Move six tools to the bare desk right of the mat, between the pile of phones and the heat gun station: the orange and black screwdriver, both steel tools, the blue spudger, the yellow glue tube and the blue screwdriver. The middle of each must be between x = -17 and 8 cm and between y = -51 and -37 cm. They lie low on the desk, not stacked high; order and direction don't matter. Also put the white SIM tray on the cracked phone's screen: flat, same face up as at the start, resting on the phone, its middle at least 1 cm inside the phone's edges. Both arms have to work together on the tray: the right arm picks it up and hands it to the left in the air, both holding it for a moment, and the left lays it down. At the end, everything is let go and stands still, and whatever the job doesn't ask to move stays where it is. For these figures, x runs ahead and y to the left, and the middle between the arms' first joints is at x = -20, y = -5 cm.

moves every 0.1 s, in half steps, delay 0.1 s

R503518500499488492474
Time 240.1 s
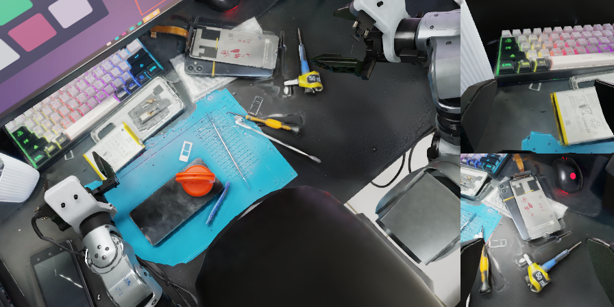C578 R536633321428560534548507588081e581627276 L434658277449533579584501554081e486650206

R508538499501476483474
R510550500501468477485
R509550502502464476500
R510550503502464476500e523466503
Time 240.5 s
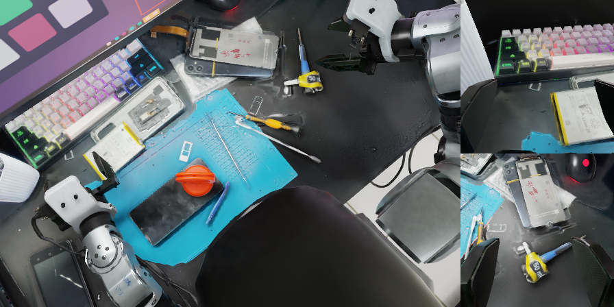C578 R537640321430568522533504594057e584625275 L434658277449533579584501554081e486650206

R513552503503464474500e521462506
R508550499501464477500
R506550499502464478500
R510550500502466478500
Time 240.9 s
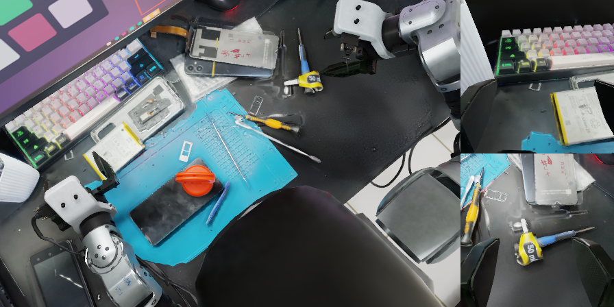C578 R539650321438578508513501599057e586620277 L434658277449533579584501554081e486650206

R515552504503464474500
R515546504502466476500e495470525
R515542504502472478500e497470523
R513534500500478484500
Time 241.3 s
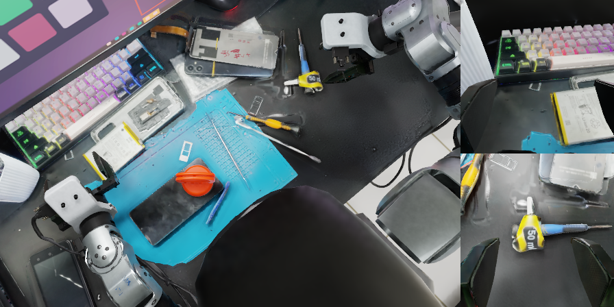C578 R542659321450587497493500600057e585617280 L434658277449533579584501554081e486650206

R503518500501486493500
R506512505502490494500
R508510506504490493500
R509510508504490493500e497482510
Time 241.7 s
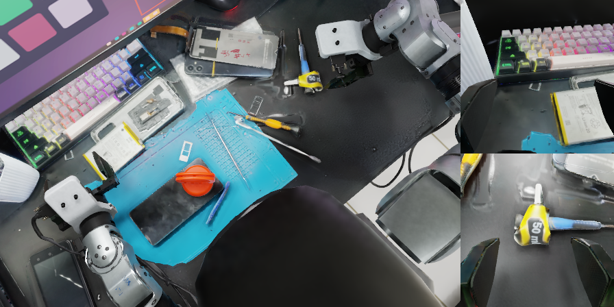C578 R542663320453588492486501599057e584615282 L434658277449533579584501554081e486650206

R509508508504492493500e498480512
R508506506503492497500
R503508505501492498500
R504506508503494497500
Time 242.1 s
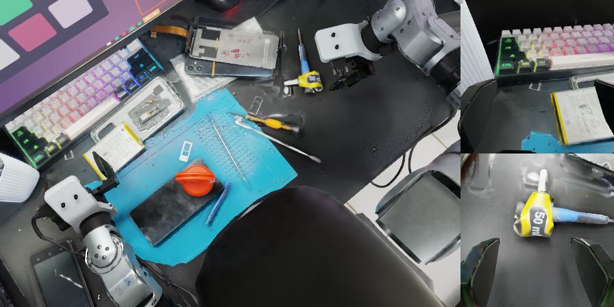C578 R544665320458590490480501598057e583614283 L434658277449533579584501554081e486650206

R502502507
R503498505
R501494506
R501494506
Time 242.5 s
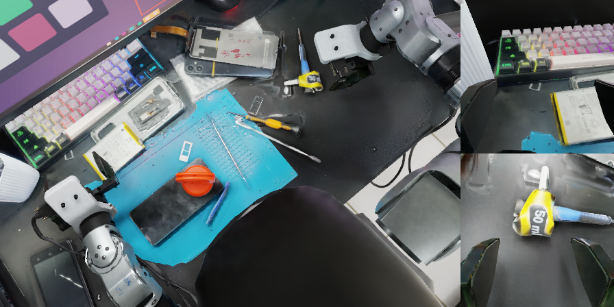C578 R544666320459590490479502598057e583614284 L434658277449533579584501554081e486650206

R499494507
R501494506
R501496506
R499496504
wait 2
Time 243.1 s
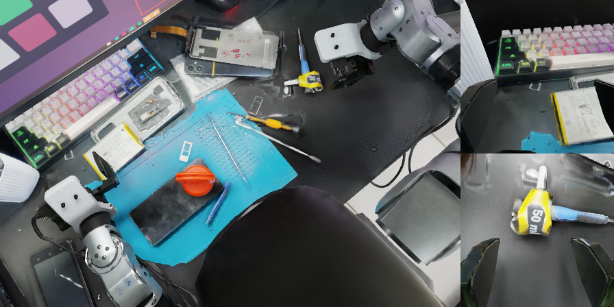C578 R544665321459591490479501598057e583614284 L434658277449533579584501554081e486650206

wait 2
R494514498
R491528495
R489536491
R493534489
R495528491
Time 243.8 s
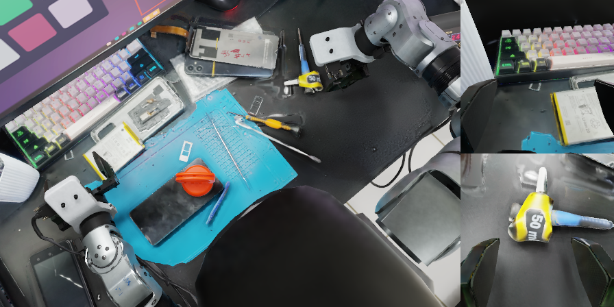C578 R543669320459591491479500598057e582616284 L434658277449533579584501554081e486650206

R495522493
R497520495
R497520495
R498520493
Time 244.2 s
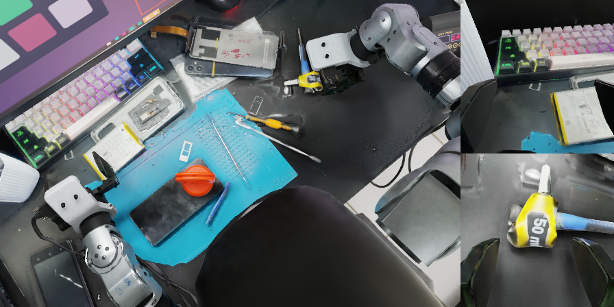C578 R542672320459591491479500598057e581618284 L434658277449533579584501554081e486650206

R497520495
R497518495
R498512496
R499508494
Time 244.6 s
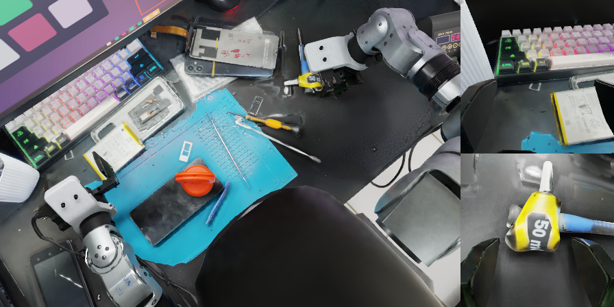C578 R542674320459591491479500598057e581619283 L434658277449533579584501554081e486650206

R499506494
R497506495
R498506493
R499504494
hold
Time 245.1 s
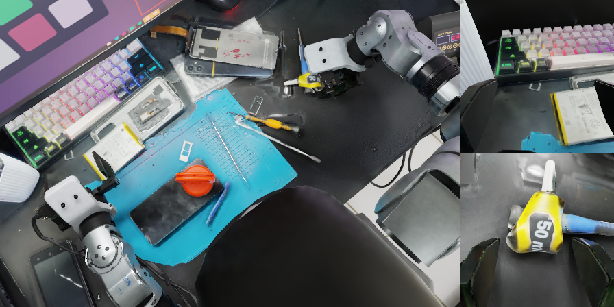C578 R542675320459591491479501598057e581619283 L434658277449533579584501554081e486650206

hold
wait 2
R500502500500502500460
R500502500500502500460
R500500500500502500460
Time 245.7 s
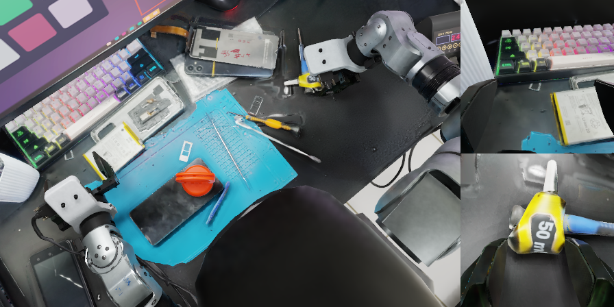C578 R542675319459591491479501598038e581619283 L434658277449533579584501554081e486650206

R500500500500500500463
R500500500500500500463
R502500501500500500463
R504474498500504500490
R508448496500508500490
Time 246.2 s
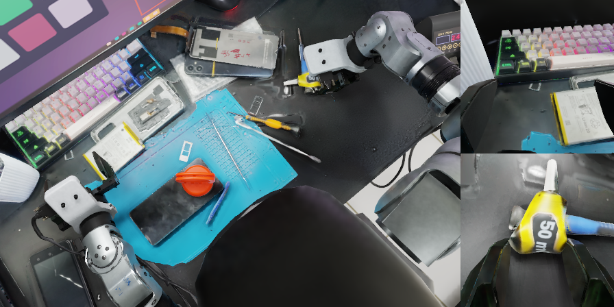C578 R543675319460591491480500598038e582618282 L434658277449533579584501554081e486650206

R509436492500522503490
R506436492501534506490
R516448487502544504490
R521454486505546504490
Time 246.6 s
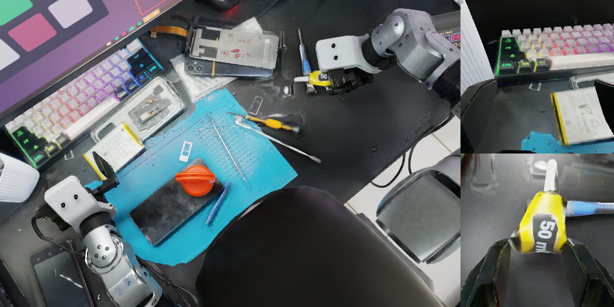C578 R547666316460592497497503600038e587614278 L434658277449533579584501554081e486650206

R527464486505546504490
R530472486506546505490
R534482484505546504490
R538486479503546503490
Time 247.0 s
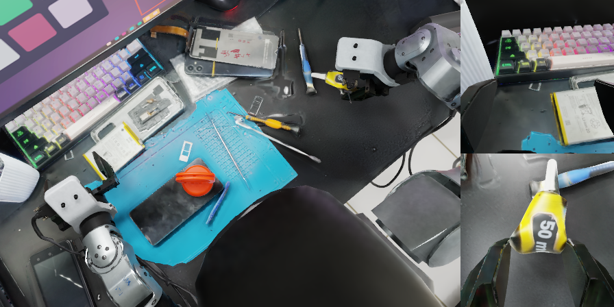C578 R553663312460591509526502597038e592613270 L434658277449533579584501554081e486650206

R539488480504544501490
R542490477504544501490
R545494477503544500490
R546494475503546500490
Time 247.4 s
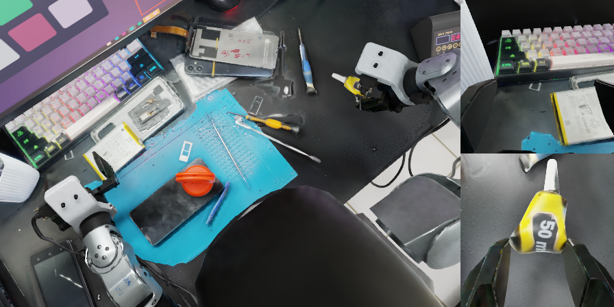C578 R561662307463591520551501586038e594615260 L434658277449533579584501554081e486650206

R546496475501546498490
R546498473501546498490
R547504474500544497490
R548510472500544497490
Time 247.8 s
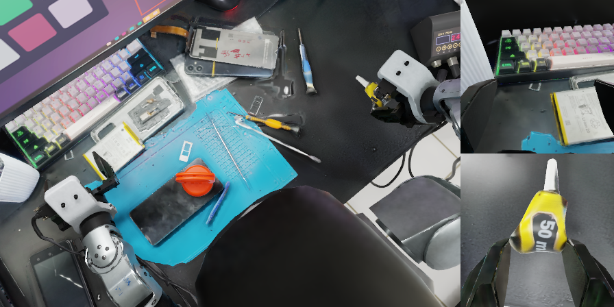C578 R568662303470590531573501569038e594619251 L434658277449533579584501554081e486650206

R546520473500546497490
R539528475500544497490
R525520485500528497490
R520522491500518497490
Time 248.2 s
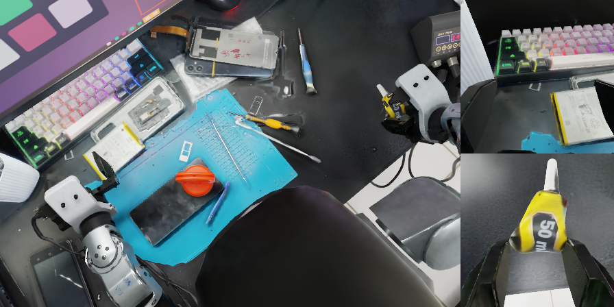C578 R574666299477590536587502549038e591624244 L434658277449533579584501554081e486650206

R518524494501514496490
R515530491500514497490
R511526493500510497490e499498489
R509520495500508497490e502494491
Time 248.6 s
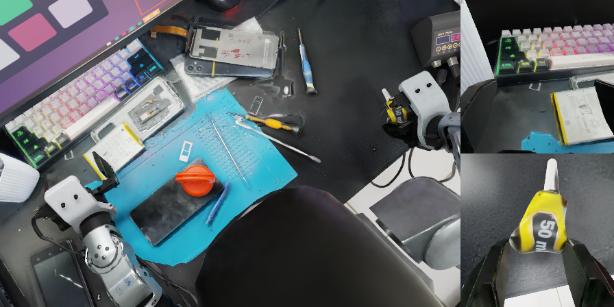C578 R577670299483590539591499541038e589626242 L434658277449533579584501554081e486650206

R501518493
R501516493
R502518491
R505518491
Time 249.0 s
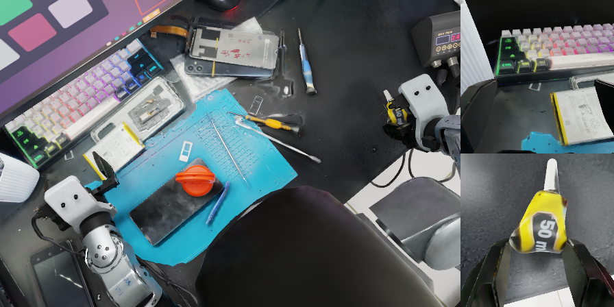C578 R576673298482590539592501540038e589625241 L434658277449533579584501554081e486650206

R504514493
R508508494
R506506492
R505504494
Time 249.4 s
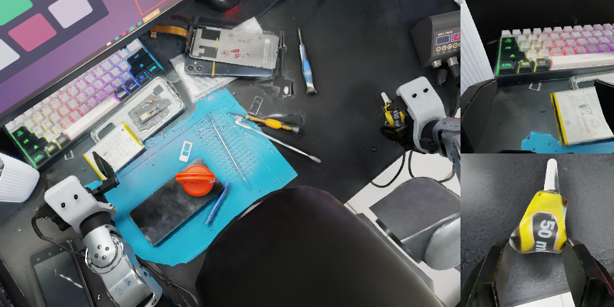C578 R576674298482590539592501540038e589625240 L434658277449533579584501554081e486650206

R505504494
R507502495
R504502495
R503502497
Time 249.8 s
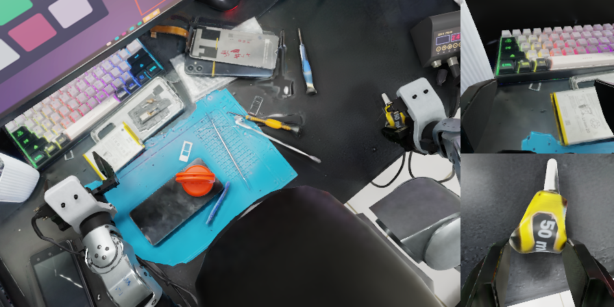C578 R577674298482590539592501540038e589625240 L434658277449533579584501554081e486650206

hold
hold
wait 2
R500500500500500500514
R500500500500500500509
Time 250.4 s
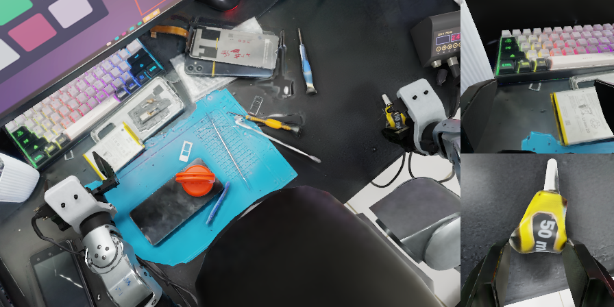C578 R577674297483591539592501540038e589625240 L434658277449533579584501554081e486650206

R500500500500500500508
hold
hold
hold
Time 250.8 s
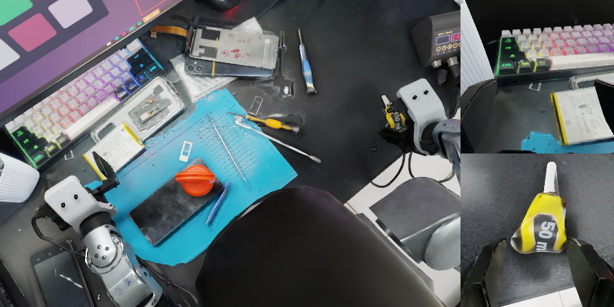C578 R577674297483591539592501540046e589626241 L434658277449533579584501554081e486650206

R493476505
R484452510
R465446523503506503500
R450456529505510504500
R443476531506514502500
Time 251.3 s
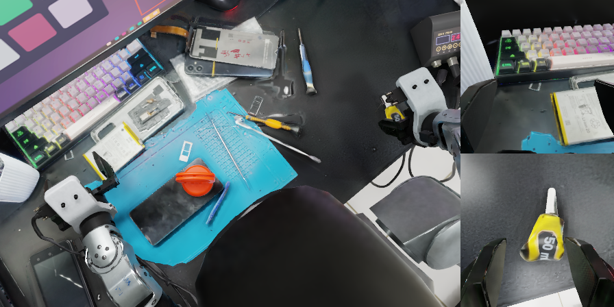C578 R573667302486589543593497536046e588628247 L434658277449533579584501554081e486650206

R430486528502510507500
R424494531502510510500
R428498532502510507500
R428500532502510507500e496498543
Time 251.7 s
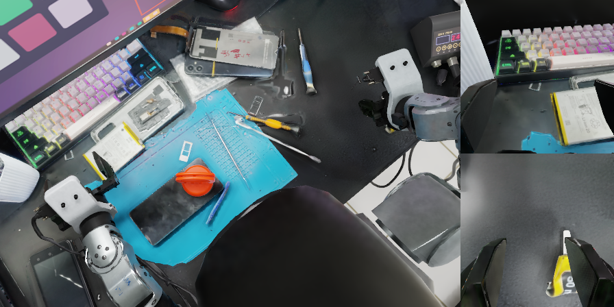C578 R562665309489587547596497528046e586630257 L434658277449533579584501554081e486650206

R428500534505510507500e500490544
R424500536505512509500
R424504536505512509500
R450502524501506506500
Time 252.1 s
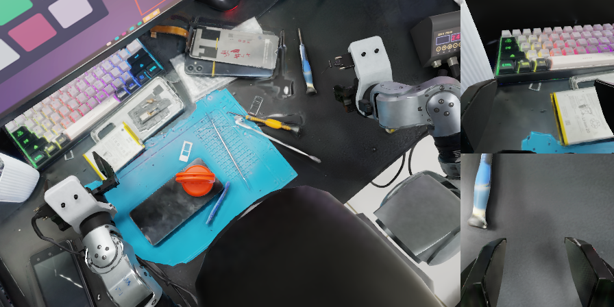C578 R551665316490585552598498521046e584631264 L434658277449533579584501554081e486650206

R458506520500506503500
R460506521503506503500
R454504525505506504500
R473502517
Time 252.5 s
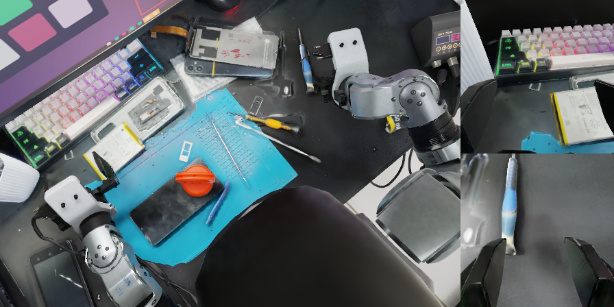C578 R545667319492584553599500516046e579634268 L434658277449533579584501554081e486650206

R476504514502502501500
R476504514503502503500
R475504515
R477502512504502501500
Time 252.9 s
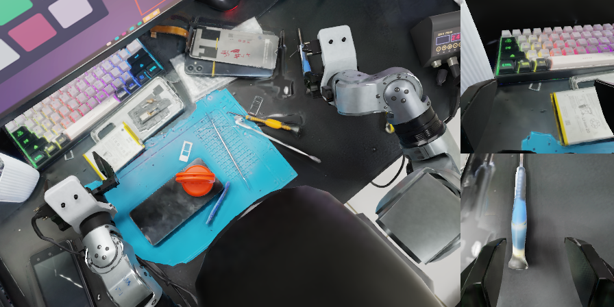C578 R542668321493584554599499514046e575636270 L434658277449533579584501554081e486650206

R477500512
R477500512
R480500512503500503500
R478500511
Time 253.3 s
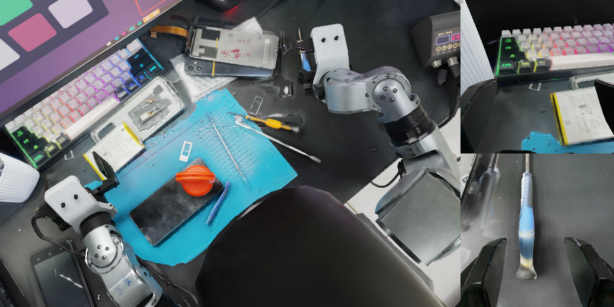C578 R540669323495583555599498512046e573637271 L434658277449533579584501554081e486650206

R480496509
R484494507
R486494504
R486492504
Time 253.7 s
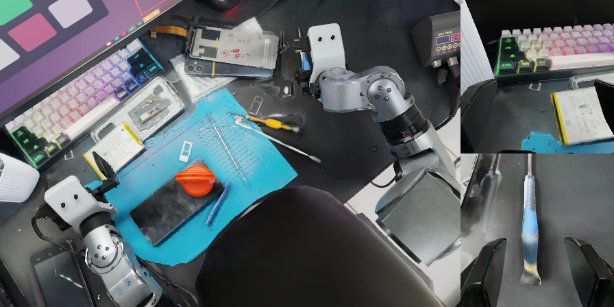C578 R539670323495583555599498511046e572637272 L434658277449533579584501554081e486650206

R486492504
R486492504
R490496502
R494496501
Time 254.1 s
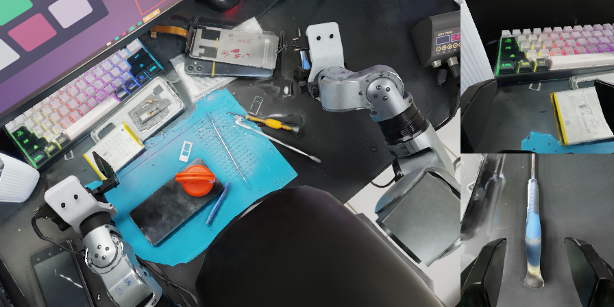C578 R538669324494583556599499512046e572637272 L434658277449533579584501554081e486650206

hold
hold
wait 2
R499508504502498501485
R501516506502498501485
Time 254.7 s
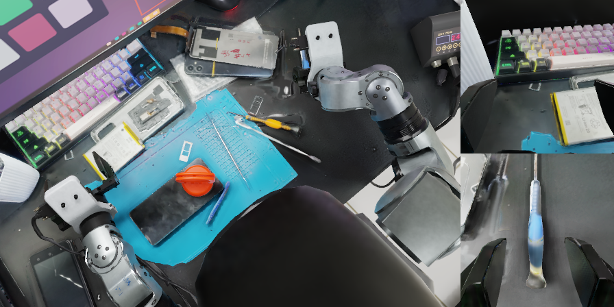C578 R537669324492583556599500513041e572638272 L434658277449533579584501554081e486650206

R504522508501500498491
R508524506
R506520505
R505516504
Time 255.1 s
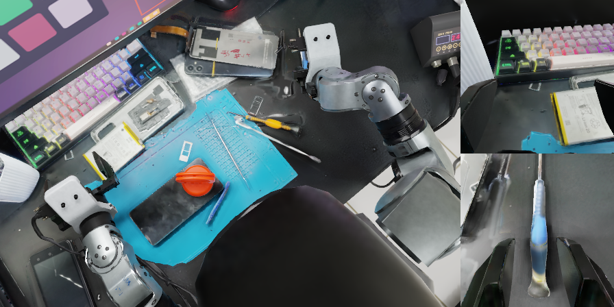C578 R537672325492582556599500514032e572638272 L434658277449533579584501554081e486650206

R504518501
R504520501
R506516499
R506510499
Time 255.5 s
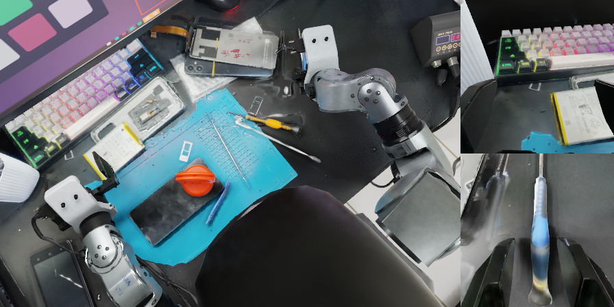C578 R537674325492582556599500514032e571638271 L434658277449533579584501554081e486650206

R506506499
R506506499
R506506499
R506504499
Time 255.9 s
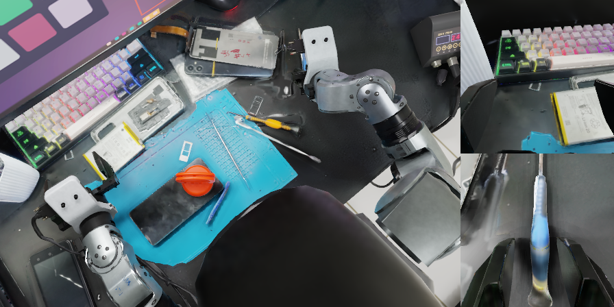C578 R537675325492582556599500514032e571638271 L434658277449533579584501554081e486650206

R506504499
hold
hold
hold
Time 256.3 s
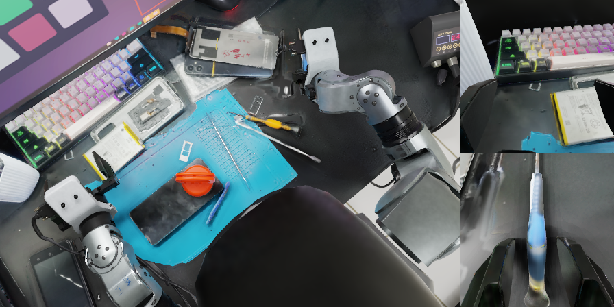C578 R538675325493582556599500513032e572638271 L434658277449533579584501554081e486650206

hold
R500500500500498500468
R500500500500498500468
R500498500500498500481
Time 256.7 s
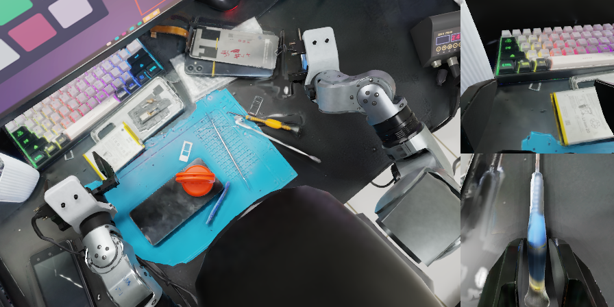C578 R538675325492582556599500513015e572638271 L434658277449533579584501554081e486650206

R500498500500500500486
R500498500500500500486
R500500500500500500486
R508474506500498500490
R515448510500496500490
R528440520500488503490
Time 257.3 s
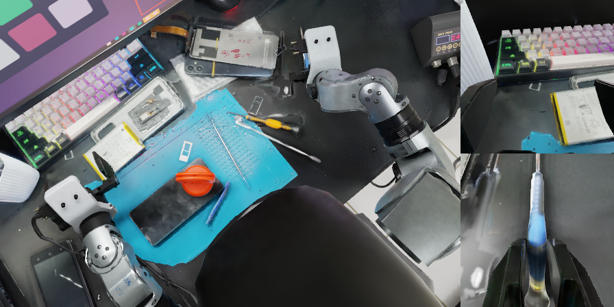C578 R540672326494583556599498514015e574636272 L434658277449533579584501554081e486650206

R537450528499480504490
R552470535499476504490
R558486537497476503490
R566496543499478502490
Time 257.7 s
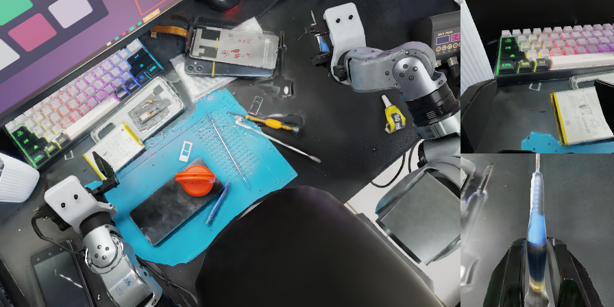C578 R548666331484583554596500528015e580628276 L434658277449533579584501554081e486650206

R567496547502480501490
R567502547503480503490
R558508542503480503490
R545508534504486501490
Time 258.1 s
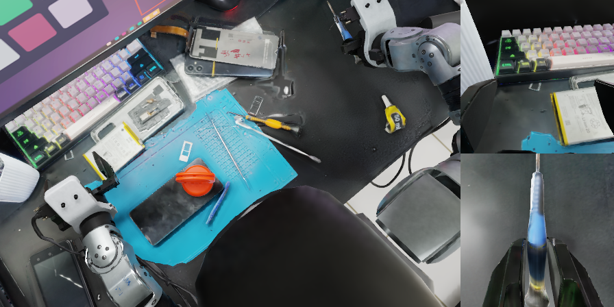C578 R559667338476583550591501541015e585619277 L434658277449533579584501554081e486650206

R533516527503492500490
R526520519503494500490
R526520519
R522516518504496498490
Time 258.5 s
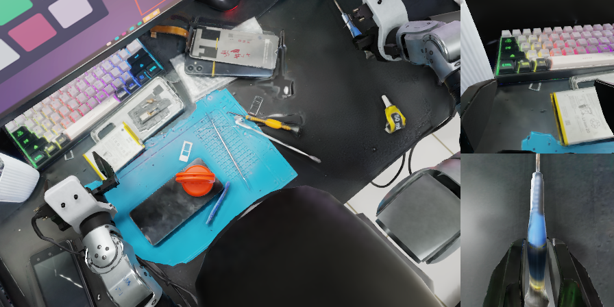C578 R563671340473583549589502546015e586617278 L434658277449533579584501554081e486650206

R517512517
R514506511
R511504509
R508506509
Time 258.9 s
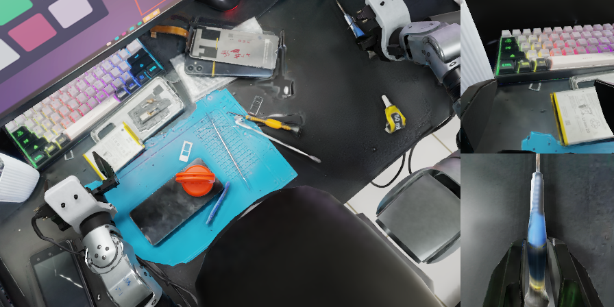C578 R564673341473583549588501547015e585618279 L434658277449533579584501554081e486650206

R508510509
R508512509
R508510506
R506504505
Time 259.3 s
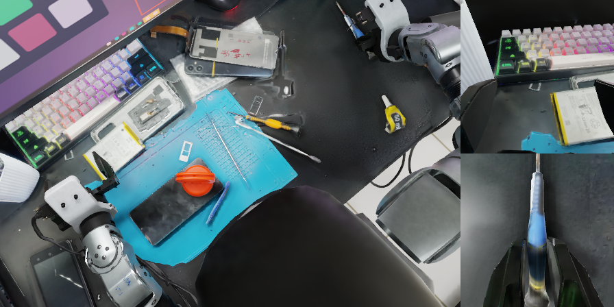C578 R565675342473583549588501547015e585619279 L434658277449533579584501554081e486650206

R506498505
R503496505
R503496505
R503496505
R503496505
R503496505
R502496504
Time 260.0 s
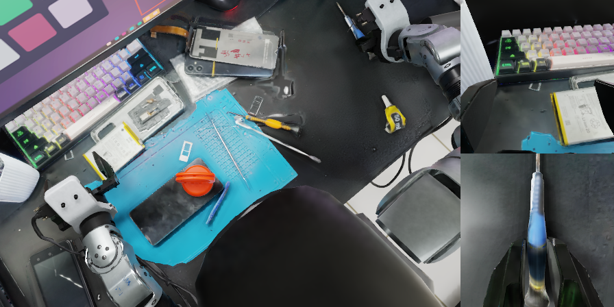C578 R566675342473583549588501547015e584619279 L434658277449533579584501554081e486650206

hold
hold
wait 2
R500500500500498500514
R500500500500498500512
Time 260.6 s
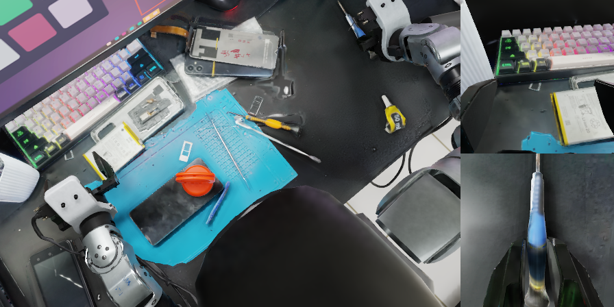C578 R566675343473582550588501547016e584619279 L434658277449533579584501554081e486650206

R500500500500498500510
hold
hold
hold
R494474492498498499500
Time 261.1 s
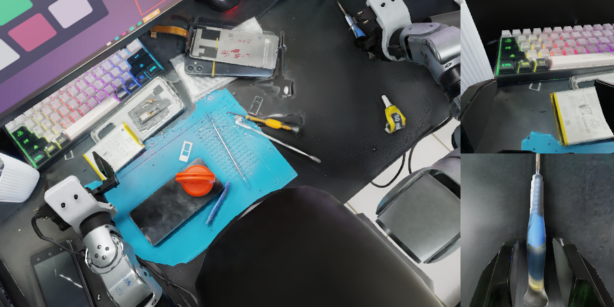C578 R566675343473582550588501547025e585618279 L434658277449533579584501554081e486650206

R489448486498496499500
R468442466497486500500
R447452454496476502500
R439472442496472499500
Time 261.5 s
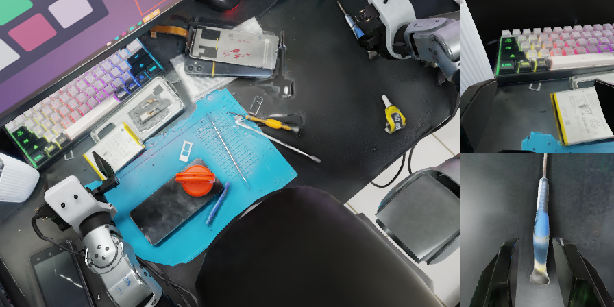C578 R563667338472584546584498554025e588614278 L434658277449533579584501554081e486650206

R436482440496470499500
R437492435496470499500
R439496435494470498500
R439496435495470496500
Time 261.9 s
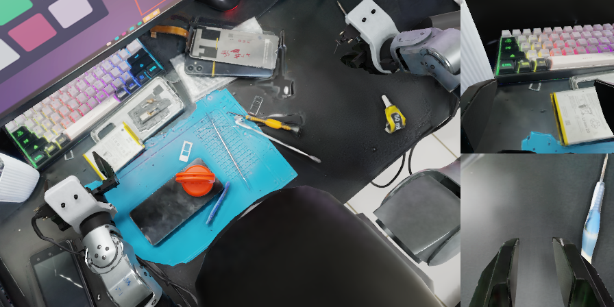C578 R553665328466586539573498569025e589612276 L434658277449533579584501554081e486650206

R441498434494470498500e498510496
R444502429493470496500e496514499
R446504430494472495500
R447504429492472494500
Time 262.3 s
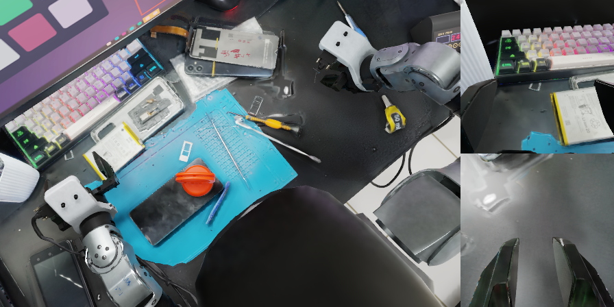C578 R543664318462587531559497581025e589613276 L434658277449533579584501554081e486650206

R445508425491470495500
R466508444490480497500
R469512449493482496500
R470512452493484496500
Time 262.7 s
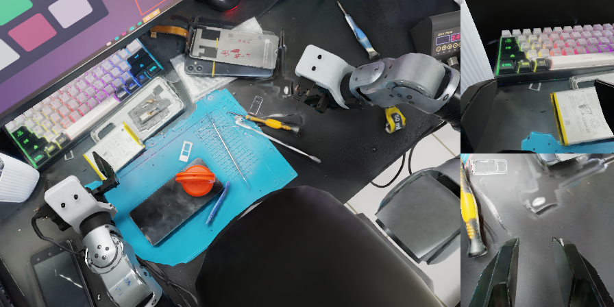C578 R535665309461589524547497588025e587615278 L434658277449533579584501554081e486650206

R466512449493482496500
R482512459491488498500
R487514466491490498500
R484514469493492499500
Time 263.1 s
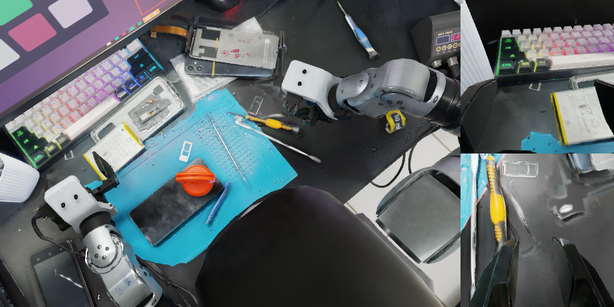C578 R531666304461590519540498592025e585617280 L434658277449533579584501554081e486650206

R483514470496492499500
R486514470494492498500e494498508
R487512474494492498500e495492509
R486510476494494501500
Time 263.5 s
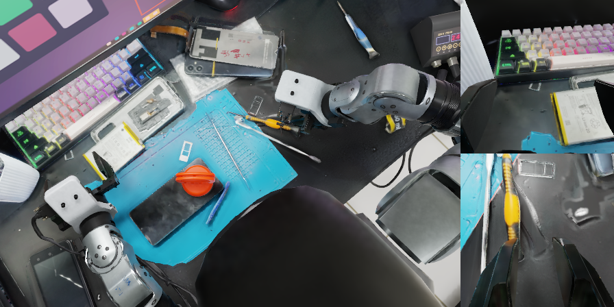C578 R529667301462591517535497594025e583617281 L434658277449533579584501554081e486650206

R488510477493496502500
R488508477494496501500
R488506480494496501500
R492506481494496501500
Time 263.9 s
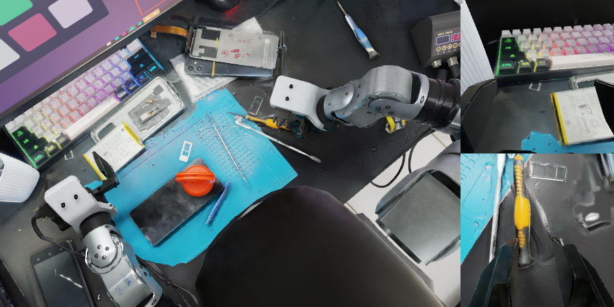C578 R527668299461591516534498594025e583617282 L434658277449533579584501554081e486650206

R497504485
R496502489
R496502489
R498502490
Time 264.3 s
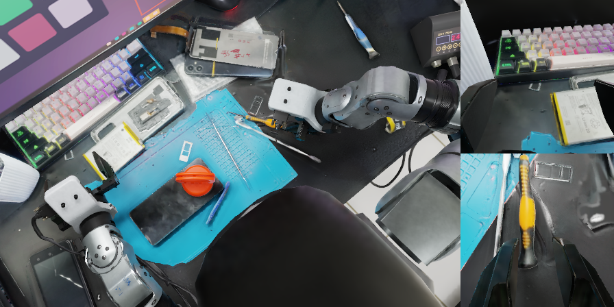C578 R527669299461591515533499594025e582618283 L434658277449533579584501554081e486650206

R499502492
R498502493
R498500496
hold
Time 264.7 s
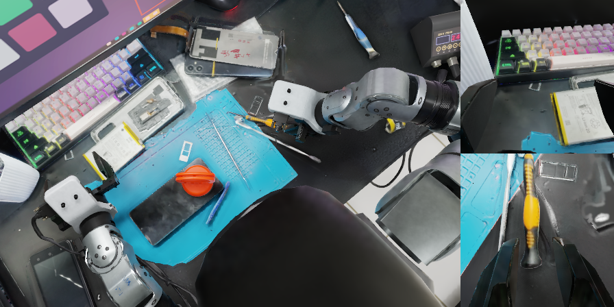C578 R527669298461591514533500595025e582618282 L434658277449533579584501554081e486650206

hold
hold
hold
R496510502
R490518502
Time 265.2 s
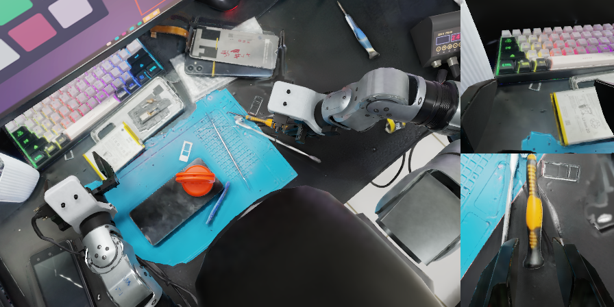C578 R526669297461591513532501595025e582618282 L434658277449533579584501554081e486650206

R491522505
R495520506501502498500
R496516505
R496516505
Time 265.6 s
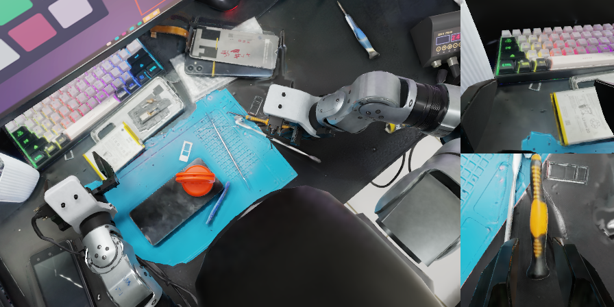C578 R525672297461591512533502595025e581620283 L434658277449533579584501554081e486650206

R498516506
R499516507
R498512506
R498506506
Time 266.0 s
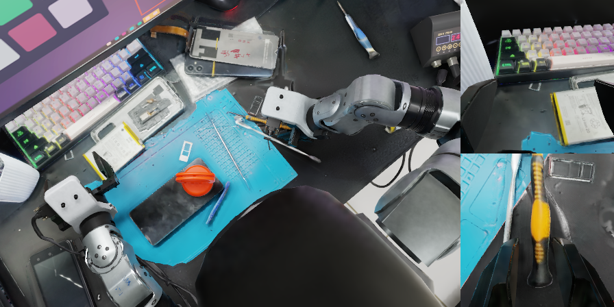C578 R525675297461591512533501594025e580621282 L434658277449533579584501554081e486650206

R498502506
R499502504
R501502506
R499500504
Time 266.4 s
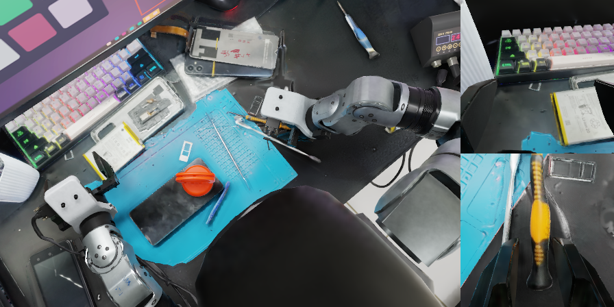C578 R524675297461591512533501594026e580622282 L434658277449533579584501554081e486650206

hold
hold
R502500501502502501474
R502500501502502501474
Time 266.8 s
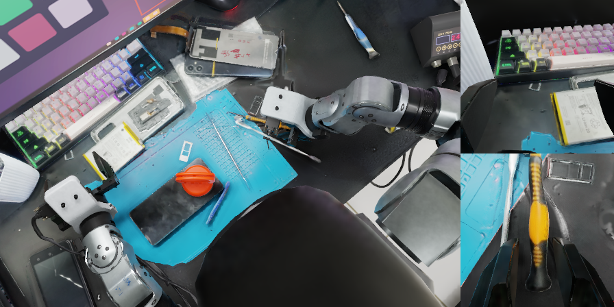C578 R524675297461591513533501594014e580622282 L434658277449533579584501554081e486650206

R499500502502500501486
R499500502500500500487
R499500502500500500487
R508474506
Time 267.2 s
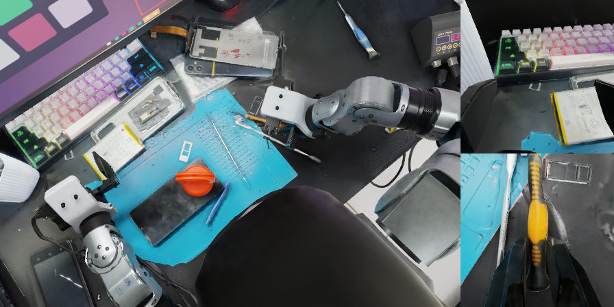C578 R524675298461591514533500594013e580621282 L434658277449533579584501554081e486650206

R513446513500504500490
R524440530499510502490
R536452542499516502490
R546472558499520502490
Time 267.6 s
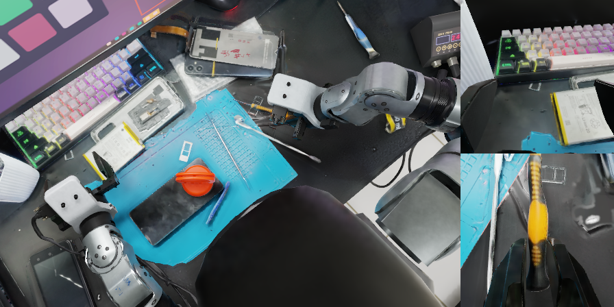C578 R529668303463592516538499593013e582616283 L434658277449533579584501554081e486650206

R544480567499520504490
R546488574502520504490
R548490578506522502490
R549492576504522501490
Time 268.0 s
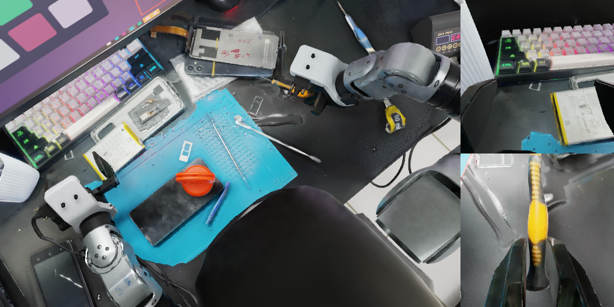C578 R538666312464591518549502587013e586611282 L434658277449533579584501554081e486650206

R551492577504522501490
R555494578504520501490
R556496577504520501490
R557502572504520498490
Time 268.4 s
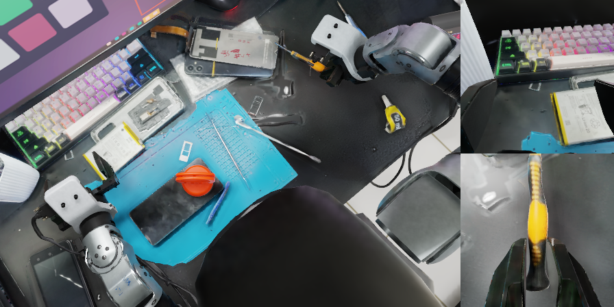C578 R546666324465591523559502581013e586609283 L434658277449533579584501554081e486650206

R552506566503520497490
R540506548503514497490
R535514536503510497490
R527520527501508498490
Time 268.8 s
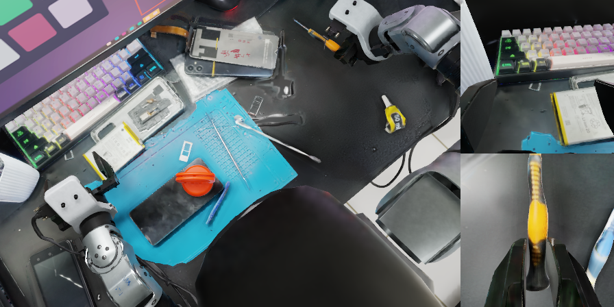C578 R553668332468591526566501575013e584609284 L434658277449533579584501554081e486650206

R521520525501508498490
R519518521501506498490
R517516517
R514510514
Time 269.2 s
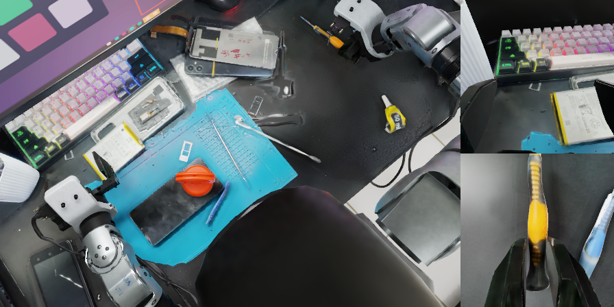C578 R555672335469591527569502573013e582611285 L434658277449533579584501554081e486650206

R510508510
R508508509
R505510509
R505510509
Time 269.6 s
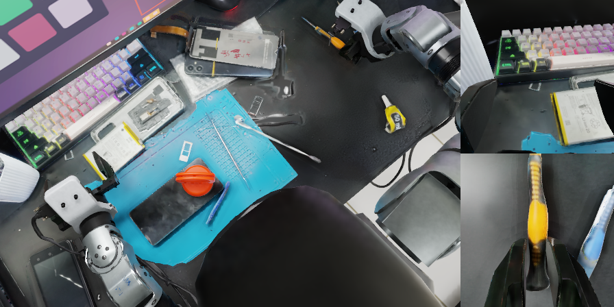C578 R556674336469591527569501573013e582613285 L434658277449533579584501554081e486650206

R506506508
R505502507
R505498507
R505498507
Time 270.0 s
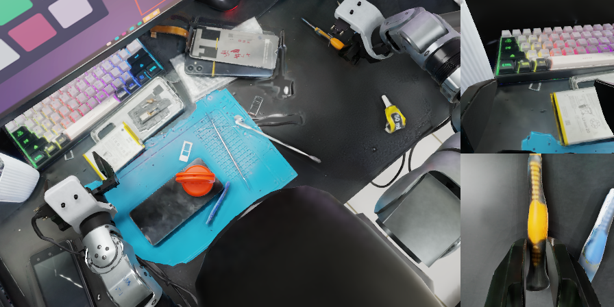C578 R556675336469591528569501573013e581614286 L434658277449533579584501554081e486650206

R505498504
R505498504
R503496503
R503498503
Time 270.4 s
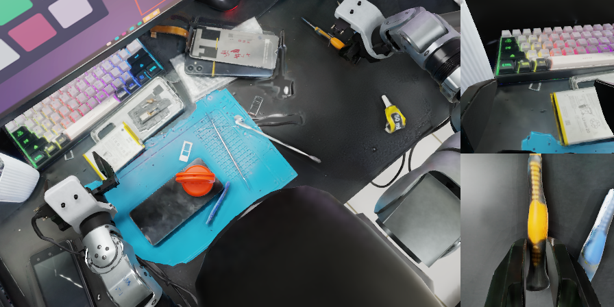C578 R556675337469591528569501573013e581613286 L434658277449533579584501554081e486650206

R503498503
R503498503
R503498503
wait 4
R499498502500500500514
R499498502500500500512
R499500502500502500510
hold
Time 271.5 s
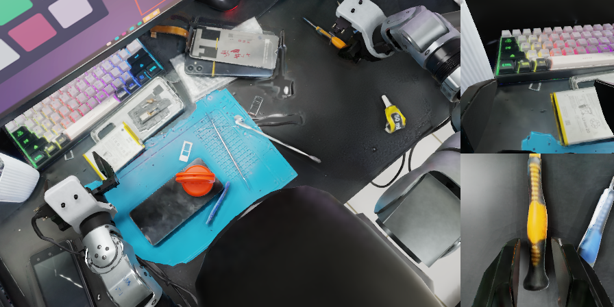C578 R557675337470591528569501572024e581613286 L434658277449533579584501554081e486650206

hold
hold
R492474491
R487448481500498500500
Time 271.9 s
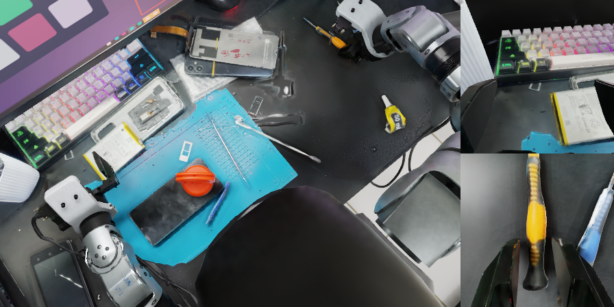C578 R557674337471591529570499572024e582612285 L434658277449533579584501554081e486650206

R469444462500492503500
R452456448499488504500
R444472439499486507500
R444480436501486506500
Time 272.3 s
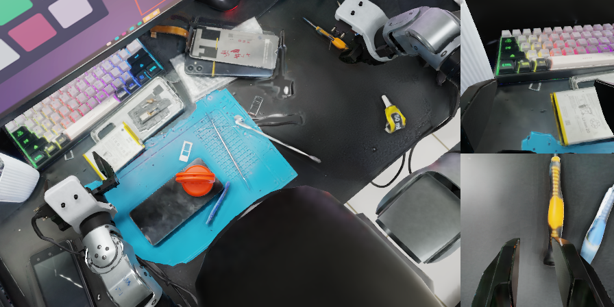C578 R553667329470592527566499575024e585608283 L434658277449533579584501554081e486650206

R443490433499486504500
R443494430499486504500
R447498429499488502500
R453500425499488502500e500536487
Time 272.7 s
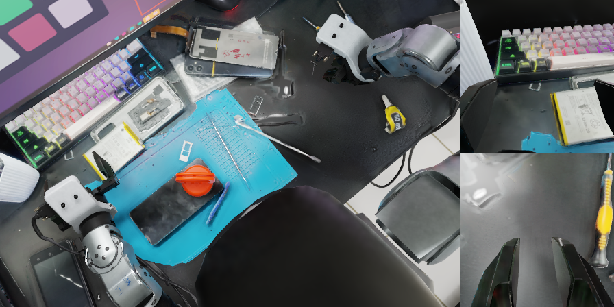C578 R544666319467591526560499580024e587610280 L434658277449533579584501554081e486650206

R453500425497486500500e495538491
R453500425497486500500
R454500424497486500500
R455506419494486501500
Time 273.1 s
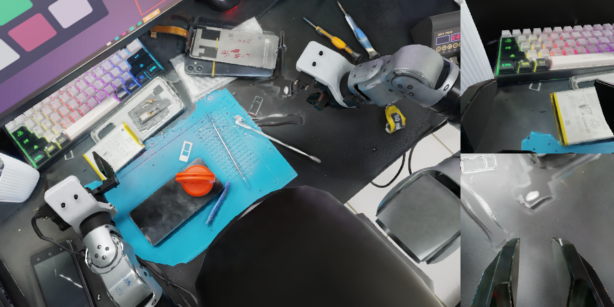C578 R535665308465590525555498584024e586615279 L434658277449533579584501554081e486650206

R472508439494488498500e496500505
R475512446494490498500e496494507
R473516447494490501500
R468518441492490504500
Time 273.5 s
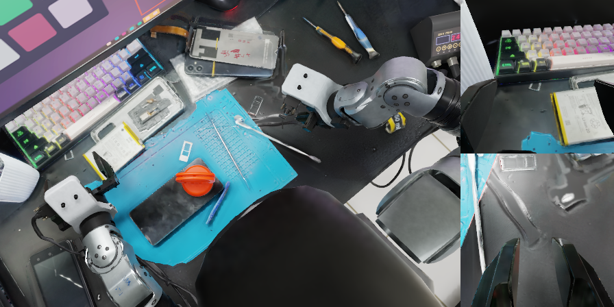C578 R530666300465591523550497587024e584617280 L434658277449533579584501554081e486650206

R480512455493494502500
R483514463494494501500
R485516467494494501500
R484518466494494501500
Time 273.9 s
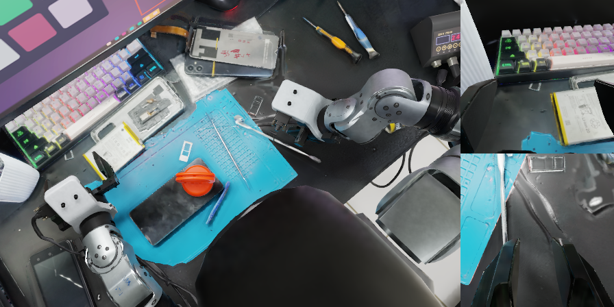C578 R527668295463591521547499588024e583620280 L434658277449533579584501554081e486650206

R489514473
R490512474
R490512474496496502500
R489512476496494502500
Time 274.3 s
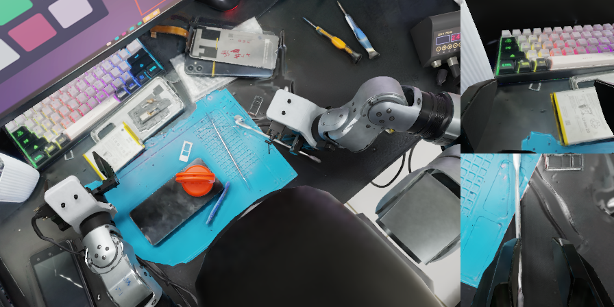C578 R526670293464591520546499589024e582622280 L434658277449533579584501554081e486650206

R489510478497494500500
R491508480
R495506481
R498506483
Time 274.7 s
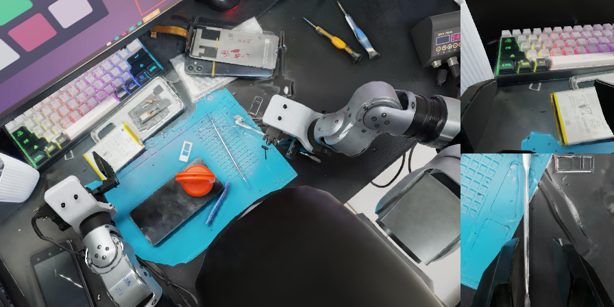C578 R525671292463591520545498589024e581624280 L434658277449533579584501554081e486650206

R497504485
R497504485
R497504485
R499502489
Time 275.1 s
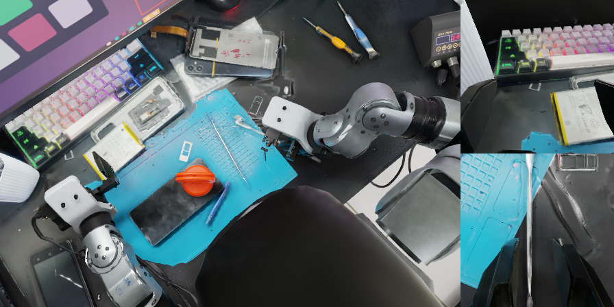C578 R525671291463591519545499590024e581624280 L434658277449533579584501554081e486650206

R499502492
R499502494
hold
hold
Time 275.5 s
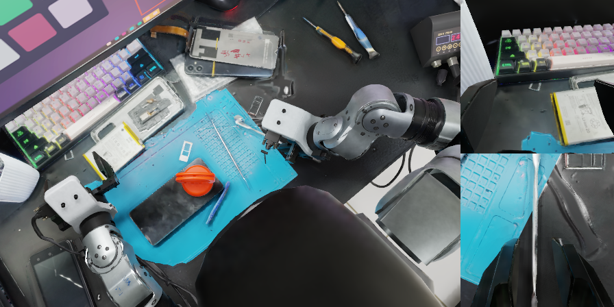C578 R525671290463591518544500590024e581624279 L434658277449533579584501554081e486650206

hold
R497508500
R495514503
R495516506
R495516509
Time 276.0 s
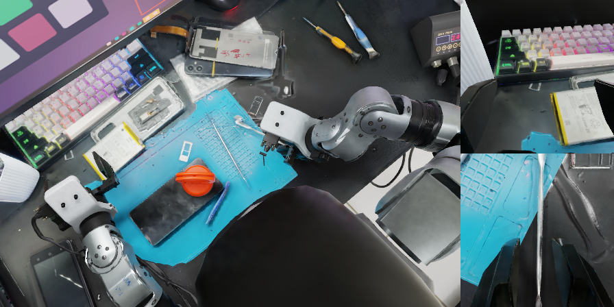C578 R524673290463591517544501590024e580625279 L434658277449533579584501554081e486650206

R498510506
R498510506
R499512504
R499516504
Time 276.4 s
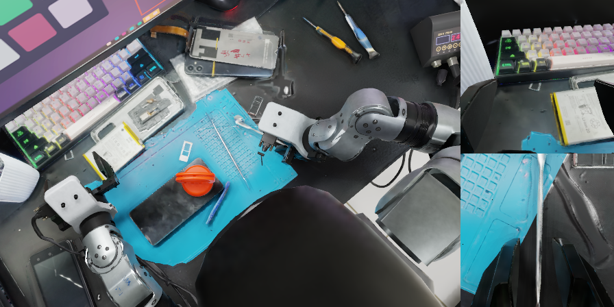C578 R523675290463591517543501590024e579626279 L434658277449533579584501554081e486650206

R499510504
R505508504
R507508501
R507508501
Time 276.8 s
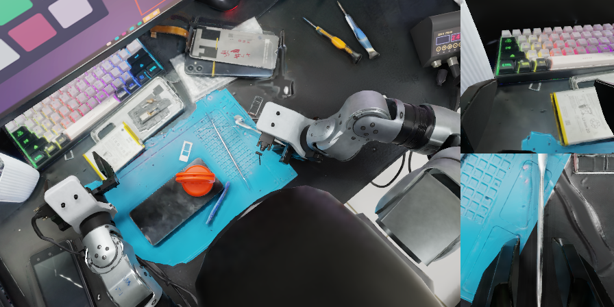C578 R522675290461590518544501590024e579627279 L434658277449533579584501554081e486650206

R507508501
R510508500
R510508500
R509508502
R509508502
R510508500
R510508500
R510508500
R510508500
R510508500500502497476
R510508500500502497476
R511508506502502494487
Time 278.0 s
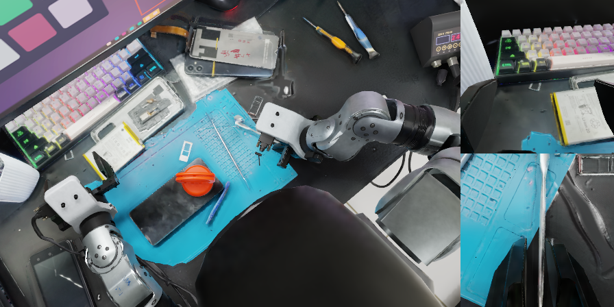C578 R522675290460590517544503590004e579627278 L434658277449533579584501554081e486650206

R509506505502500494500
R507504501
R505504497
R510478503
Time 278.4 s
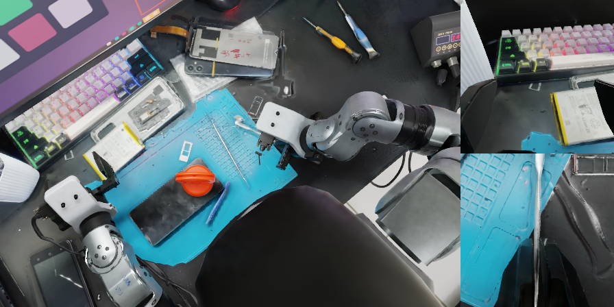C578 R522675291461590518544501590004e580626279 L434658277449533579584501554081e486650206

R515452507500496497497
R523440519497484500497
R521438528496474507497
R533456545499468507497e537418505
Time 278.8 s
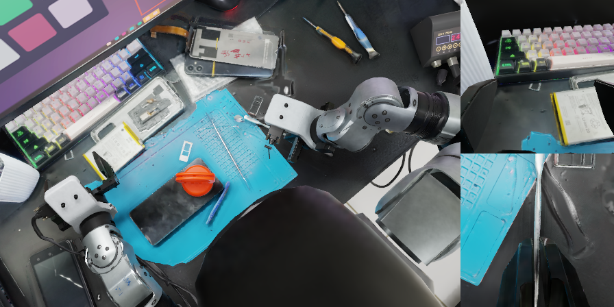C578 R528669293464592513537501593004e583619280 L434658277449533579584501554081e486650206

R536468560505466507497e535414498
R531478567506464508497
R527482571507464511497
R532484572507462511497
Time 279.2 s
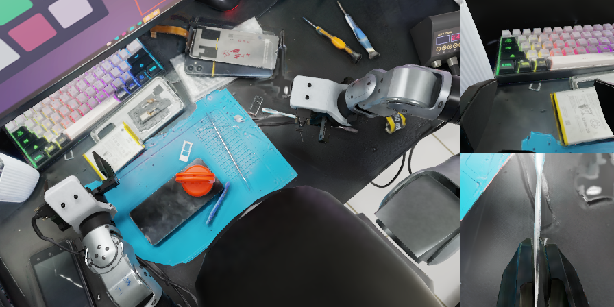C578 R538667301462592505519503598004e588606280 L434658277449533579584501554081e486650206

R536484570505462509497
R538484570506462508497
R542488565506462505497
R546500558503462503497
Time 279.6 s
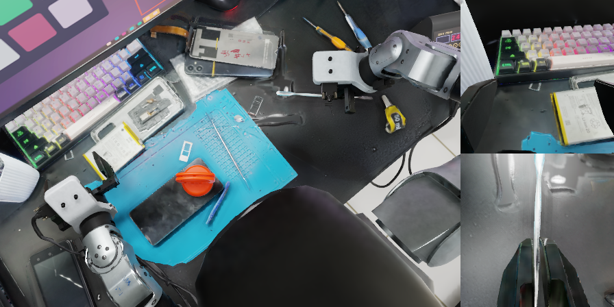C578 R545666312458591498499502600004e588603280 L434658277449533579584501554081e486650206

R542506550504464501497
R536512535501474498497
R529520521500482497497
R520520516500486500497
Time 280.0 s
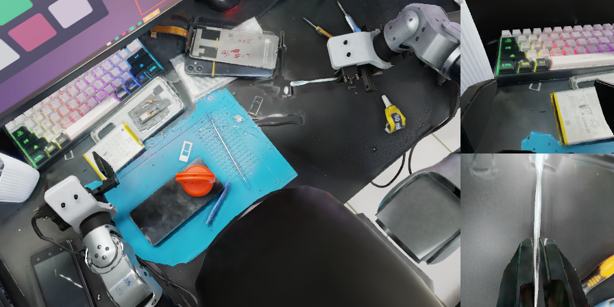C578 R550668319458590492483501599004e586607283 L434658277449533579584501554081e486650206

R517520514500488500497
R514516511500490500497
R510512510502492501497
R506504508502494501497
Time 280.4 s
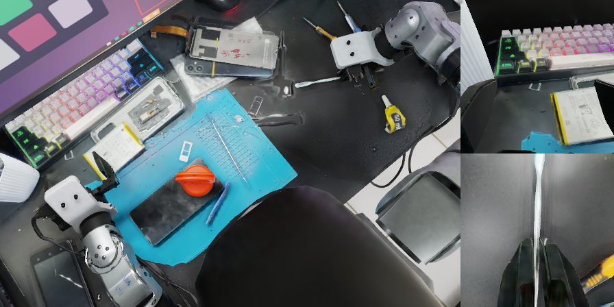C578 R553672321459590490478501598004e584611284 L434658277449533579584501554081e486650206

R502502507
R499502507
R498506506
R499506507
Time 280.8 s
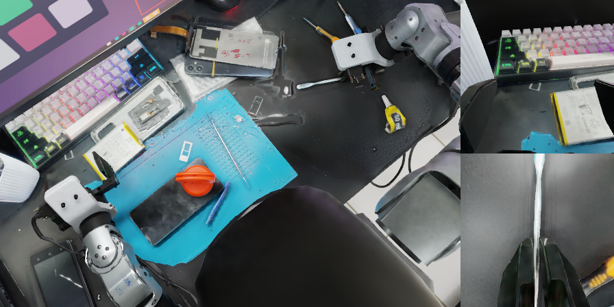C578 R553674321459590489478501597004e582613284 L434658277449533579584501554081e486650206

R499502507
R498496506
R497494503
R497494503
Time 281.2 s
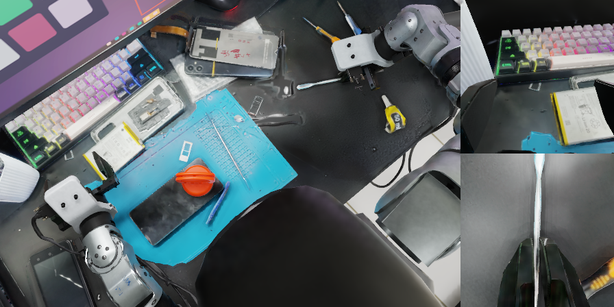C578 R554675322459590489477501597004e582614285 L434658277449533579584501554081e486650206

R497494503
R499494504
R497494503
R497494503
R497496503
R499496504
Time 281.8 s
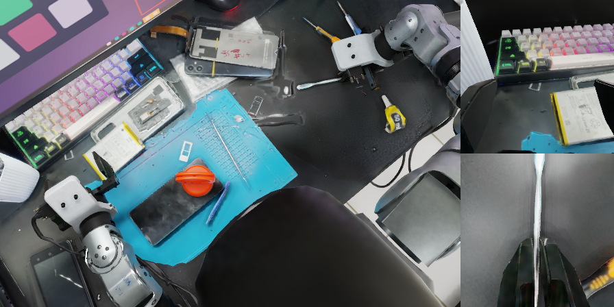C578 R553675322458590489477501597004e582614285 L434658277449533579584501554081e486650206

hold
hold
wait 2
R500500500501500498519
R500500500501500498519
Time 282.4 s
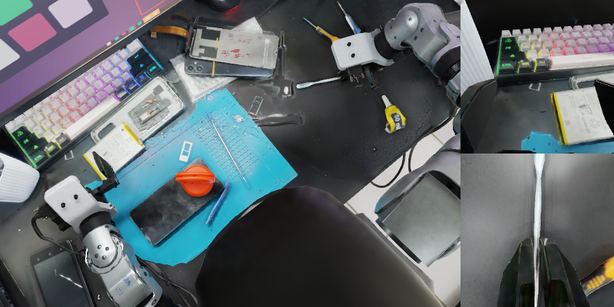C578 R553675322458590490477500597007e582614285 L434658277449533579584501554081e486650206

R503500500500502500514
hold
hold
hold
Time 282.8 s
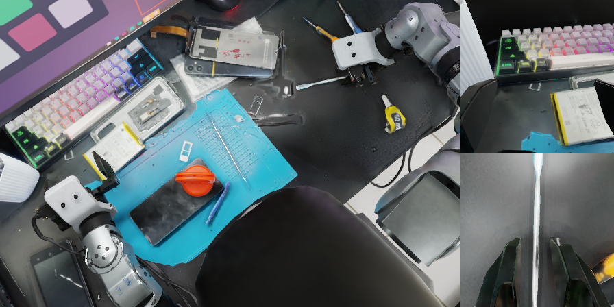C578 R554675322459591490477500597021e582613284 L434658277449533579584501554081e486650206

hold
R492476494500504500500
R483448489500508500500
R455440476502522504500
R432448470502536510500
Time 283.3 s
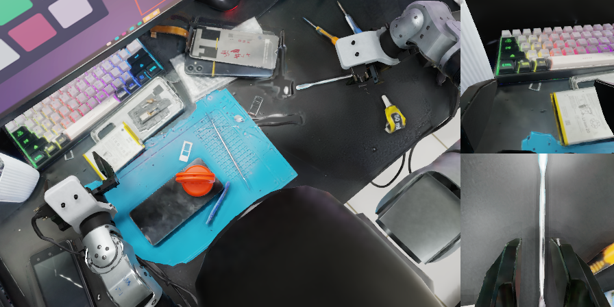C578 R554669320461592493483500598021e585608283 L434658277449533579584501554081e486650206

R419470457501544511500
R418480459501546508500
R421488454501548506500
R428494452500548503500
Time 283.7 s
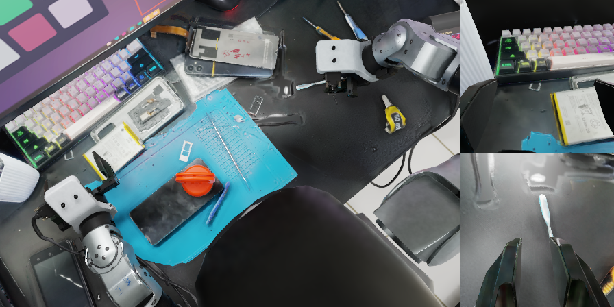C578 R540665314456590506510498599021e587606281 L434658277449533579584501554081e486650206

R433500446497548503500e486574499
R437502444497546500500e469602500
R446506440496544499500
R451506437497542495500
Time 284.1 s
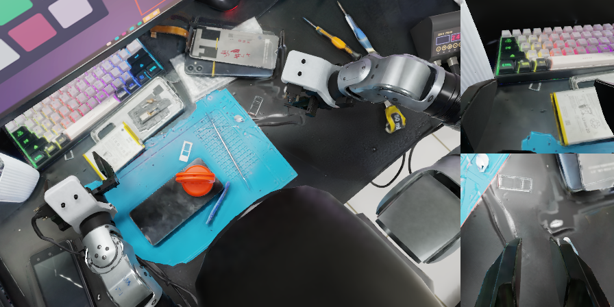C578 R526664307456587521541499591021e583618281 L434658277449533579584501554081e486650206

R453508434495540493500
R448502434495536496500
R441504434493542499500
R436508433493546502500
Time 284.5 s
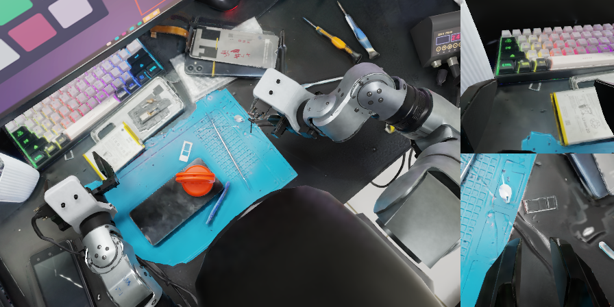C578 R517664300464587535562494578021e574627283 L434658277449533579584501554081e486650206

R456514441489530504500
R465516445487526500500
R469512459494526498500
R459510459496526502500
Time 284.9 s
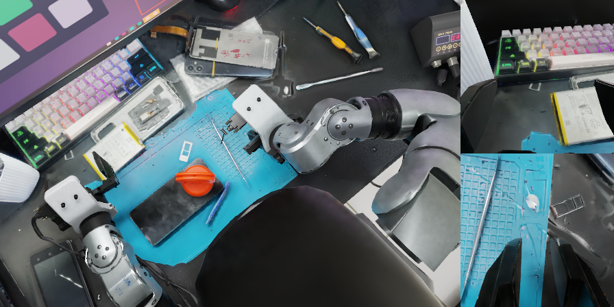C578 R509666291469587537577500564021e567628287 L434658277449533579584501554081e486650206

R481508476500516500500
R483508483503512500500e472504506
R481508485502510501500e470488522
R478510479502510501500
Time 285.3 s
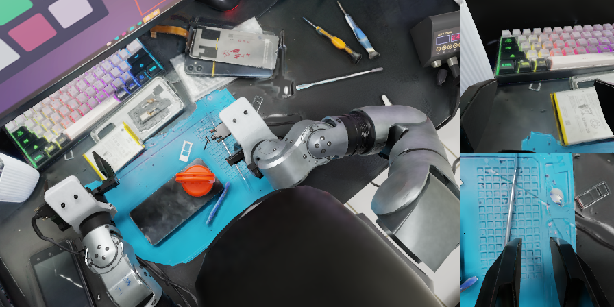C578 R505667289474587541583499555021e560632286 L434658277449533579584501554081e486650206

R485512480500508500500
R488512480499506502500
R490512481497506500500
R485508483499504502500e467486515
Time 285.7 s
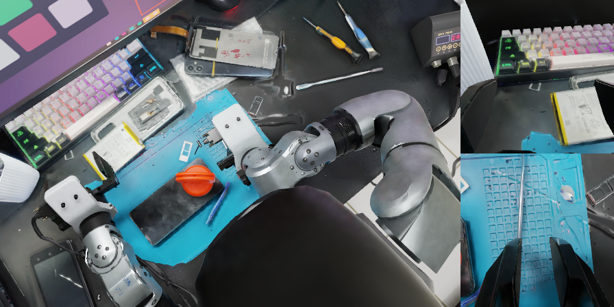C578 R503669287477587542587499550021e555629290 L434658277449533579584501554081e486650206

R484506485500504503500
R491508482
R493504487e481494505
R492498491
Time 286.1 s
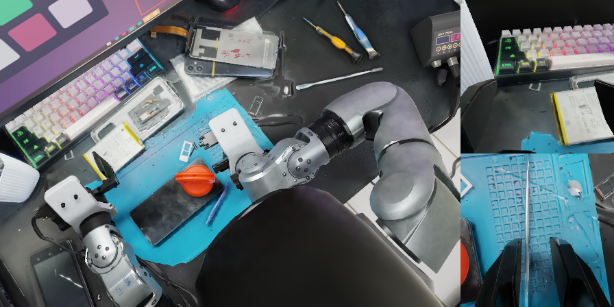C578 R502670286478587544588499547021e552628292 L434658277449533579584501554081e486650206

R495500491
R496498489
R493498489
R494496492
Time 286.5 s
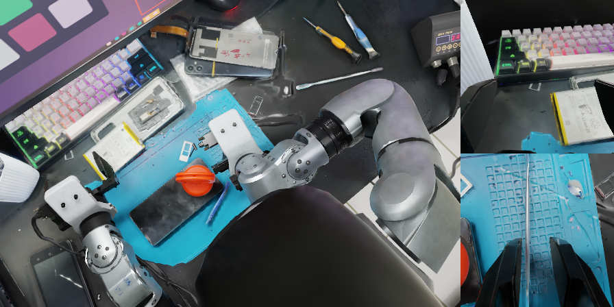C578 R502670285478587543588499547021e551627292 L434658277449533579584501554081e486650206

R495496496
R497498497
hold
hold
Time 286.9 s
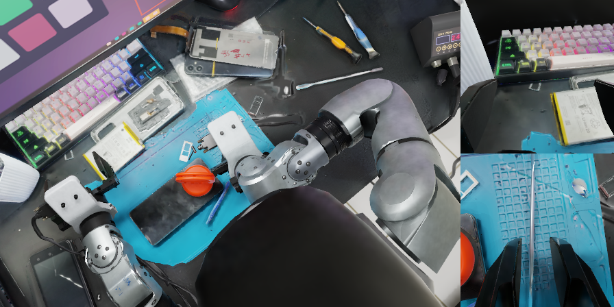C578 R501670285477587543588499548021e550627292 L434658277449533579584501554081e486650206

hold
R495506503500502500500
R493512505
R494516508
R495516509501504498500
R496512505
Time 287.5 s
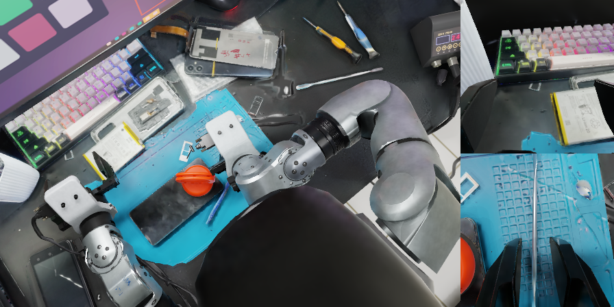C578 R500672286477587543588500547021e550628292 L434658277449533579584501554081e486650206

R499512504
R500514503
R500516503
R502514501
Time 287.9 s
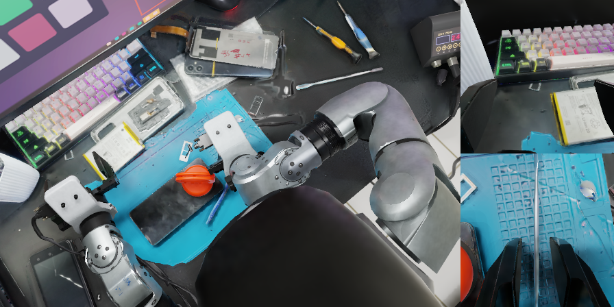C578 R500674286478587544588499547021e549628291 L434658277449533579584501554081e486650206

R502508501
R503504500
hold
hold
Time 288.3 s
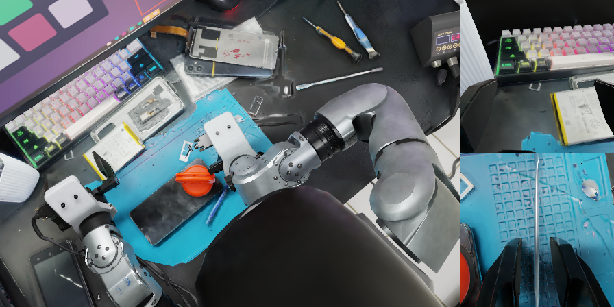C578 R500675286478587544589499546021e549629291 L434658277449533579584501554081e486650206

hold
hold
R500502500500500500479
R500502500500500500479
R501502498498498499490
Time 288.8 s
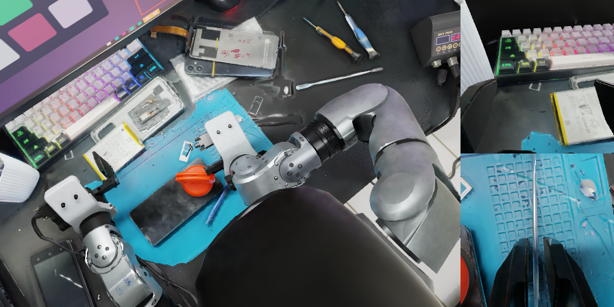C578 R499674287477586545589500545003e549629291 L434658277449533579584501554081e486650206

R504506495
R504506495
R504506495
R511480499498494496498
R520454504498490496498
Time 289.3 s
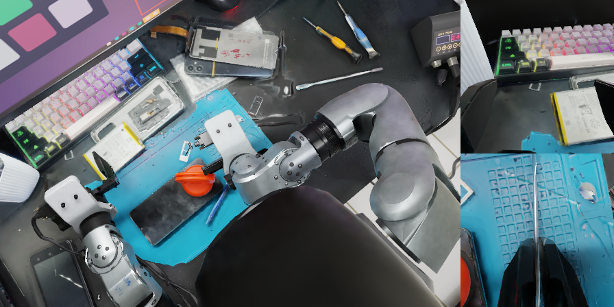C578 R500674287477586545589499546003e552627292 L434658277449533579584501554081e486650206

R535444511497478500498
R549452519497466500498
R559472522497456500498
R560486518494452501498
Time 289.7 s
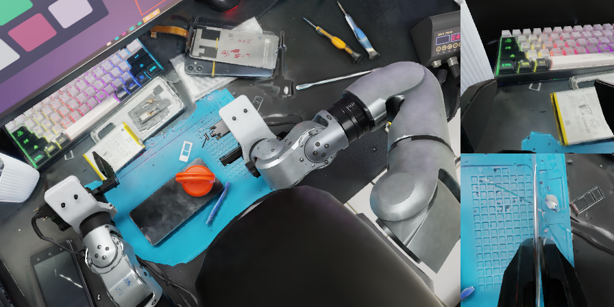C578 R509666292472586542580497559003e561616295 L434658277449533579584501554081e486650206

R560492521496452502498
R560494521496452502498
R561496524497452503498
R561496526499452502498
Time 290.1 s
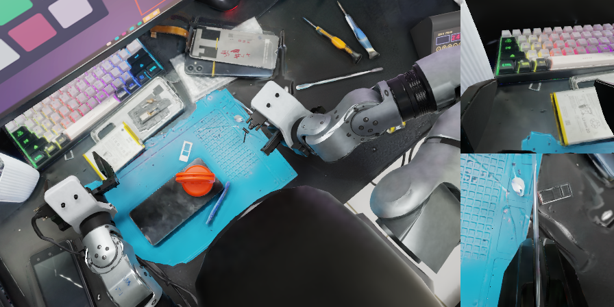C578 R521665297462587530561499579003e575600292 L434658277449533579584501554081e486650206

R564498532500454500498
R565498535500454500498
R569500536500456500498
R572500538502456501498
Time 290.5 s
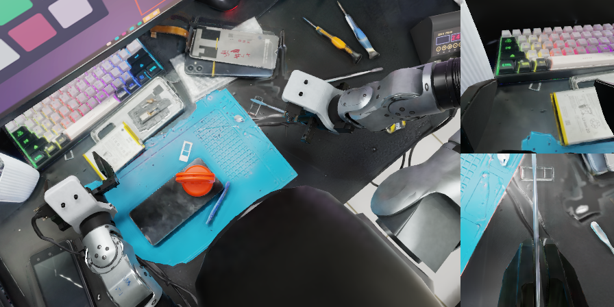C578 R532665301454587517537501593003e579587287 L434658277449533579584501554081e486650206

R575500541502456501498
R580500542503456500498
R581500543504456498498
R584498543504458495498
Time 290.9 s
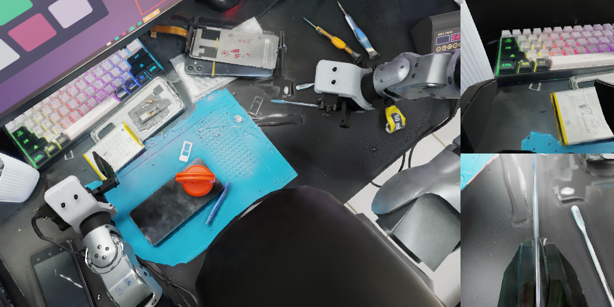C578 R543665307449586503510502599003e580586286 L434658277449533579584501554081e486650206

R582504541503458497498
R578508540504464495498
R563508531504474495498
R551512526504482495498
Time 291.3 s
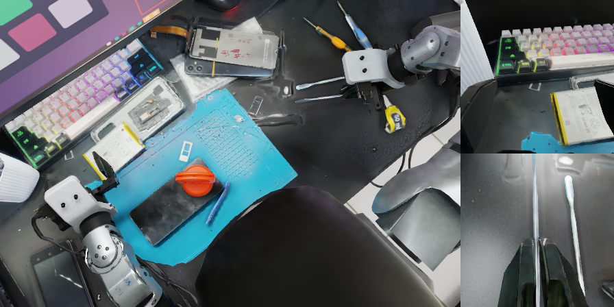C578 R553667311449585491486502599003e581592287 L434658277449533579584501554081e486650206

R541518523504488495498
R536522522504492495498
R535516521505494494498
R532512518505496497498
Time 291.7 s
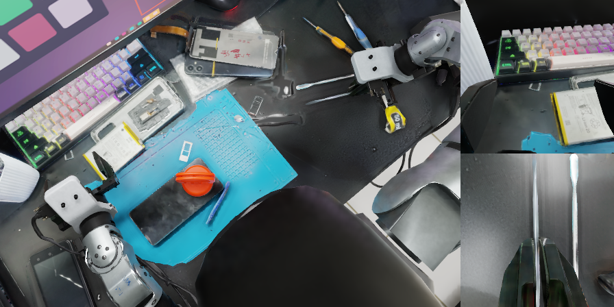C578 R557671313449585487478502597003e581598288 L434658277449533579584501554081e486650206

R527506514504498495498
R523506513
R520506514504502495498
R516510513505504497498
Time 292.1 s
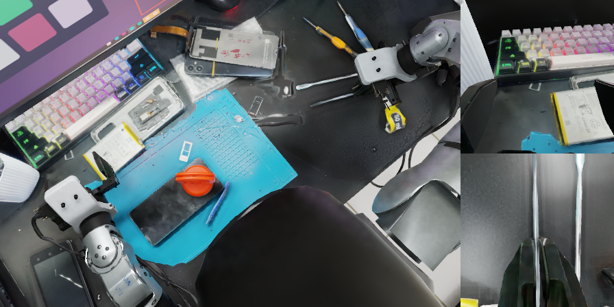C578 R559673313450585485475502597003e580602289 L434658277449533579584501554081e486650206

R516508515505504497498
R517506514504504495498
R518502512504504495498
R517498511504506495498
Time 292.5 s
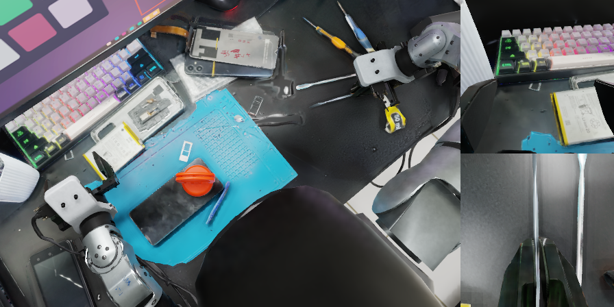C578 R559675314450585486474501597002e580604289 L434658277449533579584501554081e486650206

R515498510504506495498
R515498510503506497498e508502494
R516498508501504496498e508502494
R514498511502504494498
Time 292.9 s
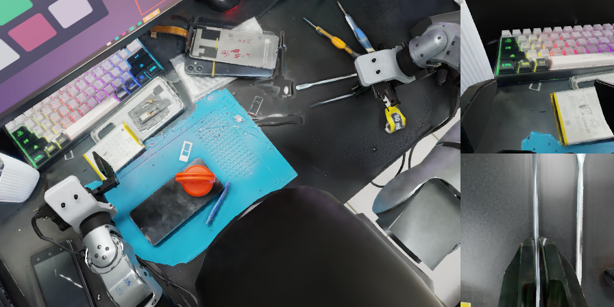C578 R560675314450585487476501597002e581604288 L434658277449533579584501554081e486650206

R506498508
R503500503
hold
hold
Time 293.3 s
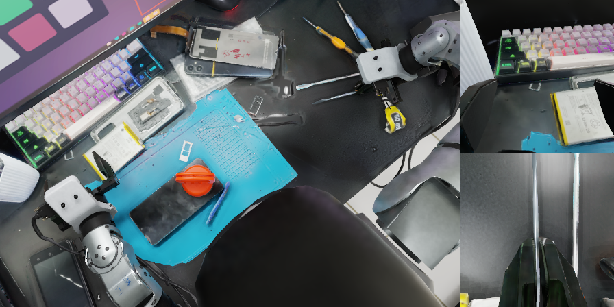C578 R561675315451586488477501597002e581604288 L434658277449533579584501554081e486650206

hold
hold
hold
hold
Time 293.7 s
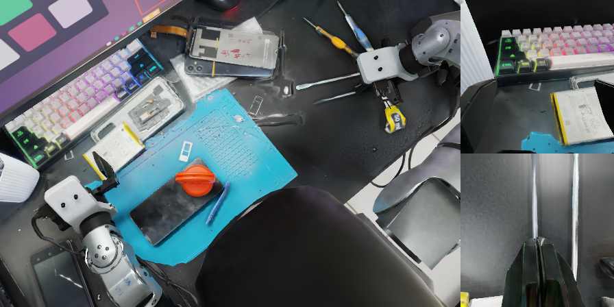C578 R561675315451586488477500597000e581604288 L434658277449533579584501554081e486650206

R500500500499500502519
R500500500499500502519
R500500500500500500514
hold
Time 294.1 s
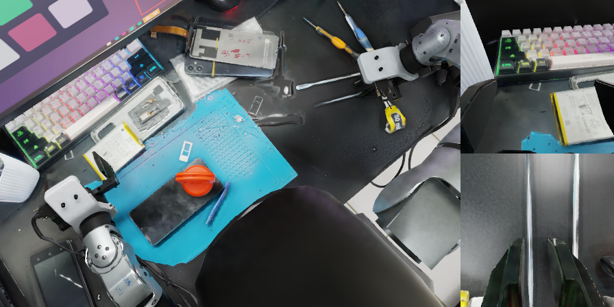C578 R561675315451587487477501597018e581604288 L434658277449533579584501554081e486650206

hold
hold
hold
R493472496502498501500
R485446490502496501500
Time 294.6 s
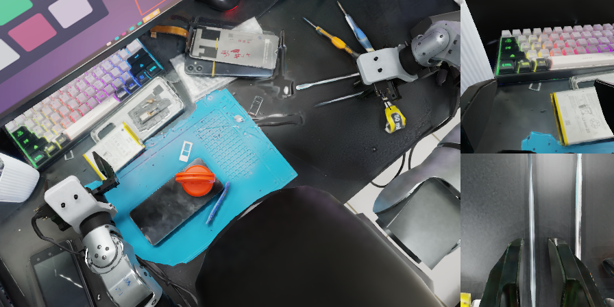C578 R561674315452587488476500597018e581601288 L434658277449533579584501554081e486650206

R464444471503490503500
R441460455505484507500
R433484440505480507500
R432496437503478505500
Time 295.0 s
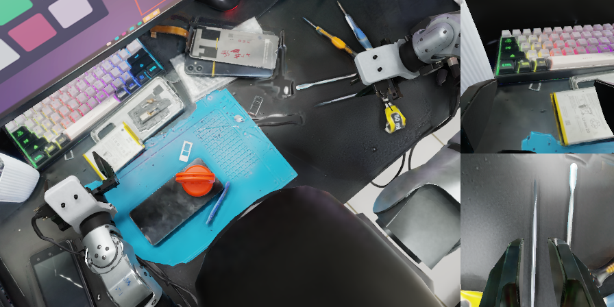C578 R554665310452587488469496595018e581591287 L434658277449533579584501554081e486650206

R428500439506478505500
R429500442508476506500
R430500440507476504500
R430500443507476504500
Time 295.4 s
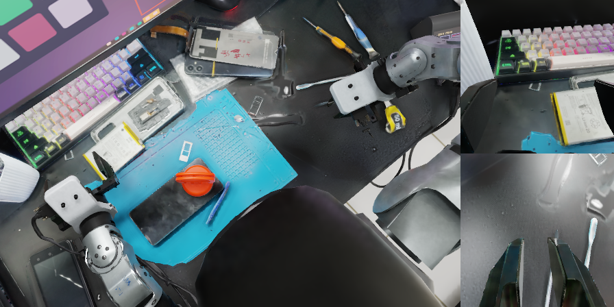C578 R543665300452586485458492590018e580587286 L434658277449533579584501554081e486650206

R430498443509476505500
R430498443509476505500
R430498440508476506500
R428498439509476505500
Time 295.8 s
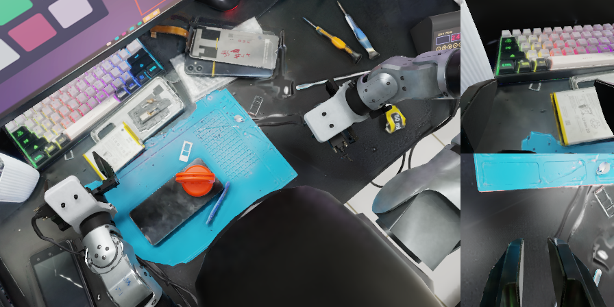C578 R532665291452586483447487584018e580588287 L434658277449533579584501554081e486650206

R430498440509476505500
R430498440509476505500
R432496442509476505500
R433496443509474505500
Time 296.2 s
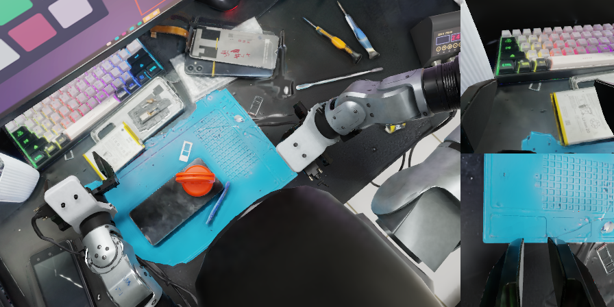C578 R520666281452586481437482575018e578597290 L434658277449533579584501554081e486650206

R438496447510476503500e465588523
R441496446513476503500e450590521
R436494448513478506500
R437494451515478504500
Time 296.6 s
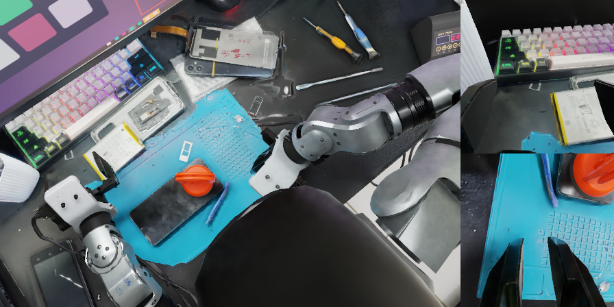C578 R508665271453586478427477564018e571610294 L434658277449533579584501554081e486650206

R464498465507486501500
R470500468507486501500
R468502469506488502500
R458500463506484505500
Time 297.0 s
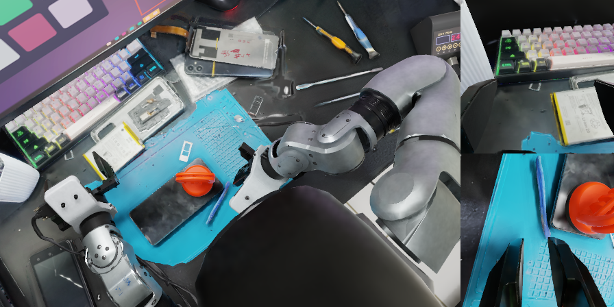C578 R501666265455586477422474557018e560618296 L434658277449533579584501554081e486650206

R475500480505492504500
R478500482505492504500
R477500481503492505500
R471498479502490507500
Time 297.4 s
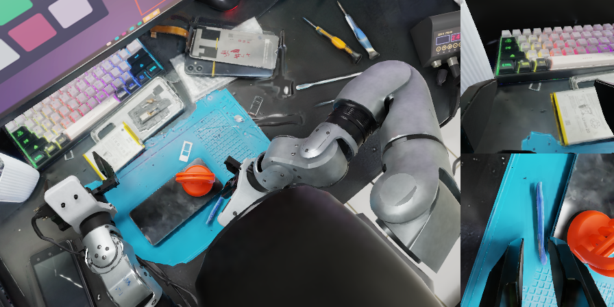C578 R498668262457587477419474553018e552621296 L434658277449533579584501554081e486650206

R475498483502492507500
R477494484502494507500
R478492482502494507500
R479492485502494507500
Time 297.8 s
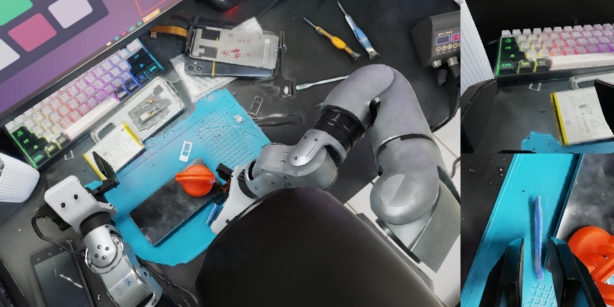C578 R496669260458588477418473551018e548623295 L434658277449533579584501554081e486650206

R479494485502492507500
R480492486501494508500
R483490486501494508500
R486488489499496507500
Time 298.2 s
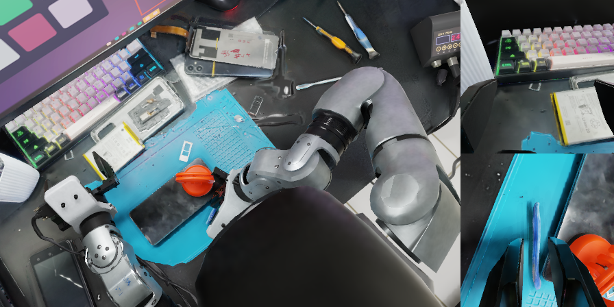C578 R495670259458588478417473549018e546624295 L434658277449533579584501554081e486650206

R488488490499496507500
R489486491499496507500
R488486490499496507500
R489486491499496507500
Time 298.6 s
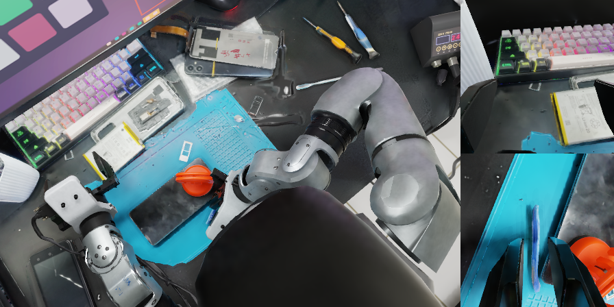C578 R494669258457587477417472548018e545624294 L434658277449533579584501554081e486650206

R493492496
R496494499
hold
hold
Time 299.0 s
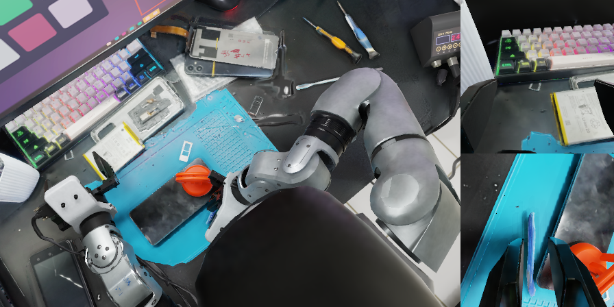C578 R493668258455586477417470548018e545624294 L434658277449533579584501554081e486650206

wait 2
R498510499
R497516497500502500500
R498522496
R499522494500502497500
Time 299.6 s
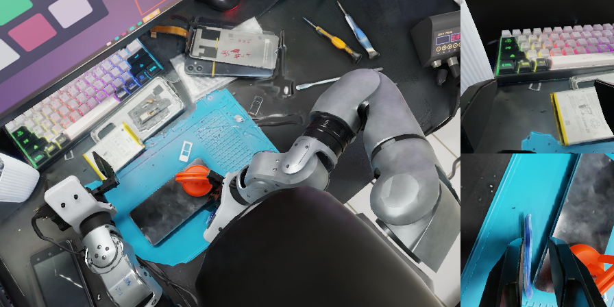C578 R492670258454586477418469548018e545624294 L434658277449533579584501554081e486650206

R501516496
R501514496
R503518497
R504520495
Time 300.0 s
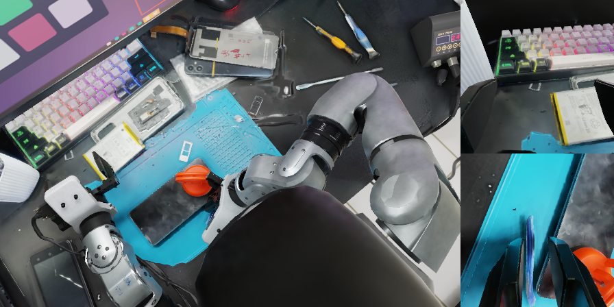C578 R492672258455586478418469549018e545625293 L434658277449533579584501554081e486650206

R504516495
R504508495
R504506495
R504504495
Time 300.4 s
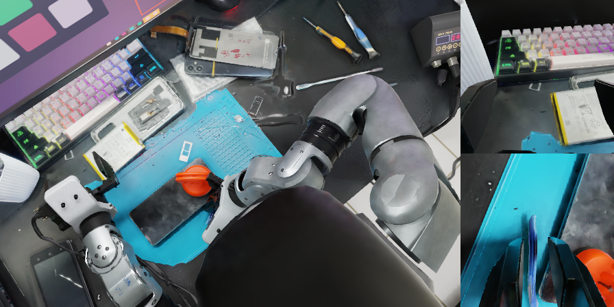C578 R492673258455586478418469549018e545626293 L434658277449533579584501554081e486650206

R504504495
R504504495
R503504497
hold
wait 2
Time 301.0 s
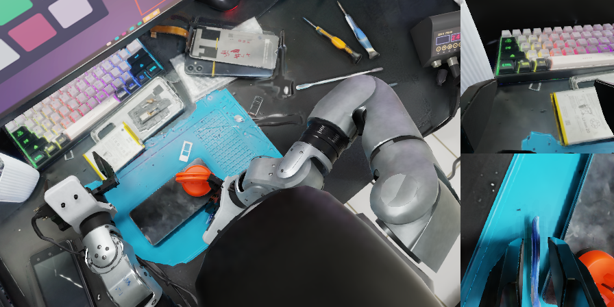C578 R492673257455587478418470549018e545626293 L434658277449533579584501554081e486650206

hold
R501502498500502500482
R501504498500502500482
R502504501500502500493
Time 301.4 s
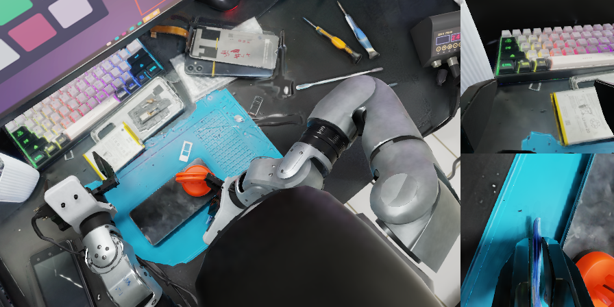C578 R492674257455586478418470549006e545626293 L434658277449533579584501554081e486650206

R502504501500500500495
R502504501500500500495
R503504503501500498495
R510478510501504498495
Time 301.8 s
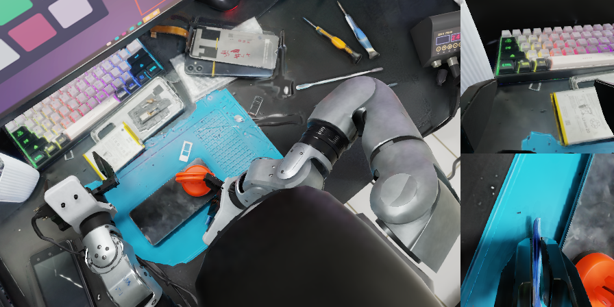C578 R492674257454586477418469549005e546626293 L434658277449533579584501554081e486650206

R518452520500508497495
R532444534498520499495
R543452543499532502495
R554472551500540500495
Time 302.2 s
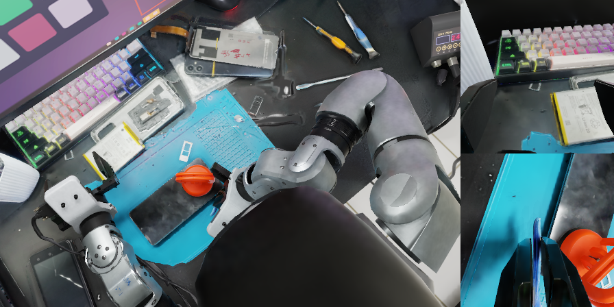C578 R497667262453587483424470558006e550622295 L434658277449533579584501554081e486650206

R555482553502540501495
R563492546497538497495
R563498531490536500495
R559500538490538500495
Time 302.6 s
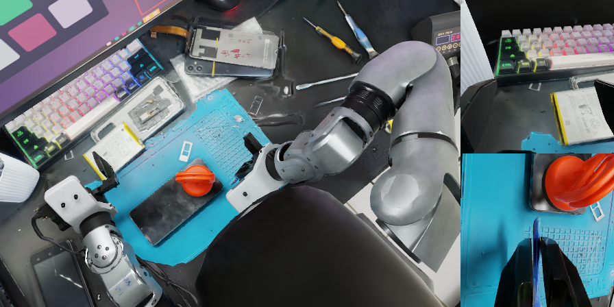C578 R507665275450587499441467574005e560610298 L434658277449533579584501554081e486650206

R553500543492538501495
R543500548493538502495
R534498559496538502495
R529498572499540502495
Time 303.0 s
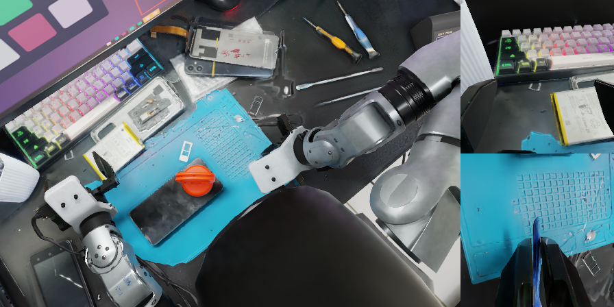C578 R516665284452587508460470587005e570600295 L434658277449533579584501554081e486650206

R525496577499540504495
R526498576497542503495
R526498578499542502495
R526498578499544502495
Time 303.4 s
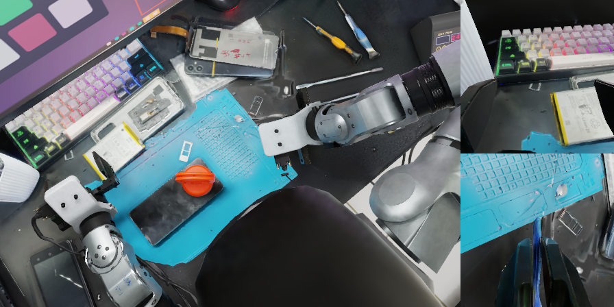C578 R521665297454587520482469593005e575595292 L434658277449533579584501554081e486650206

R530498581499544502495
R531498582499544502495
R533496583500544500495
R533496583500544500495
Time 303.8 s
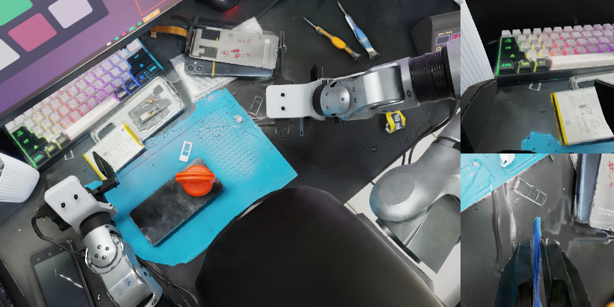C578 R526666310460587530505470595005e576593292 L434658277449533579584501554081e486650206

R534496585500546500495
R532494588502546501495
R530494586502546501495
R531498585502544501495
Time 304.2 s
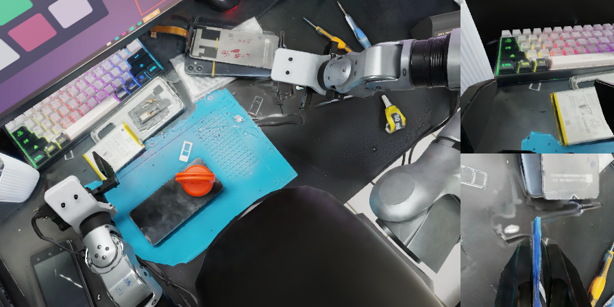C578 R531666323469587538528470591005e575594292 L434658277449533579584501554081e486650206

R531502576502540501495
R523500560502532501495
R518506548503524503495
R511512537502518504495
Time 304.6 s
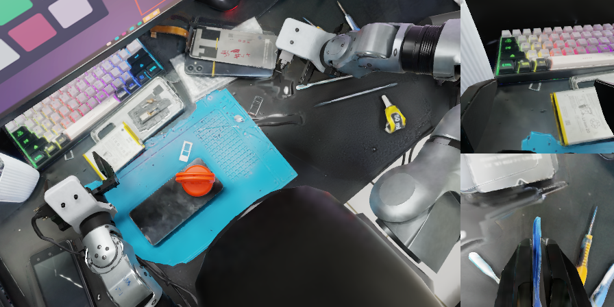C578 R535668332477587543544470585005e573597294 L434658277449533579584501554081e486650206

R509514533502516504495
R512510530503514503495
R513508526503512500495
R510504519503510500495
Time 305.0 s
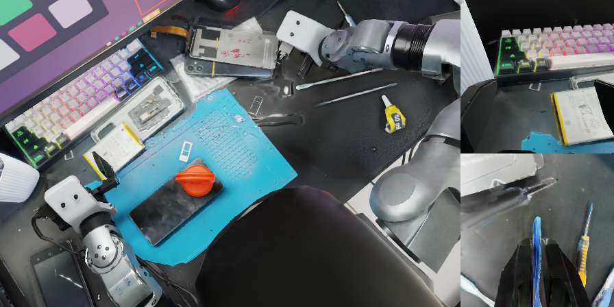C578 R536672336479587544549471582005e572600295 L434658277449533579584501554081e486650206

R509504518503508500495e501514498
R507504513
R505502517
R500500518
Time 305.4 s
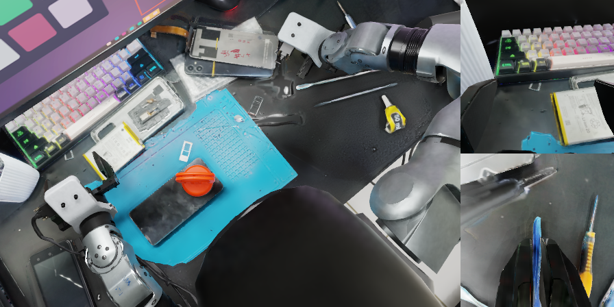C578 R537674336480588544551471581005e572603295 L434658277449533579584501554081e486650206

R502502517
R504502511
R508500506
R507500504
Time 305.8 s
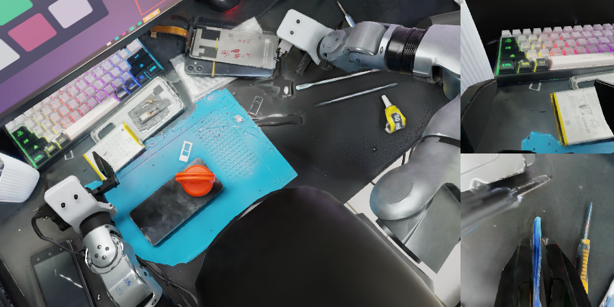C578 R537674338480586546552470580005e571604295 L434658277449533579584501554081e486650206

R507500504
R507500504
R506500502
R504500501
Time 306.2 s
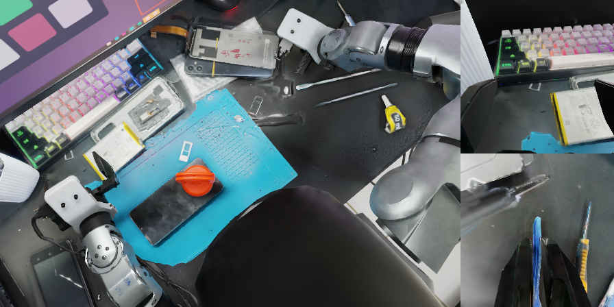C578 R537674338480586546552470580005e571604295 L434658277449533579584501554081e486650206

hold
hold
R501500498500500500526
R501500498500500500526
R497498500500498503519
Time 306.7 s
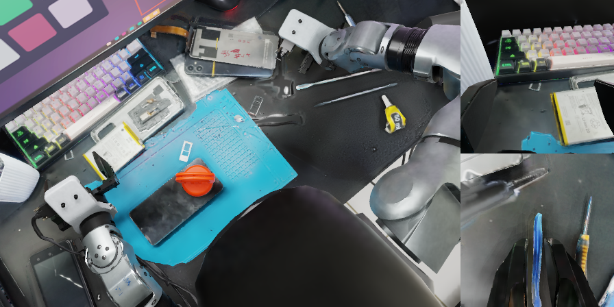C578 R539674339482587547553468579026e572604295 L434658277449533579584501554081e486650206

R491500498497498503505
R494500498
hold
R496500499
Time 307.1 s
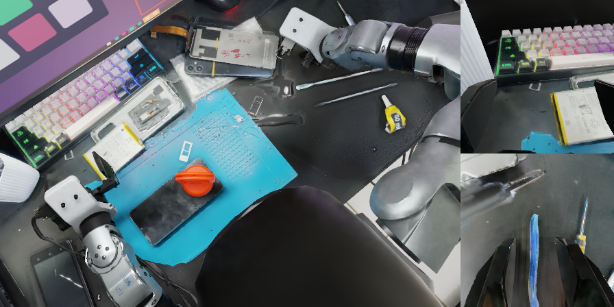C578 R538674338480587546553470580030e572603295 L434658277449533579584501554081e486650206

R489476494500496500500
R484452487499494502500
R469448478496480505500
R459454474495468506500
R450470470492458506500
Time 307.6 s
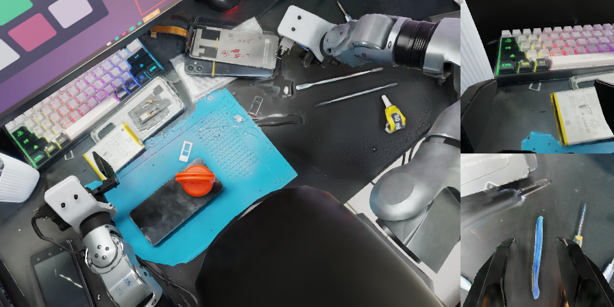C578 R534668334475589539544475586030e573599294 L434658277449533579584501554081e486650206

R452476471493456505500
R453486469493456505500
R453490469496456505500
R451492468495456506500
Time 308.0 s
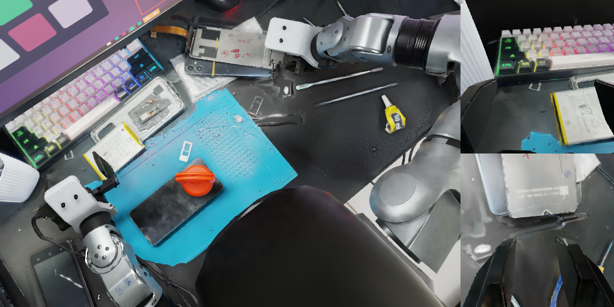C578 R526666327464590525521481596030e572598295 L434658277449533579584501554081e486650206

R447492467495456506500
R448492468495456506500
R448492465495456506500
R450492467494456508500
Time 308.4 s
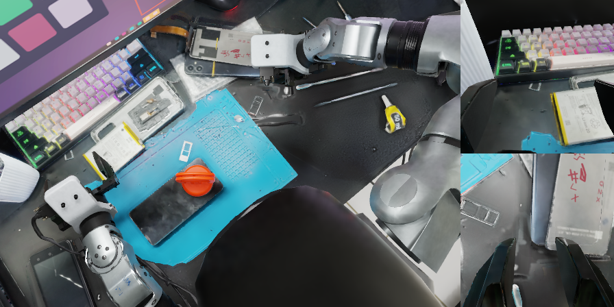C578 R517666320456589508494488599030e570600296 L434658277449533579584501554081e486650206

R451492468494456508500
R450492470494458508500
R450492470495458506500
R450492470495458506500e472528508
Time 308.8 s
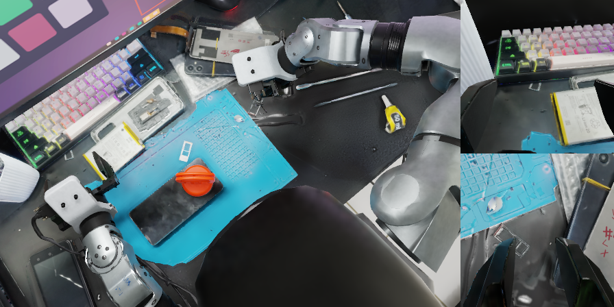C578 R508666312453587490469494595030e565603298 L434658277449533579584501554081e486650206

R450492470495456506500e468528508
R448488475495458509500
R448486475495458509500
R450490472494458508500
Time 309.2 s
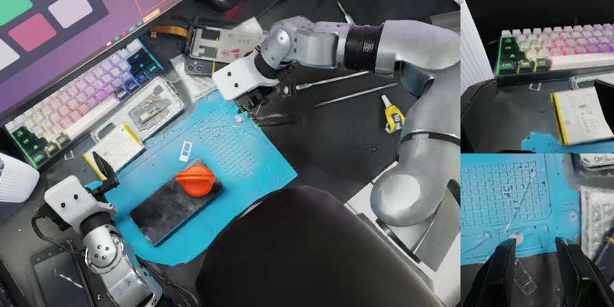C578 R500666305455585472445499584030e559608299 L434658277449533579584501554081e486650206

R453492469494456508500
R453494472494458508500
R452496471494458508500
R455502473494460508500
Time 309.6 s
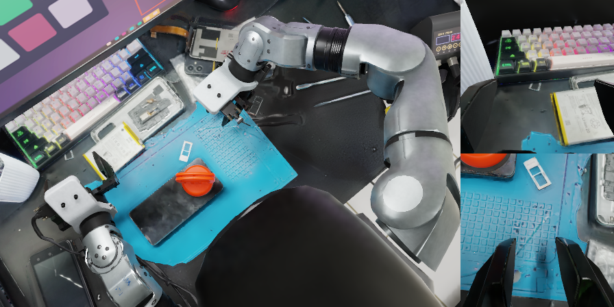C578 R492667298462581455425502566030e549612299 L434658277449533579584501554081e486650206

R462504480494466508500
R470502489496472507500
R481496498501484506500
R483498499501488506500
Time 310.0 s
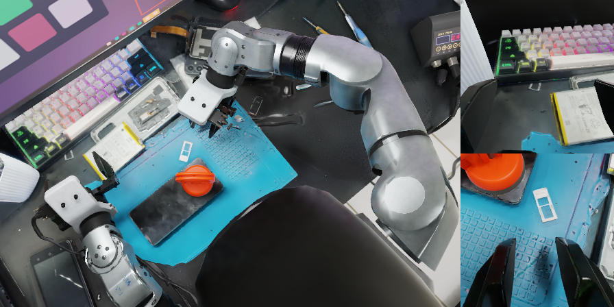C578 R487668293469578445414502551030e540616297 L434658277449533579584501554081e486650206

R483498499501490506500
R478500495501488506500
R482498500501490506500
R481498498501490506500
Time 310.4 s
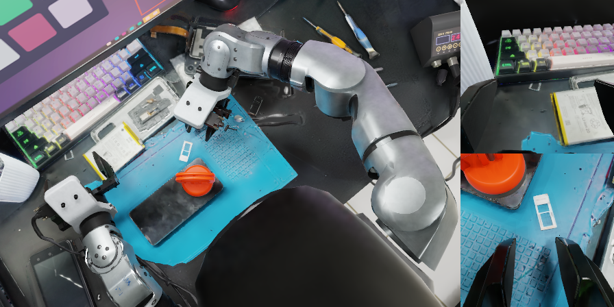C578 R485670292472577442411503546030e535618296 L434658277449533579584501554081e486650206

R483498499501492506500
R483496499501492506500
R483494502501494506500
R487492507503496505500
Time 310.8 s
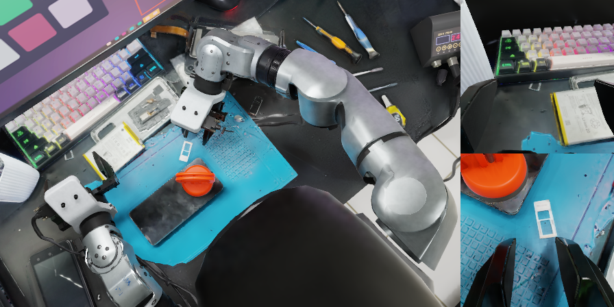C578 R484672290475576440409503542030e531619293 L434658277449533579584501554081e486650206

R489490507503498505500
R491488505
R490488502
R491490505
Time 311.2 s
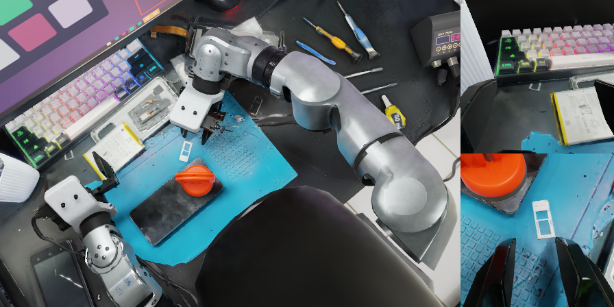C578 R484672291475576440409503541030e529619292 L434658277449533579584501554081e486650206

R491490505
R493492505
R496494502
R496496499
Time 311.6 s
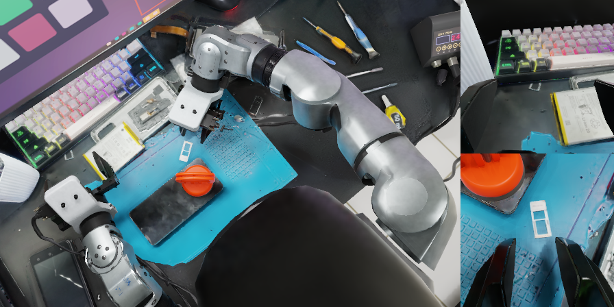C578 R483671291475577441409501540030e529619293 L434658277449533579584501554081e486650206

hold
hold
hold
hold
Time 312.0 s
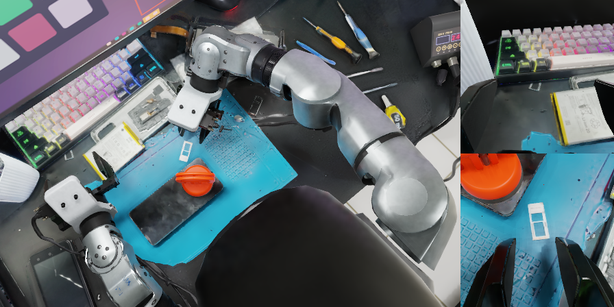C578 R483670291474576441409501541030e529619293 L434658277449533579584501554081e486650206

hold
R495508496497504500500
R492514491496508502500
R489516488496508502500
R493514489496508502500
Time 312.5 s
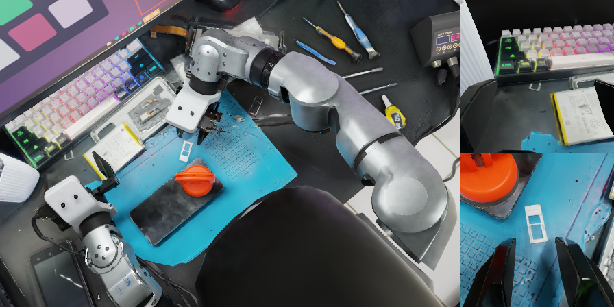C578 R481672290472575441410500544030e528619292 L434658277449533579584501554081e486650206

R493512489497506500500
R498514493
R498516493
R501520496497502500500
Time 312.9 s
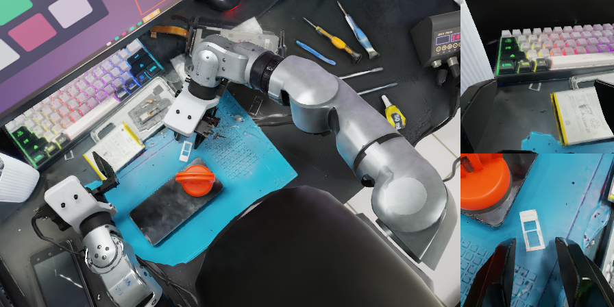C578 R480674289470575441411500546030e528620291 L434658277449533579584501554081e486650206

R503516497
R503508500
R506506499
R504504498
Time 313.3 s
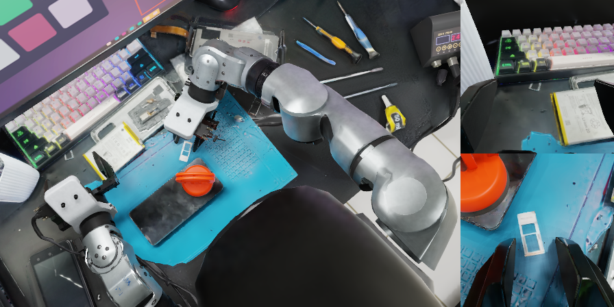C578 R479675288468574440411499546030e525621289 L434658277449533579584501554081e486650206

R504504498
R504506498
R506506499
R504506498
R504504498
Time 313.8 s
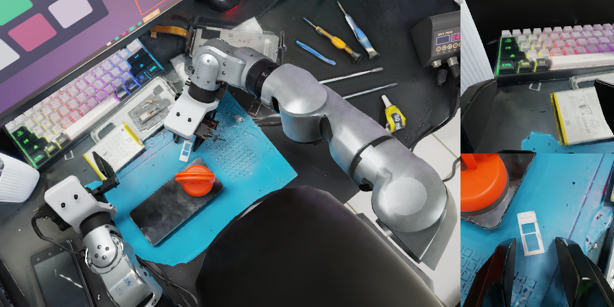C578 R479675288468574440411499546030e525621289 L434658277449533579584501554081e486650206

R504504498
R504504498
R504504498
R504504501
R503504500
R503504500
hold
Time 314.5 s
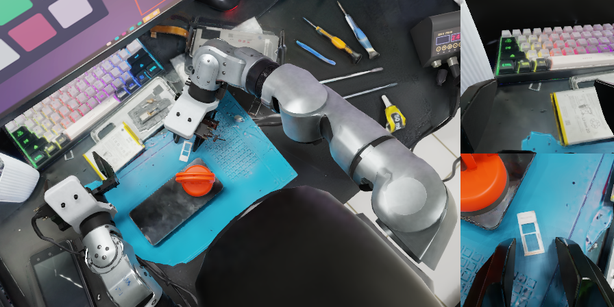C578 R479675288468573440411499547030e525621289 L434658277449533579584501554081e486650206

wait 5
R501502498500500497494 L500500500500500500494
R501502498500500497494 L500500500500500500494
R501502498500500500488 L500500500500500500488
R501502498500500500488 L500500500500500500488
R503502497500498500488 L500500500500500500488
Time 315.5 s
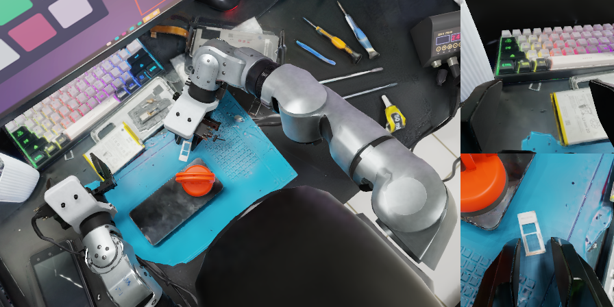C578 R479675288468573440412499547018e526621289 L434658277449533579584501554067e486650206

R503502500501500498490 L500500500500500500488
R503502500501500498491 L500500500500500500488
R503502500500500497494e495500496 L500500500500500500488
R503502500500498497494e492500494 L500500500500500500488
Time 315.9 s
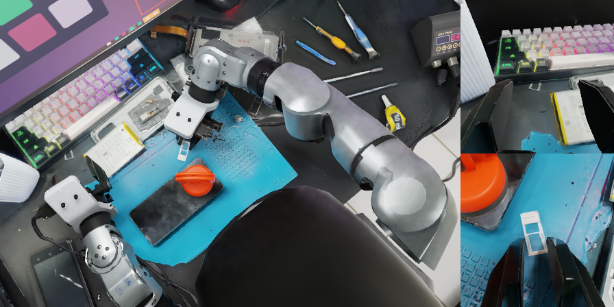C578 R479675288468574441412499547016e526621289 L434658277449533579584501554050e486650206

R503502500498500499504 L500500500500500500488
L500500500500500500488
L500500500500500500489
L500500500500500500493
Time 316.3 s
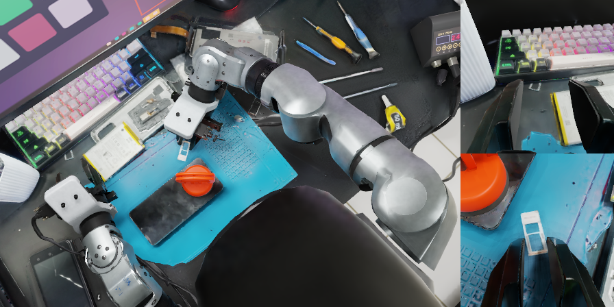C578 R479675288468574440411499546016e525621289 L434658277449533579584501554033e486650206

hold
hold
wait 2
R500488497 L509496495497516500500
R498476496 L518494491494534501500
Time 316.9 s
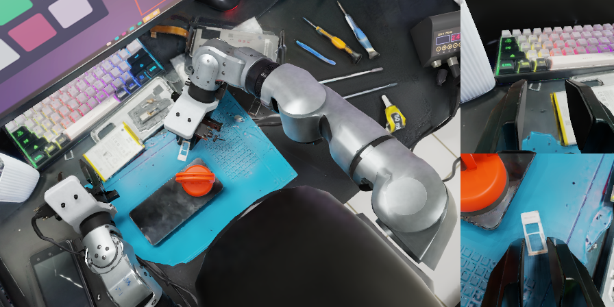C578 R480675289469574441412500547016e527621290 L434658276451534580585502552031e485649204

R494466492 L526490487494544501500
R483456486498500506500 L530488488495546496500
R477450487499506507500 L529488487495546496500
R473446489498512509500 L527488486495548496500
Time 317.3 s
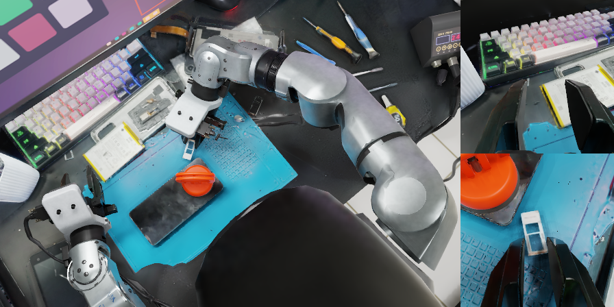C578 R482672289471576442413504548016e532618294 L439657274474537589596504526031e479647199

R469444485498514509500 L525490485494546498500
R467444483498514509500 L524490483496546499500
R469444485498514509500 L524488486497546497500
R467444483497514510500 L523488485497546497500
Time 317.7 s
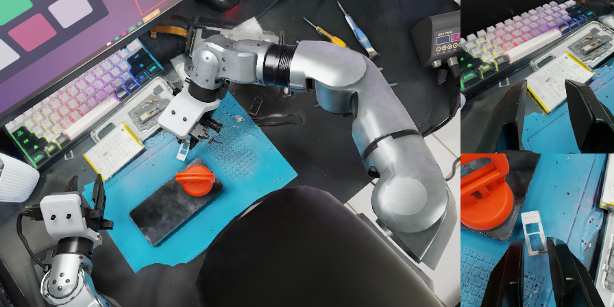C578 R480666287467576445417504555016e537615297 L444655272501541591600504497031e472642195

R466442485498516512500 L524488486496546499500
R464440484498516512500 L524490486494546498500
R464442484500516510500 L526490487494546498500
R464442484500516510500 L526490487494544498500
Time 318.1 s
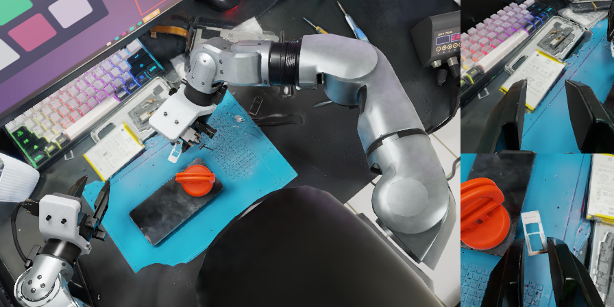C578 R477661284462577448422504563016e538612299 L449653270527544585595503468031e466638195

R464444484500516510500 L526492490494544498500
R465444482497514510500e497492500 L525492492494546498500
R464448481497514510500e493496499 L524494496493544499500
R464450481498514512500 L518498497494538501500
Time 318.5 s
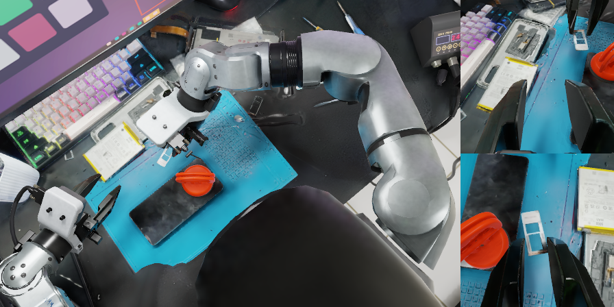C578 R474656282457576451429505570016e538610299 L455651270551546573581501442031e461634199

R469458485501510511500 L513502497494528501500
R471464484500506510500 L506504499494518501500e483480512
R473468486500502510500 L505502504497512500500e484478507
R475470487500502510500 L508498506498510499500
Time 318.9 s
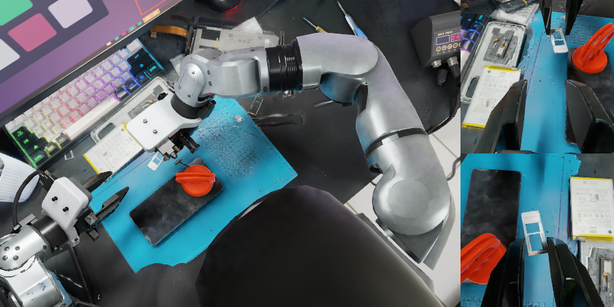C578 R471655280455577455433504574016e537610299 L458653269561549562571499430031e458632203

R476470488498502512500 L508496509501508498500
R475470487498502512500 L505494509501506498500
R475470487498502512500 L504494511501506498500
R478472489500500510500 L501494508e491488505
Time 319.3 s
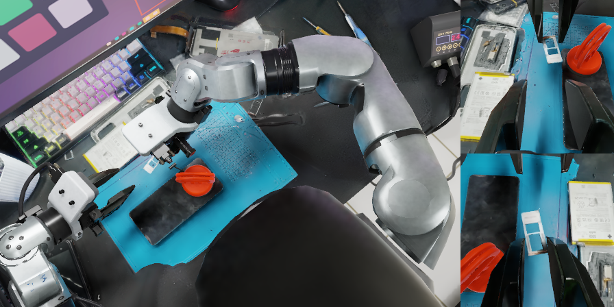C578 R470655279454577456434504575016e535611298 L460653271565549558567498426031e457630204

R481470495500500510500 L495494503e492486501
R483470496500498510500 L493492502
R483472496500500510500 L493490505
R483472496498498512500 L489490504
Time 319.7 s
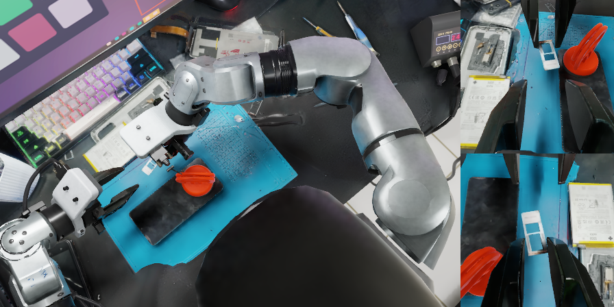C578 R469654279453577456434503575016e535610298 L461653271566550556565497424031e456629205

R488478496498498509500 L489488504
R493484496498498506500 L490490502
R496492499 L493492502
R499496502 L496496502
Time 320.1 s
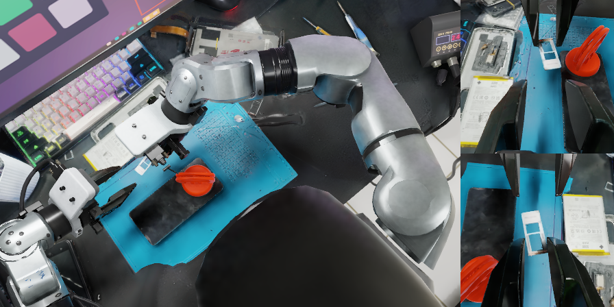C578 R467652278451574455434501575016e535610298 L460652271566549557567498425031e456629205

hold
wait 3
L512502502501486498500
L519502502503476497500
L522500502504480498500
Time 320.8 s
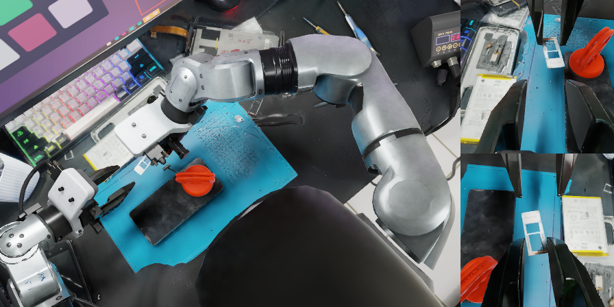C578 R467651278450574455434501575016e535610298 L461653271561548562572498431031e456629203

L517494511506486499500
L516496513504490498500
L517498511501492498500
L518500512501492498500
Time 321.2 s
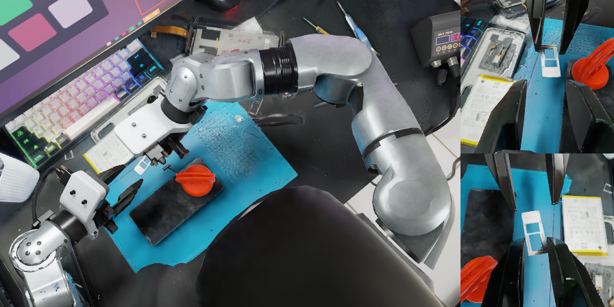C578 R467651278450574455434501575016e535610298 L463652273556547568577499437031e458631200

L518500512501492498500
L516502508503494497500
L512502504
L507502501
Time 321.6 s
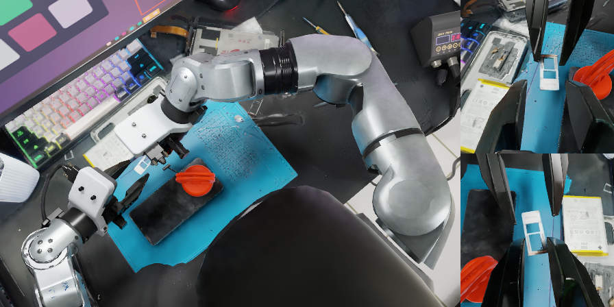C578 R467651278450574455434501575016e535610298 L465652275553546571580499440031e459632199

L506500499
L506500499
L506502499
L503502500
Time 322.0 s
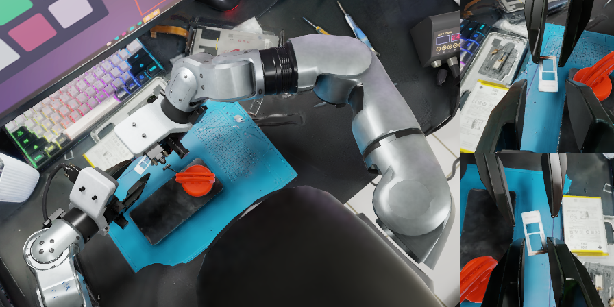C578 R467651278450574455434501575016e535610298 L465652275554546571580499440031e459632199

hold
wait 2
L503500500500500500494
L501502498499500502494
L500500500499500502488
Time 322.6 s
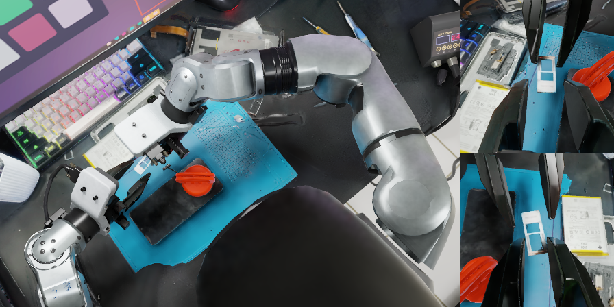C578 R467651278450574455434501575016e535610298 L466652275554545571580499440026e459632199

L499500502500500500488
L497500500500500500488
L500500500500500500490
L500500500499500502492
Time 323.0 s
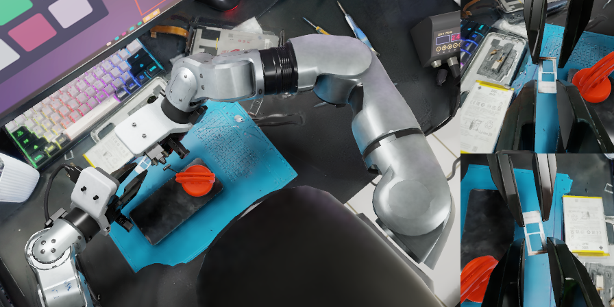C578 R467651278451574455434502575016e535610298 L465652275554545571580499440014e459632199

L500500500500500500495
L500500500500500500495
L500500500500500500504
hold
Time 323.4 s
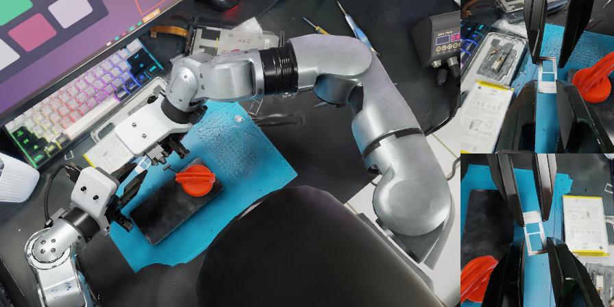C578 R467651278451574455434502575016e535610298 L465652275554546571580499440014e459632199

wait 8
R500500500500500500515
R500500500500500500515
R501500498500500500511
hold
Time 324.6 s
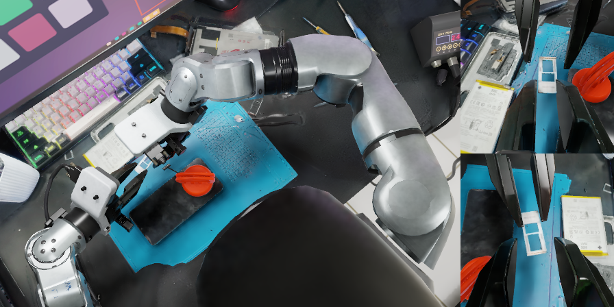C578 R467651278450574455434501575030e535610298 L465652275554546571580499440014e459632199

hold
hold
hold
R515498507 L482502480500490500500
R529498518 L465504461500478500500
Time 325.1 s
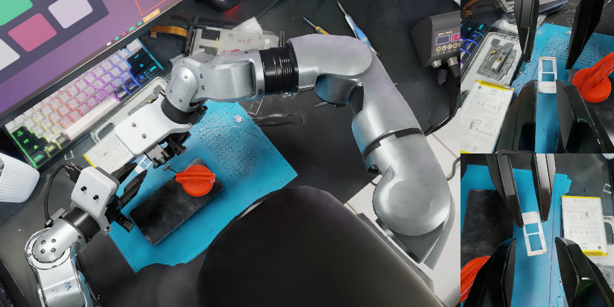C578 R468651279450574455434501575030e536610299 L465653274553546571581498441014e460632197

R539496524 L456502449502466501500
R539492519 L457496455504458501500
R539492522 L457496455506454502500
R539492522 L456498456504452501500
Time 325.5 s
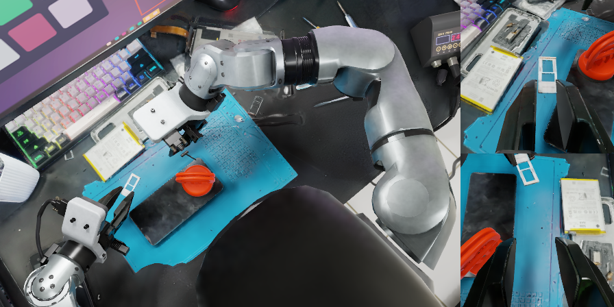C578 R475651284450575456435501576030e543608300 L458656264535547581592497462014e465631186

R539492522 L454500455503454503500
R539492519 L455502453504454501500
R524494512 L456506449504452501500
R510496503 L456504449503452503500
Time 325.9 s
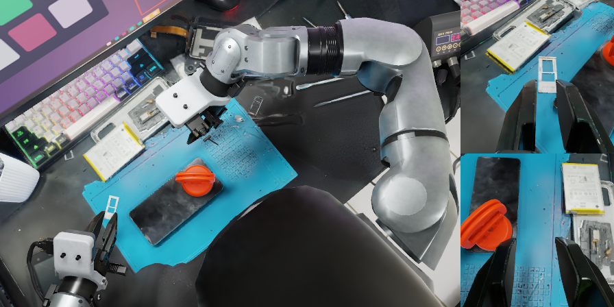C578 R482650288450575456435501576030e549607301 L450658255510547588599498490014e473631178

L456504449503452503500
L456506449502454501500
L459510446502452501500
L457512445502454501500
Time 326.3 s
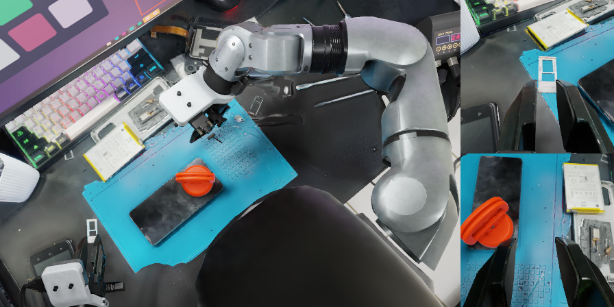C578 R482649288450574456434501575030e550607301 L443659246484546587598499518014e482632173

L460516442500452500500
L460518442499452502500
L463526441497452500500
L466528447497456500500
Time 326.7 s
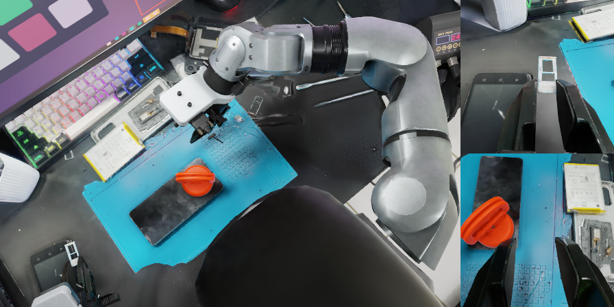C578 R482649288450574455434501575030e550607301 L436662237460545580589498546014e489633172

L478524461497470500500
L482530465496482499500
L487532469496492499500
L488534470496494499500
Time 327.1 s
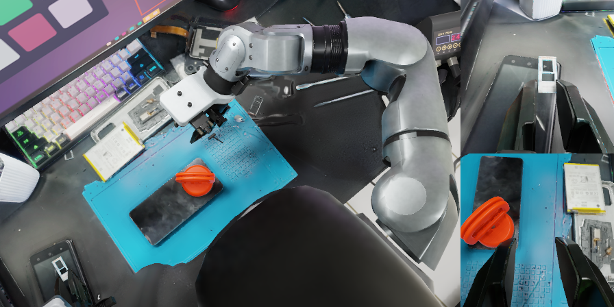C578 R482649288450574455434501575030e550607301 L431666232449545573582499558014e493635173

L493530477
L498526480
L500522484
L503520487
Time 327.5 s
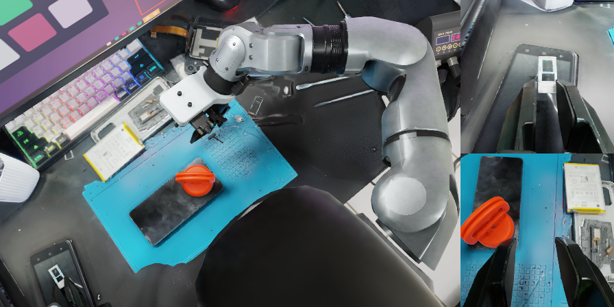C578 R482649288450574455434501575030e550607301 L429669229448545573581499559014e493636173

L503522487
L503522487
L503522487
L504520488
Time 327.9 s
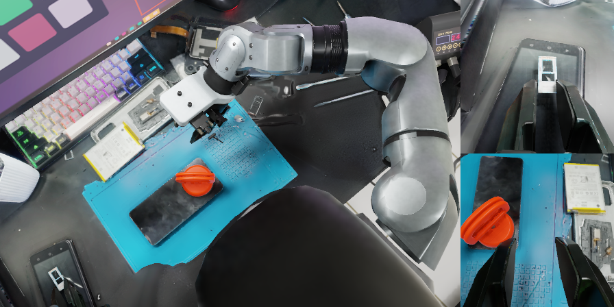C578 R482649288450574455434501575030e550607301 L428671228448545573581499559014e492636174

L506516489
L506512492
L508510494
L508510494
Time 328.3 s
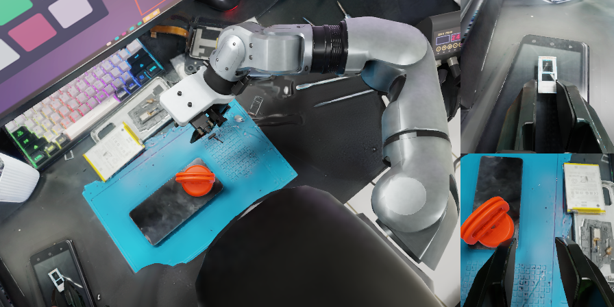C578 R482649288450574455434501575030e550607301 L428672228448545573581499559014e492637174

L508510494
L505508494
L504506495
L503504497
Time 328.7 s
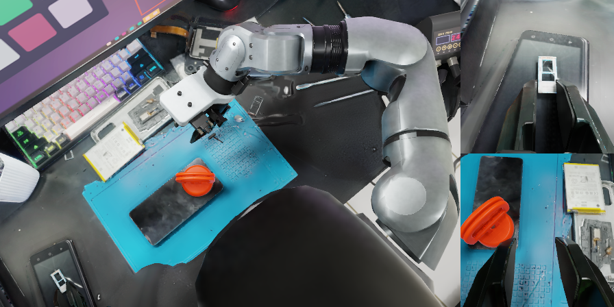C578 R482649288450574455434501575030e550607301 L429673227448546572581499559014e493637174

hold
hold
hold
L501502498500498500515
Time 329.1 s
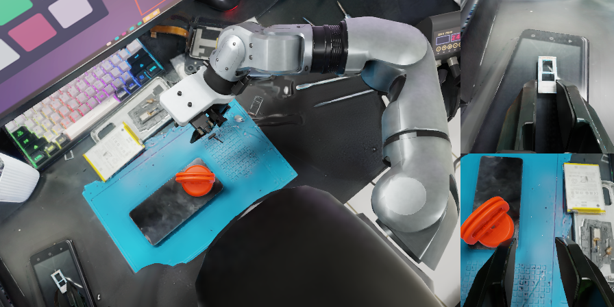C578 R482649288450574455434501575030e550607301 L429673227448546572581500559014e493637174

L501502498500498500515
L500502500498498499511
hold
hold
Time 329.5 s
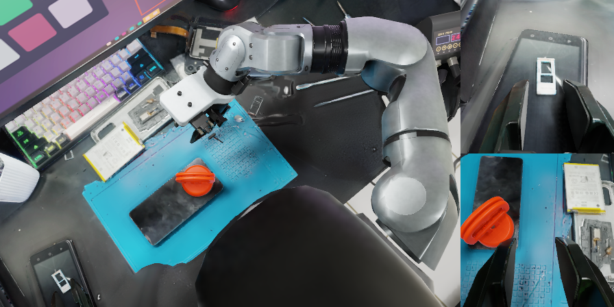C578 R482649288450574455434501575030e550607301 L429673227448546572581499559029e493637174

hold
hold
L503476497
L507450495
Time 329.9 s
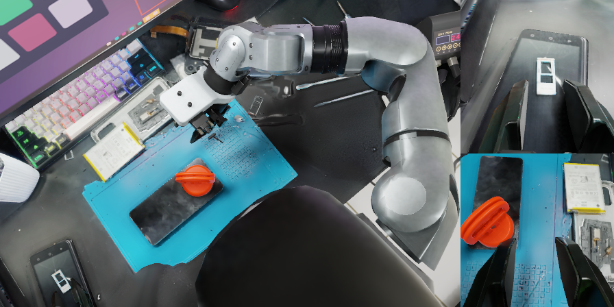C578 R482649288450574455434501575030e550607301 L429673227448547571581500559029e494635173

L515428491
L518416497506502505500
L513440500506502505500
L502462507508502506500
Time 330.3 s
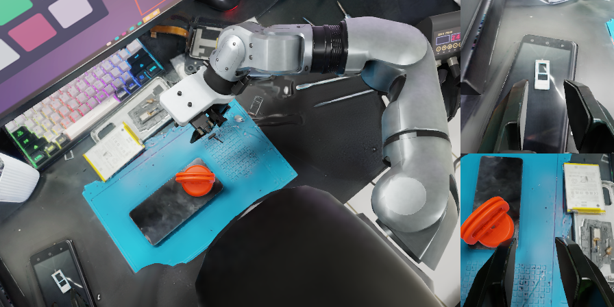C578 R482649288450574455434501575030e550607301 L433663224448549570580500559029e495631169

L495480509506502505500
L495484506505500504500
L496486505505500504500
L496486505505500504500
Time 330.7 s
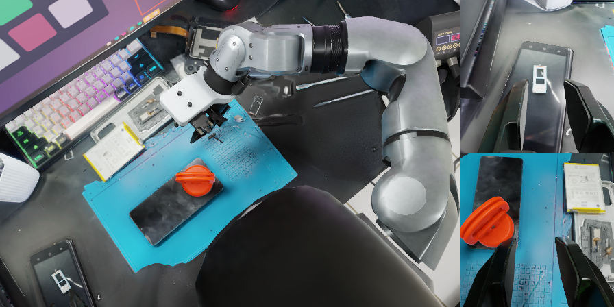C578 R482649288450574455434501575030e550607301 L433662224448548571580500559029e496631169

L496490505
L497492503
L499496502
hold
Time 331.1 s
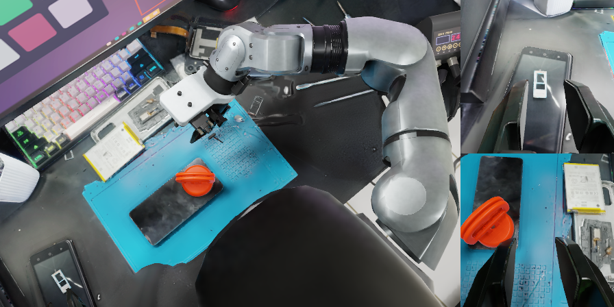C578 R482649288450574455434501575030e550607301 L432661225447546571580500559029e496631169

hold
hold
hold
hold
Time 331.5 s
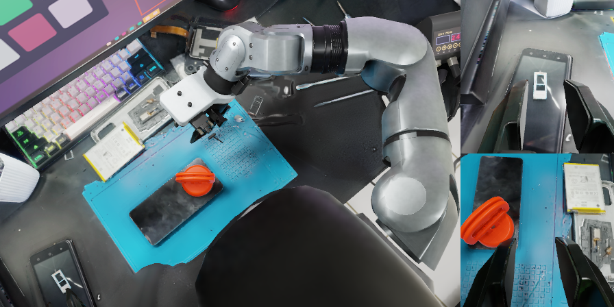C578 R482649288450574455434501575030e550607301 L432661225447546571580500559029e496631169

hold
hold
hold
hold
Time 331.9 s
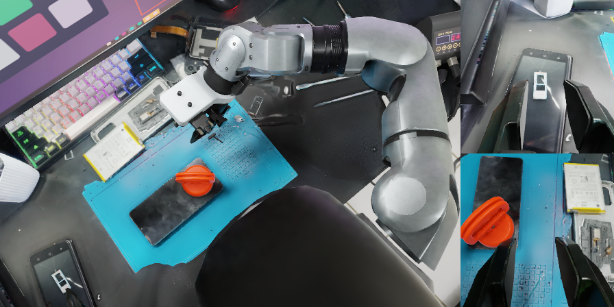C578 R482649288450574455434501575030e550607301 L432661225447546571580500559029e496631169

hold
hold
hold
hold
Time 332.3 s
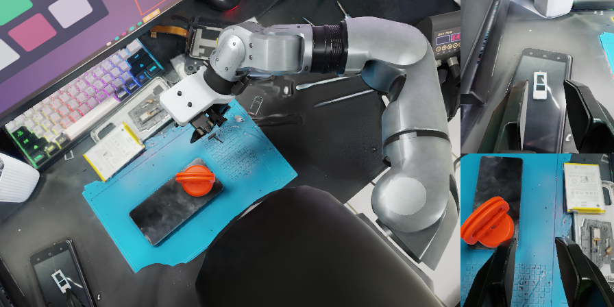C578 R482649288450574455434501575030e550607301 L432661225447546571580500559029e496631169

done
